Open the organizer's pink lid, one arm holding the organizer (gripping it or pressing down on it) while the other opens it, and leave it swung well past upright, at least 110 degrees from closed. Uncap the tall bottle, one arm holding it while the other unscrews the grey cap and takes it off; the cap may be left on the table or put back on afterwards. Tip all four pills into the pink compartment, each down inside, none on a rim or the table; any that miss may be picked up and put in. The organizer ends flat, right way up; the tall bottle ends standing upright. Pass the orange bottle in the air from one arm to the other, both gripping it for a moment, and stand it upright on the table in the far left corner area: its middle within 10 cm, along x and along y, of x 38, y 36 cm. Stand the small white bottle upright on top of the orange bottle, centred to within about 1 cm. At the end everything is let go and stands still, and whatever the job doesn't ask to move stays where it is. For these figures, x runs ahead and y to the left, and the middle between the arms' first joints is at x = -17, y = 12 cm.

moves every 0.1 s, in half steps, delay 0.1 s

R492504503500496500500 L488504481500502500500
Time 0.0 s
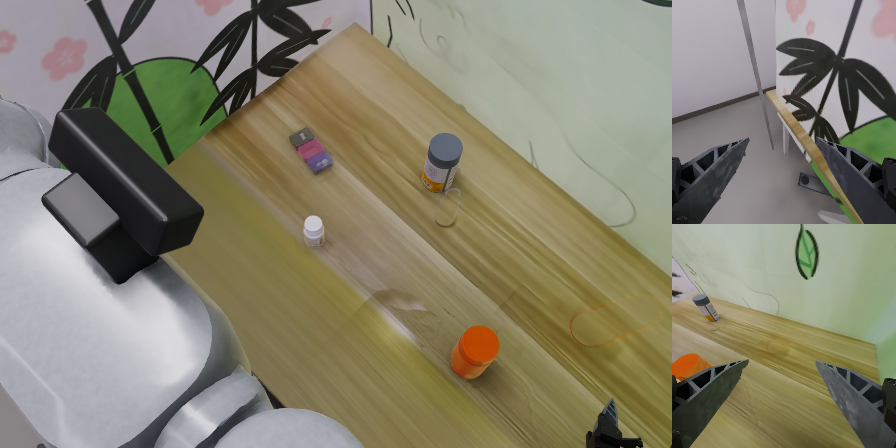C565 R593694278530559575592502462078e526613185 L432693436577559524528501404079e361631349

R483508507503492500500 L474510460499504501500
R472514510506486500500 L463514446499504501500
R464518511504484501500 L461512441499506501500
R460520512503482500500 L459514437
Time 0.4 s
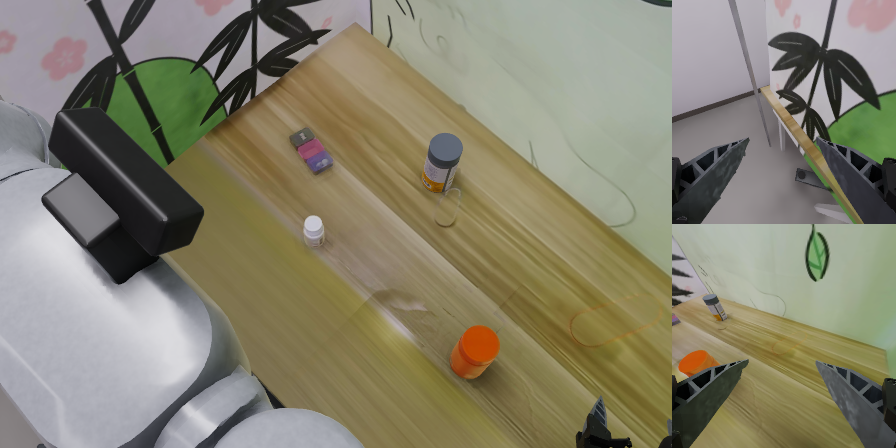C565 R589696279525556579595502468078e527613185 L427694428577560521525501403079e359632343

R460520515504480498500 L460514440500504503500
R460522515504480501500 L459514437499506501500
R458522514504480501500 L461512439499506501500e492520442
R458520514506480500500 L458514439499506501500e495524439
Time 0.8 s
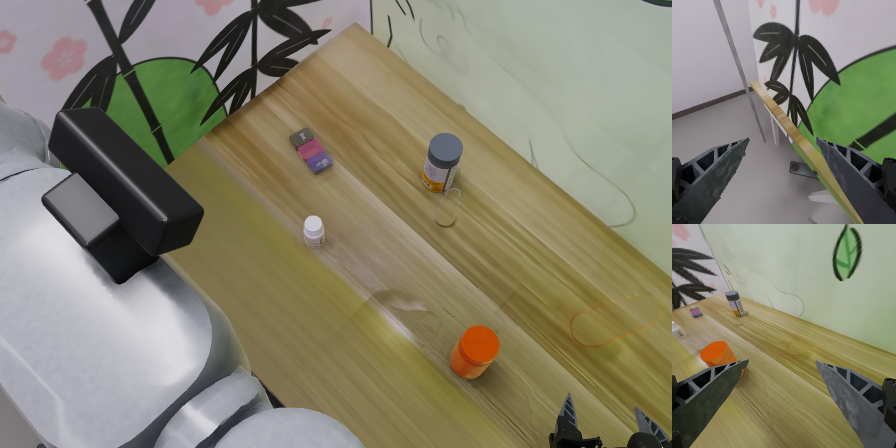C565 R581699282514553583598502481078e530614187 L419697415577561517521501402079e356632333

R460520512506482500500 L463510443500504500500
R460522512504482501500 L463510443501504501500
R458522514504480501500 L460512440499504501500
R457520515503480500500 L458514439499506501500e502516446
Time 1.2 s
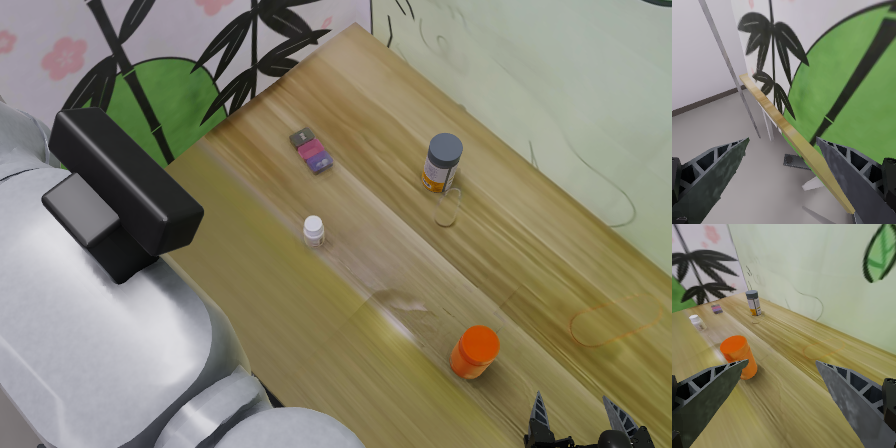C565 R573702284504550587600502494078e534615189 L412699403578562514517501401079e355635322

R458520514503480500500 L458514439500506503500e505520446
R458520514506480500500 L463510443500504500500
R458522514506480500500 L463510443500504500500
R455522514504480501500 L461514439499504501500
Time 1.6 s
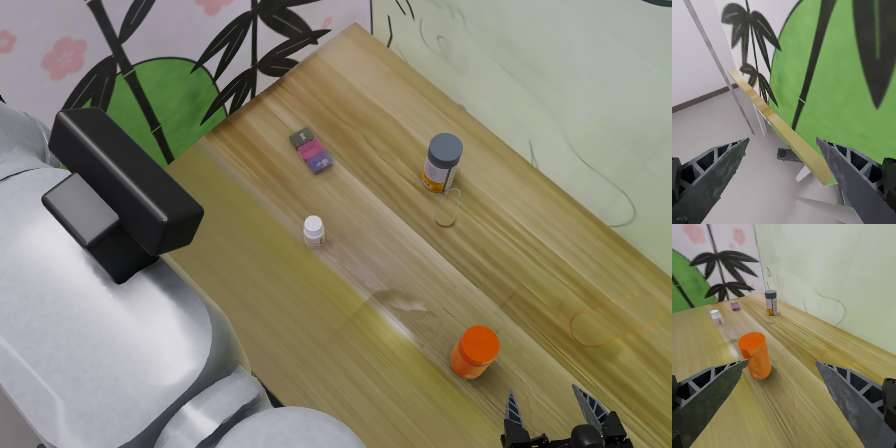C565 R565706287492547588600501508078e538617192 L404702391578562510512501401079e355636312

R457520515504480501500 L461514436
R461520514504480501500 L466512435
R464518511503482500500 L471512434
R471516509503486500500 L477512429500496500500e517502435
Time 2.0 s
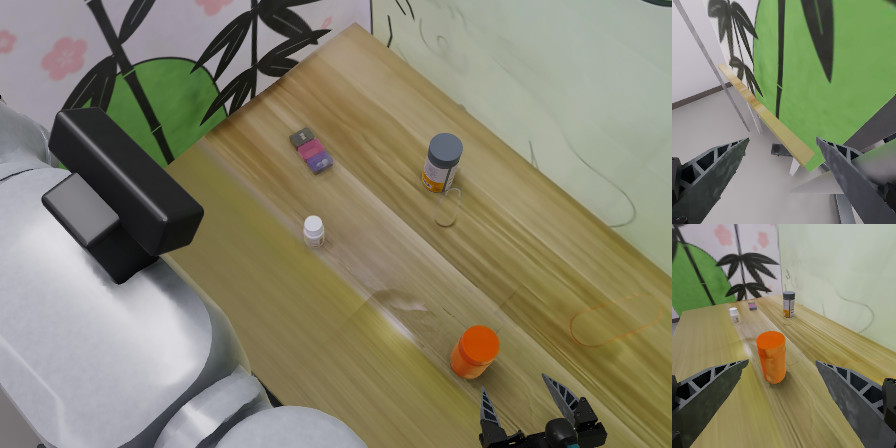C565 R558709290480543588598501521078e543619196 L397704379577563509511500401079e356635302

R478510507503490500500 L482512427500494500500e524504428
R489508503 L492508428500490497500
R496504502 L497506428501488496500
L503506425501484496500
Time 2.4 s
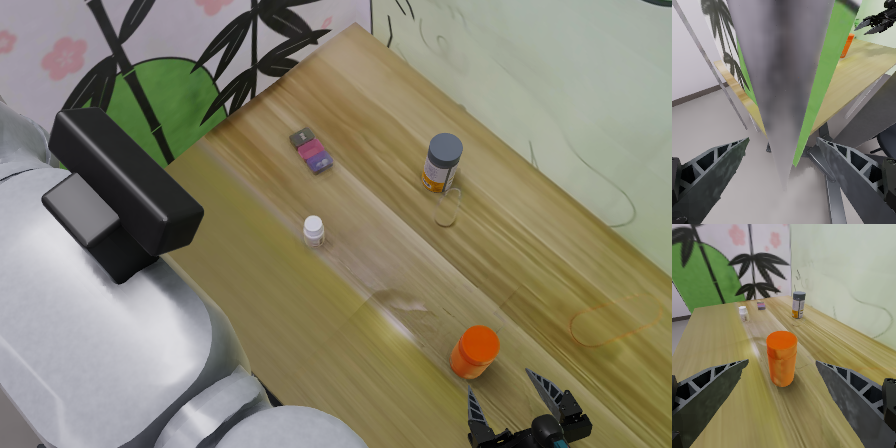C565 R554711291475542587596500527078e545620199 L394706365578562512515501401079e361635289

L507506429498482496500
L506504454500488497500
L506504463500490497500e537512455
L508502464500490497500e540514455
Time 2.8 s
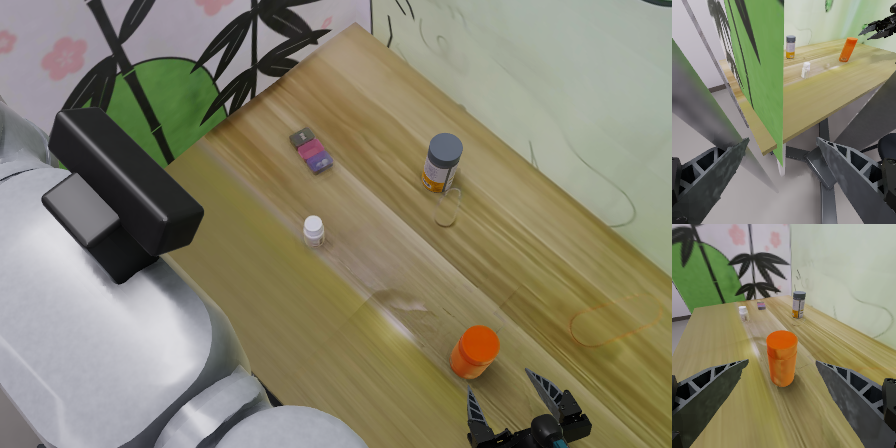C565 R554711291475542587596500527078e545620199 L395707354577560520525501403079e368633276

L508502467501490496500
L507500471501492499500
L503502481
L503502484499496499500
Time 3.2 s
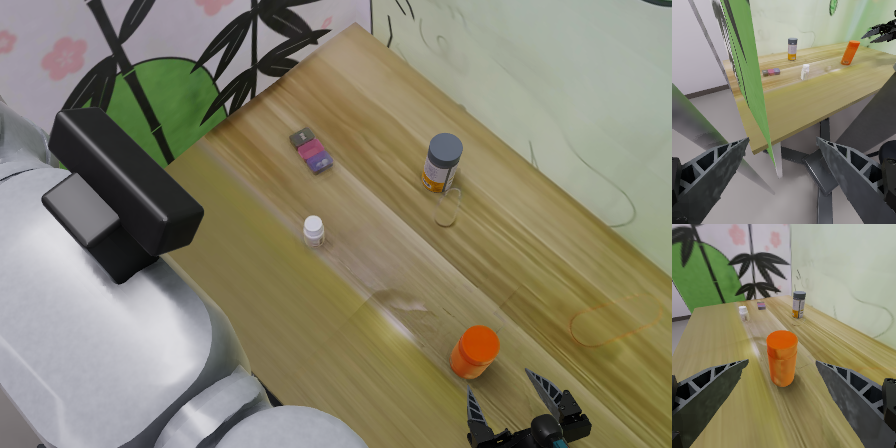C565 R554711291475542587596500527078e545620199 L396708348577559525530501405079e374634269

L503502484500496497500
L505500483e523508480
L503500484500496500500e522510482
L502500491
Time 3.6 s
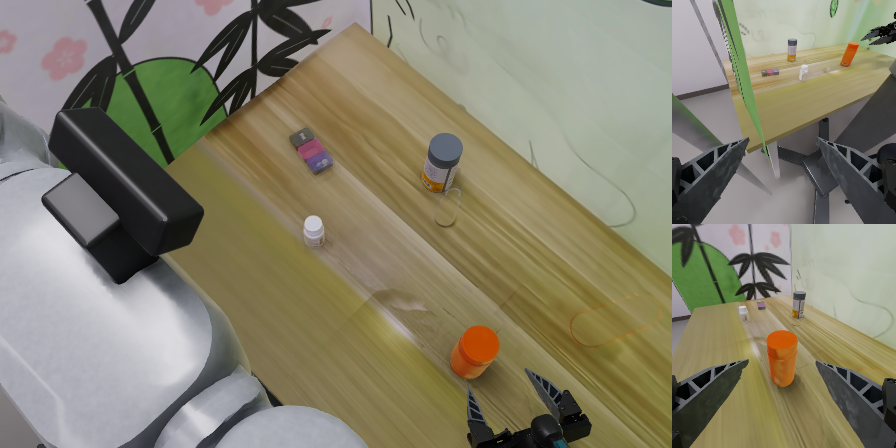C565 R554711291475542587596500527078e545620199 L397708345577558526532500405079e377634266

L502500491501496499500
L502500491
L502502491
L502500494
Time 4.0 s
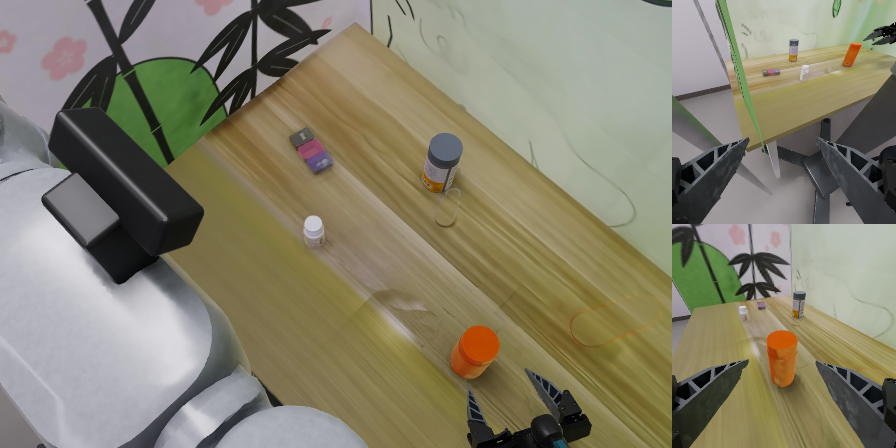C565 R554711291475542587596500527078e545620199 L397708343577558528534501406079e379635264

L501500496
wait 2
R495508512
R489518525
R482522535 L524500494501498496500
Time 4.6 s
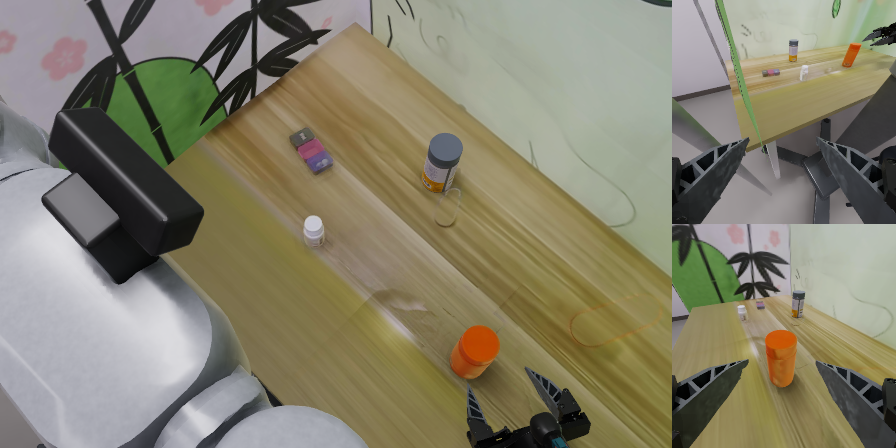C565 R554712293476542587596500527078e546620200 L397708343577557528534501406079e380635263

R481524537 L546498490502498491500
R484522536 L564498488503498487500
R484520536 L569496489505498486500
R486516533 L572496489506498487500
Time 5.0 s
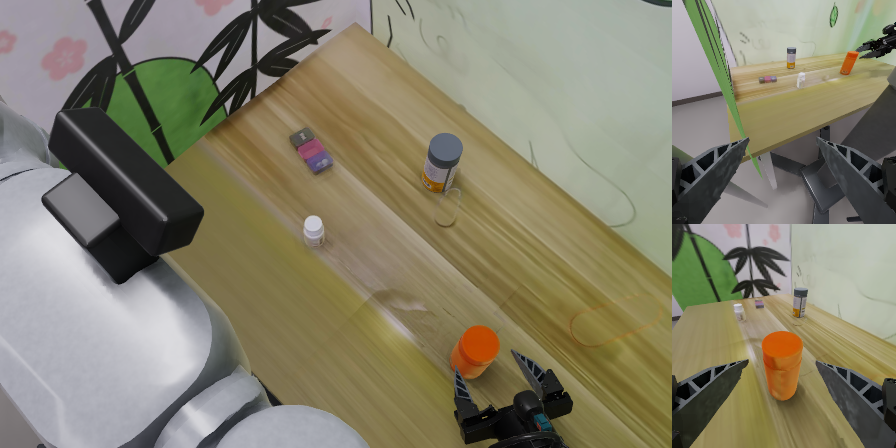C565 R551716300476542587596500527078e550623205 L406708340580552530536500407079e384635261

R488514529 L572496492506500487500e522496485
R494508516499500501460 L573496496505500488500e514494491
R498504506499500501460 L570496493502502491500
R500500500500502500460 L572494497501504493500
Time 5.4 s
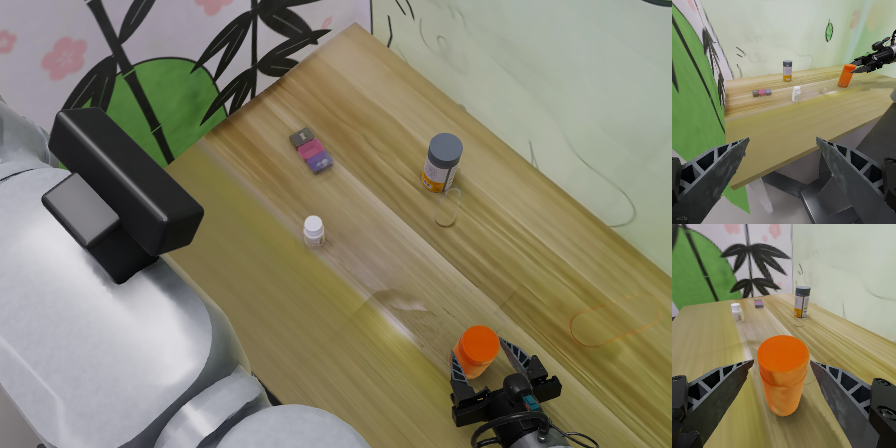C565 R550718304475542587596500527059e553625209 L420707339584545532536500407079e389635258

R500500500500500500460 L572494503501506493500
R499500499500500500460 L574492510502508494500e499508504
R499500499500500500460 L572494513503510497500e491510508
R499478501 L573492511501512499500
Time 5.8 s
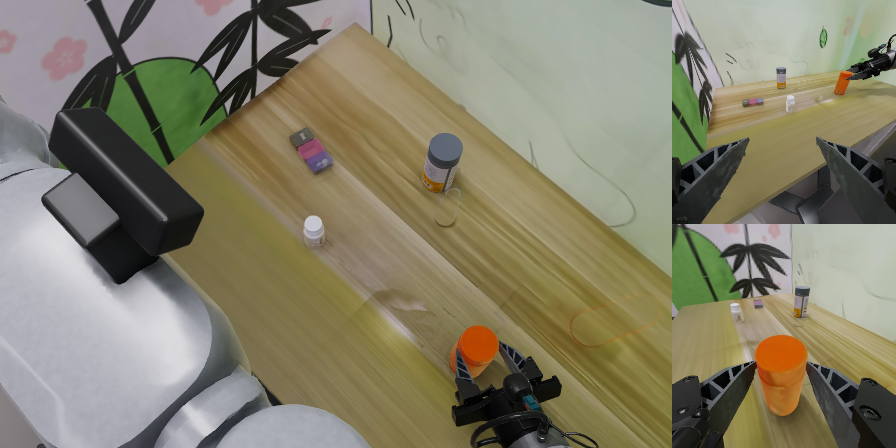C565 R550718304476542587596500527052e552625209 L434706339586542529532500405079e391637257

R496454504 L573492514501512499500
R490438523 L565492515501510499500
R484436539 L557492514501508499500
R480440541 L549492511501508499500e483514517
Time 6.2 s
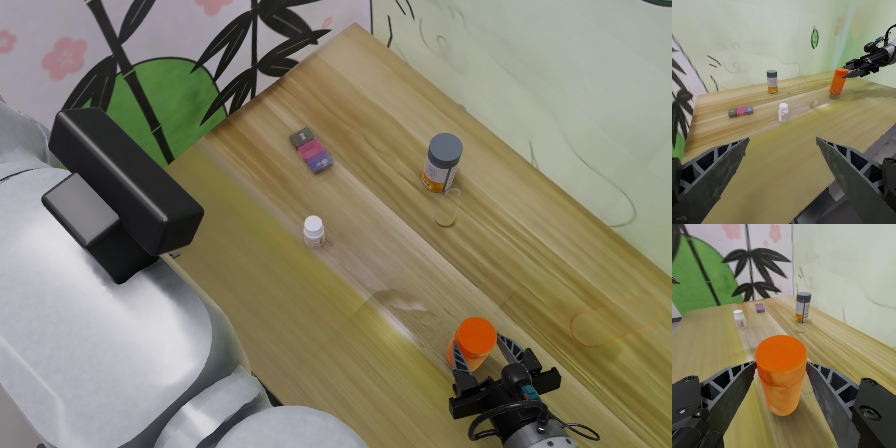C565 R547711307475543587596501527052e550622205 L447706341588542522525499403079e390641259

R477446544 L557492514501510499500e476520524
R473452548503498500490 L564494512500512500500
R468458554 L573490514501512499500
R467464559 L573490517503512497500
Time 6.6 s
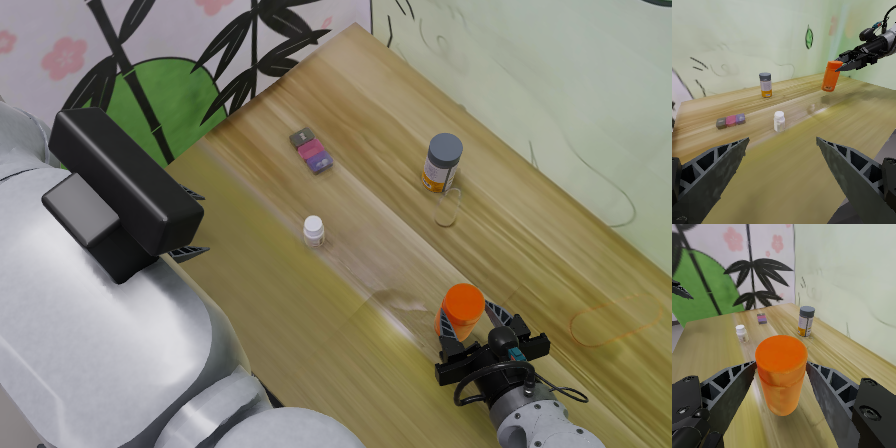C565 R542702315475543587596501527052e549621204 L458705343589542516519499402079e387646263

R461472559 L573490517503512497500
R461478559 L573490517503512500500e487548545
R458486559500496500490 L573488517503512500500e489550552
R457490561 L573488514501512499500
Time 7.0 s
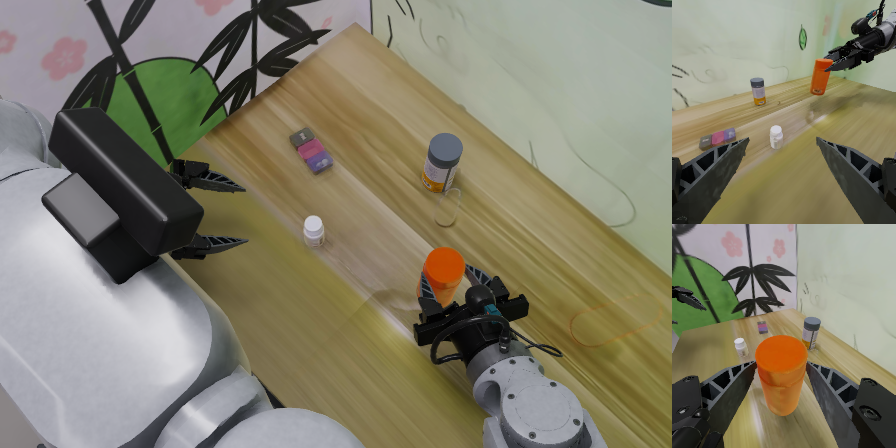C565 R536698326476543587596500527052e553623209 L472704346590542510511499401079e386656271

R455492562 L573490514501512499500
R457494561 L573490517501512499500
R455496559 L573492517501512499500
R456496555501496501490 L567492514503510497500
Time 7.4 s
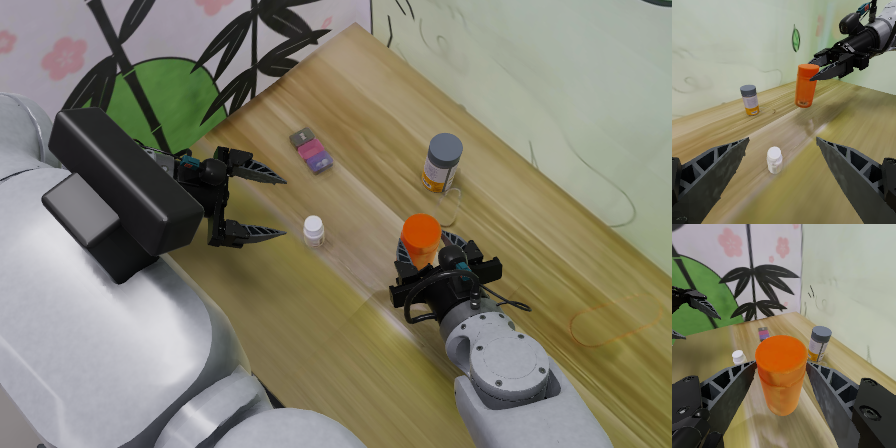C565 R529698338475543587596500527052e558625219 L486703349591542502503499400079e387667281

R468496536 L545494510501508499500
R476498530 L535494509501506501500e508526539
R481500531 L536496511501506501500
R478498531 L537496509501506499500
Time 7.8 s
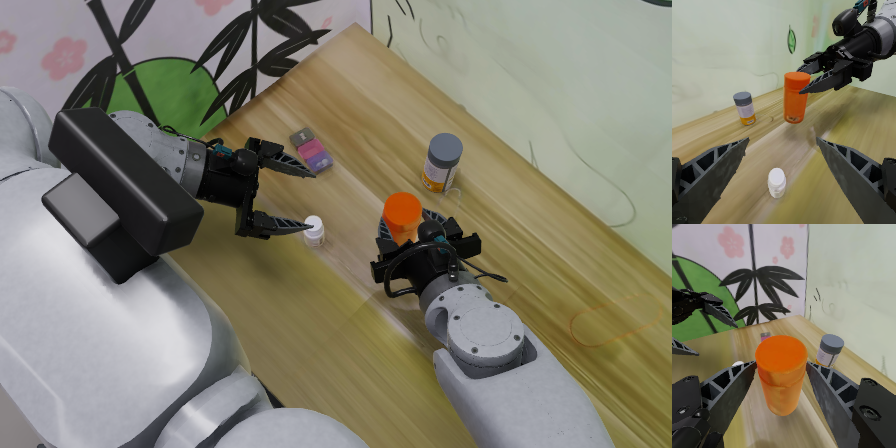C565 R523698345474543587596500528052e561628227 L495702350591542498498499400079e390674289

R480498525 L530498508
R488498516 L517500505
R491498513500498500490 L514498505501504501500
R494498513 L514500505
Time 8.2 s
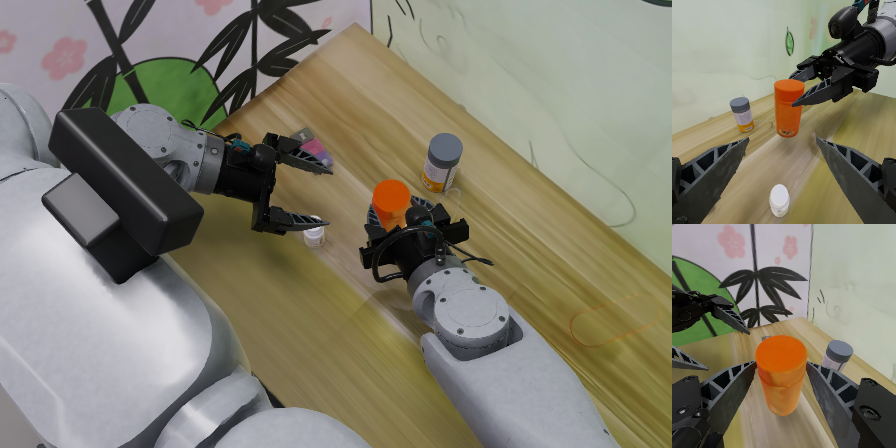C565 R520698349473542587596500529052e562629232 L500702351591542496495499400079e393677294

R492496512 L514498505
R494496510 L513500503
R494498510 L512500505500502500500
R494498510 L512500505
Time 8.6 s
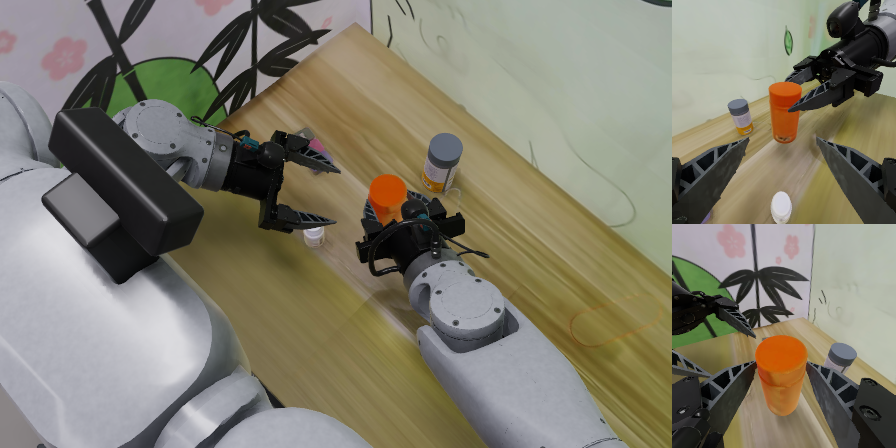C565 R519697351473543586596500530052e562630234 L502701352591542494494500400079e394679296

R494498510 L510500504
R495498509 L509500502
R498498506 L504500504
L502500504
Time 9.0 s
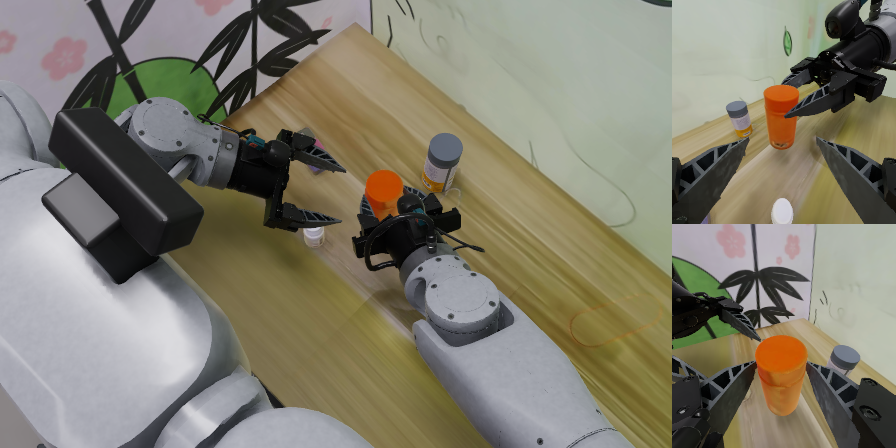C565 R518697353473542586596500530052e562630235 L504701352591542493493500400079e395680298

hold
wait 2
L514512502
L531524501500502500500
L542526498
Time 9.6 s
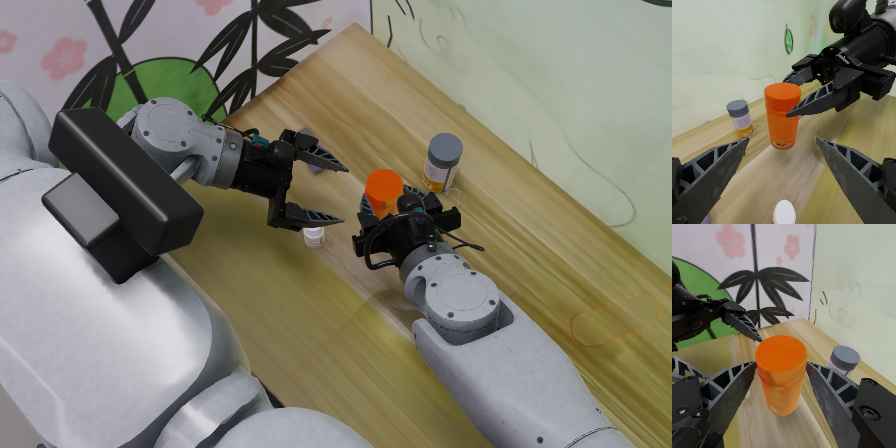C565 R518697353473542586596500530052e563630236 L506703352590542494493500400079e397680299

L542522498
L528512498
L524510497
L525510499
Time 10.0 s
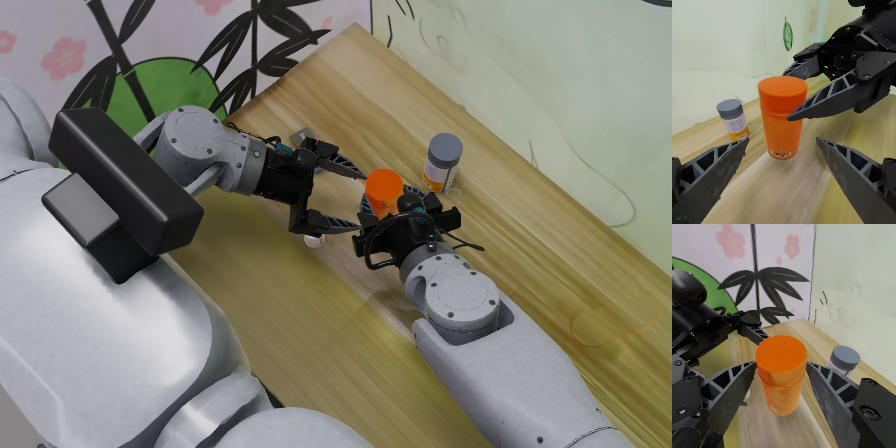C565 R518697353473542586596500530052e563630236 L512707352590542493492500400079e401683301

L524508497
L518506498
L515504498
L514504499
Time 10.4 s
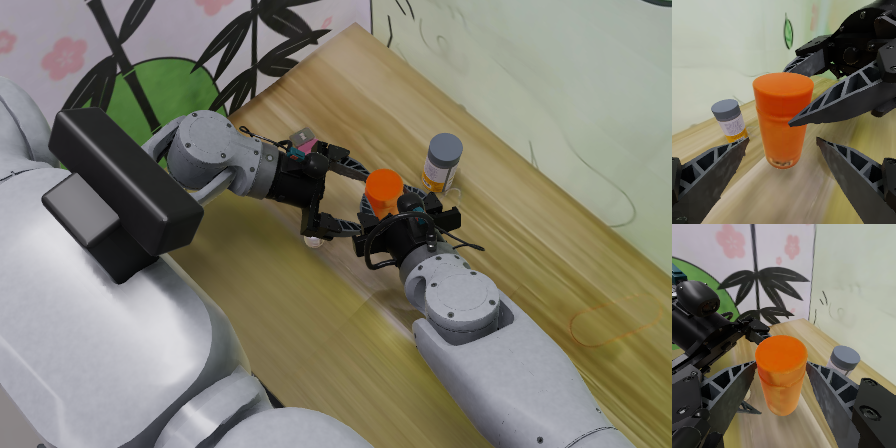C565 R518697353473542586596500530052e563630236 L516709352590542493492500400079e403684302

L514504499
L514504499
L513502498
L510502498
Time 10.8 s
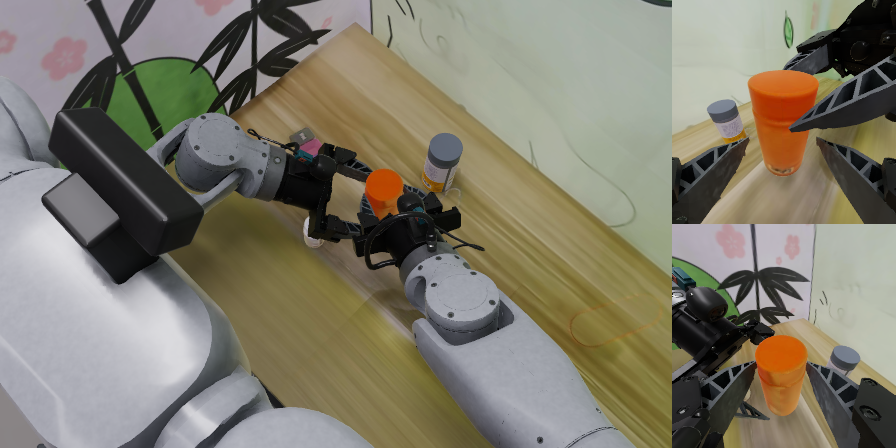C565 R518697353473542586596500530052e563630236 L519710352590542493492500400079e405684302

L506500500500500500460
L503498500500500500460
L503498500500500500460
L501498499500500500460
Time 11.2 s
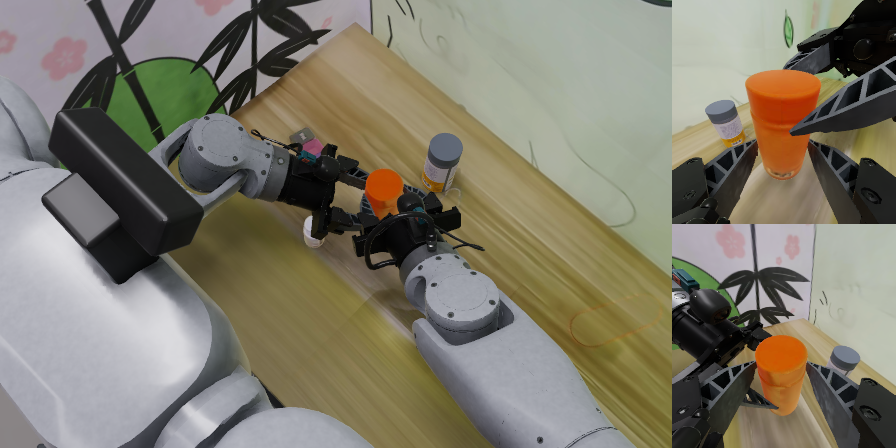C565 R518697353473542586596500530052e563630236 L519710352590542493492500400052e406684303

L501498499500500500460
L501498499501500499460
hold
hold
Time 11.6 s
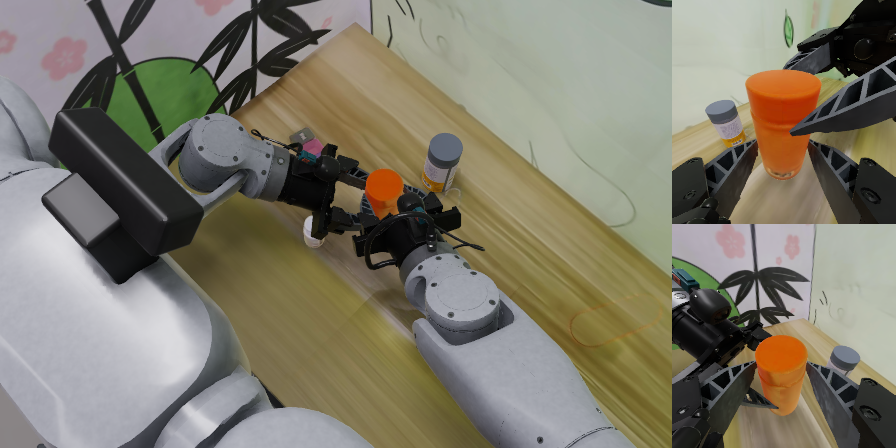C565 R518697353473542586596500529052e563630236 L519710352590542493492500400052e406684303

hold
hold
R500500500500498500528
R499500499500498500528
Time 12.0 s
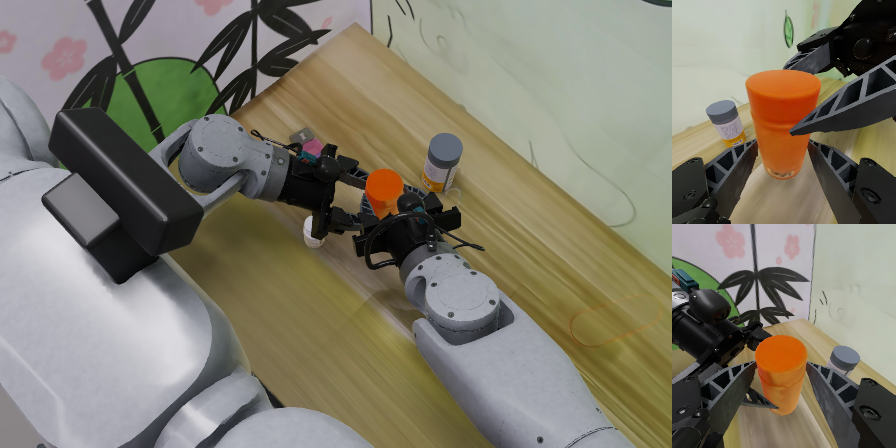C565 R518697353473542586595500530053e563630236 L519710352590542493492500400052e406684303

R500500500500500500523
R501500499500500500505
hold
hold
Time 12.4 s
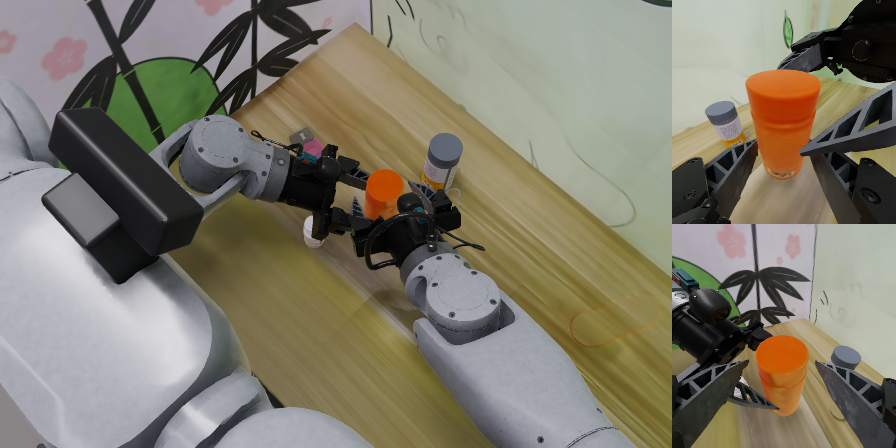C565 R518697353473543586595500530077e562630235 L520710352591542493492500400052e406684303

hold
R507492483 L493502523
R513486464 L487502545
R520480451 L487504566501496501490
R522478445 L493504571501494501490
R523482465493504496500 L503508572500490500490
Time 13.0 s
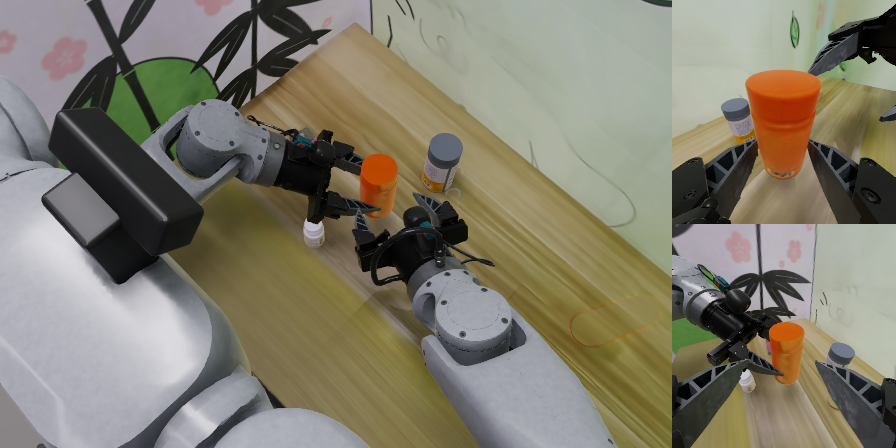C565 R519694346472542586595501531077e561627228 L518711360591542494493500400052e407685307

R525490487484508494500 L508512572500488500490
R515488508486506495500 L515514570500486500490
R509490514488504495500 L521512570500484500490
R503494511496502496500 L522514568500484500490
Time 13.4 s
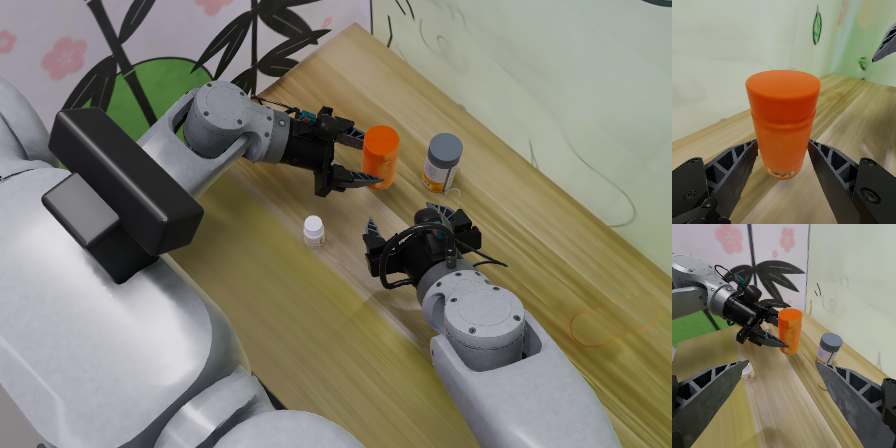C565 R523693343476552582596501527077e560624223 L520713373591542502502500400052e412687313

R500496506 L521514567500484500490
L520514568500482500490
L521514567500482500490
L521514567500484500490e529500531
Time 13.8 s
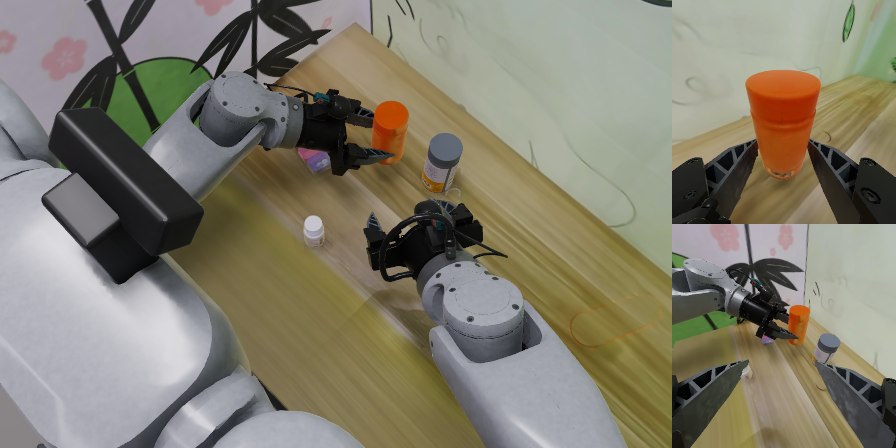C565 R523692344477553582596500527077e560624224 L524717386590542512514500401052e418688317

L521514567500484500490e528500535
L521514567500484500490
L522514565500486500490
L524512567500486497490
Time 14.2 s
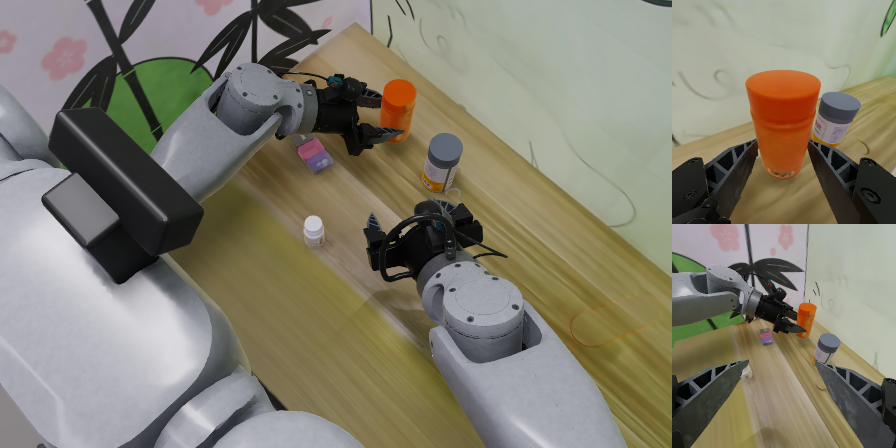C565 R523692344477553582596500527077e560624224 L527720399587543523525500403052e424688323

L521512570501484499490
L521514567500484500490
L521512564500484500490
L514506542500490500490
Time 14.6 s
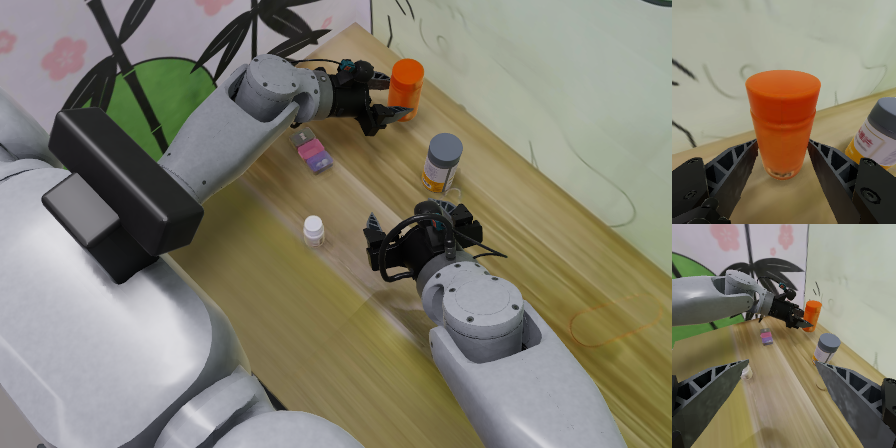C565 R523692344477553582596500527077e560624224 L531723412585542532535501406052e432687328

L512506532499492499490
L511510536500492500490
L509508529500494500490
L507510519
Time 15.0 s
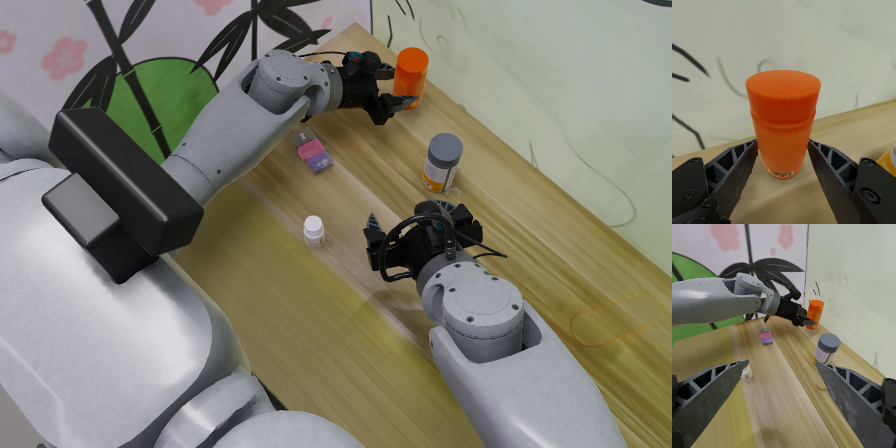C565 R523692344477553582596500527077e560624224 L534725419583542537541500409052e436685332

L505516515500496500490
L504518514
L502510510
L499508507
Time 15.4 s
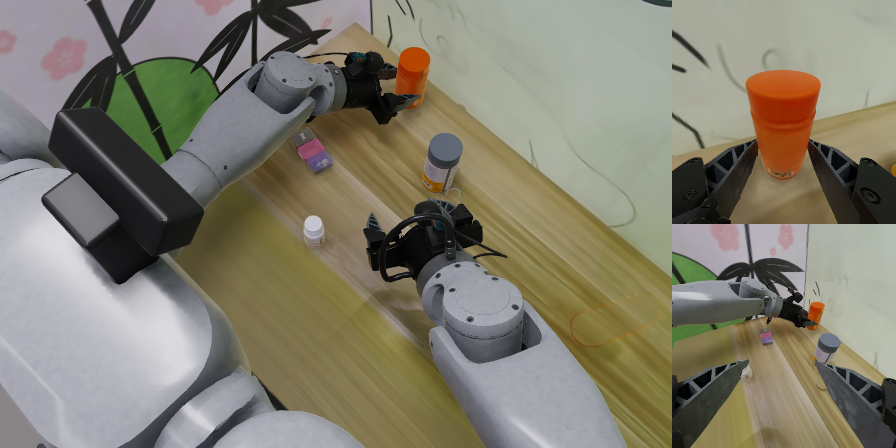C565 R523692344477553582596500527077e560624224 L535728421582542538542500409052e438685334

L499508507
L499510504
L498508506
L498510506
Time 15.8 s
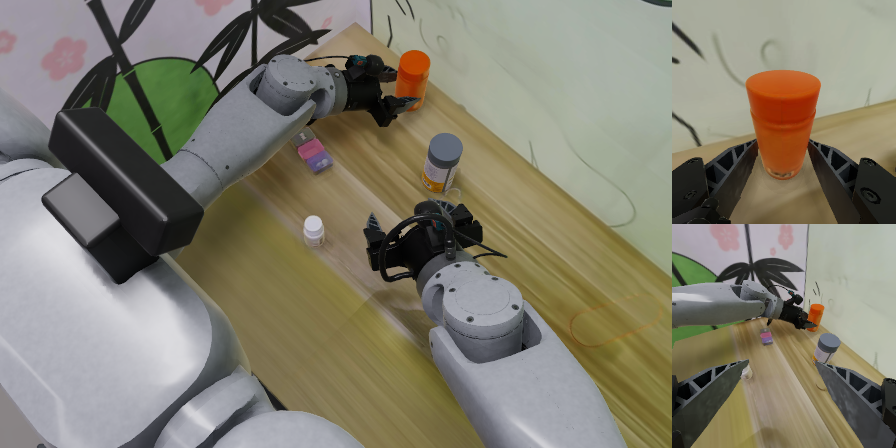C565 R523692344477553582596500527077e560624224 L535730421582542538542500409052e439684334

L499510507
L499504507
L498500506
L498500506
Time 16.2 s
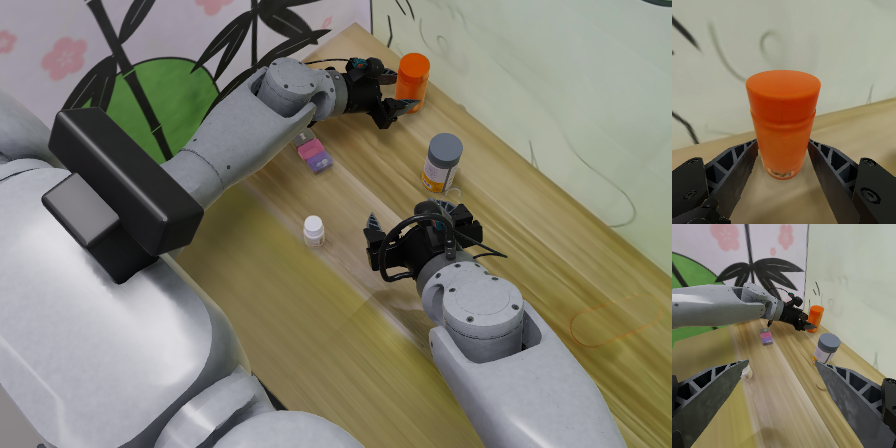C565 R523692344477553582596500527077e560624224 L535732421582542538542500409052e439684335

L498500506
L498498506
L498498506
L498500506
L498500506
L498500506
L499498504
L499498504
L497500503
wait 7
L500500500500498500527
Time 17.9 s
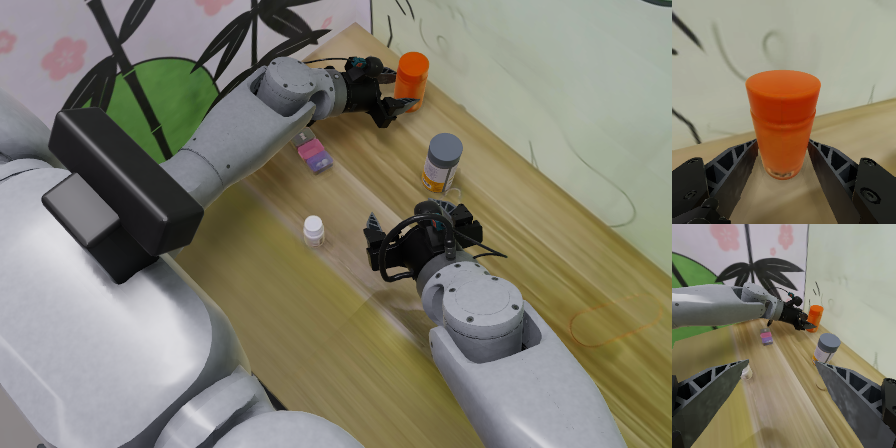C565 R523692344477553582596500527077e560624225 L535732422582542538542500409052e439684335

L500498500500498500527
L501500499500500500523
L501502496500500500506
L501502496
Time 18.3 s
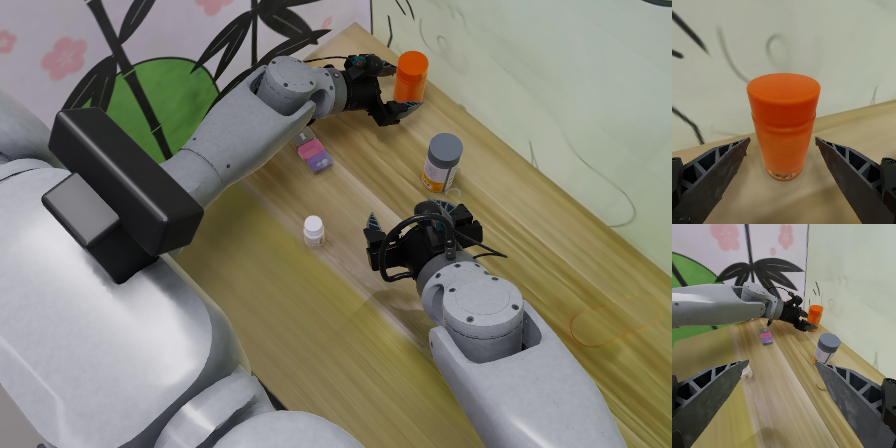C565 R523692344477553582596500527077e560624225 L534731422582542539543501410077e439684335

L501502496
L501502496
L485488490
L468472482
L448456475
L437450468
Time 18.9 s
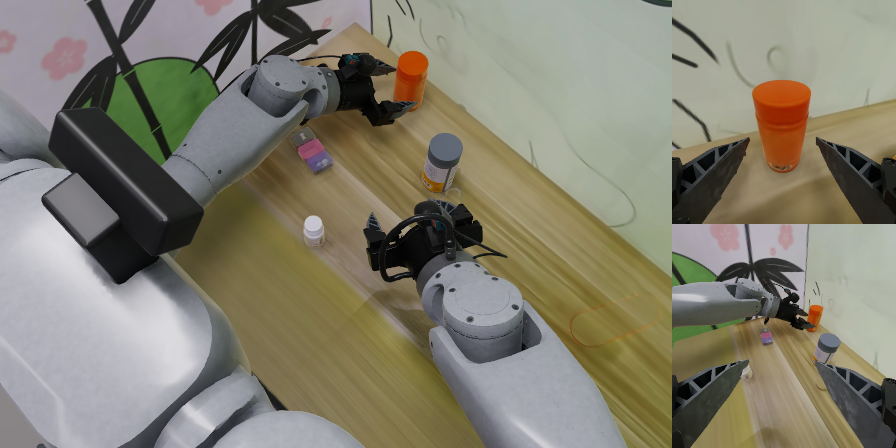C565 R523692344477553582596500527077e560624225 L530727420582542539543501410078e435686331

L442466459500504500480
L450486451500506500480
L456500445499508501488
L458504442497508503500
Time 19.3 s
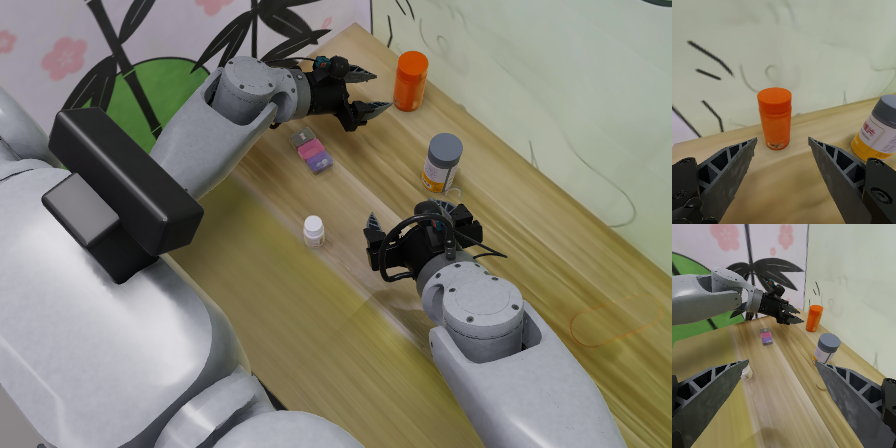C565 R523692344477553582596500527077e560624225 L520721411583542537540500409060e426688322

L460504443500508503500
L460502443500508503500
L460504440499508501500
L458502442499508501500
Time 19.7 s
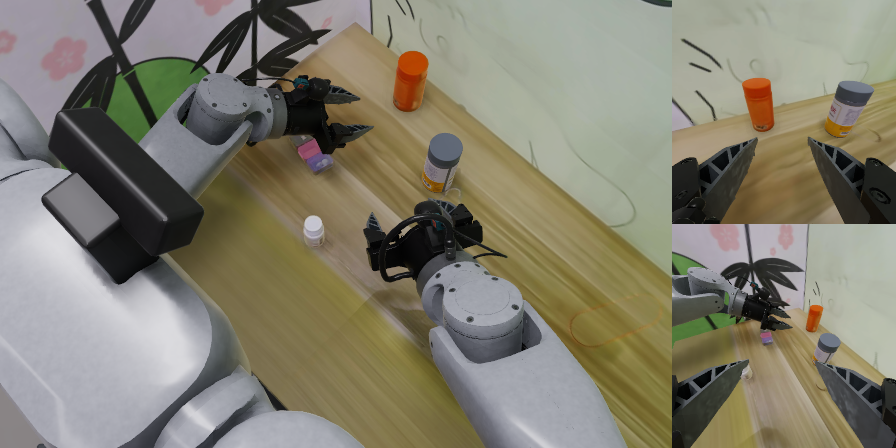C565 R523692344477553582596500527077e560624225 L513721400584543532535501406059e417688314

L458504442499508501500e444488466
L458502442500510503500e443486468
L461504439500510503500
L461502439499510501500
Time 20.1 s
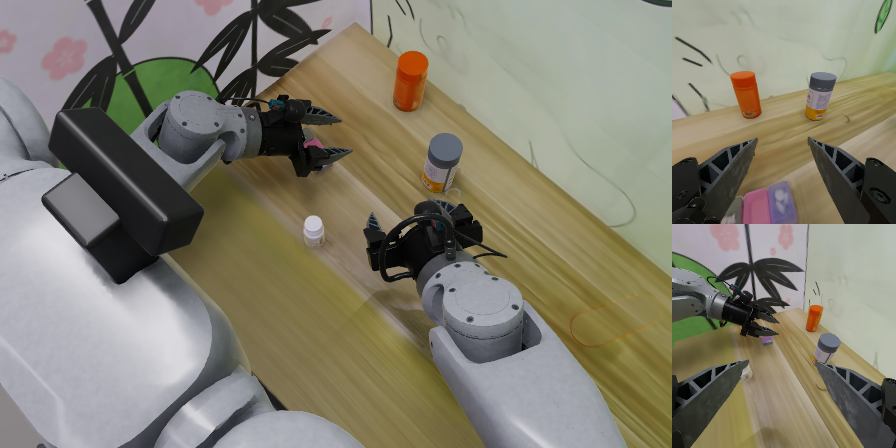C565 R523692344477553582596500527077e560624225 L505721389586544527530501405059e407685307

L460504440499508501500
L458504442500508503500
L460504440499508501500
L460502440499508501500
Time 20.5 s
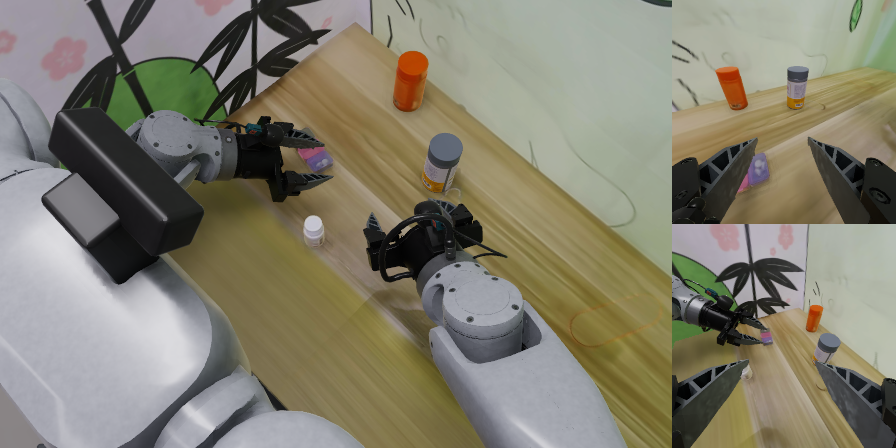C565 R523692344477553582596500527077e560624225 L497721377587544522524501403059e399681299

L460502440497508503500e453468469
L461502439499510501500e453466472
L461504439500510503500
L463504443497508503500
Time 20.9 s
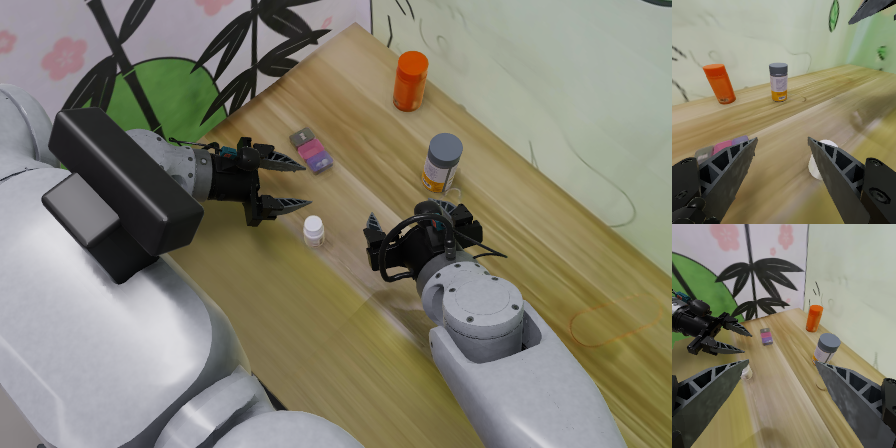C565 R523692344477553582596500527077e560624225 L490721365588545516518501402059e391675292

L477502463
L478502470499504501500
L480500469500506500500
L480502469
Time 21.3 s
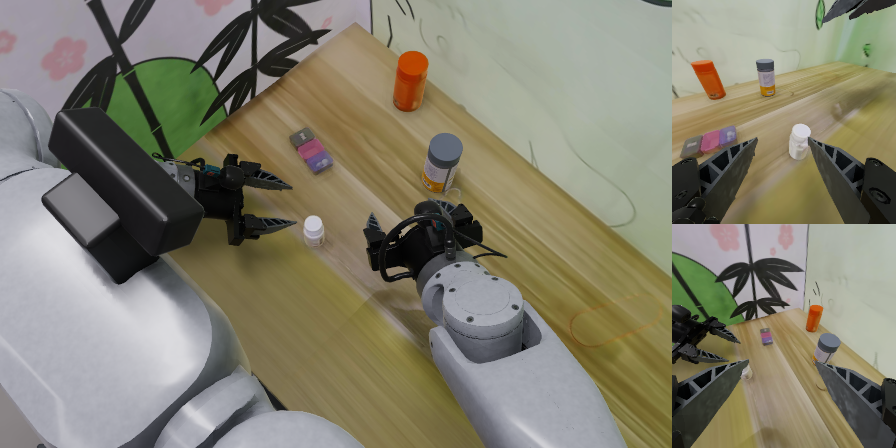C565 R523692344477553582596500527077e560624225 L485722358588546513514500401059e386670288

L483502474499504501500
L489500485
L492500488
L492500488
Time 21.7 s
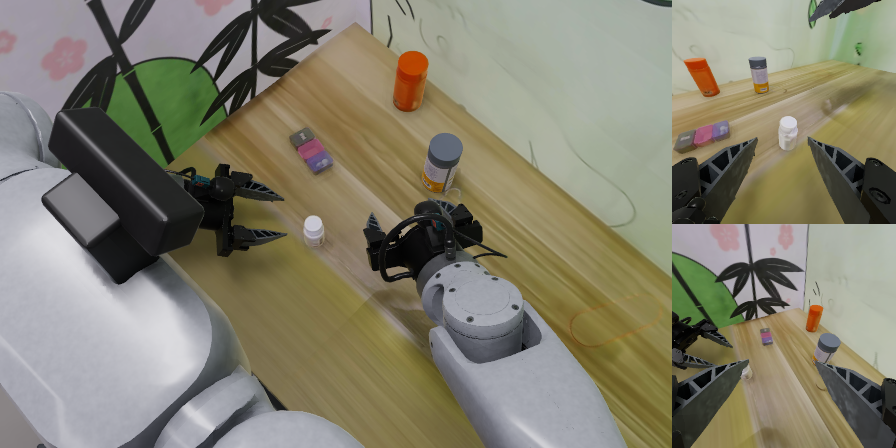C565 R523692344477553582596500527077e560624225 L482722354588547511512500401059e384667285

L491502486500502500500
L492502488
L492502488
L494502489500502500500
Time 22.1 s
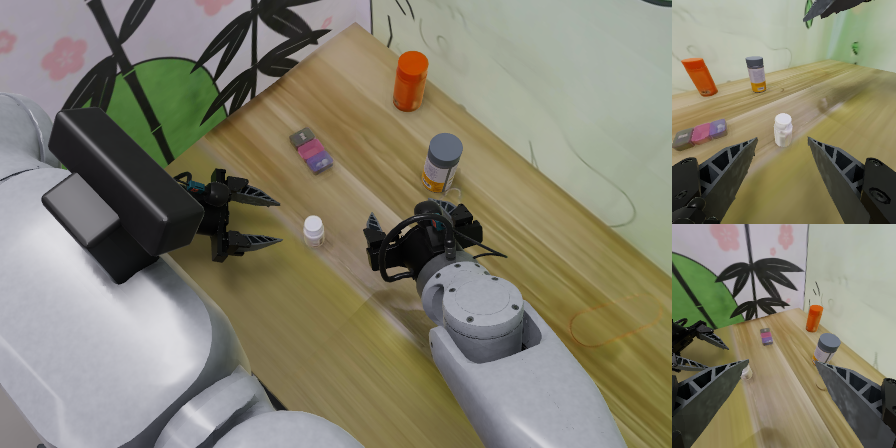C565 R523692344477553582596500527077e560624225 L480722351588547510511500401059e383666284

L495502490e490492502
L497502495
L498502496
hold
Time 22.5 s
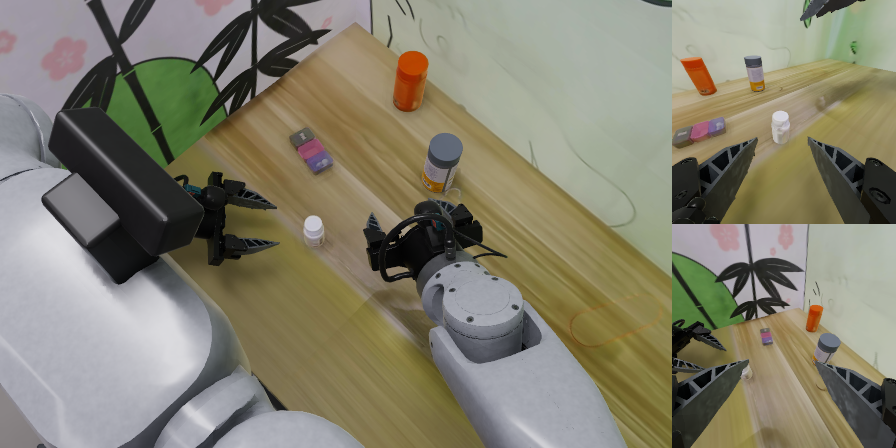C565 R523692344477553582596500527077e560624225 L479722350588547510511500401059e382665284

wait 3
L514512502
L530522508
L543526512
L546526511500502500500
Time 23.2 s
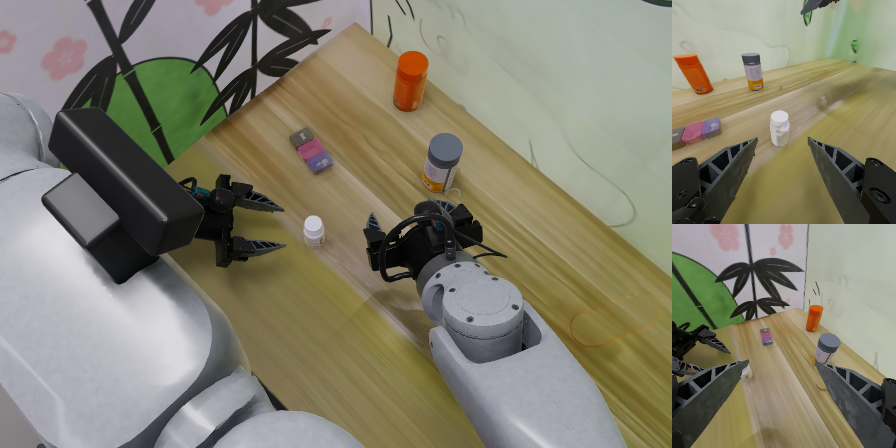C565 R523692344477553582596500527077e560624225 L483725351588547509510500401059e384667286

L546524509
L544522507
L539518505
L536516505
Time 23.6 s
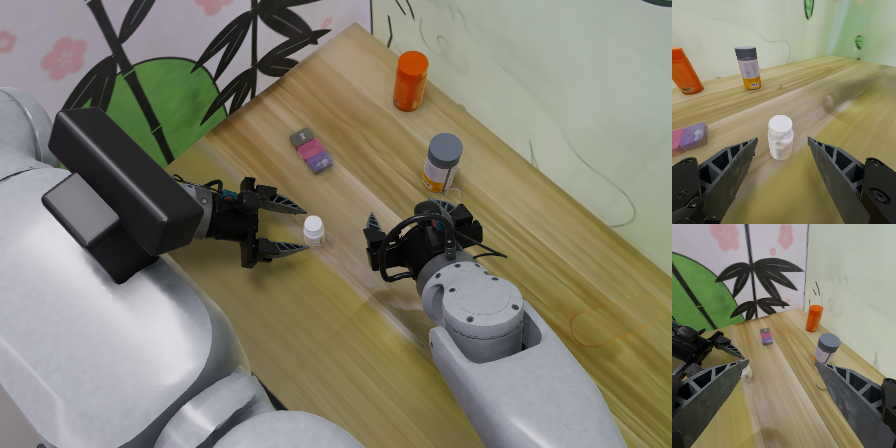C565 R523692344477553582596500527077e560624225 L491730352588547508509500400059e389673290

L520508504500500500460
L509502502500500500460
L501500501500498500460
L501500501500498500469
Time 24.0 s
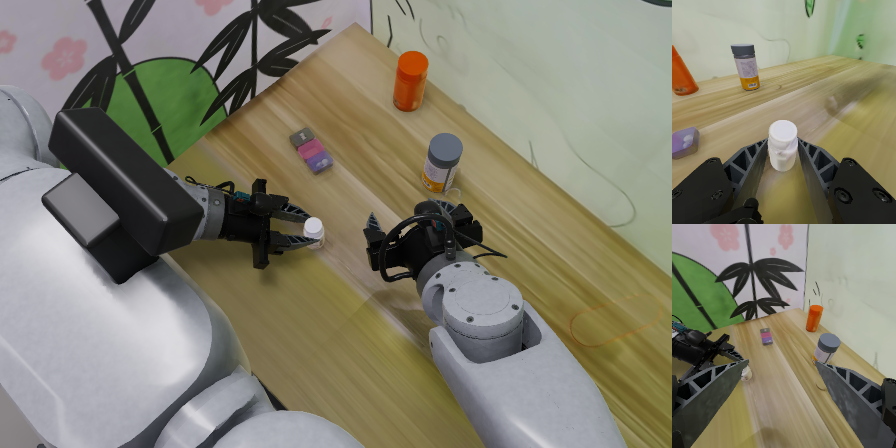C565 R523692344477553582596500527077e560624225 L494731352588547508509500400032e391675291

L501500501500500500470
L501502501501500501470
L502476504
L505452507
L517426529500496500490
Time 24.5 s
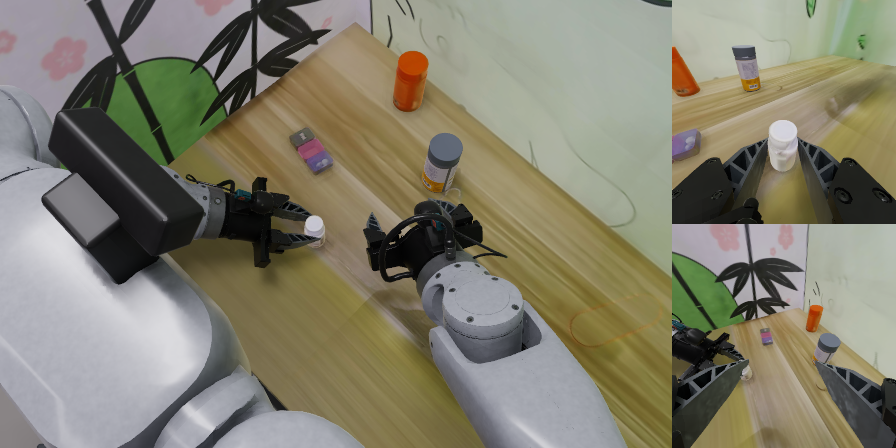C565 R523692344477553582596500527077e560624225 L495729353588547509510500400032e391675291

L526416552500490500490
L537406570503488497490
L541408574503488497490e528532547
L543420573503488497490e533532553
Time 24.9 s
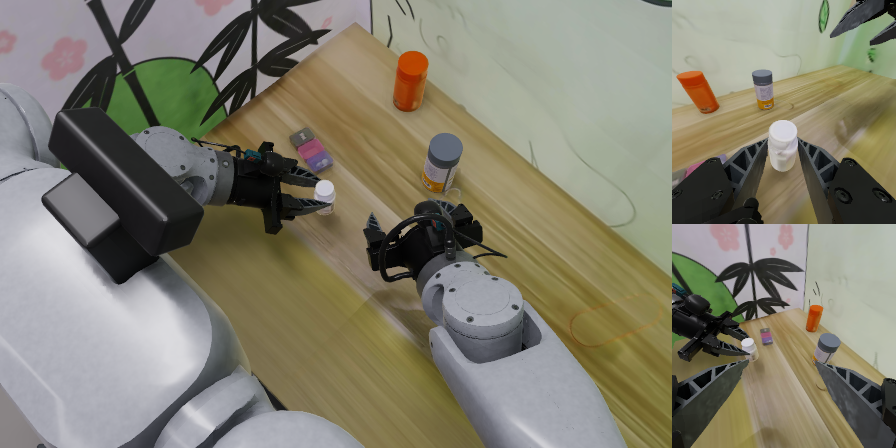C565 R523692344477553582596500527077e560624225 L500714362587548513516498401032e394678294

L539434567504490498490
L538450563504490498490
L538458563504490498490
L536474562501492499490
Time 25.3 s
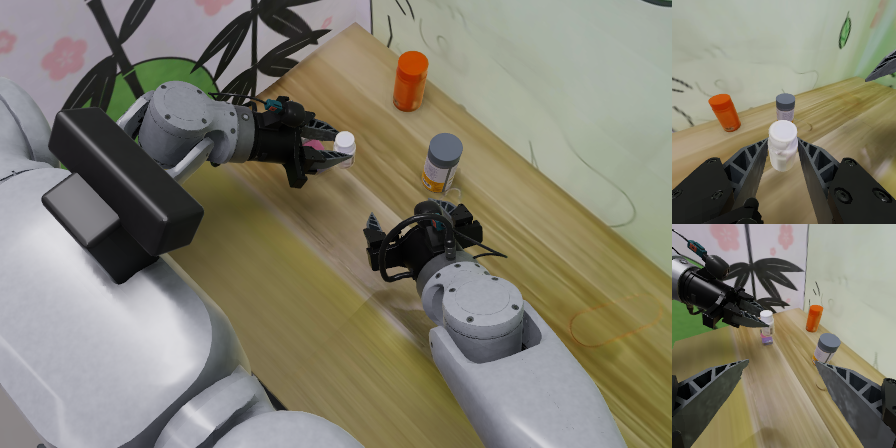C565 R523692344477553582596500527077e560624225 L507703375586548521524499403032e401683304

L536480564501492499490
L535490566501492499490
L535492563503492500490
L522496541
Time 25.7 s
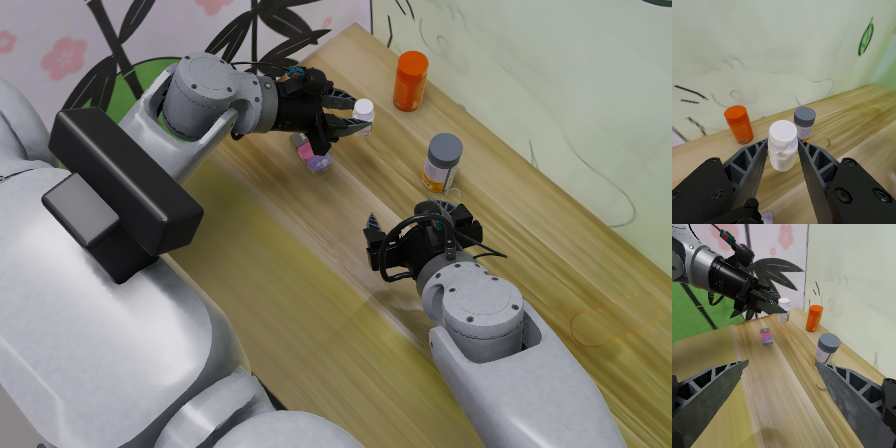C565 R523692344477553582596500527077e560624225 L514700387585547525529500404032e410687313

L520494531500496500490
L519500533500496500490
L519498536500496500490
L516498527500496500490
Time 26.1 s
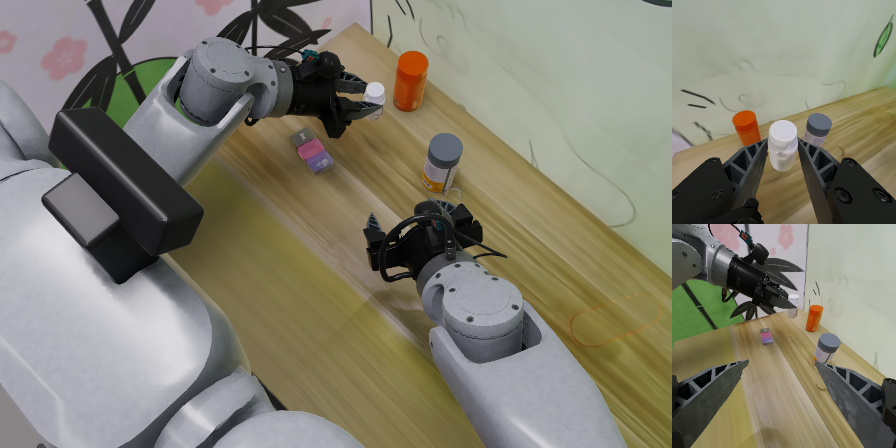C565 R523692344477553582596500527077e560624225 L518700394584547528532500405032e415688318

L509496516
L509498514
L508498515500498500490
L508498515
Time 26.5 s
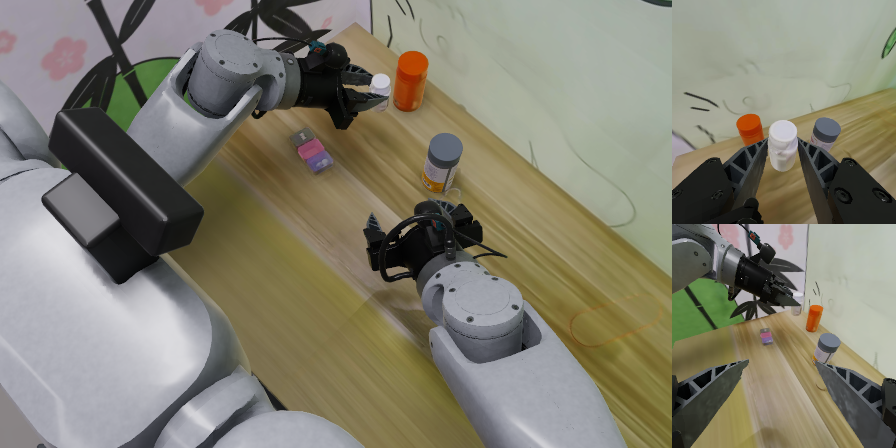C565 R523692344477553582596500527077e560624225 L519700397583547529533500406031e418688321

L506498514500496500490
L506498514
L508498512
L508498512
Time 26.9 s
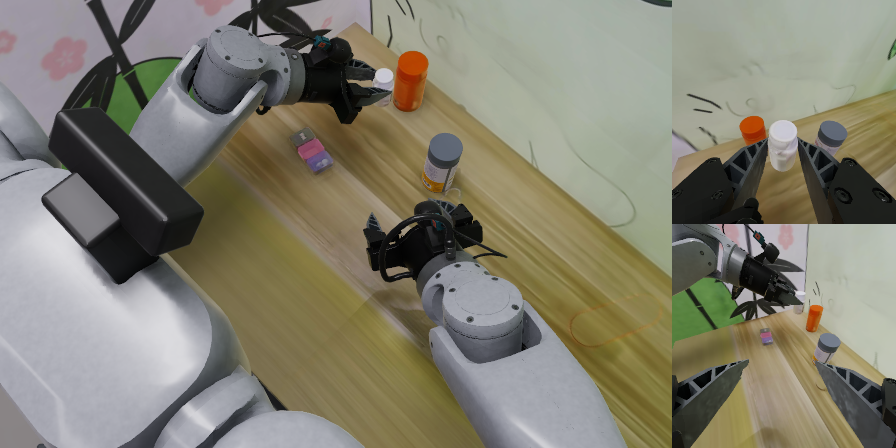C565 R523692344477553582596500527077e560624225 L521700399583547530534499406031e419688322

L503498508
L502498504
hold
hold
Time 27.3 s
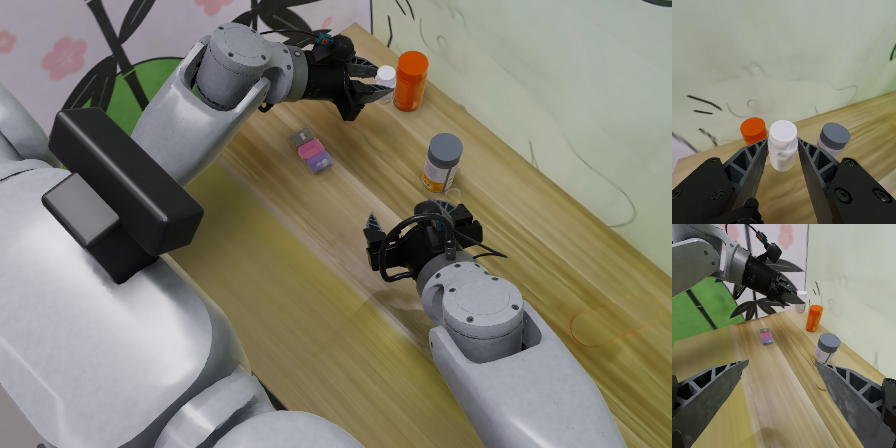C565 R523692344477553582596500527077e560624225 L521700400583547530535499406031e421688324

L511500521
L524502540
L531502552
L536500553
L536500553
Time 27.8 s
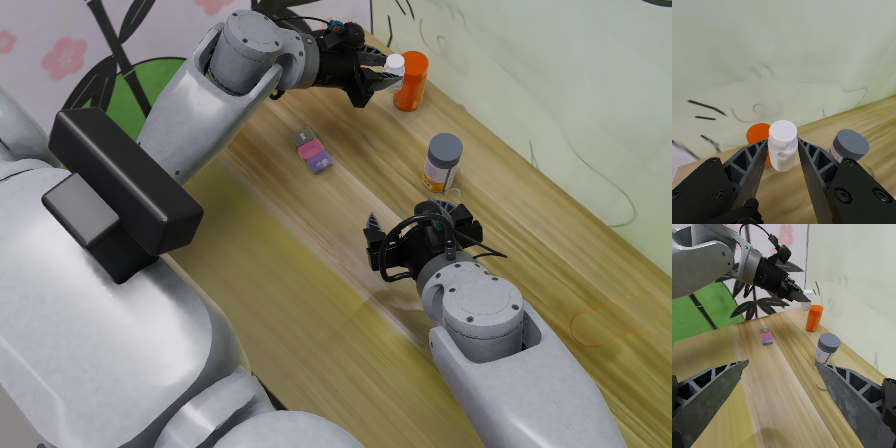C565 R523692344477553582596500527077e560624225 L526701408583547531535499406031e425687329

L533498548
L522498536
L519500527
L517502523
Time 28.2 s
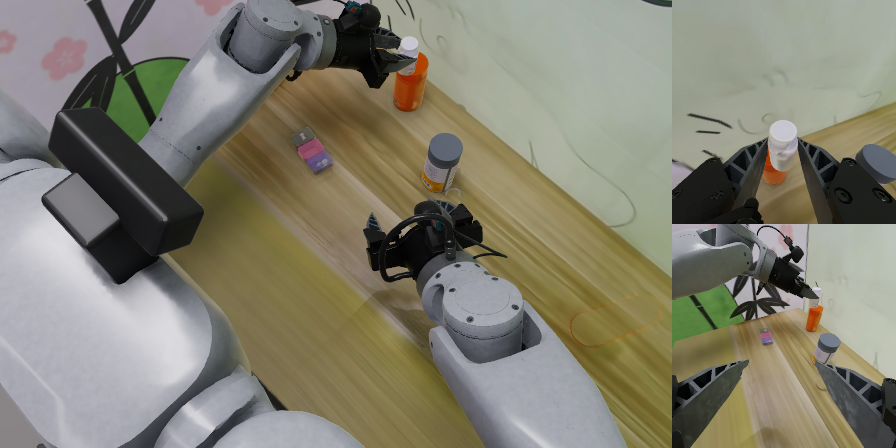C565 R523692344477553582596500527078e560624225 L531701416583547531535499406031e431685337

L515502522
L511500518
L506498511
L504502504
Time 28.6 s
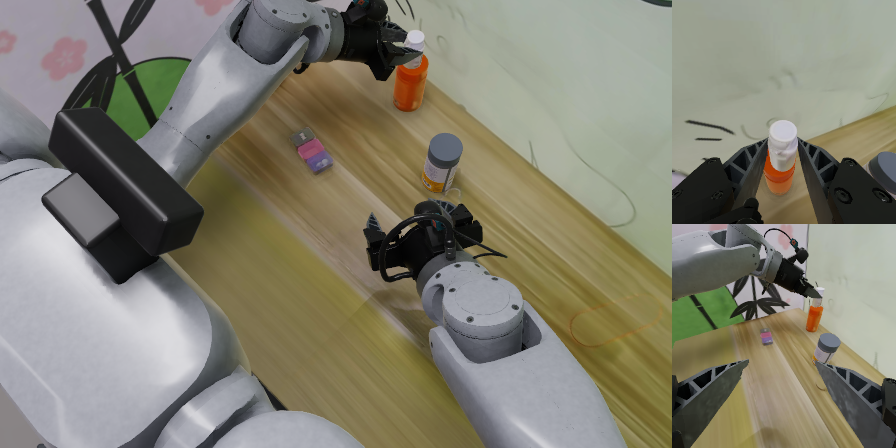C565 R523692344477553582596500527078e560624225 L534702420583547530535499406031e434684340

L504508504
L504512504
L504510504
L503508503
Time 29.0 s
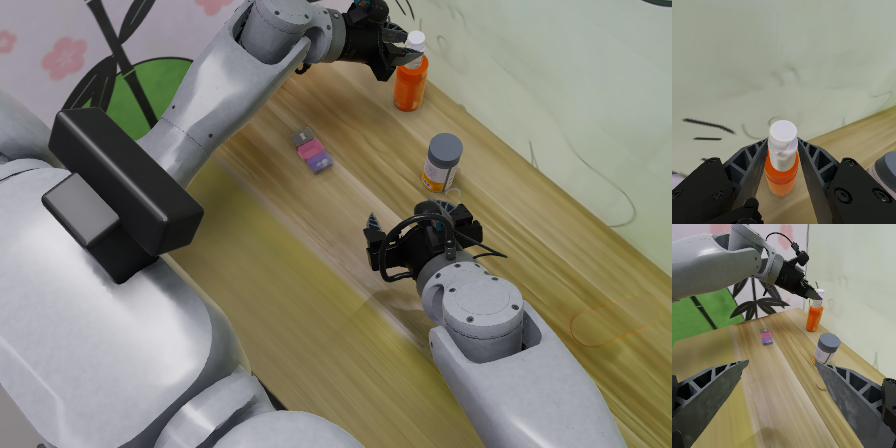C565 R523692344477553582596500527078e560624225 L534704421583547531535500406031e434683341

L503506503
hold
hold
hold
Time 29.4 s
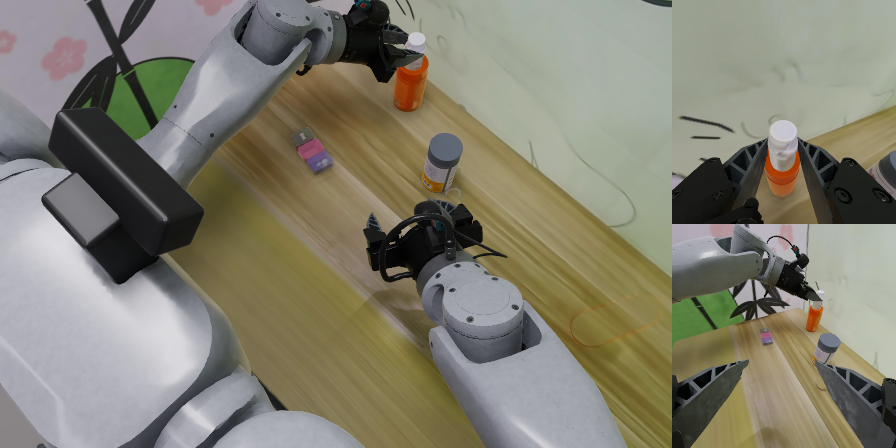C565 R523692344477553582596500527078e560624225 L534705421583547530535500406031e434683341

hold
L501498499503500500532
L501498499503500500532
L500500497500500500527
L499502499500500500508
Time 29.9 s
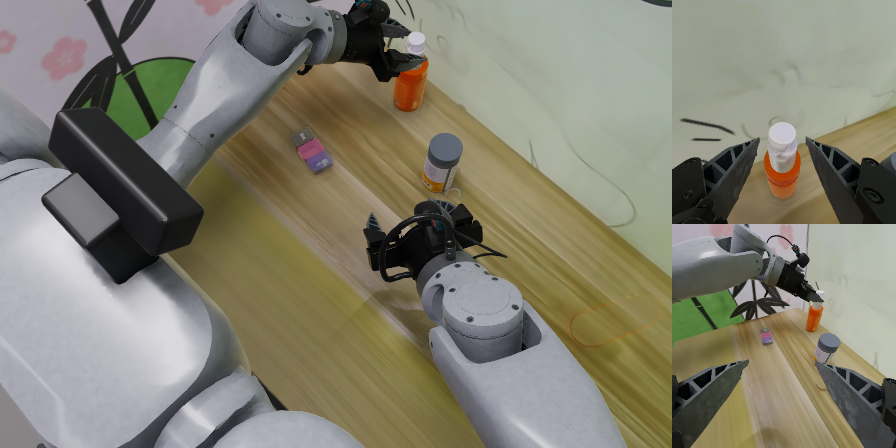C565 R523692344477553582596500527078e560624225 L535704422583547531535500406058e434683341

hold
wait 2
L481492491
L464482484
L447478482
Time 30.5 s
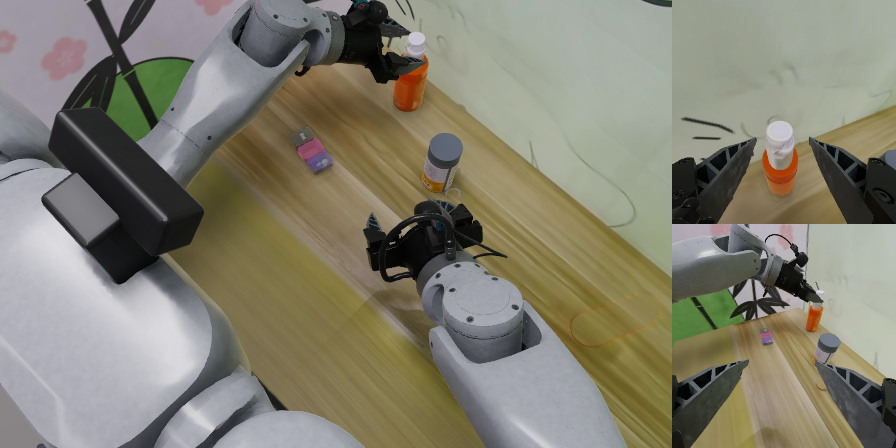C565 R523692344477553582596500527078e561624225 L533703420583547531535500406062e432684339

L439478481
R489516512500496500486 L438494474499496501500
R480530525501490501486 L440508468499494504500
R471544536501488501492 L444524464498494506500
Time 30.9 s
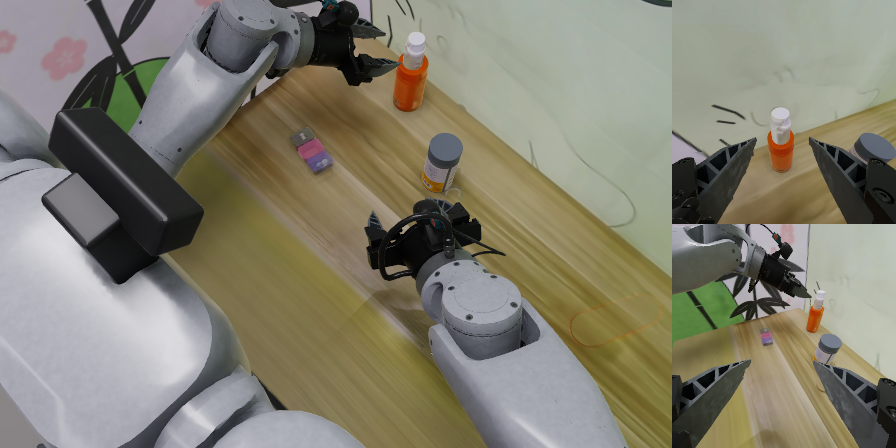C565 R523694346476552582596500528069e561625227 L522700415582547532536500407062e424686334

R468550539501486501500 L450530463497492503500
R465554539501486501500 L450536463497492503500
R465554539500486503500 L450536463497492503500
R464554538500486503500 L448536465498492506460
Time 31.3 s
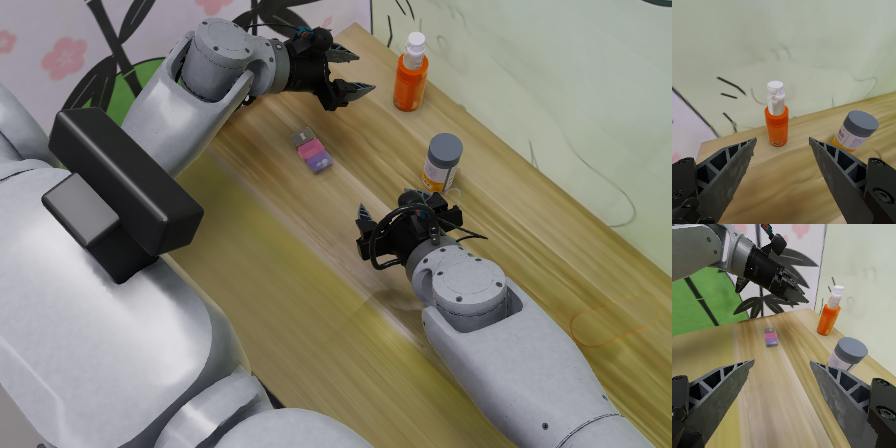C565 R518702353470551581594500535065e563629238 L513705409580549535540500408062e418688325

R465552539501486501500 L450536463498492506460
R464552540501486501500 L451534462499492504460
R464550540501486501500 L450536460497492503470
R464550540501486501500 L448536462496492504483
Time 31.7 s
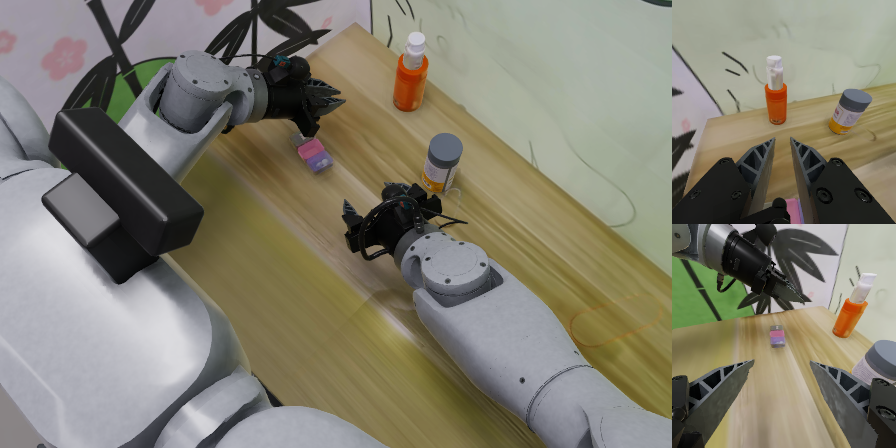C565 R512713361461549578589500545065e562637252 L502713401576552539545500411010e411687312

R465550539501486501500 L447536463496492504500e463484448
R467550540501486501500 L450534463499492504500e463482448
R466550542501488501500 L450536460498492506500
R468544536503490500500 L450534460496492504500
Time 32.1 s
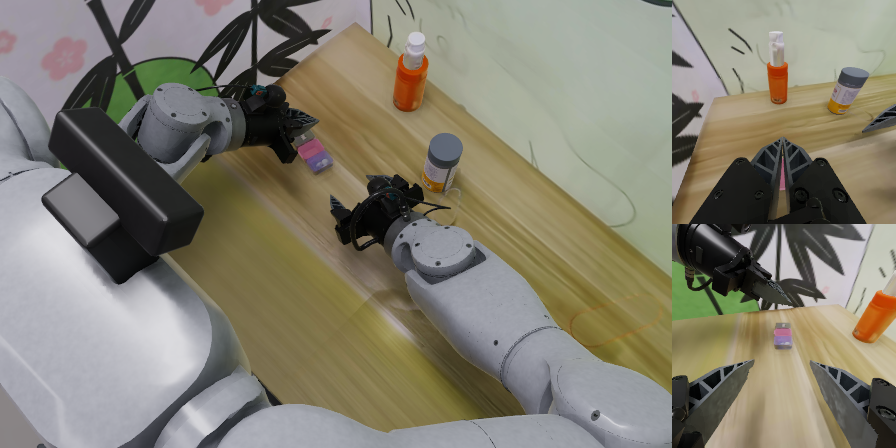C565 R506723369454548574585500553065e558644263 L493719394572555542550500414000e405684302

R473534527501490501500 L453532466497494503500
R484520515501494501500 L469522478
R493508507 L475518480499496501500
R496502502 L473514482499494501500
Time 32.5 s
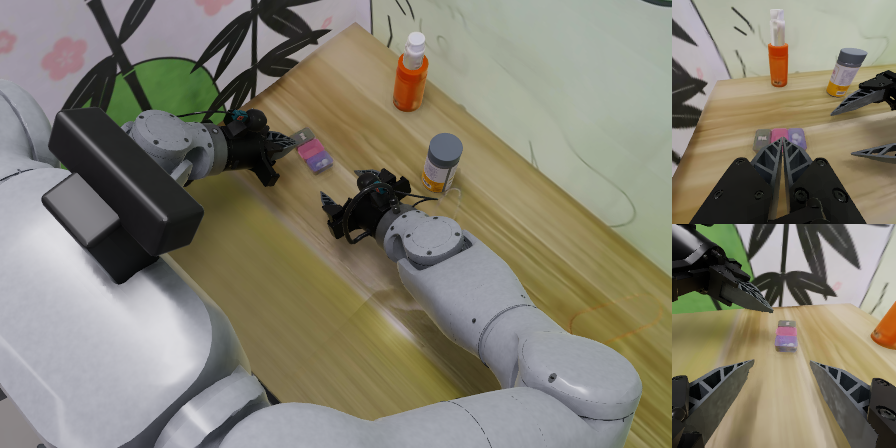C565 R502729374450547573582500557065e554648270 L485725388570556544553500415000e401680293

L472518480497496503500
L478512486499496501500
L487508491
L490506491
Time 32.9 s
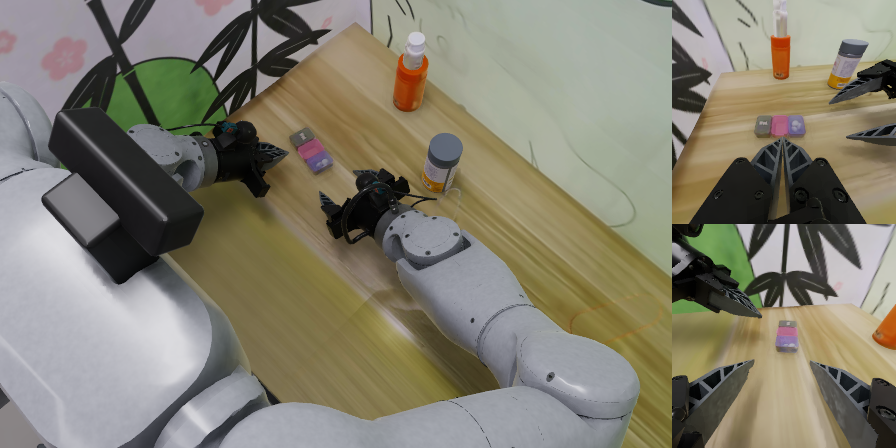C565 R502729374450547573582500557065e554648271 L481727385568558545555500417000e400678289

L490506494
L487506494500498503500
L490506494
L493506493
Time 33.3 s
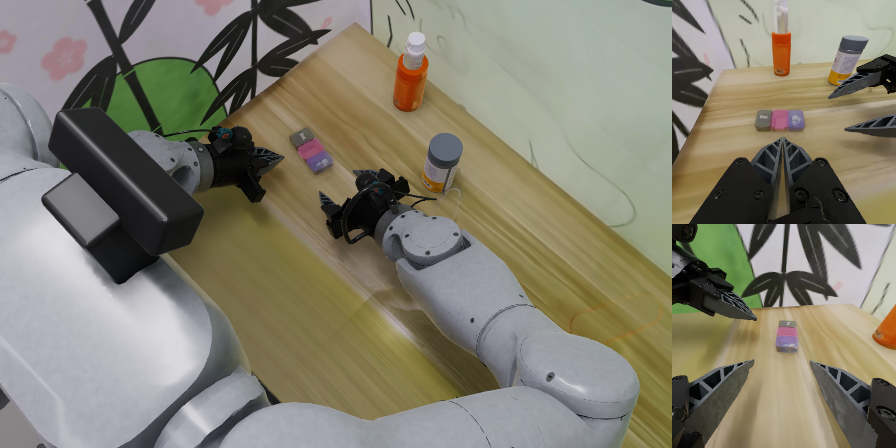C565 R502729374450547573582500557065e554649271 L479729384567558546556501417000e399677287

L493506493
L491506495499498501500
L493506496
L496502499
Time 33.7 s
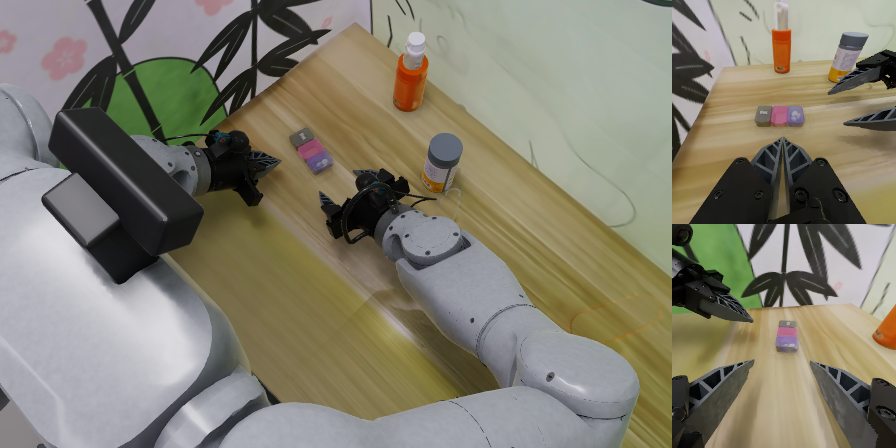C565 R502729374450547573582500557065e553649271 L478729383567558546557501418000e399676286

L497500500
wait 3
R492508515499502499500 L506508505
R486518531499504499500 L513514512
R478520537 L519518517500502500500
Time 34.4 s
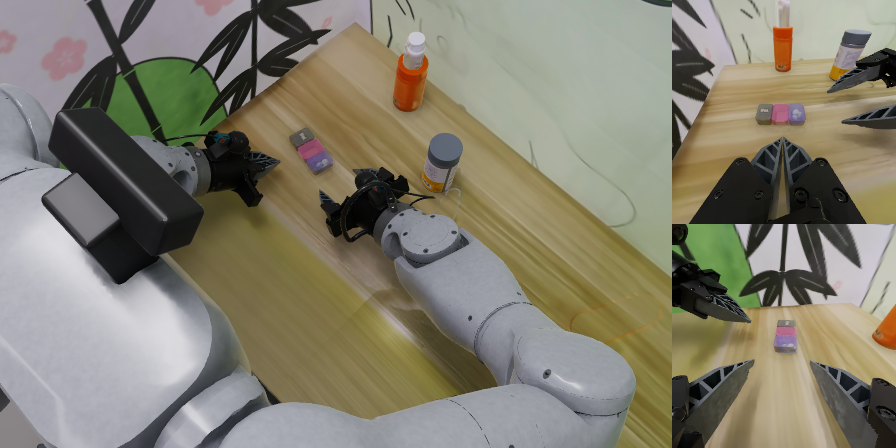C565 R501730376451547573583500556065e553649272 L478731383566559547557501418000e399676286

R476520533499504501500 L521516516
R484514521 L513510512
R485512516 L515510510501504499500
R490512518 L515510510
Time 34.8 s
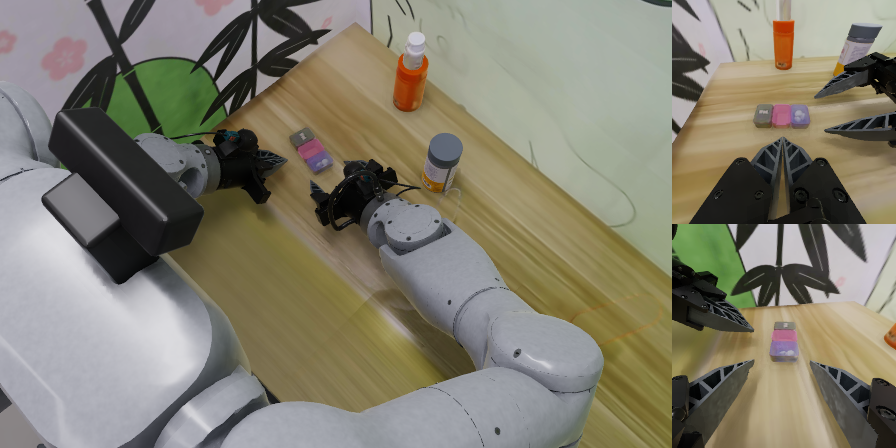C565 R498733381452547574584500554065e548653277 L480733386566559546557500418000e401679290

R485510516 L515510510
R489508512 L512506508
R492506509 L510504506
R493504507 L509504505
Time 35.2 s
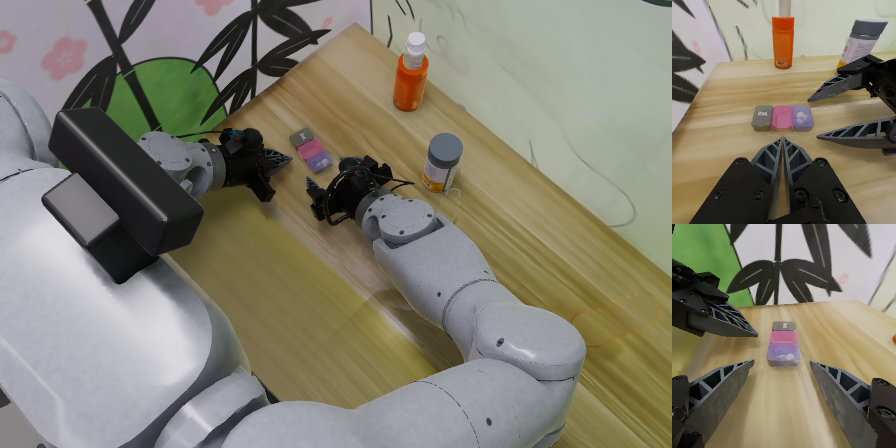C565 R496735384452548574584500554065e546654280 L482735387567559545556500417000e402680292

R493504507 L509504505
R493506507 L509504505
R493506507 L509504505500502500500
R493504507 L509502505
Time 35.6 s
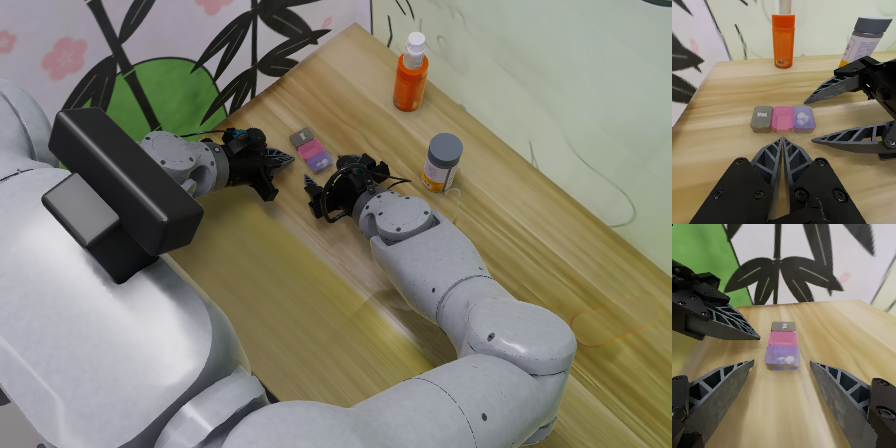C565 R495736386452548574584500554065e544655281 L483736388567559545556500417000e403681293

R496502504500500500460 L506502502
R499500501500500500460 L504500501
R500500500500500500460
R500500500500500500461
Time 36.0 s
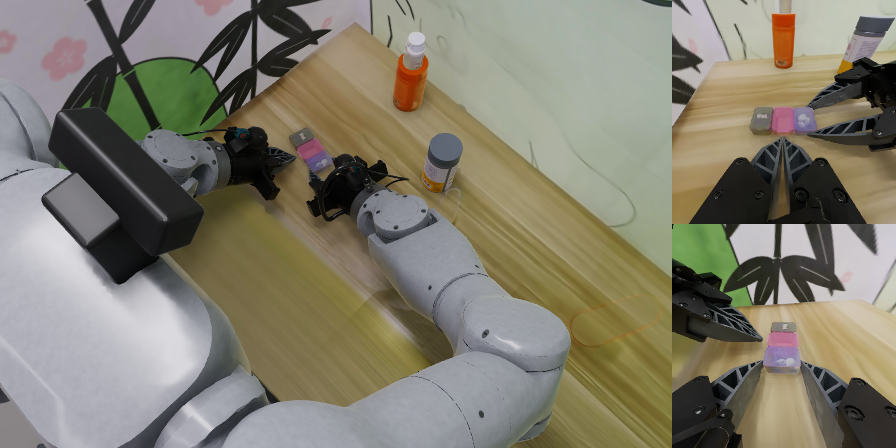C565 R495737386452548574584500554040e543656282 L484737389567559545556500417000e403681294

R500500500500500500461
R500500500500500500461
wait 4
L506502502500502500500
L510502506500504500500
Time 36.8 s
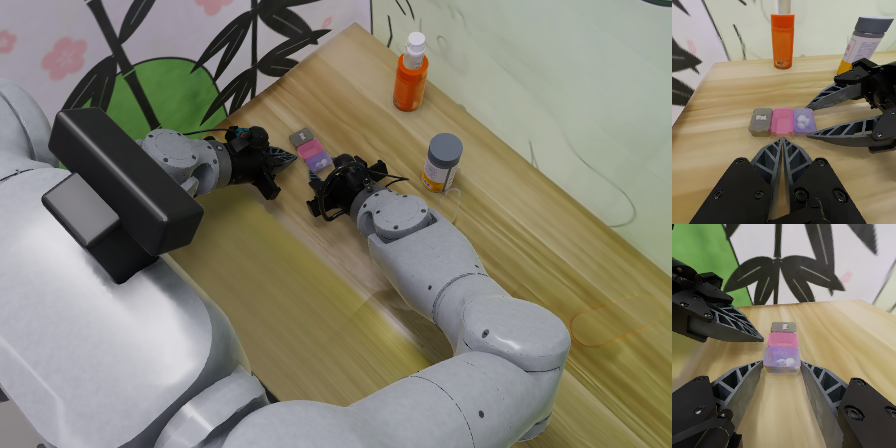C565 R495737386452548574584500554040e543656282 L484736389568559545555500417000e403681294

L512498508
L510494509500504500500
L507486504
L504478504
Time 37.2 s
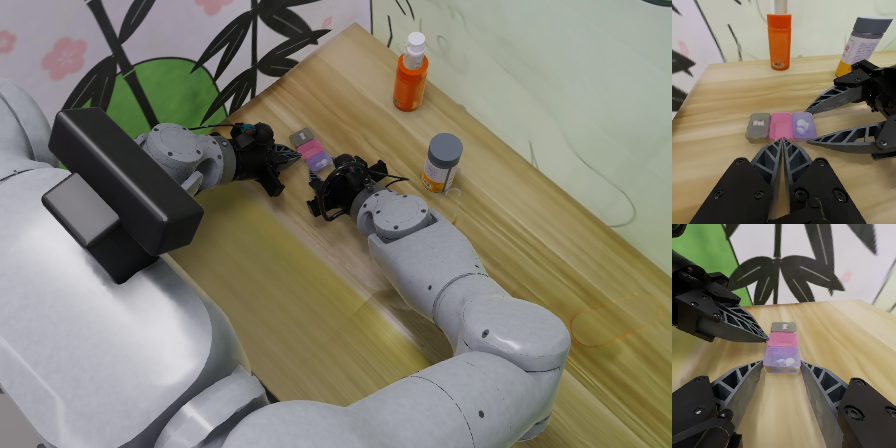C565 R495737387452548574584500554040e543656282 L486736390569559543553500415000e404682297

L507472507
L512468508
L522468514
L529472518
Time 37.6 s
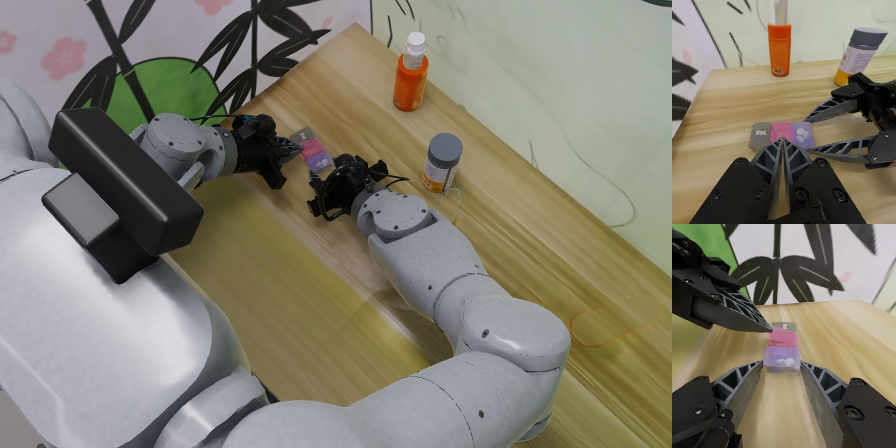C565 R495737387452548574584500554040e543656282 L488732391568559542553500415000e404683298

L531482519
L527488518
L521496516
L515498510
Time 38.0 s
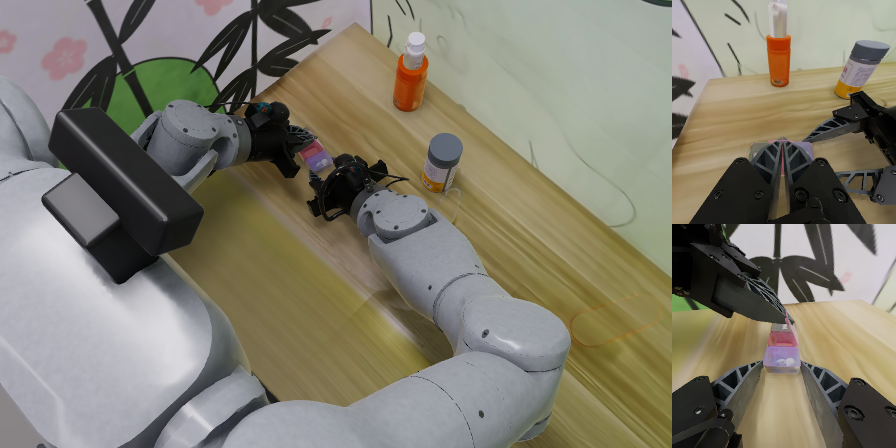C565 R495737387452548574584500554040e543656282 L493729394569559542552500415000e407685302

L512500508
L510500506
L512500508
L510500509
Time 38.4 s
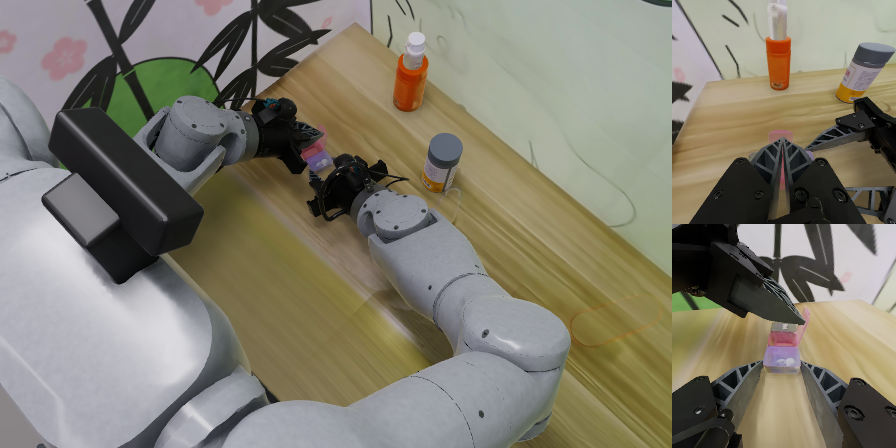C565 R495737387452548574584500554040e543656282 L496729396569559542552500415000e409685304

L510500509
L507498507
L504498504
hold
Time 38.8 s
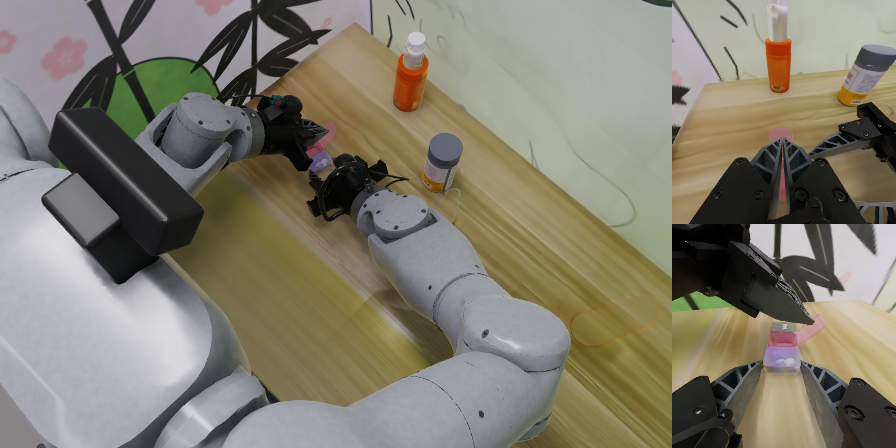C565 R495737387452548574584500554040e543656282 L498729397569559542552500415000e410686305

hold
hold
hold
hold
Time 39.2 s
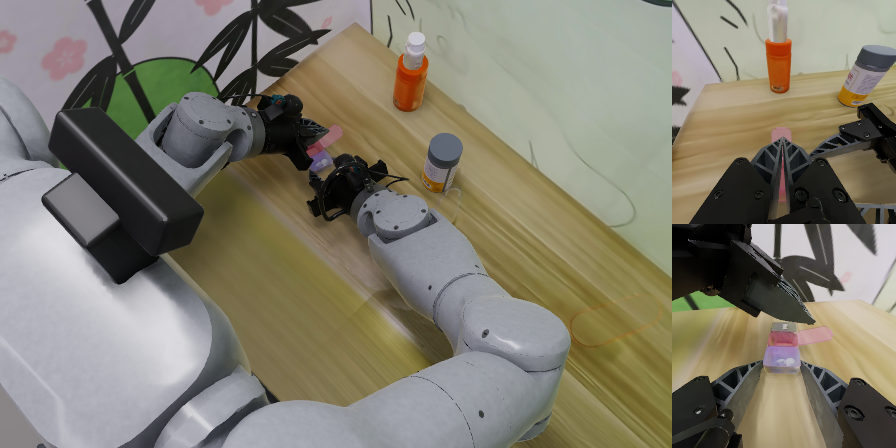C565 R495737387452548574584500554040e543656282 L498728397569559542553500415000e410686305

R500500500500500500525
R500500500500500500525
R500500500500500500522
hold
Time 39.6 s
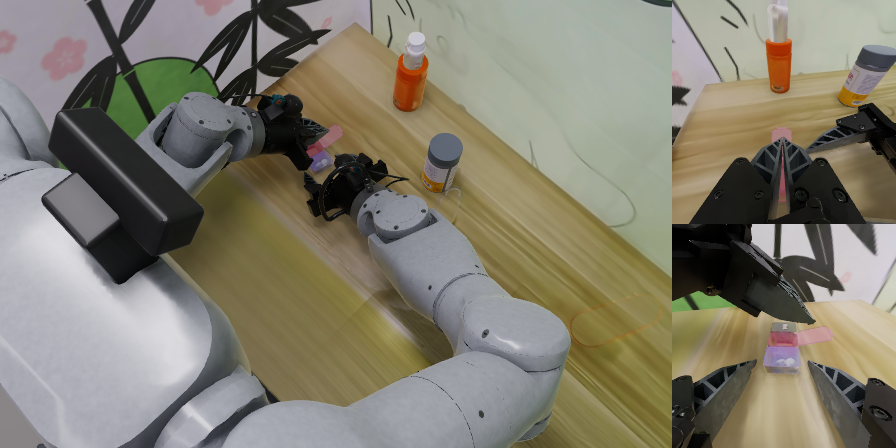C565 R495737387452548574584500554061e543656282 L498728397569559543553500415000e410686305

hold
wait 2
R510486485
R518472471
R543450458499502499506 L497480495
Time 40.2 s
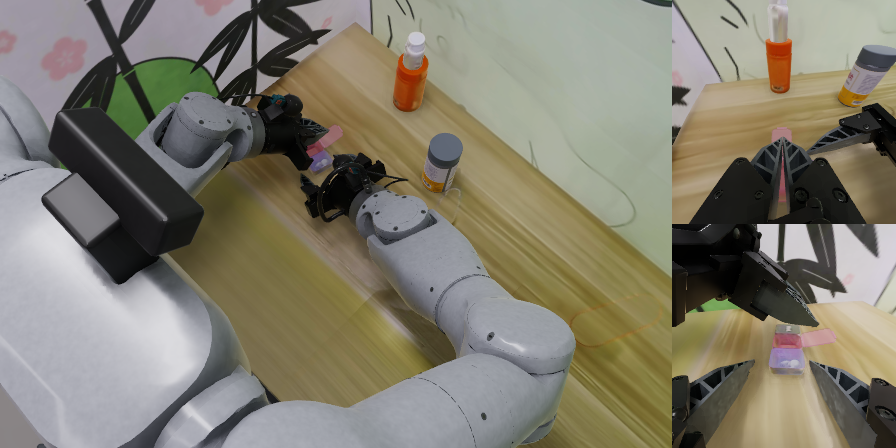C565 R494735385451547573583501555064e545654280 L498728397569559543553500415000e410686305

R555434450496502496506 L494458489501502499500
R557428460494502495500 L510460482504508493540
R551430473493502493500 L524478479505512488540
R543436482493502493500 L530486476503514487540
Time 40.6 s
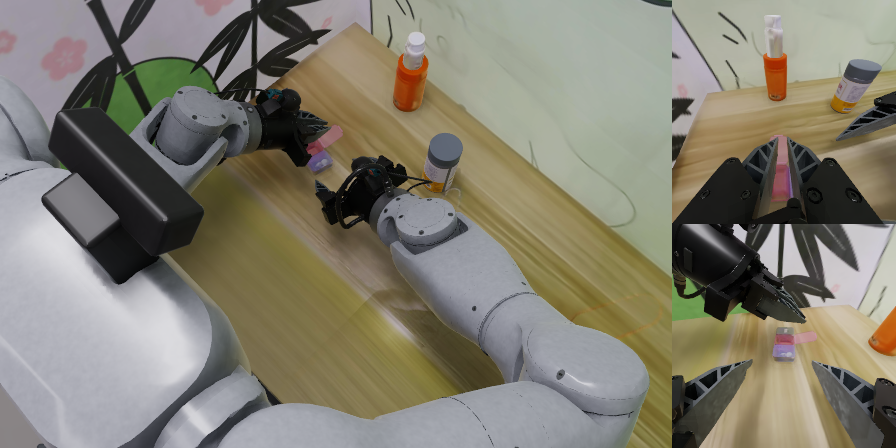C565 R502723376452551571584501555069e555645271 L499722395572556542550500413020e409686304

R542434483495502493500 L533496475502516489540
R543434482493502493500 L538500475503516487536
R543434482493504493500 L540502479503516487521
R542432483494504492500 L540502479503516487507
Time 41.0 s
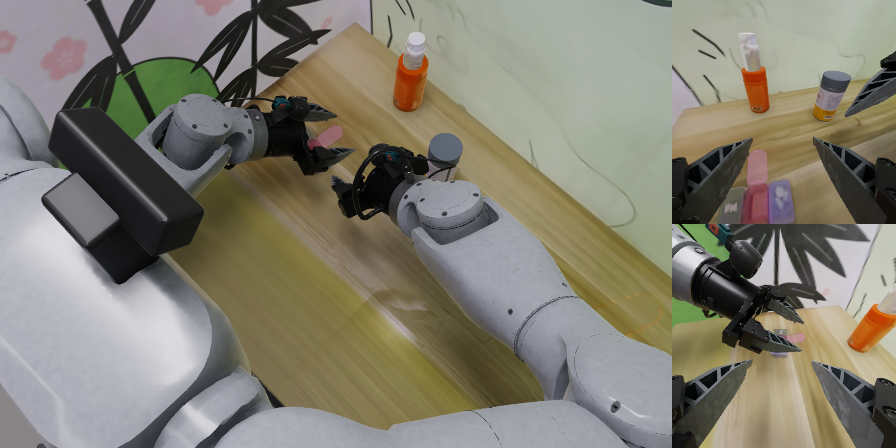C565 R509711372455558568584501554069e561635265 L506721391581548535540499408074e409686305

R540434482493502493500 L541500481505516486500
R540434485494502495500 L540500479503516487500
R543434485495502493500 L541500478503516487500
R539438484494502495500 L540500479505516486500
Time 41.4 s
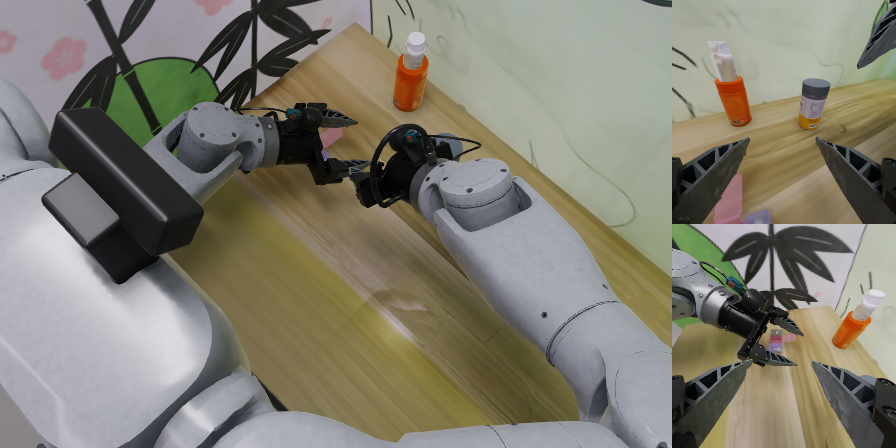C565 R515699368458564565584501554069e564626259 L514721387588539527529499404078e410686308

R535442488494502495500 L536502481502514489500
R522464493 L522500490501508493500
R517474496 L523496489502508491500
R514482494497502497500 L526498486502512491500
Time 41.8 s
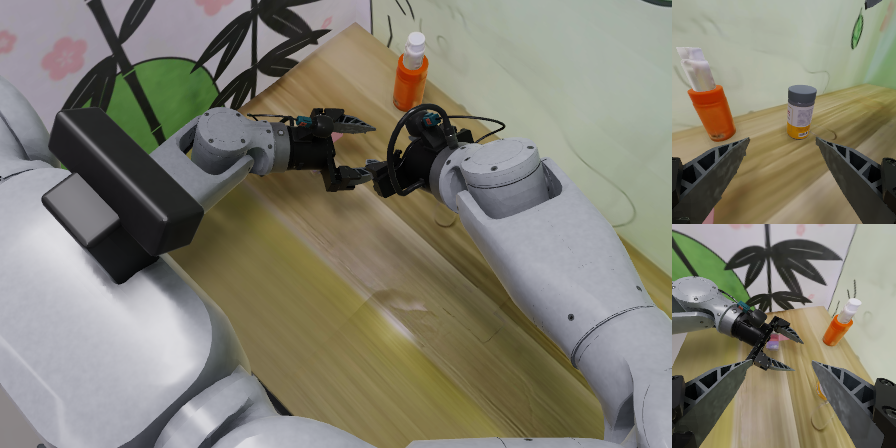C565 R520691365460567563585501553069e565620254 L520721384593532520521499402078e412687311

R515480495 L526500486502512491500e505502521
R511480497 L522498490502508491500
R511486497 L516500491501506493500
R508492500 L510500495
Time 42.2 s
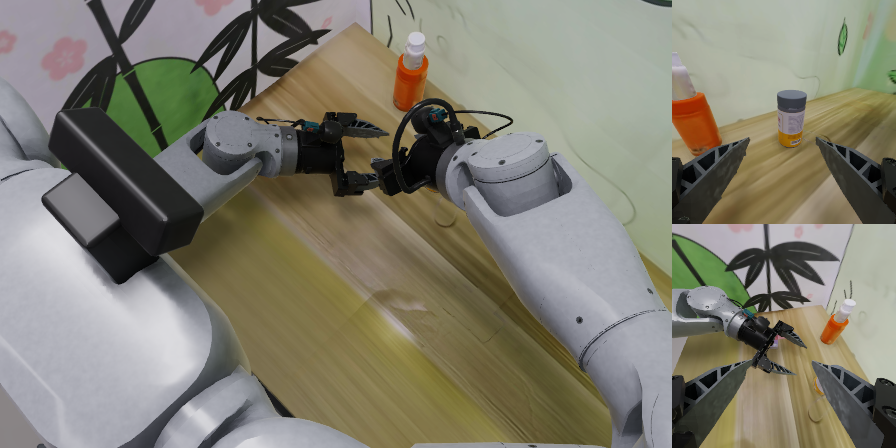C565 R522688364461568562585500553069e565618253 L525721381595526514515500401078e414687314

R504496501 L508498497500504497500
L511498494
R504498501 L511496494501504496500
R503498500 L511498494501504496500
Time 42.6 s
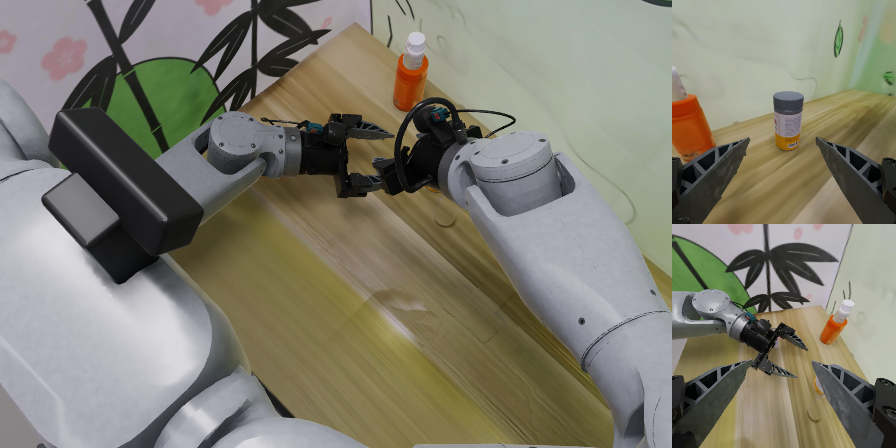C565 R522687364461568562585500553069e565617252 L526722380596525512512500401078e415688316

L511498494501504496500
R504498501 L510498495
R504498501 L505498497
R504498501 L503496497
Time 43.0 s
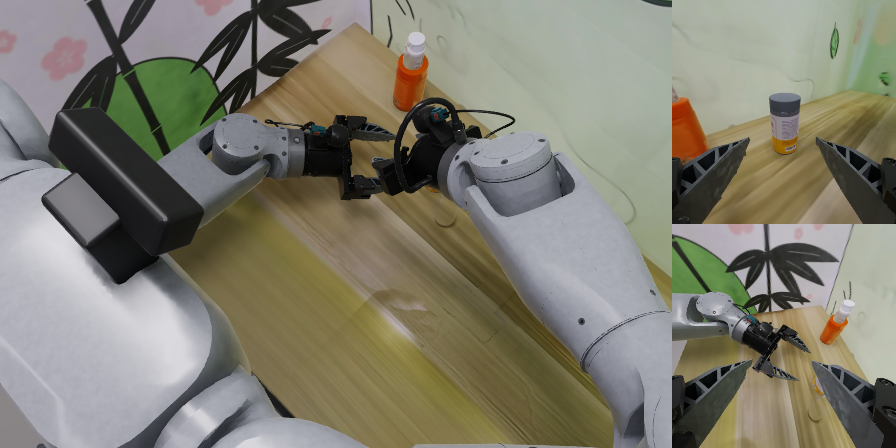C565 R522687364461568562585501553069e565617252 L528722380597523510510501401078e416688316

R504498501 L501496499
R504498501
R504498501
R504498501
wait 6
L518508500
L538516499
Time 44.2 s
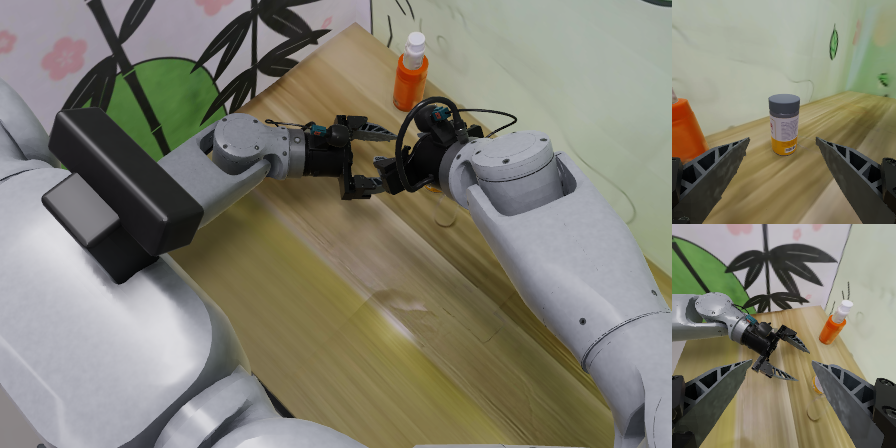C565 R522687364461568562585500553069e565617252 L529722380597523510510500401078e417688317

L551522500
L555522501
L553522504
L550520504
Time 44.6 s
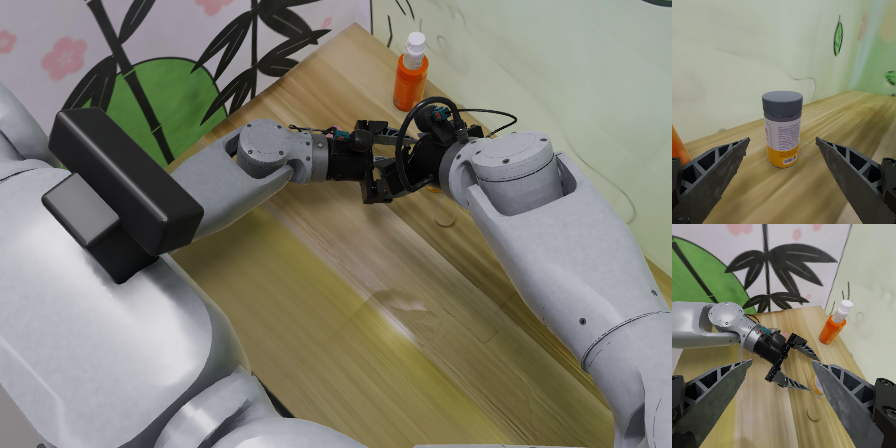C565 R522687364461568562585500553069e565617252 L538725380597522510510500401078e423688320

L543518503
L540516503
L523510501500502500460
L507504501500502500460
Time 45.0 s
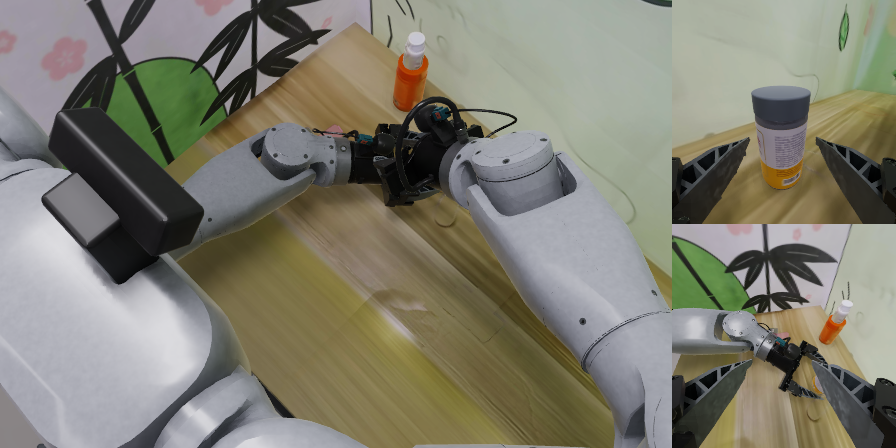C565 R522687364461568562585500553069e565617252 L546728380597522510510500401072e430688323

L500502500500500500460
L499502501500500500460
L499504501500500500460
L499504501500500500460
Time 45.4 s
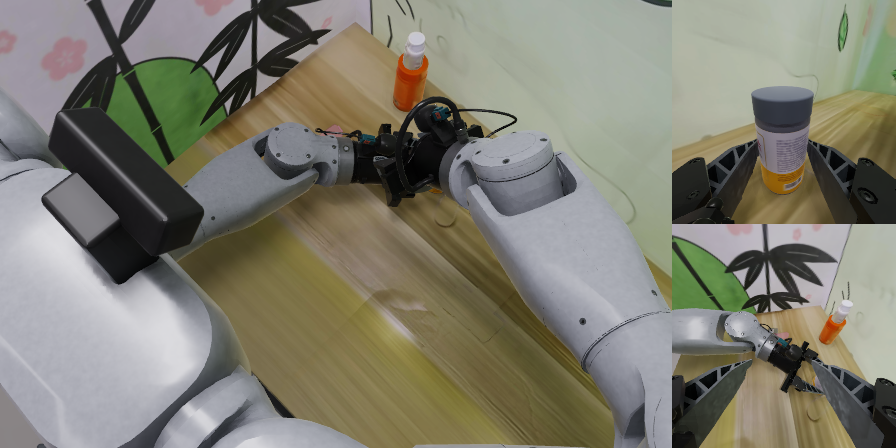C565 R522687364461568562585500553069e565617252 L547728380597522509510500400050e431688323

L496478502501498501490
L493454502503498503490
L472454507517492507490
L452470511528488511490
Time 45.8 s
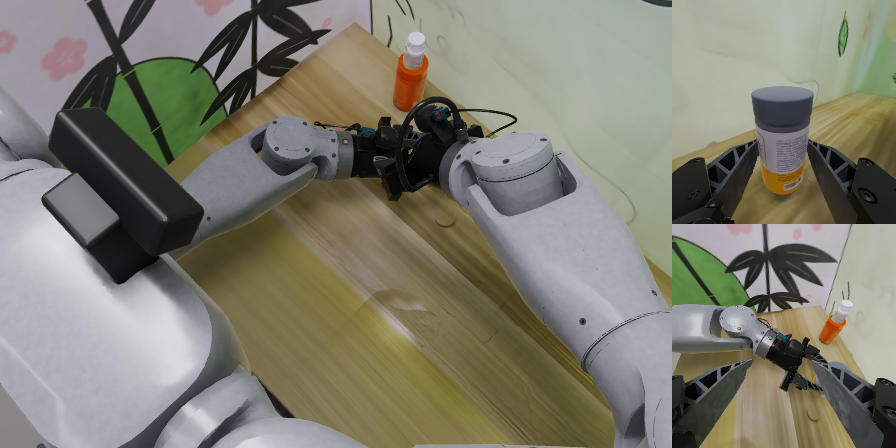C565 R522687364461568562585500553069e565617252 L546722381597523512511503401050e428688321

L438486509531486514490
L438490509533486514490
L440492508533486514490
L441492509531486514490
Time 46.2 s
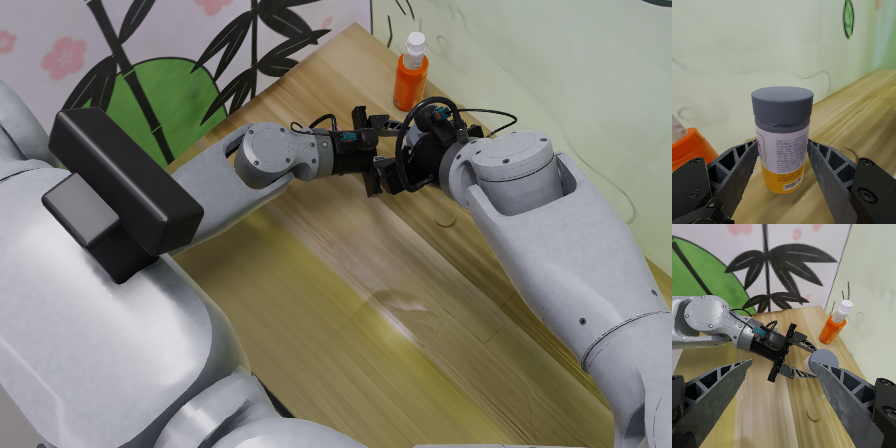C565 R522687364461568562585500553069e565617252 L534718384592527527520527406050e418688314

L441492509531486514490
L440492511533486514490
R494514510 L440494508533486514490
R487524521 L445494507529488512490
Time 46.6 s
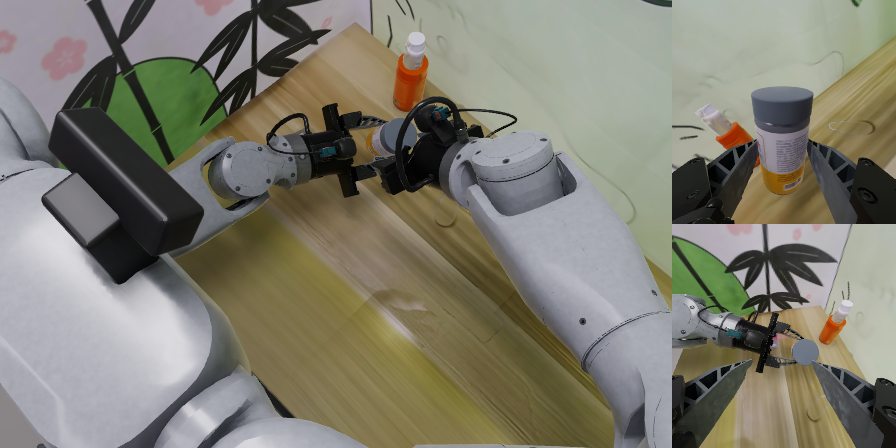C565 R523687364462568562585500552069e565618253 L523716387586526544526550418050e409686308

R484522515 L465498501516494509490e467490492
R482520514 L472496502513494506490e473492497
R484522518499498499500 L472496504516494506490
R481522518 L473500503515494508490
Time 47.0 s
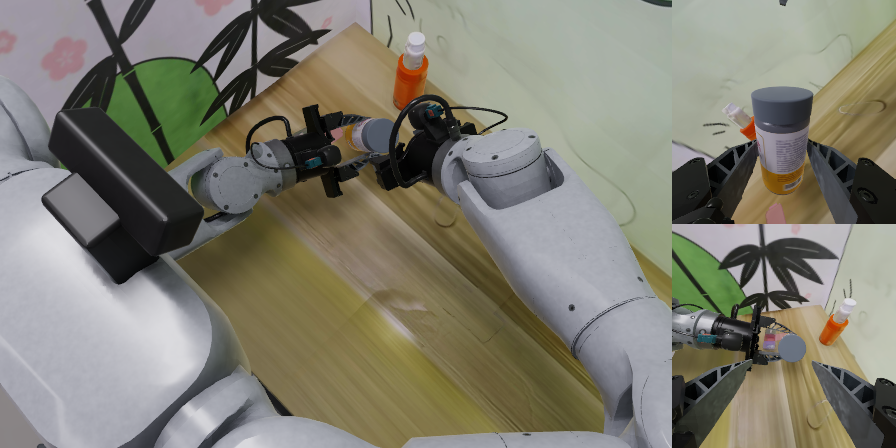C565 R521691368462568562585500552069e564619257 L515715388582524552528562427050e403684306

R485520514 L478500504513494506490
R488514508 L485498502507496504490
R489512506 L489500501504498504490
R492512506 L490498502506498502490
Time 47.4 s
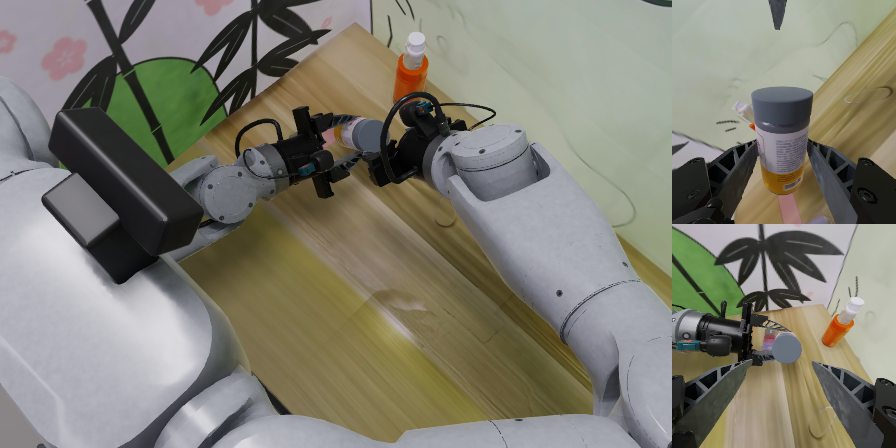C565 R519693370462569562585500553069e564621260 L512714389579523557528568433050e401683304

R492512506 L490500502506498502490
R492512506 L492502500
R492510506 L492500500506498502490
R492510506 L490498502506498502490
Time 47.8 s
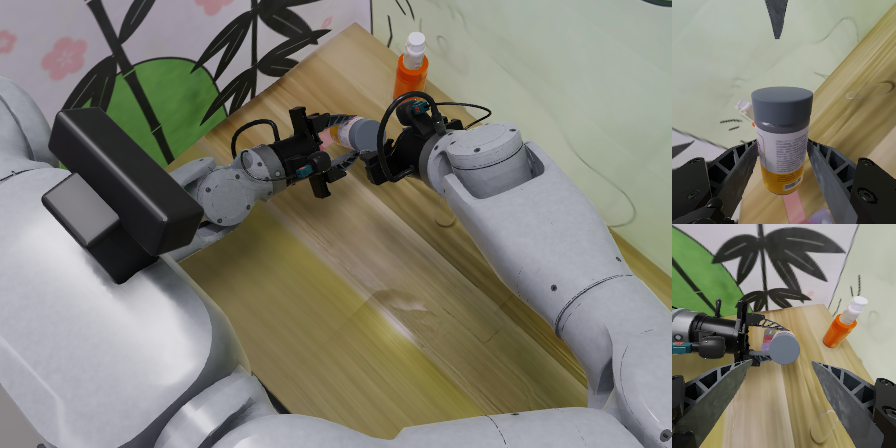C565 R518695372462569562585500553069e563622262 L510714389578522558528571435050e400683304

R492508503 L493500499
R493506502 L497500500
R496504499
R496504499
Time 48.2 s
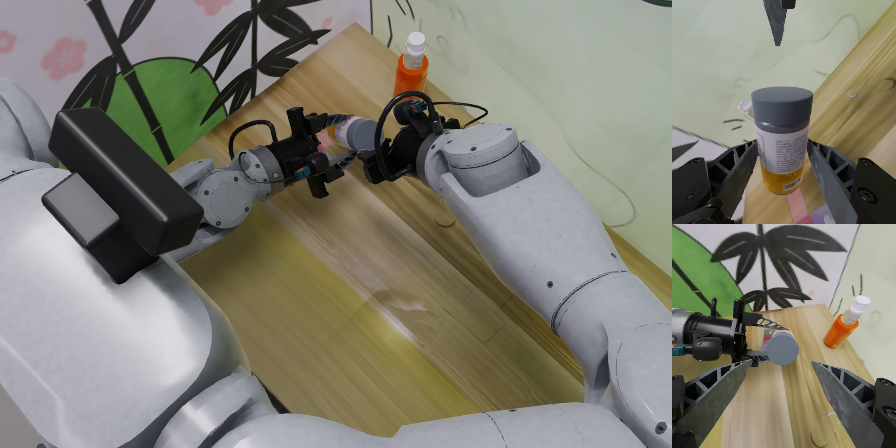C565 R517696372462569562585500553069e563622263 L509714389578522559528572436050e400683303

R497504500
R497502500
R496502499
R496502499
R496502499
R496502499
R496502499
R496502499
R496502499
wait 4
R494514510
R488526519
R483532522
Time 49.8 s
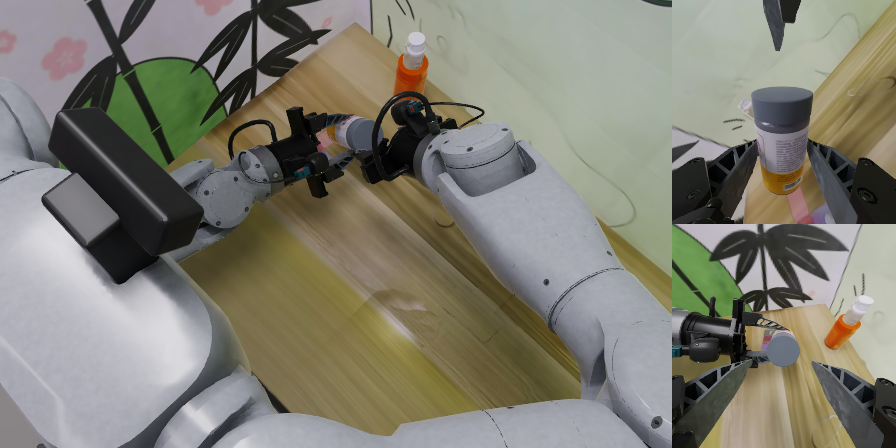C565 R516698374462569562585500553069e563623265 L509714389578522559528572437050e399683303

R483530522500502500500
R483528522
R484524521
R491514513
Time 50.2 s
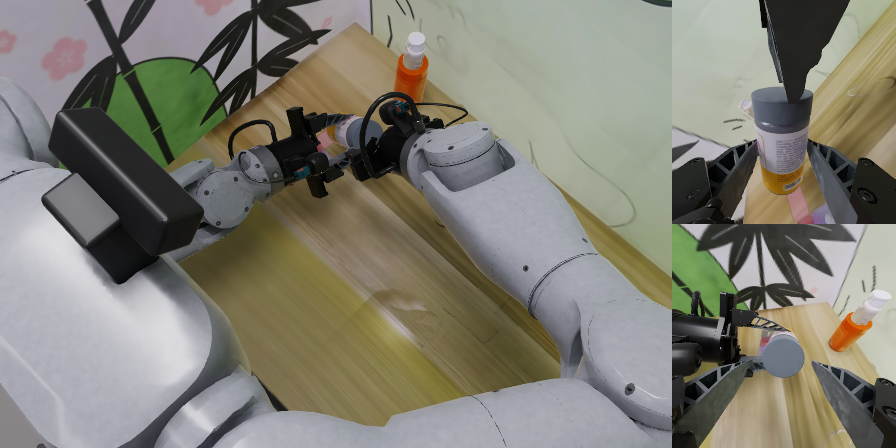C565 R514703377462569562585500552069e561627270 L509714389578522559528572437050e399683303

R494512510
R495512512
R495512512
R496508507
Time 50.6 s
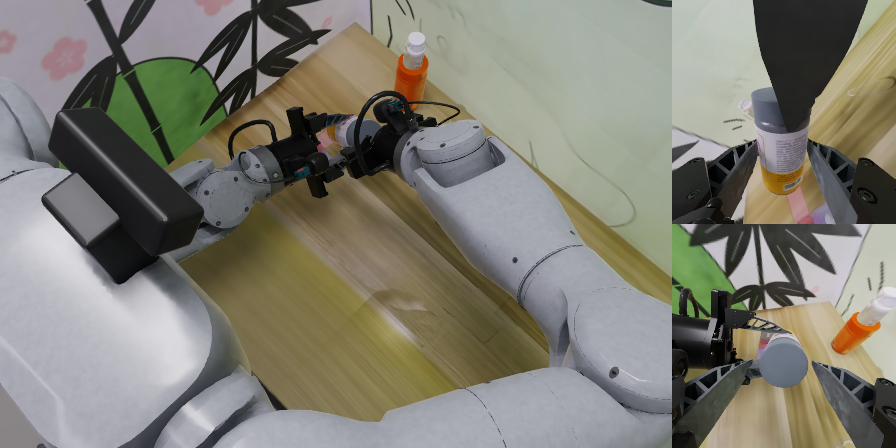C565 R512706380462569562585500552069e560629273 L509714389578522559528572437050e399683303

R499504504500500500460
R501500501500500500460
R501500501499500499460
R499500499500500500460
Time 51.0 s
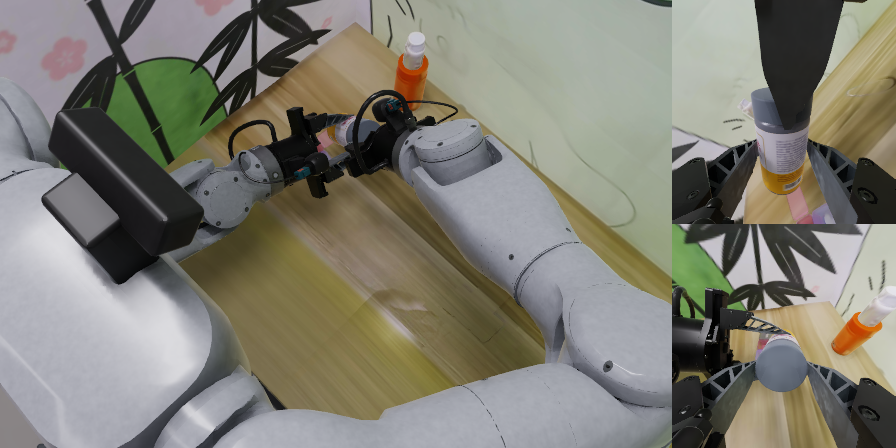C565 R512707381462569562585500552051e559629274 L509714389578522559528572437050e399683303

R500498500500500500460
R500498500500500500460
R499500499517466472490
R500500500535434443490
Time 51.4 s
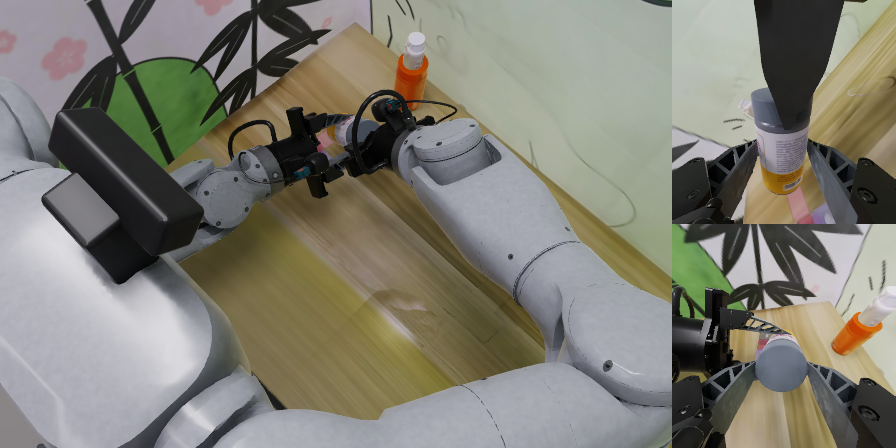C565 R512707381463569562583494556051e559628275 L509714389578522559528572437050e399683303

R501498499540424431490
R500498497540424431490
R499498499540424431490
R499498499541424430490
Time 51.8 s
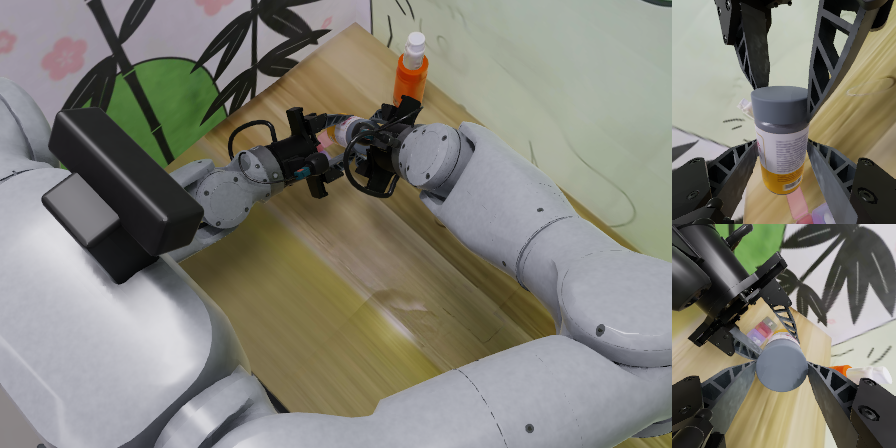C565 R512707381462568562529445578051e558620279 L509714389578522559528572437050e399683303

R499498499541422430490
R499500499540422431490
R499500499540424431490
R499500499540424431490
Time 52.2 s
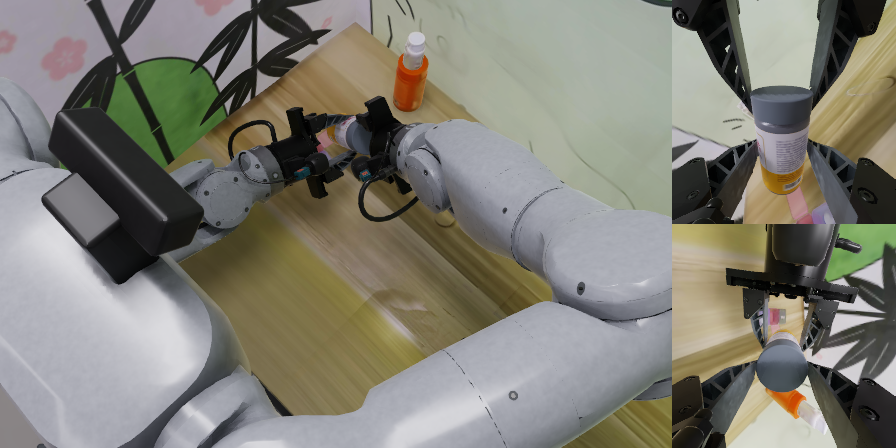C565 R512706381462568563455427552051e555612284 L509714390577523559528572437050e399683303

R499500499540424431490 L503496497
R500500500541424430490 L504492496
R500500500541424430490 L505492497
R501500501541424430490 L505492497
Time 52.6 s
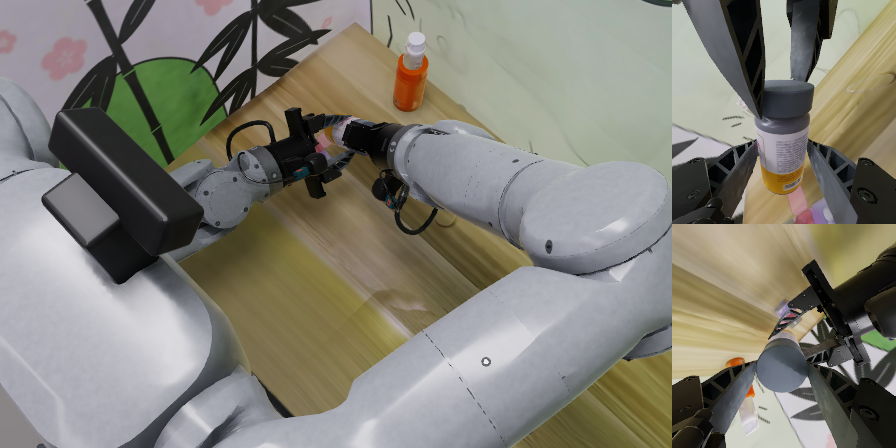C565 R511706381462568562410456493051e550604290 L508715390577523560527572436050e399682303

R505494494523456459490 L505492497
R509486487505490488490 L505492497
R508488491 L504494498
R504494496
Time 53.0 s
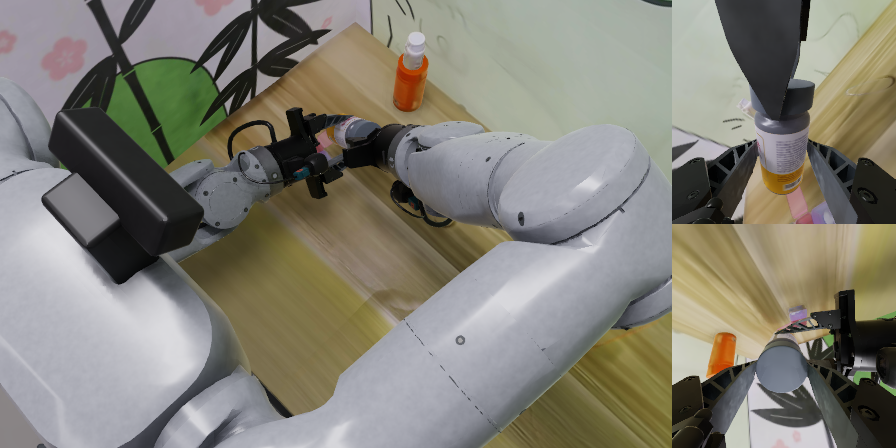C565 R512705380462569562408481465051e547599293 L509714389578522559527572437050e399682303

hold
hold
R510484485
R520470472
R531490468490500494490
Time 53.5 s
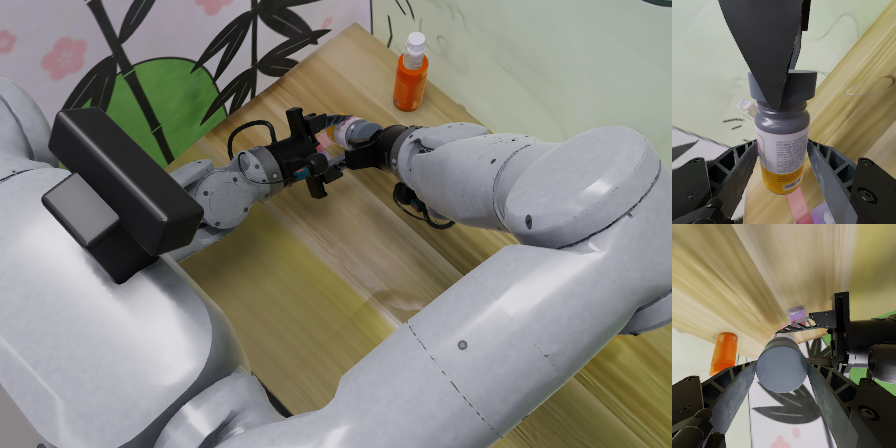C565 R513703377462569562408481465051e547597291 L509714389578522559527572437050e399682303

R538510475481502486490
R537530479475500483490 L487504502502496507490
R537538482472500480490 L475508507504492514490
R539544484472500480490 L460512512504490522490
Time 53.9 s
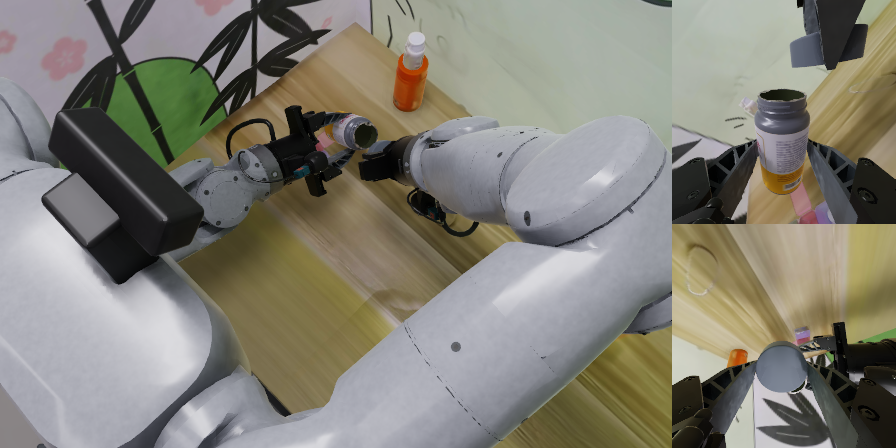C565 R520707371469581550407484467051e546593291 L508714390576524561527574438050e399682303

R535544485472500480490 L449514516504488528490
R536548484472500480490 L442512518505486531490
R532548483471498482490 L440514519505484531490
R533548481469498481490 L440514519506484529490
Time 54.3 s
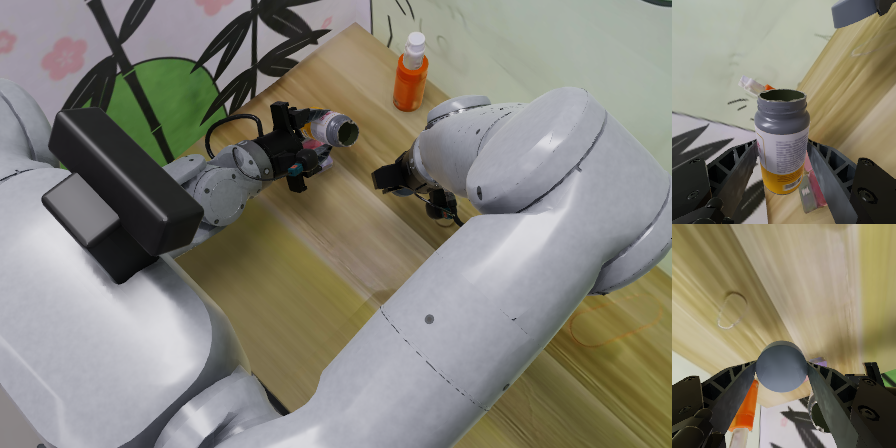C565 R528717366481593531405491470051e540595298 L497716394563535569517580443050e396681302

R533548484472500480490 L442514518505486531490
R530546484473500482490 L443514516506486532490
R527546484472500483490 L444512517507486531490
R519538490479498487490 L446516516505486531490
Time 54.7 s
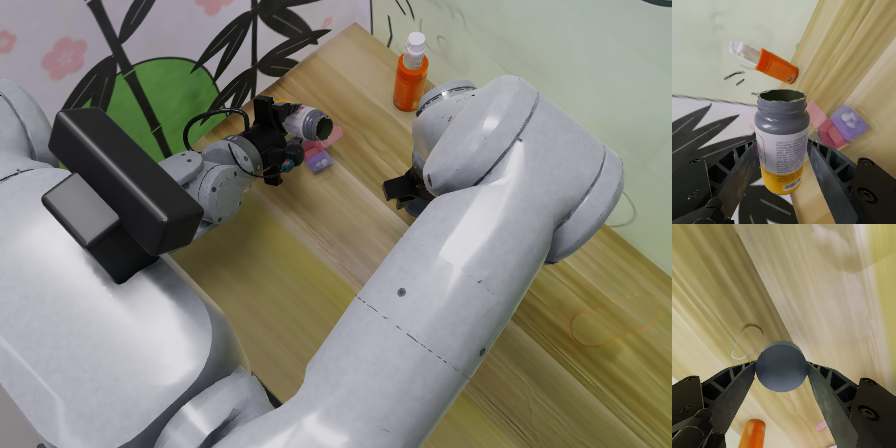C565 R535726361494599510404497472051e534601305 L485719399546544577505585448050e394680303

R510532495488498492490 L450512514503486527490
R505520497493500496490 L469506510502492518490
R504518498 L476504508504494514490e495500514
R504518501499500499490e507524498 L475506510504494514490
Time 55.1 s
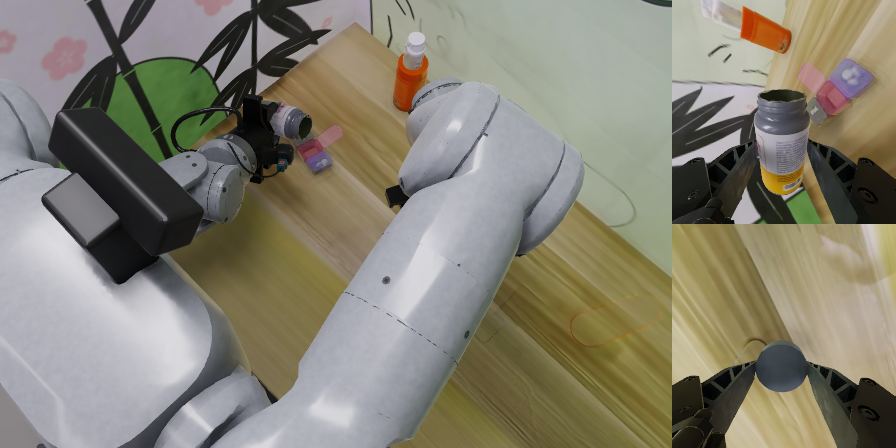C565 R537731360499600501404499472051e531608308 L476721401531549582495586450050e393680305

R503518500e510524498 L476508508502494515490
R501516501499502499490 L481506507502496513490
R501510501 L489504503502498507490e512504487
R500510503 L489506503500498506490e516504479
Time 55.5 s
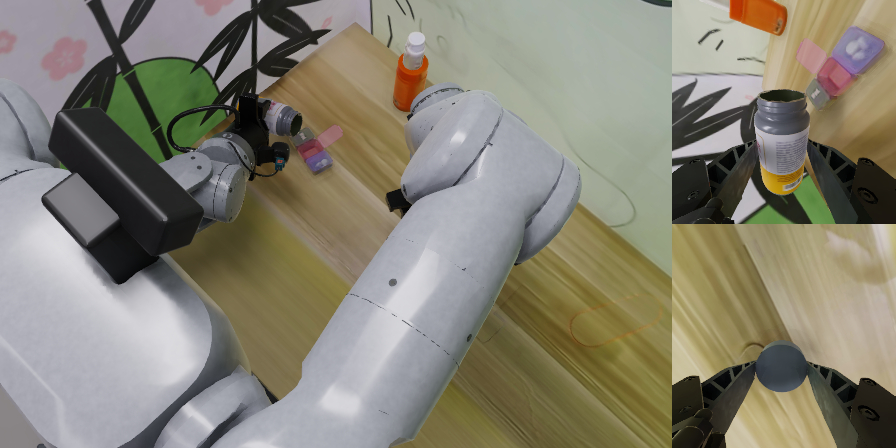C565 R538735359500600500404500472051e532611308 L472721403524549584490587452050e393680307

R500510503 L487508502499496504490
R503510503 L487508502500496506490
R503510503e510514495 L489506501500498506490
R501510501e511516494 L492506500500498506490
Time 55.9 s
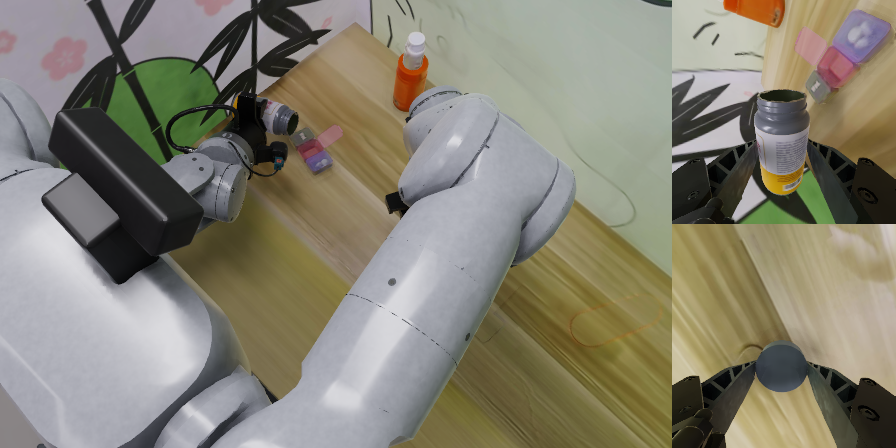C565 R538736360500600499404500471051e532613309 L470722404521550584488587452050e395681304

R499510501 L492504500e515502484
R501506501 L494504500e513502482
R503502503 L493506499
R503500503 L496504499
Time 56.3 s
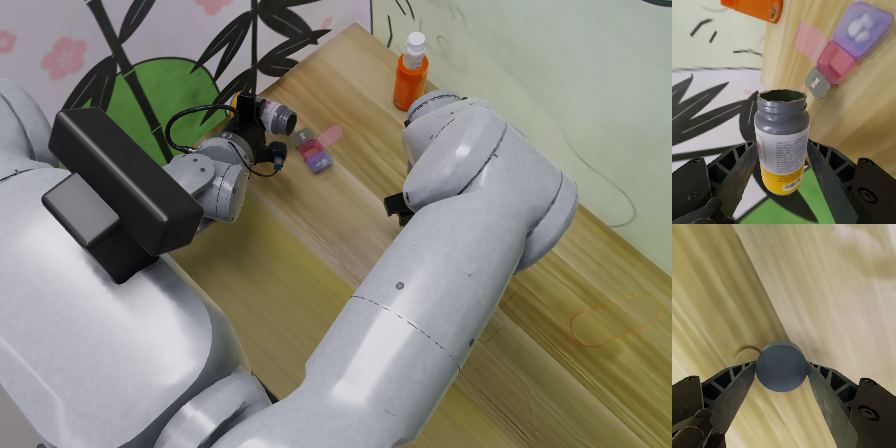C565 R537738359500600499404500471051e533615308 L470722404520549585487587452050e396681303

R503500503 L497504497
L497504497
R503500503 L497504497
R503498503 L497504497
R503498503 L499504499
R503498503 L499502499
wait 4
R501500501500500500529
R501500501500500500529
R500500500500500500524
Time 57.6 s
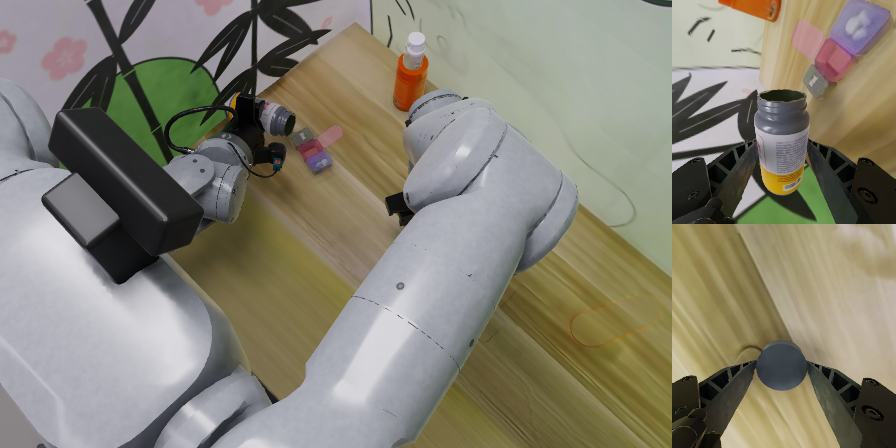C565 R538738360500600500404500472063e533615308 L469723404519550585487587452050e396681302

R499500499500500500506
hold
hold
hold
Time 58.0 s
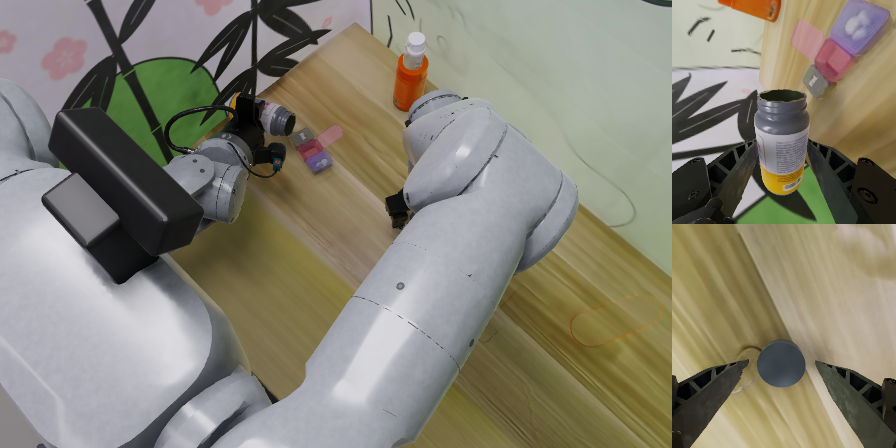C565 R538738360500600500404500472078e533615308 L469723404519550585487587452050e396681302

R499476501 L506502500502502507490
R499454501 L511504499505504512490
R515438492 L521504500506506514490
R527434479 L523504501507506517490e522510506
R528440477 L521504500508506515490e524510500
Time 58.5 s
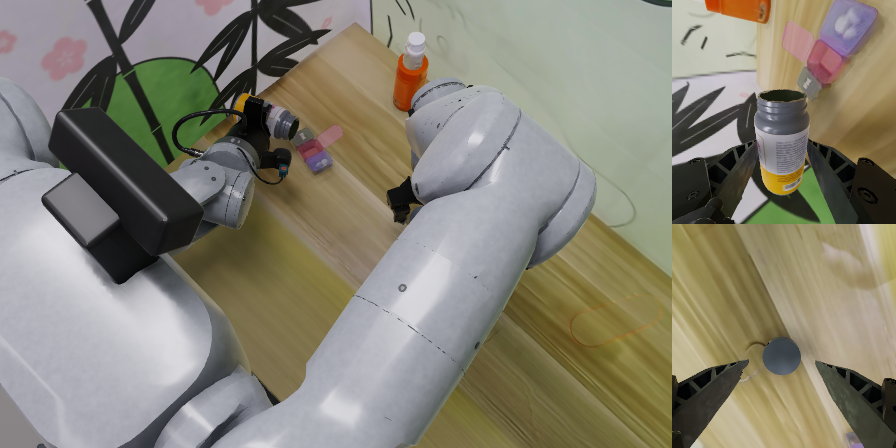C565 R539730358500600499404500471078e534608306 L471723404517549586477587455050e397682304

R534446474 L520504496506504514490
R539452465 L518502495508502518490
R546452460 L518498495509500516490
R544452459 L518500495508500515490e532508488
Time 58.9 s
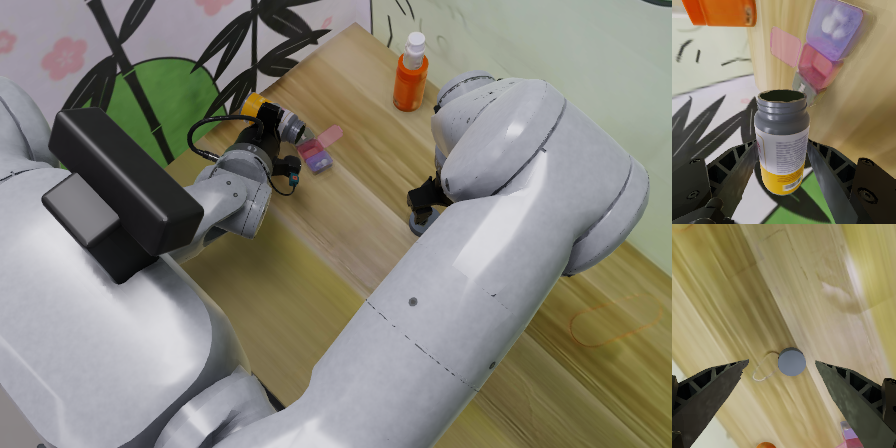C565 R545720352500600500404500471078e538597300 L474724403513545588465585461050e401683304

R543452461 L514500496506500514490e533506481
R539458465 L511502497505500510490
R532464473 L507498498506500514490
R527470476 L508496497510500519490
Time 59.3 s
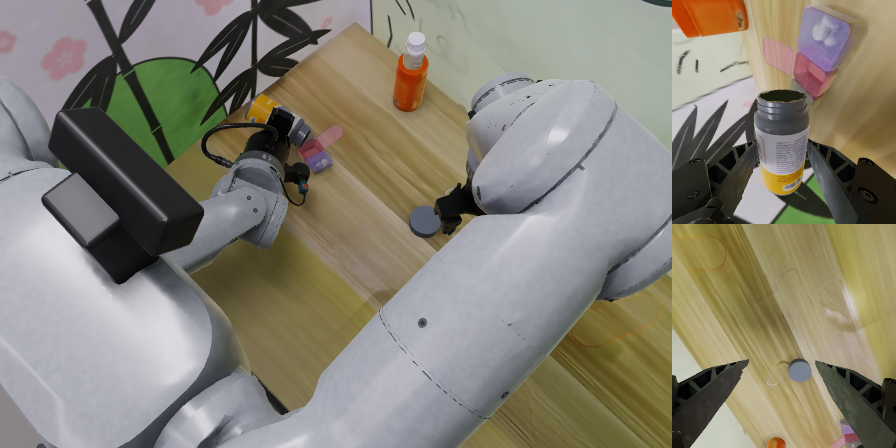C565 R553711345500600500404500471078e541589294 L476724402509542590456583466050e407685302

R516482485 L514496496510500519490e532504488
R507494495 L514498496508500518490e533504484
L510498495508500518490
L507494498510500519490
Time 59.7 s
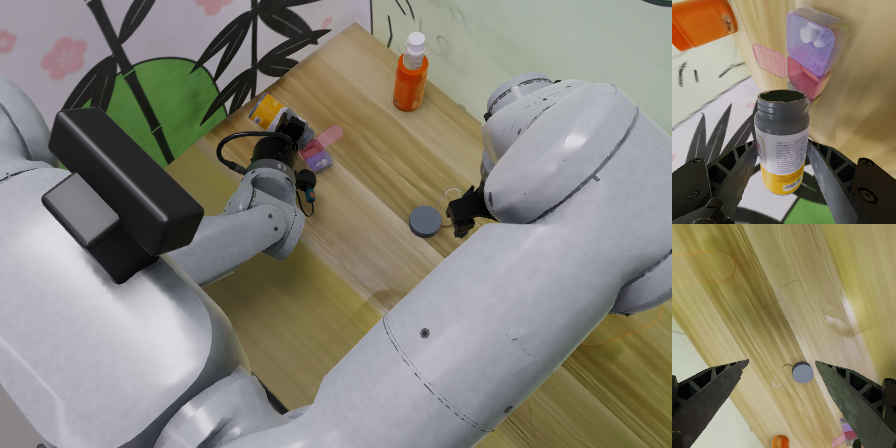C565 R556708342500600500404500472078e542586291 L477723402503536593445578471050e411685301

L511494497510500519490
L514492496509500516490
L514492496509500516490
L511492497510500519490e529500488
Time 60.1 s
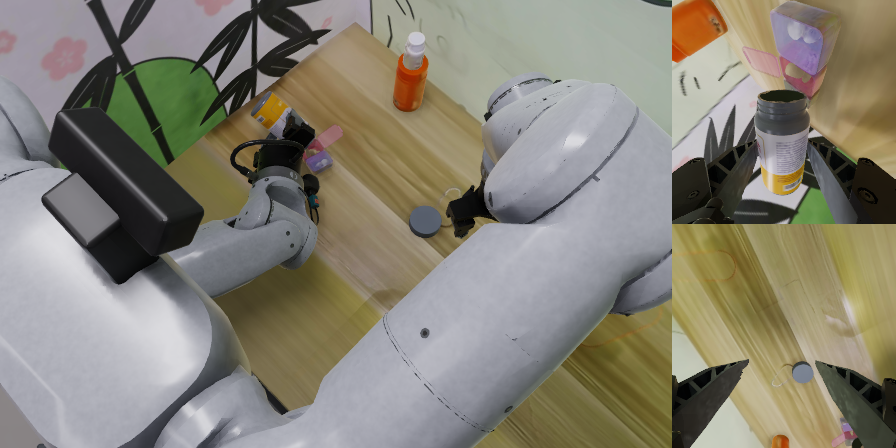C565 R556708342500600500404500472078e542586291 L479721401498529596434571477050e415686301

Re501500499 L510496498506500511490e514502499
L507500498505500510490
L510492498508500515490
Re500498500 L510496498505500510490e508502509
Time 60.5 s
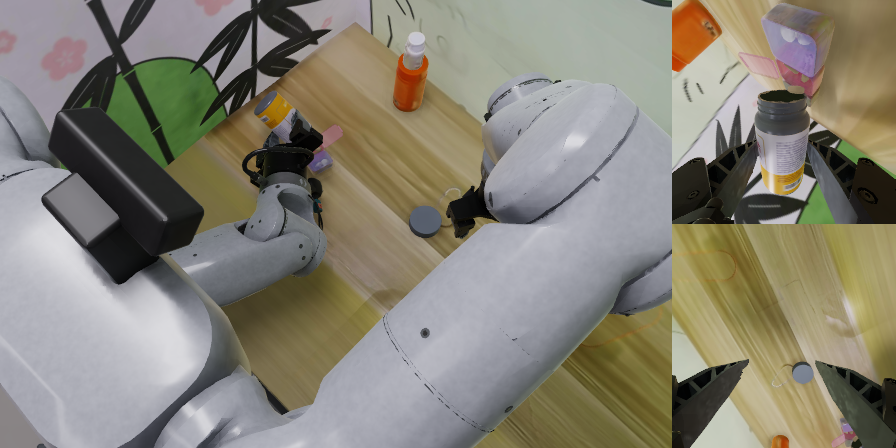C565 R556708342500600500404500472078e542586291 L480720400495524597427565480050e418686300

L513496498505502510490
Re500498500 L507494501506502508490e498504517
L508496500506500511490
L510490498509500516490
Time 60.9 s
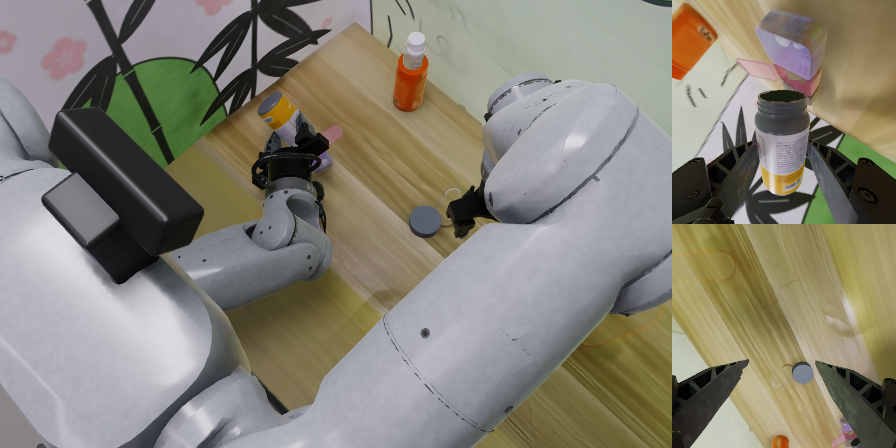C565 R556708342500600500404500472078e542586291 L481720400494520598422560483050e420686302

L513490498508500518490
L514492496510502519490
L514492496511502521490
L514496494508500521490e509504526
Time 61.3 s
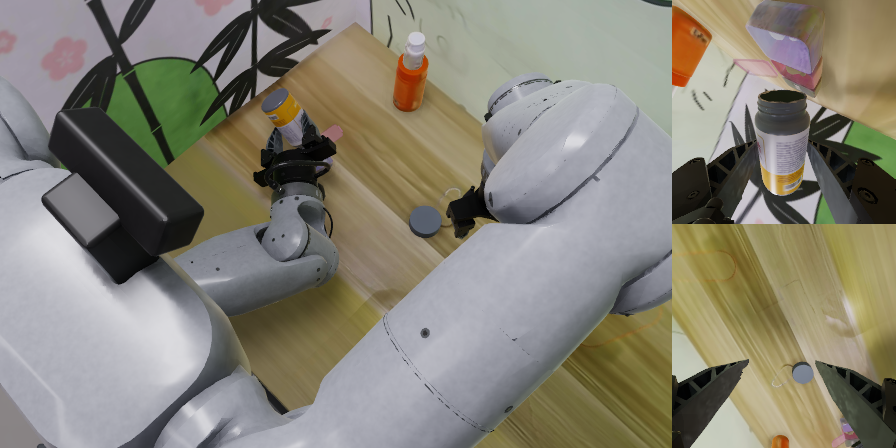C565 R556708342500600500404500472078e542586291 L482717399492512599414549487050e422687303

L515494495510500519490e508506534
L516490500508502512490
L507498501
L503498503
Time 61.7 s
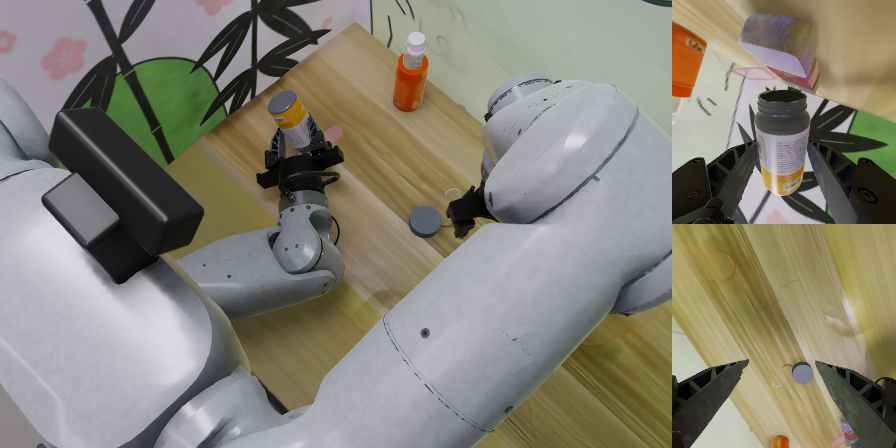C565 R556708342500600500404500472078e542586291 L484717398490506599409540488050e424687306

hold
L499498504498502493490
L495498506495502485490
L485496508490500475490
L479496508486500471490e458500517
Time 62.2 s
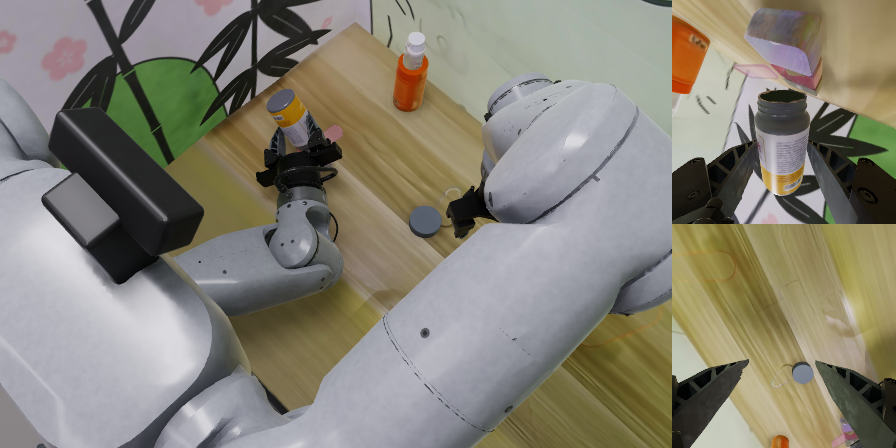C565 R556708342500600500404500472078e542586291 L484717399491510599412546487050e422687307

L477494511487500470490e454500518
L480492514488500468490
L478494513487500467490
L475492513487500467490
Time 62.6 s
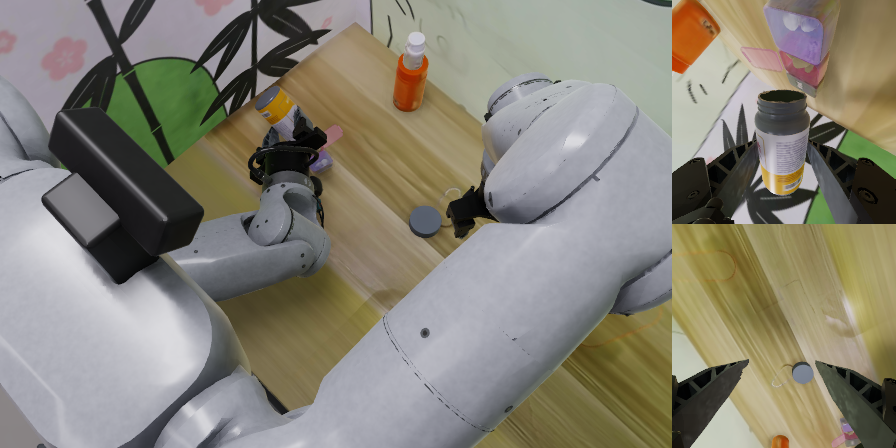C565 R556708342500600500404500472078e542586291 L480717401495523597425563481050e414687309

L477496511485500468490
L478500513485500468490
L478500513487500470490e471490488
L478502513487498470490e475490477
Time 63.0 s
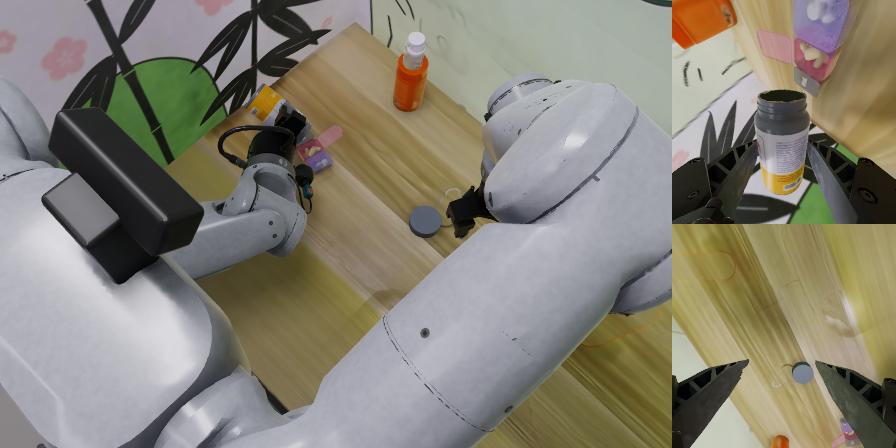C565 R556708342500600500404500472078e542586291 L476718403502535594441576473050e406685310

L476506508484498467490
L479504511485498468490
L478502513487498470490
L481502510489498474490e484490475
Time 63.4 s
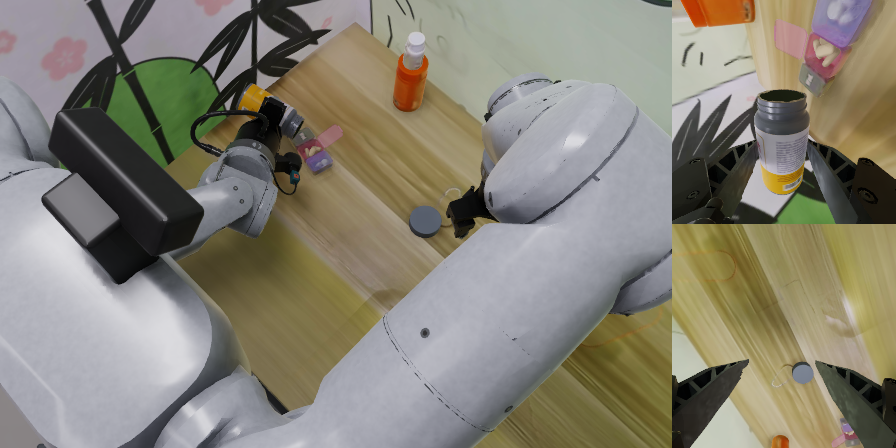C565 R556708342500600500404500472078e542586291 L473719404511544589461584463050e400683307

L485500508492500482490e493492472
L486504504492498485490
L488502505493498483490
L489502506493500483490
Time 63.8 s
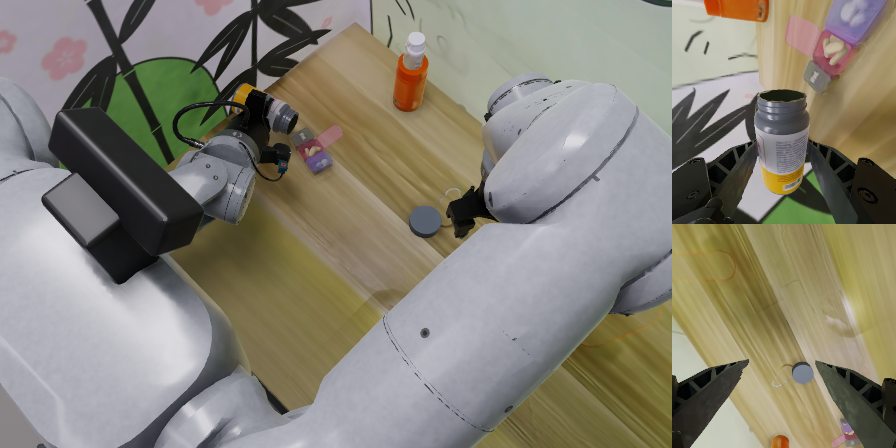C565 R556708342500600500404500472078e542586291 L470720405517548586473586457050e398682304

L489500506495500488490
L490500505494498489490
L493500505495498488490
L495498506498500493490
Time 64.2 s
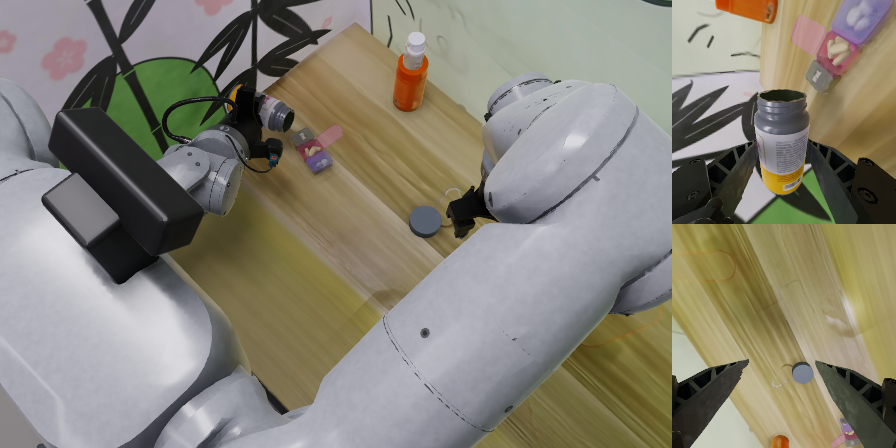C565 R556708342500600500404500472078e542586291 L469721406522550584481586453050e396681302

L496500502
hold
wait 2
L499500499497498492490
L498500493493498483490
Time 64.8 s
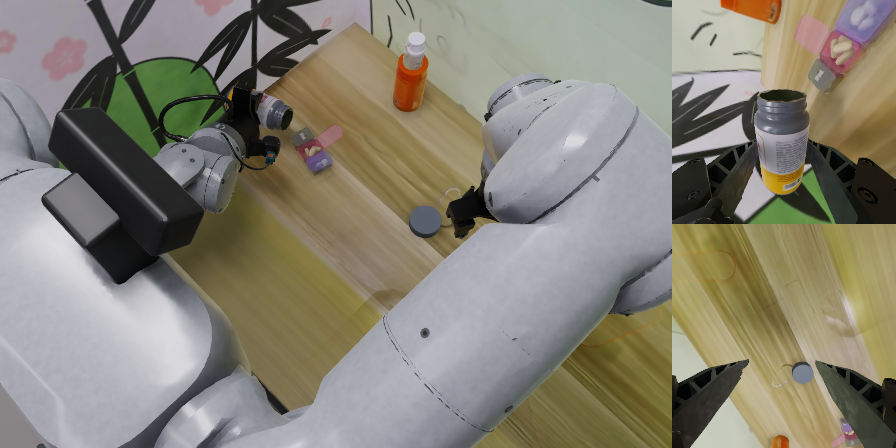C565 R556708342500600500404500472078e542586291 L469721406523551583483586452050e396680301

L494500489491496474490
L492500485490494467490
L489502485487494464490
L489502485485494465490
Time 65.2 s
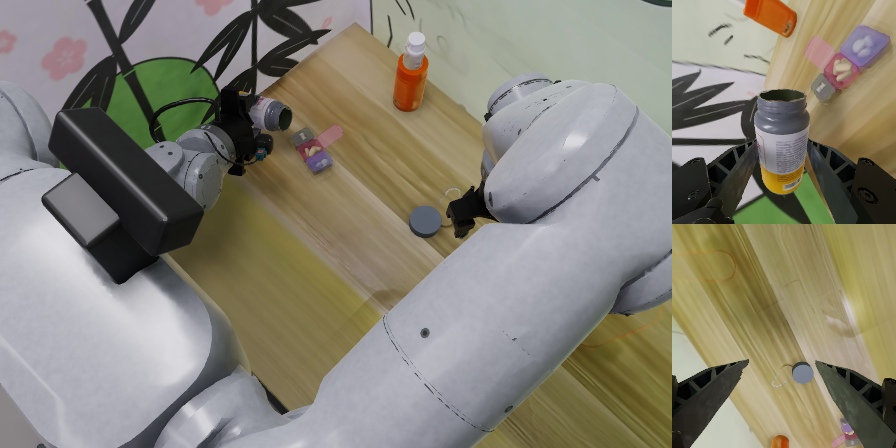C565 R556708342500600500404500472078e542586291 L469721403532551580502584446050e395679296

L486500485487494467490
L491500484488494465490
L489502485487494464490
L489502485485494465490
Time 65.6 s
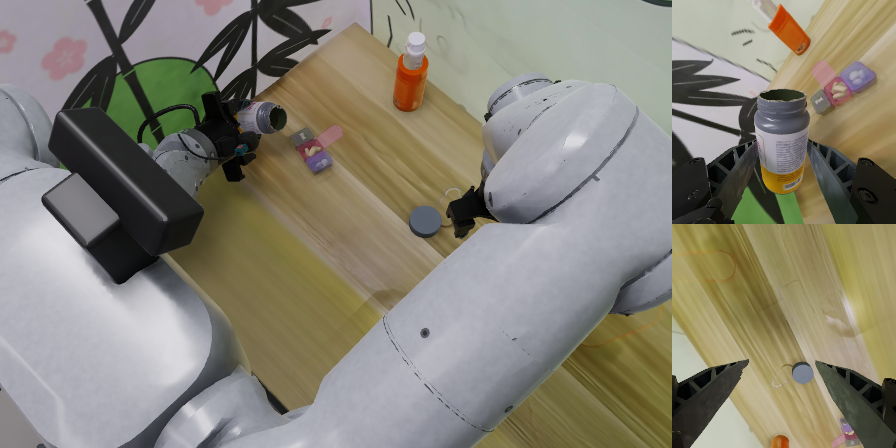C565 R556708342500600500404500472078e542586291 L468721400543549576525575438050e395676288

L486504485487494467490
L488504484488494465490
L488506484485492465490
L488506484485492465490e498488485
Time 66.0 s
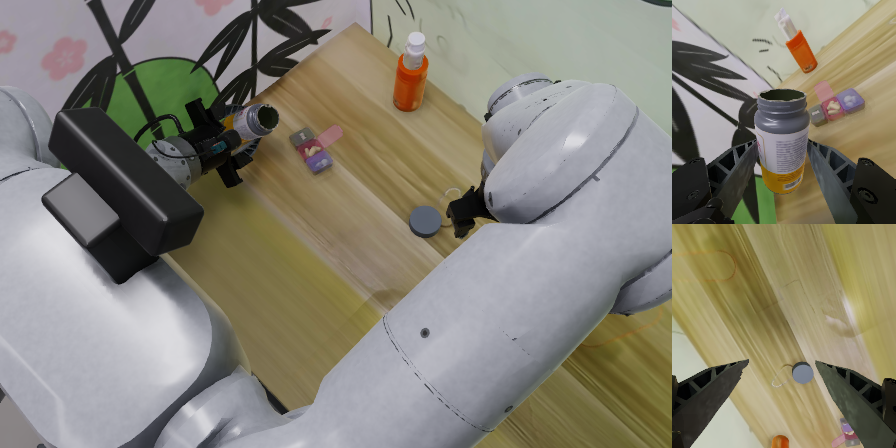C565 R556708342500600500404500472078e542586291 L467720397553543573545559433050e396673283

L491506484485494465490e495490488
L488508484487496467490
L489506485487496467490
L489508485485494465490
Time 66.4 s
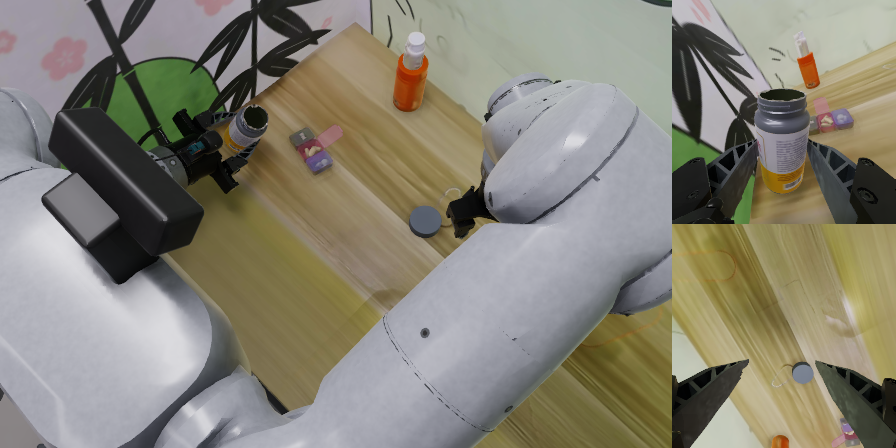C565 R556708342500600500404500472078e542586291 L466720394561535571560539430050e396672280

L491506484485494465490
L491506484485494465490
L491506484485496468490
L491508484487496470490
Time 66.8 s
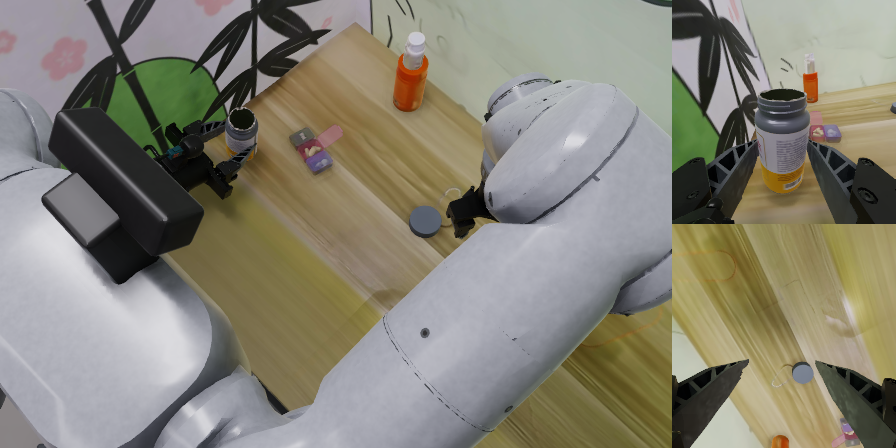C565 R556708342500600500404500472078e542586291 L465720390567525570569515429050e397671278

L494516489492496479490
L495526493494498489490e492504509
L499522499497498492490e491504513
L501518499
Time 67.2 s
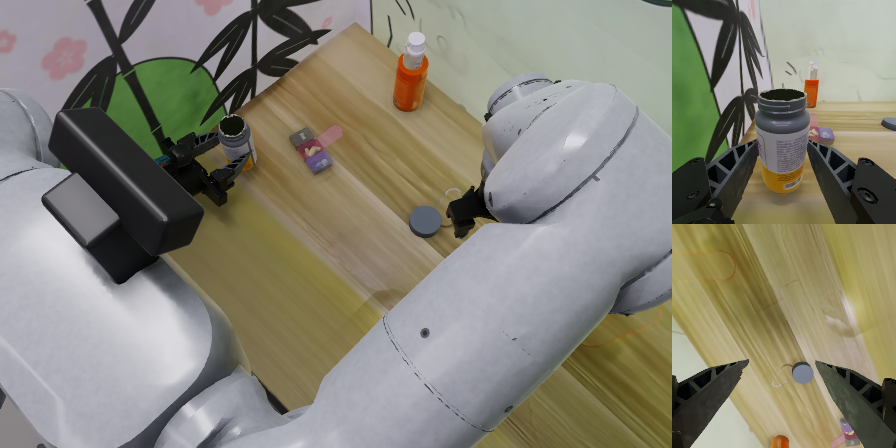C565 R556708342500600500404500472078e542586291 L463723388568520570572501430050e397671278

L503514500
L503512500
L504512501
L504514501
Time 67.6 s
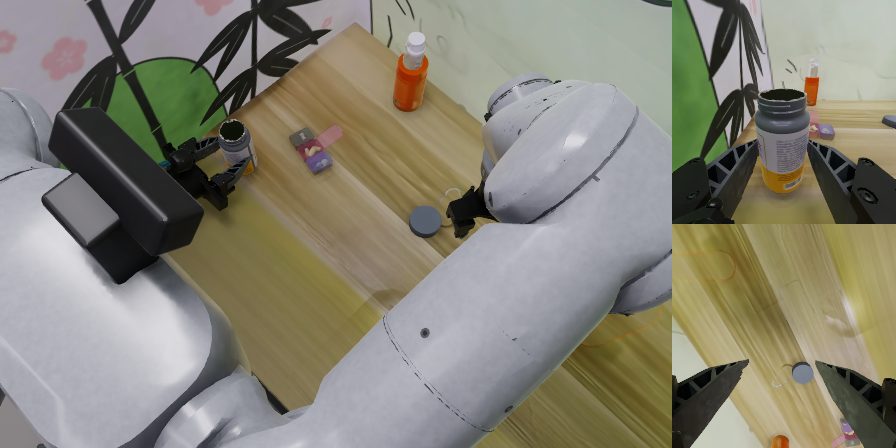C565 R556708342500600500404500472078e542586291 L463726388568520570572500430050e397672280

L503510503
L501504501
hold
hold
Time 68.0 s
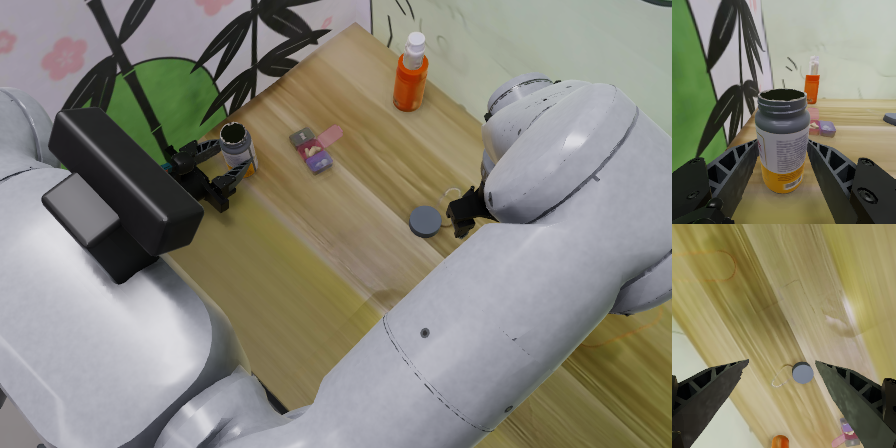C565 R556708342500600500404500472078e542586291 L463727388568520570572500430050e397672280

hold
L501500501500500500530
L501500501500500500530
L503500500500500500526
L503500500500500500507
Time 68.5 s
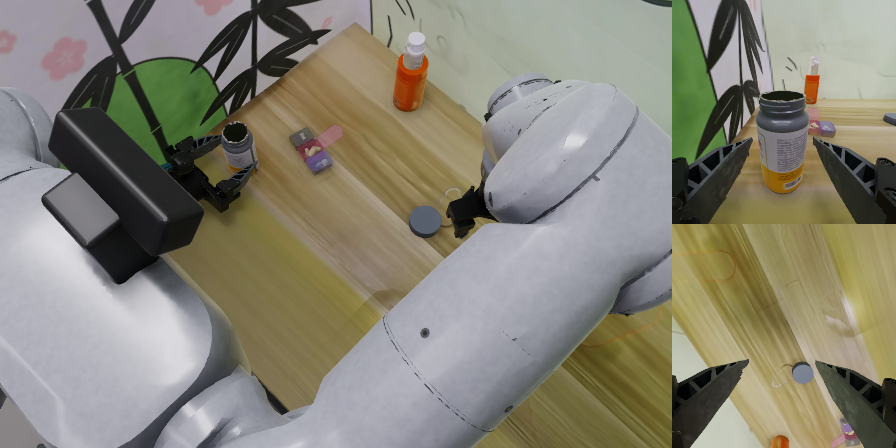C565 R556708342500600500404500472078e542586291 L463727388568520570572500430074e397672280

hold
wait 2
L489486488
L476472476
L458458460
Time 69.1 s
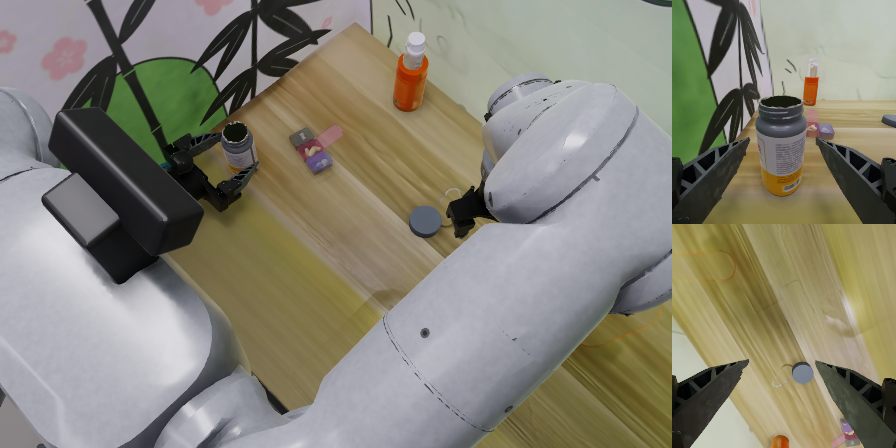C565 R556708342500600500404500472078e542586291 L463726388568519570572500430078e397672280

L449448452
L456456459
L466470469e470454476
L481484486e477474493
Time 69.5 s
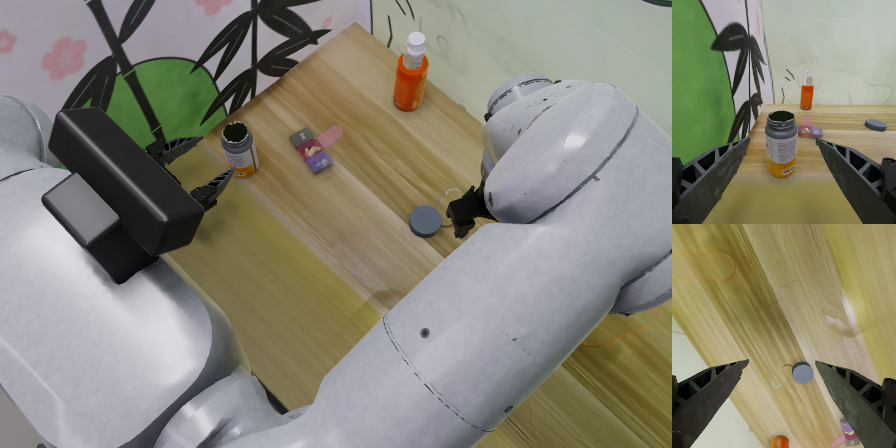C565 R556708342500600500404500472078e542586291 L455716379568519570572500430078e392662271

L492498491
hold
hold
hold
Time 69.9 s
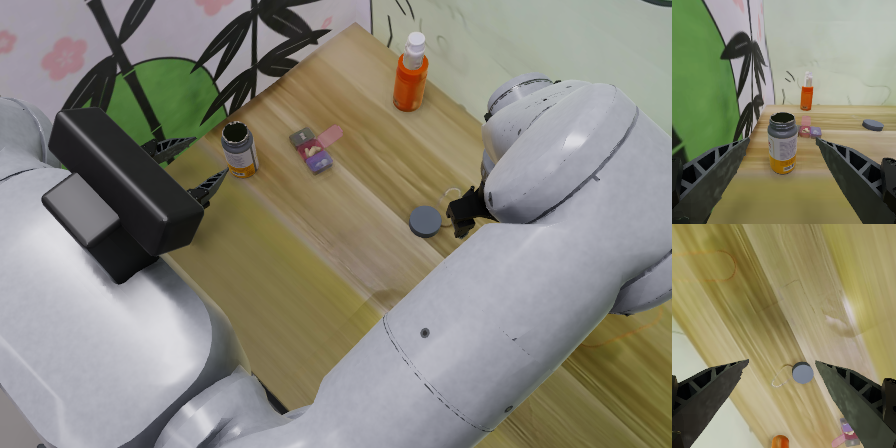C565 R556708342500600500404500472078e542586291 L453715378568520570572500430078e390659270

hold
hold
hold
hold
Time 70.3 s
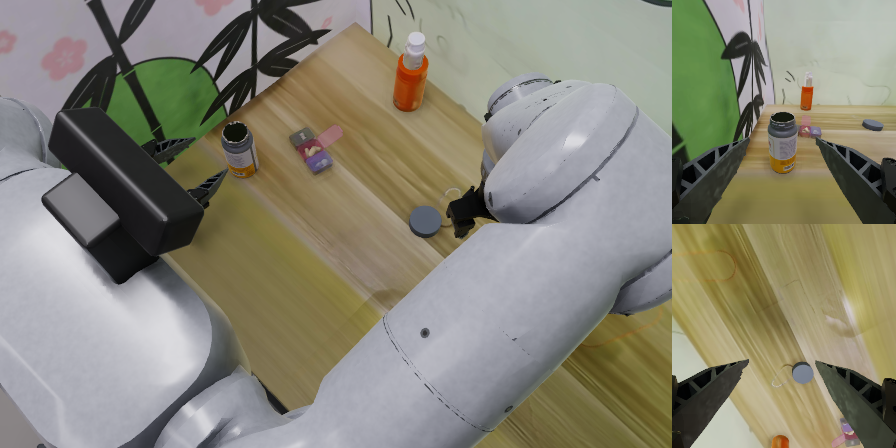C565 R556708342500600500404500472078e542586291 L453715378568520570572500430078e390659270

hold
hold
hold
hold
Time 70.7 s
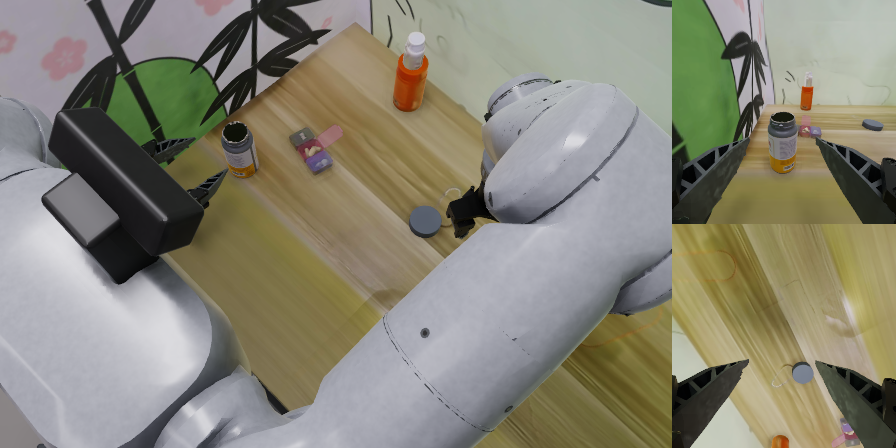C565 R556708342500600500404500472078e542586291 L453715378568520570572500430078e390659270

hold
hold
hold
hold
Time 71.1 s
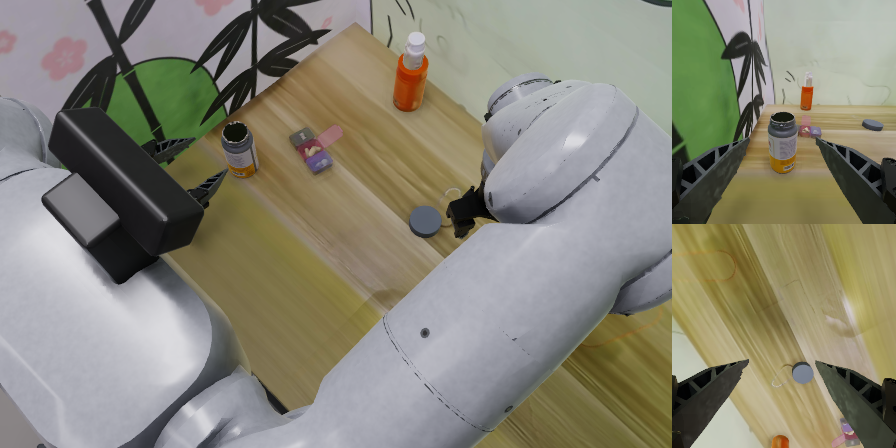C565 R556708342500600500404500472078e542586291 L453715378568520570572500430078e390659270

done
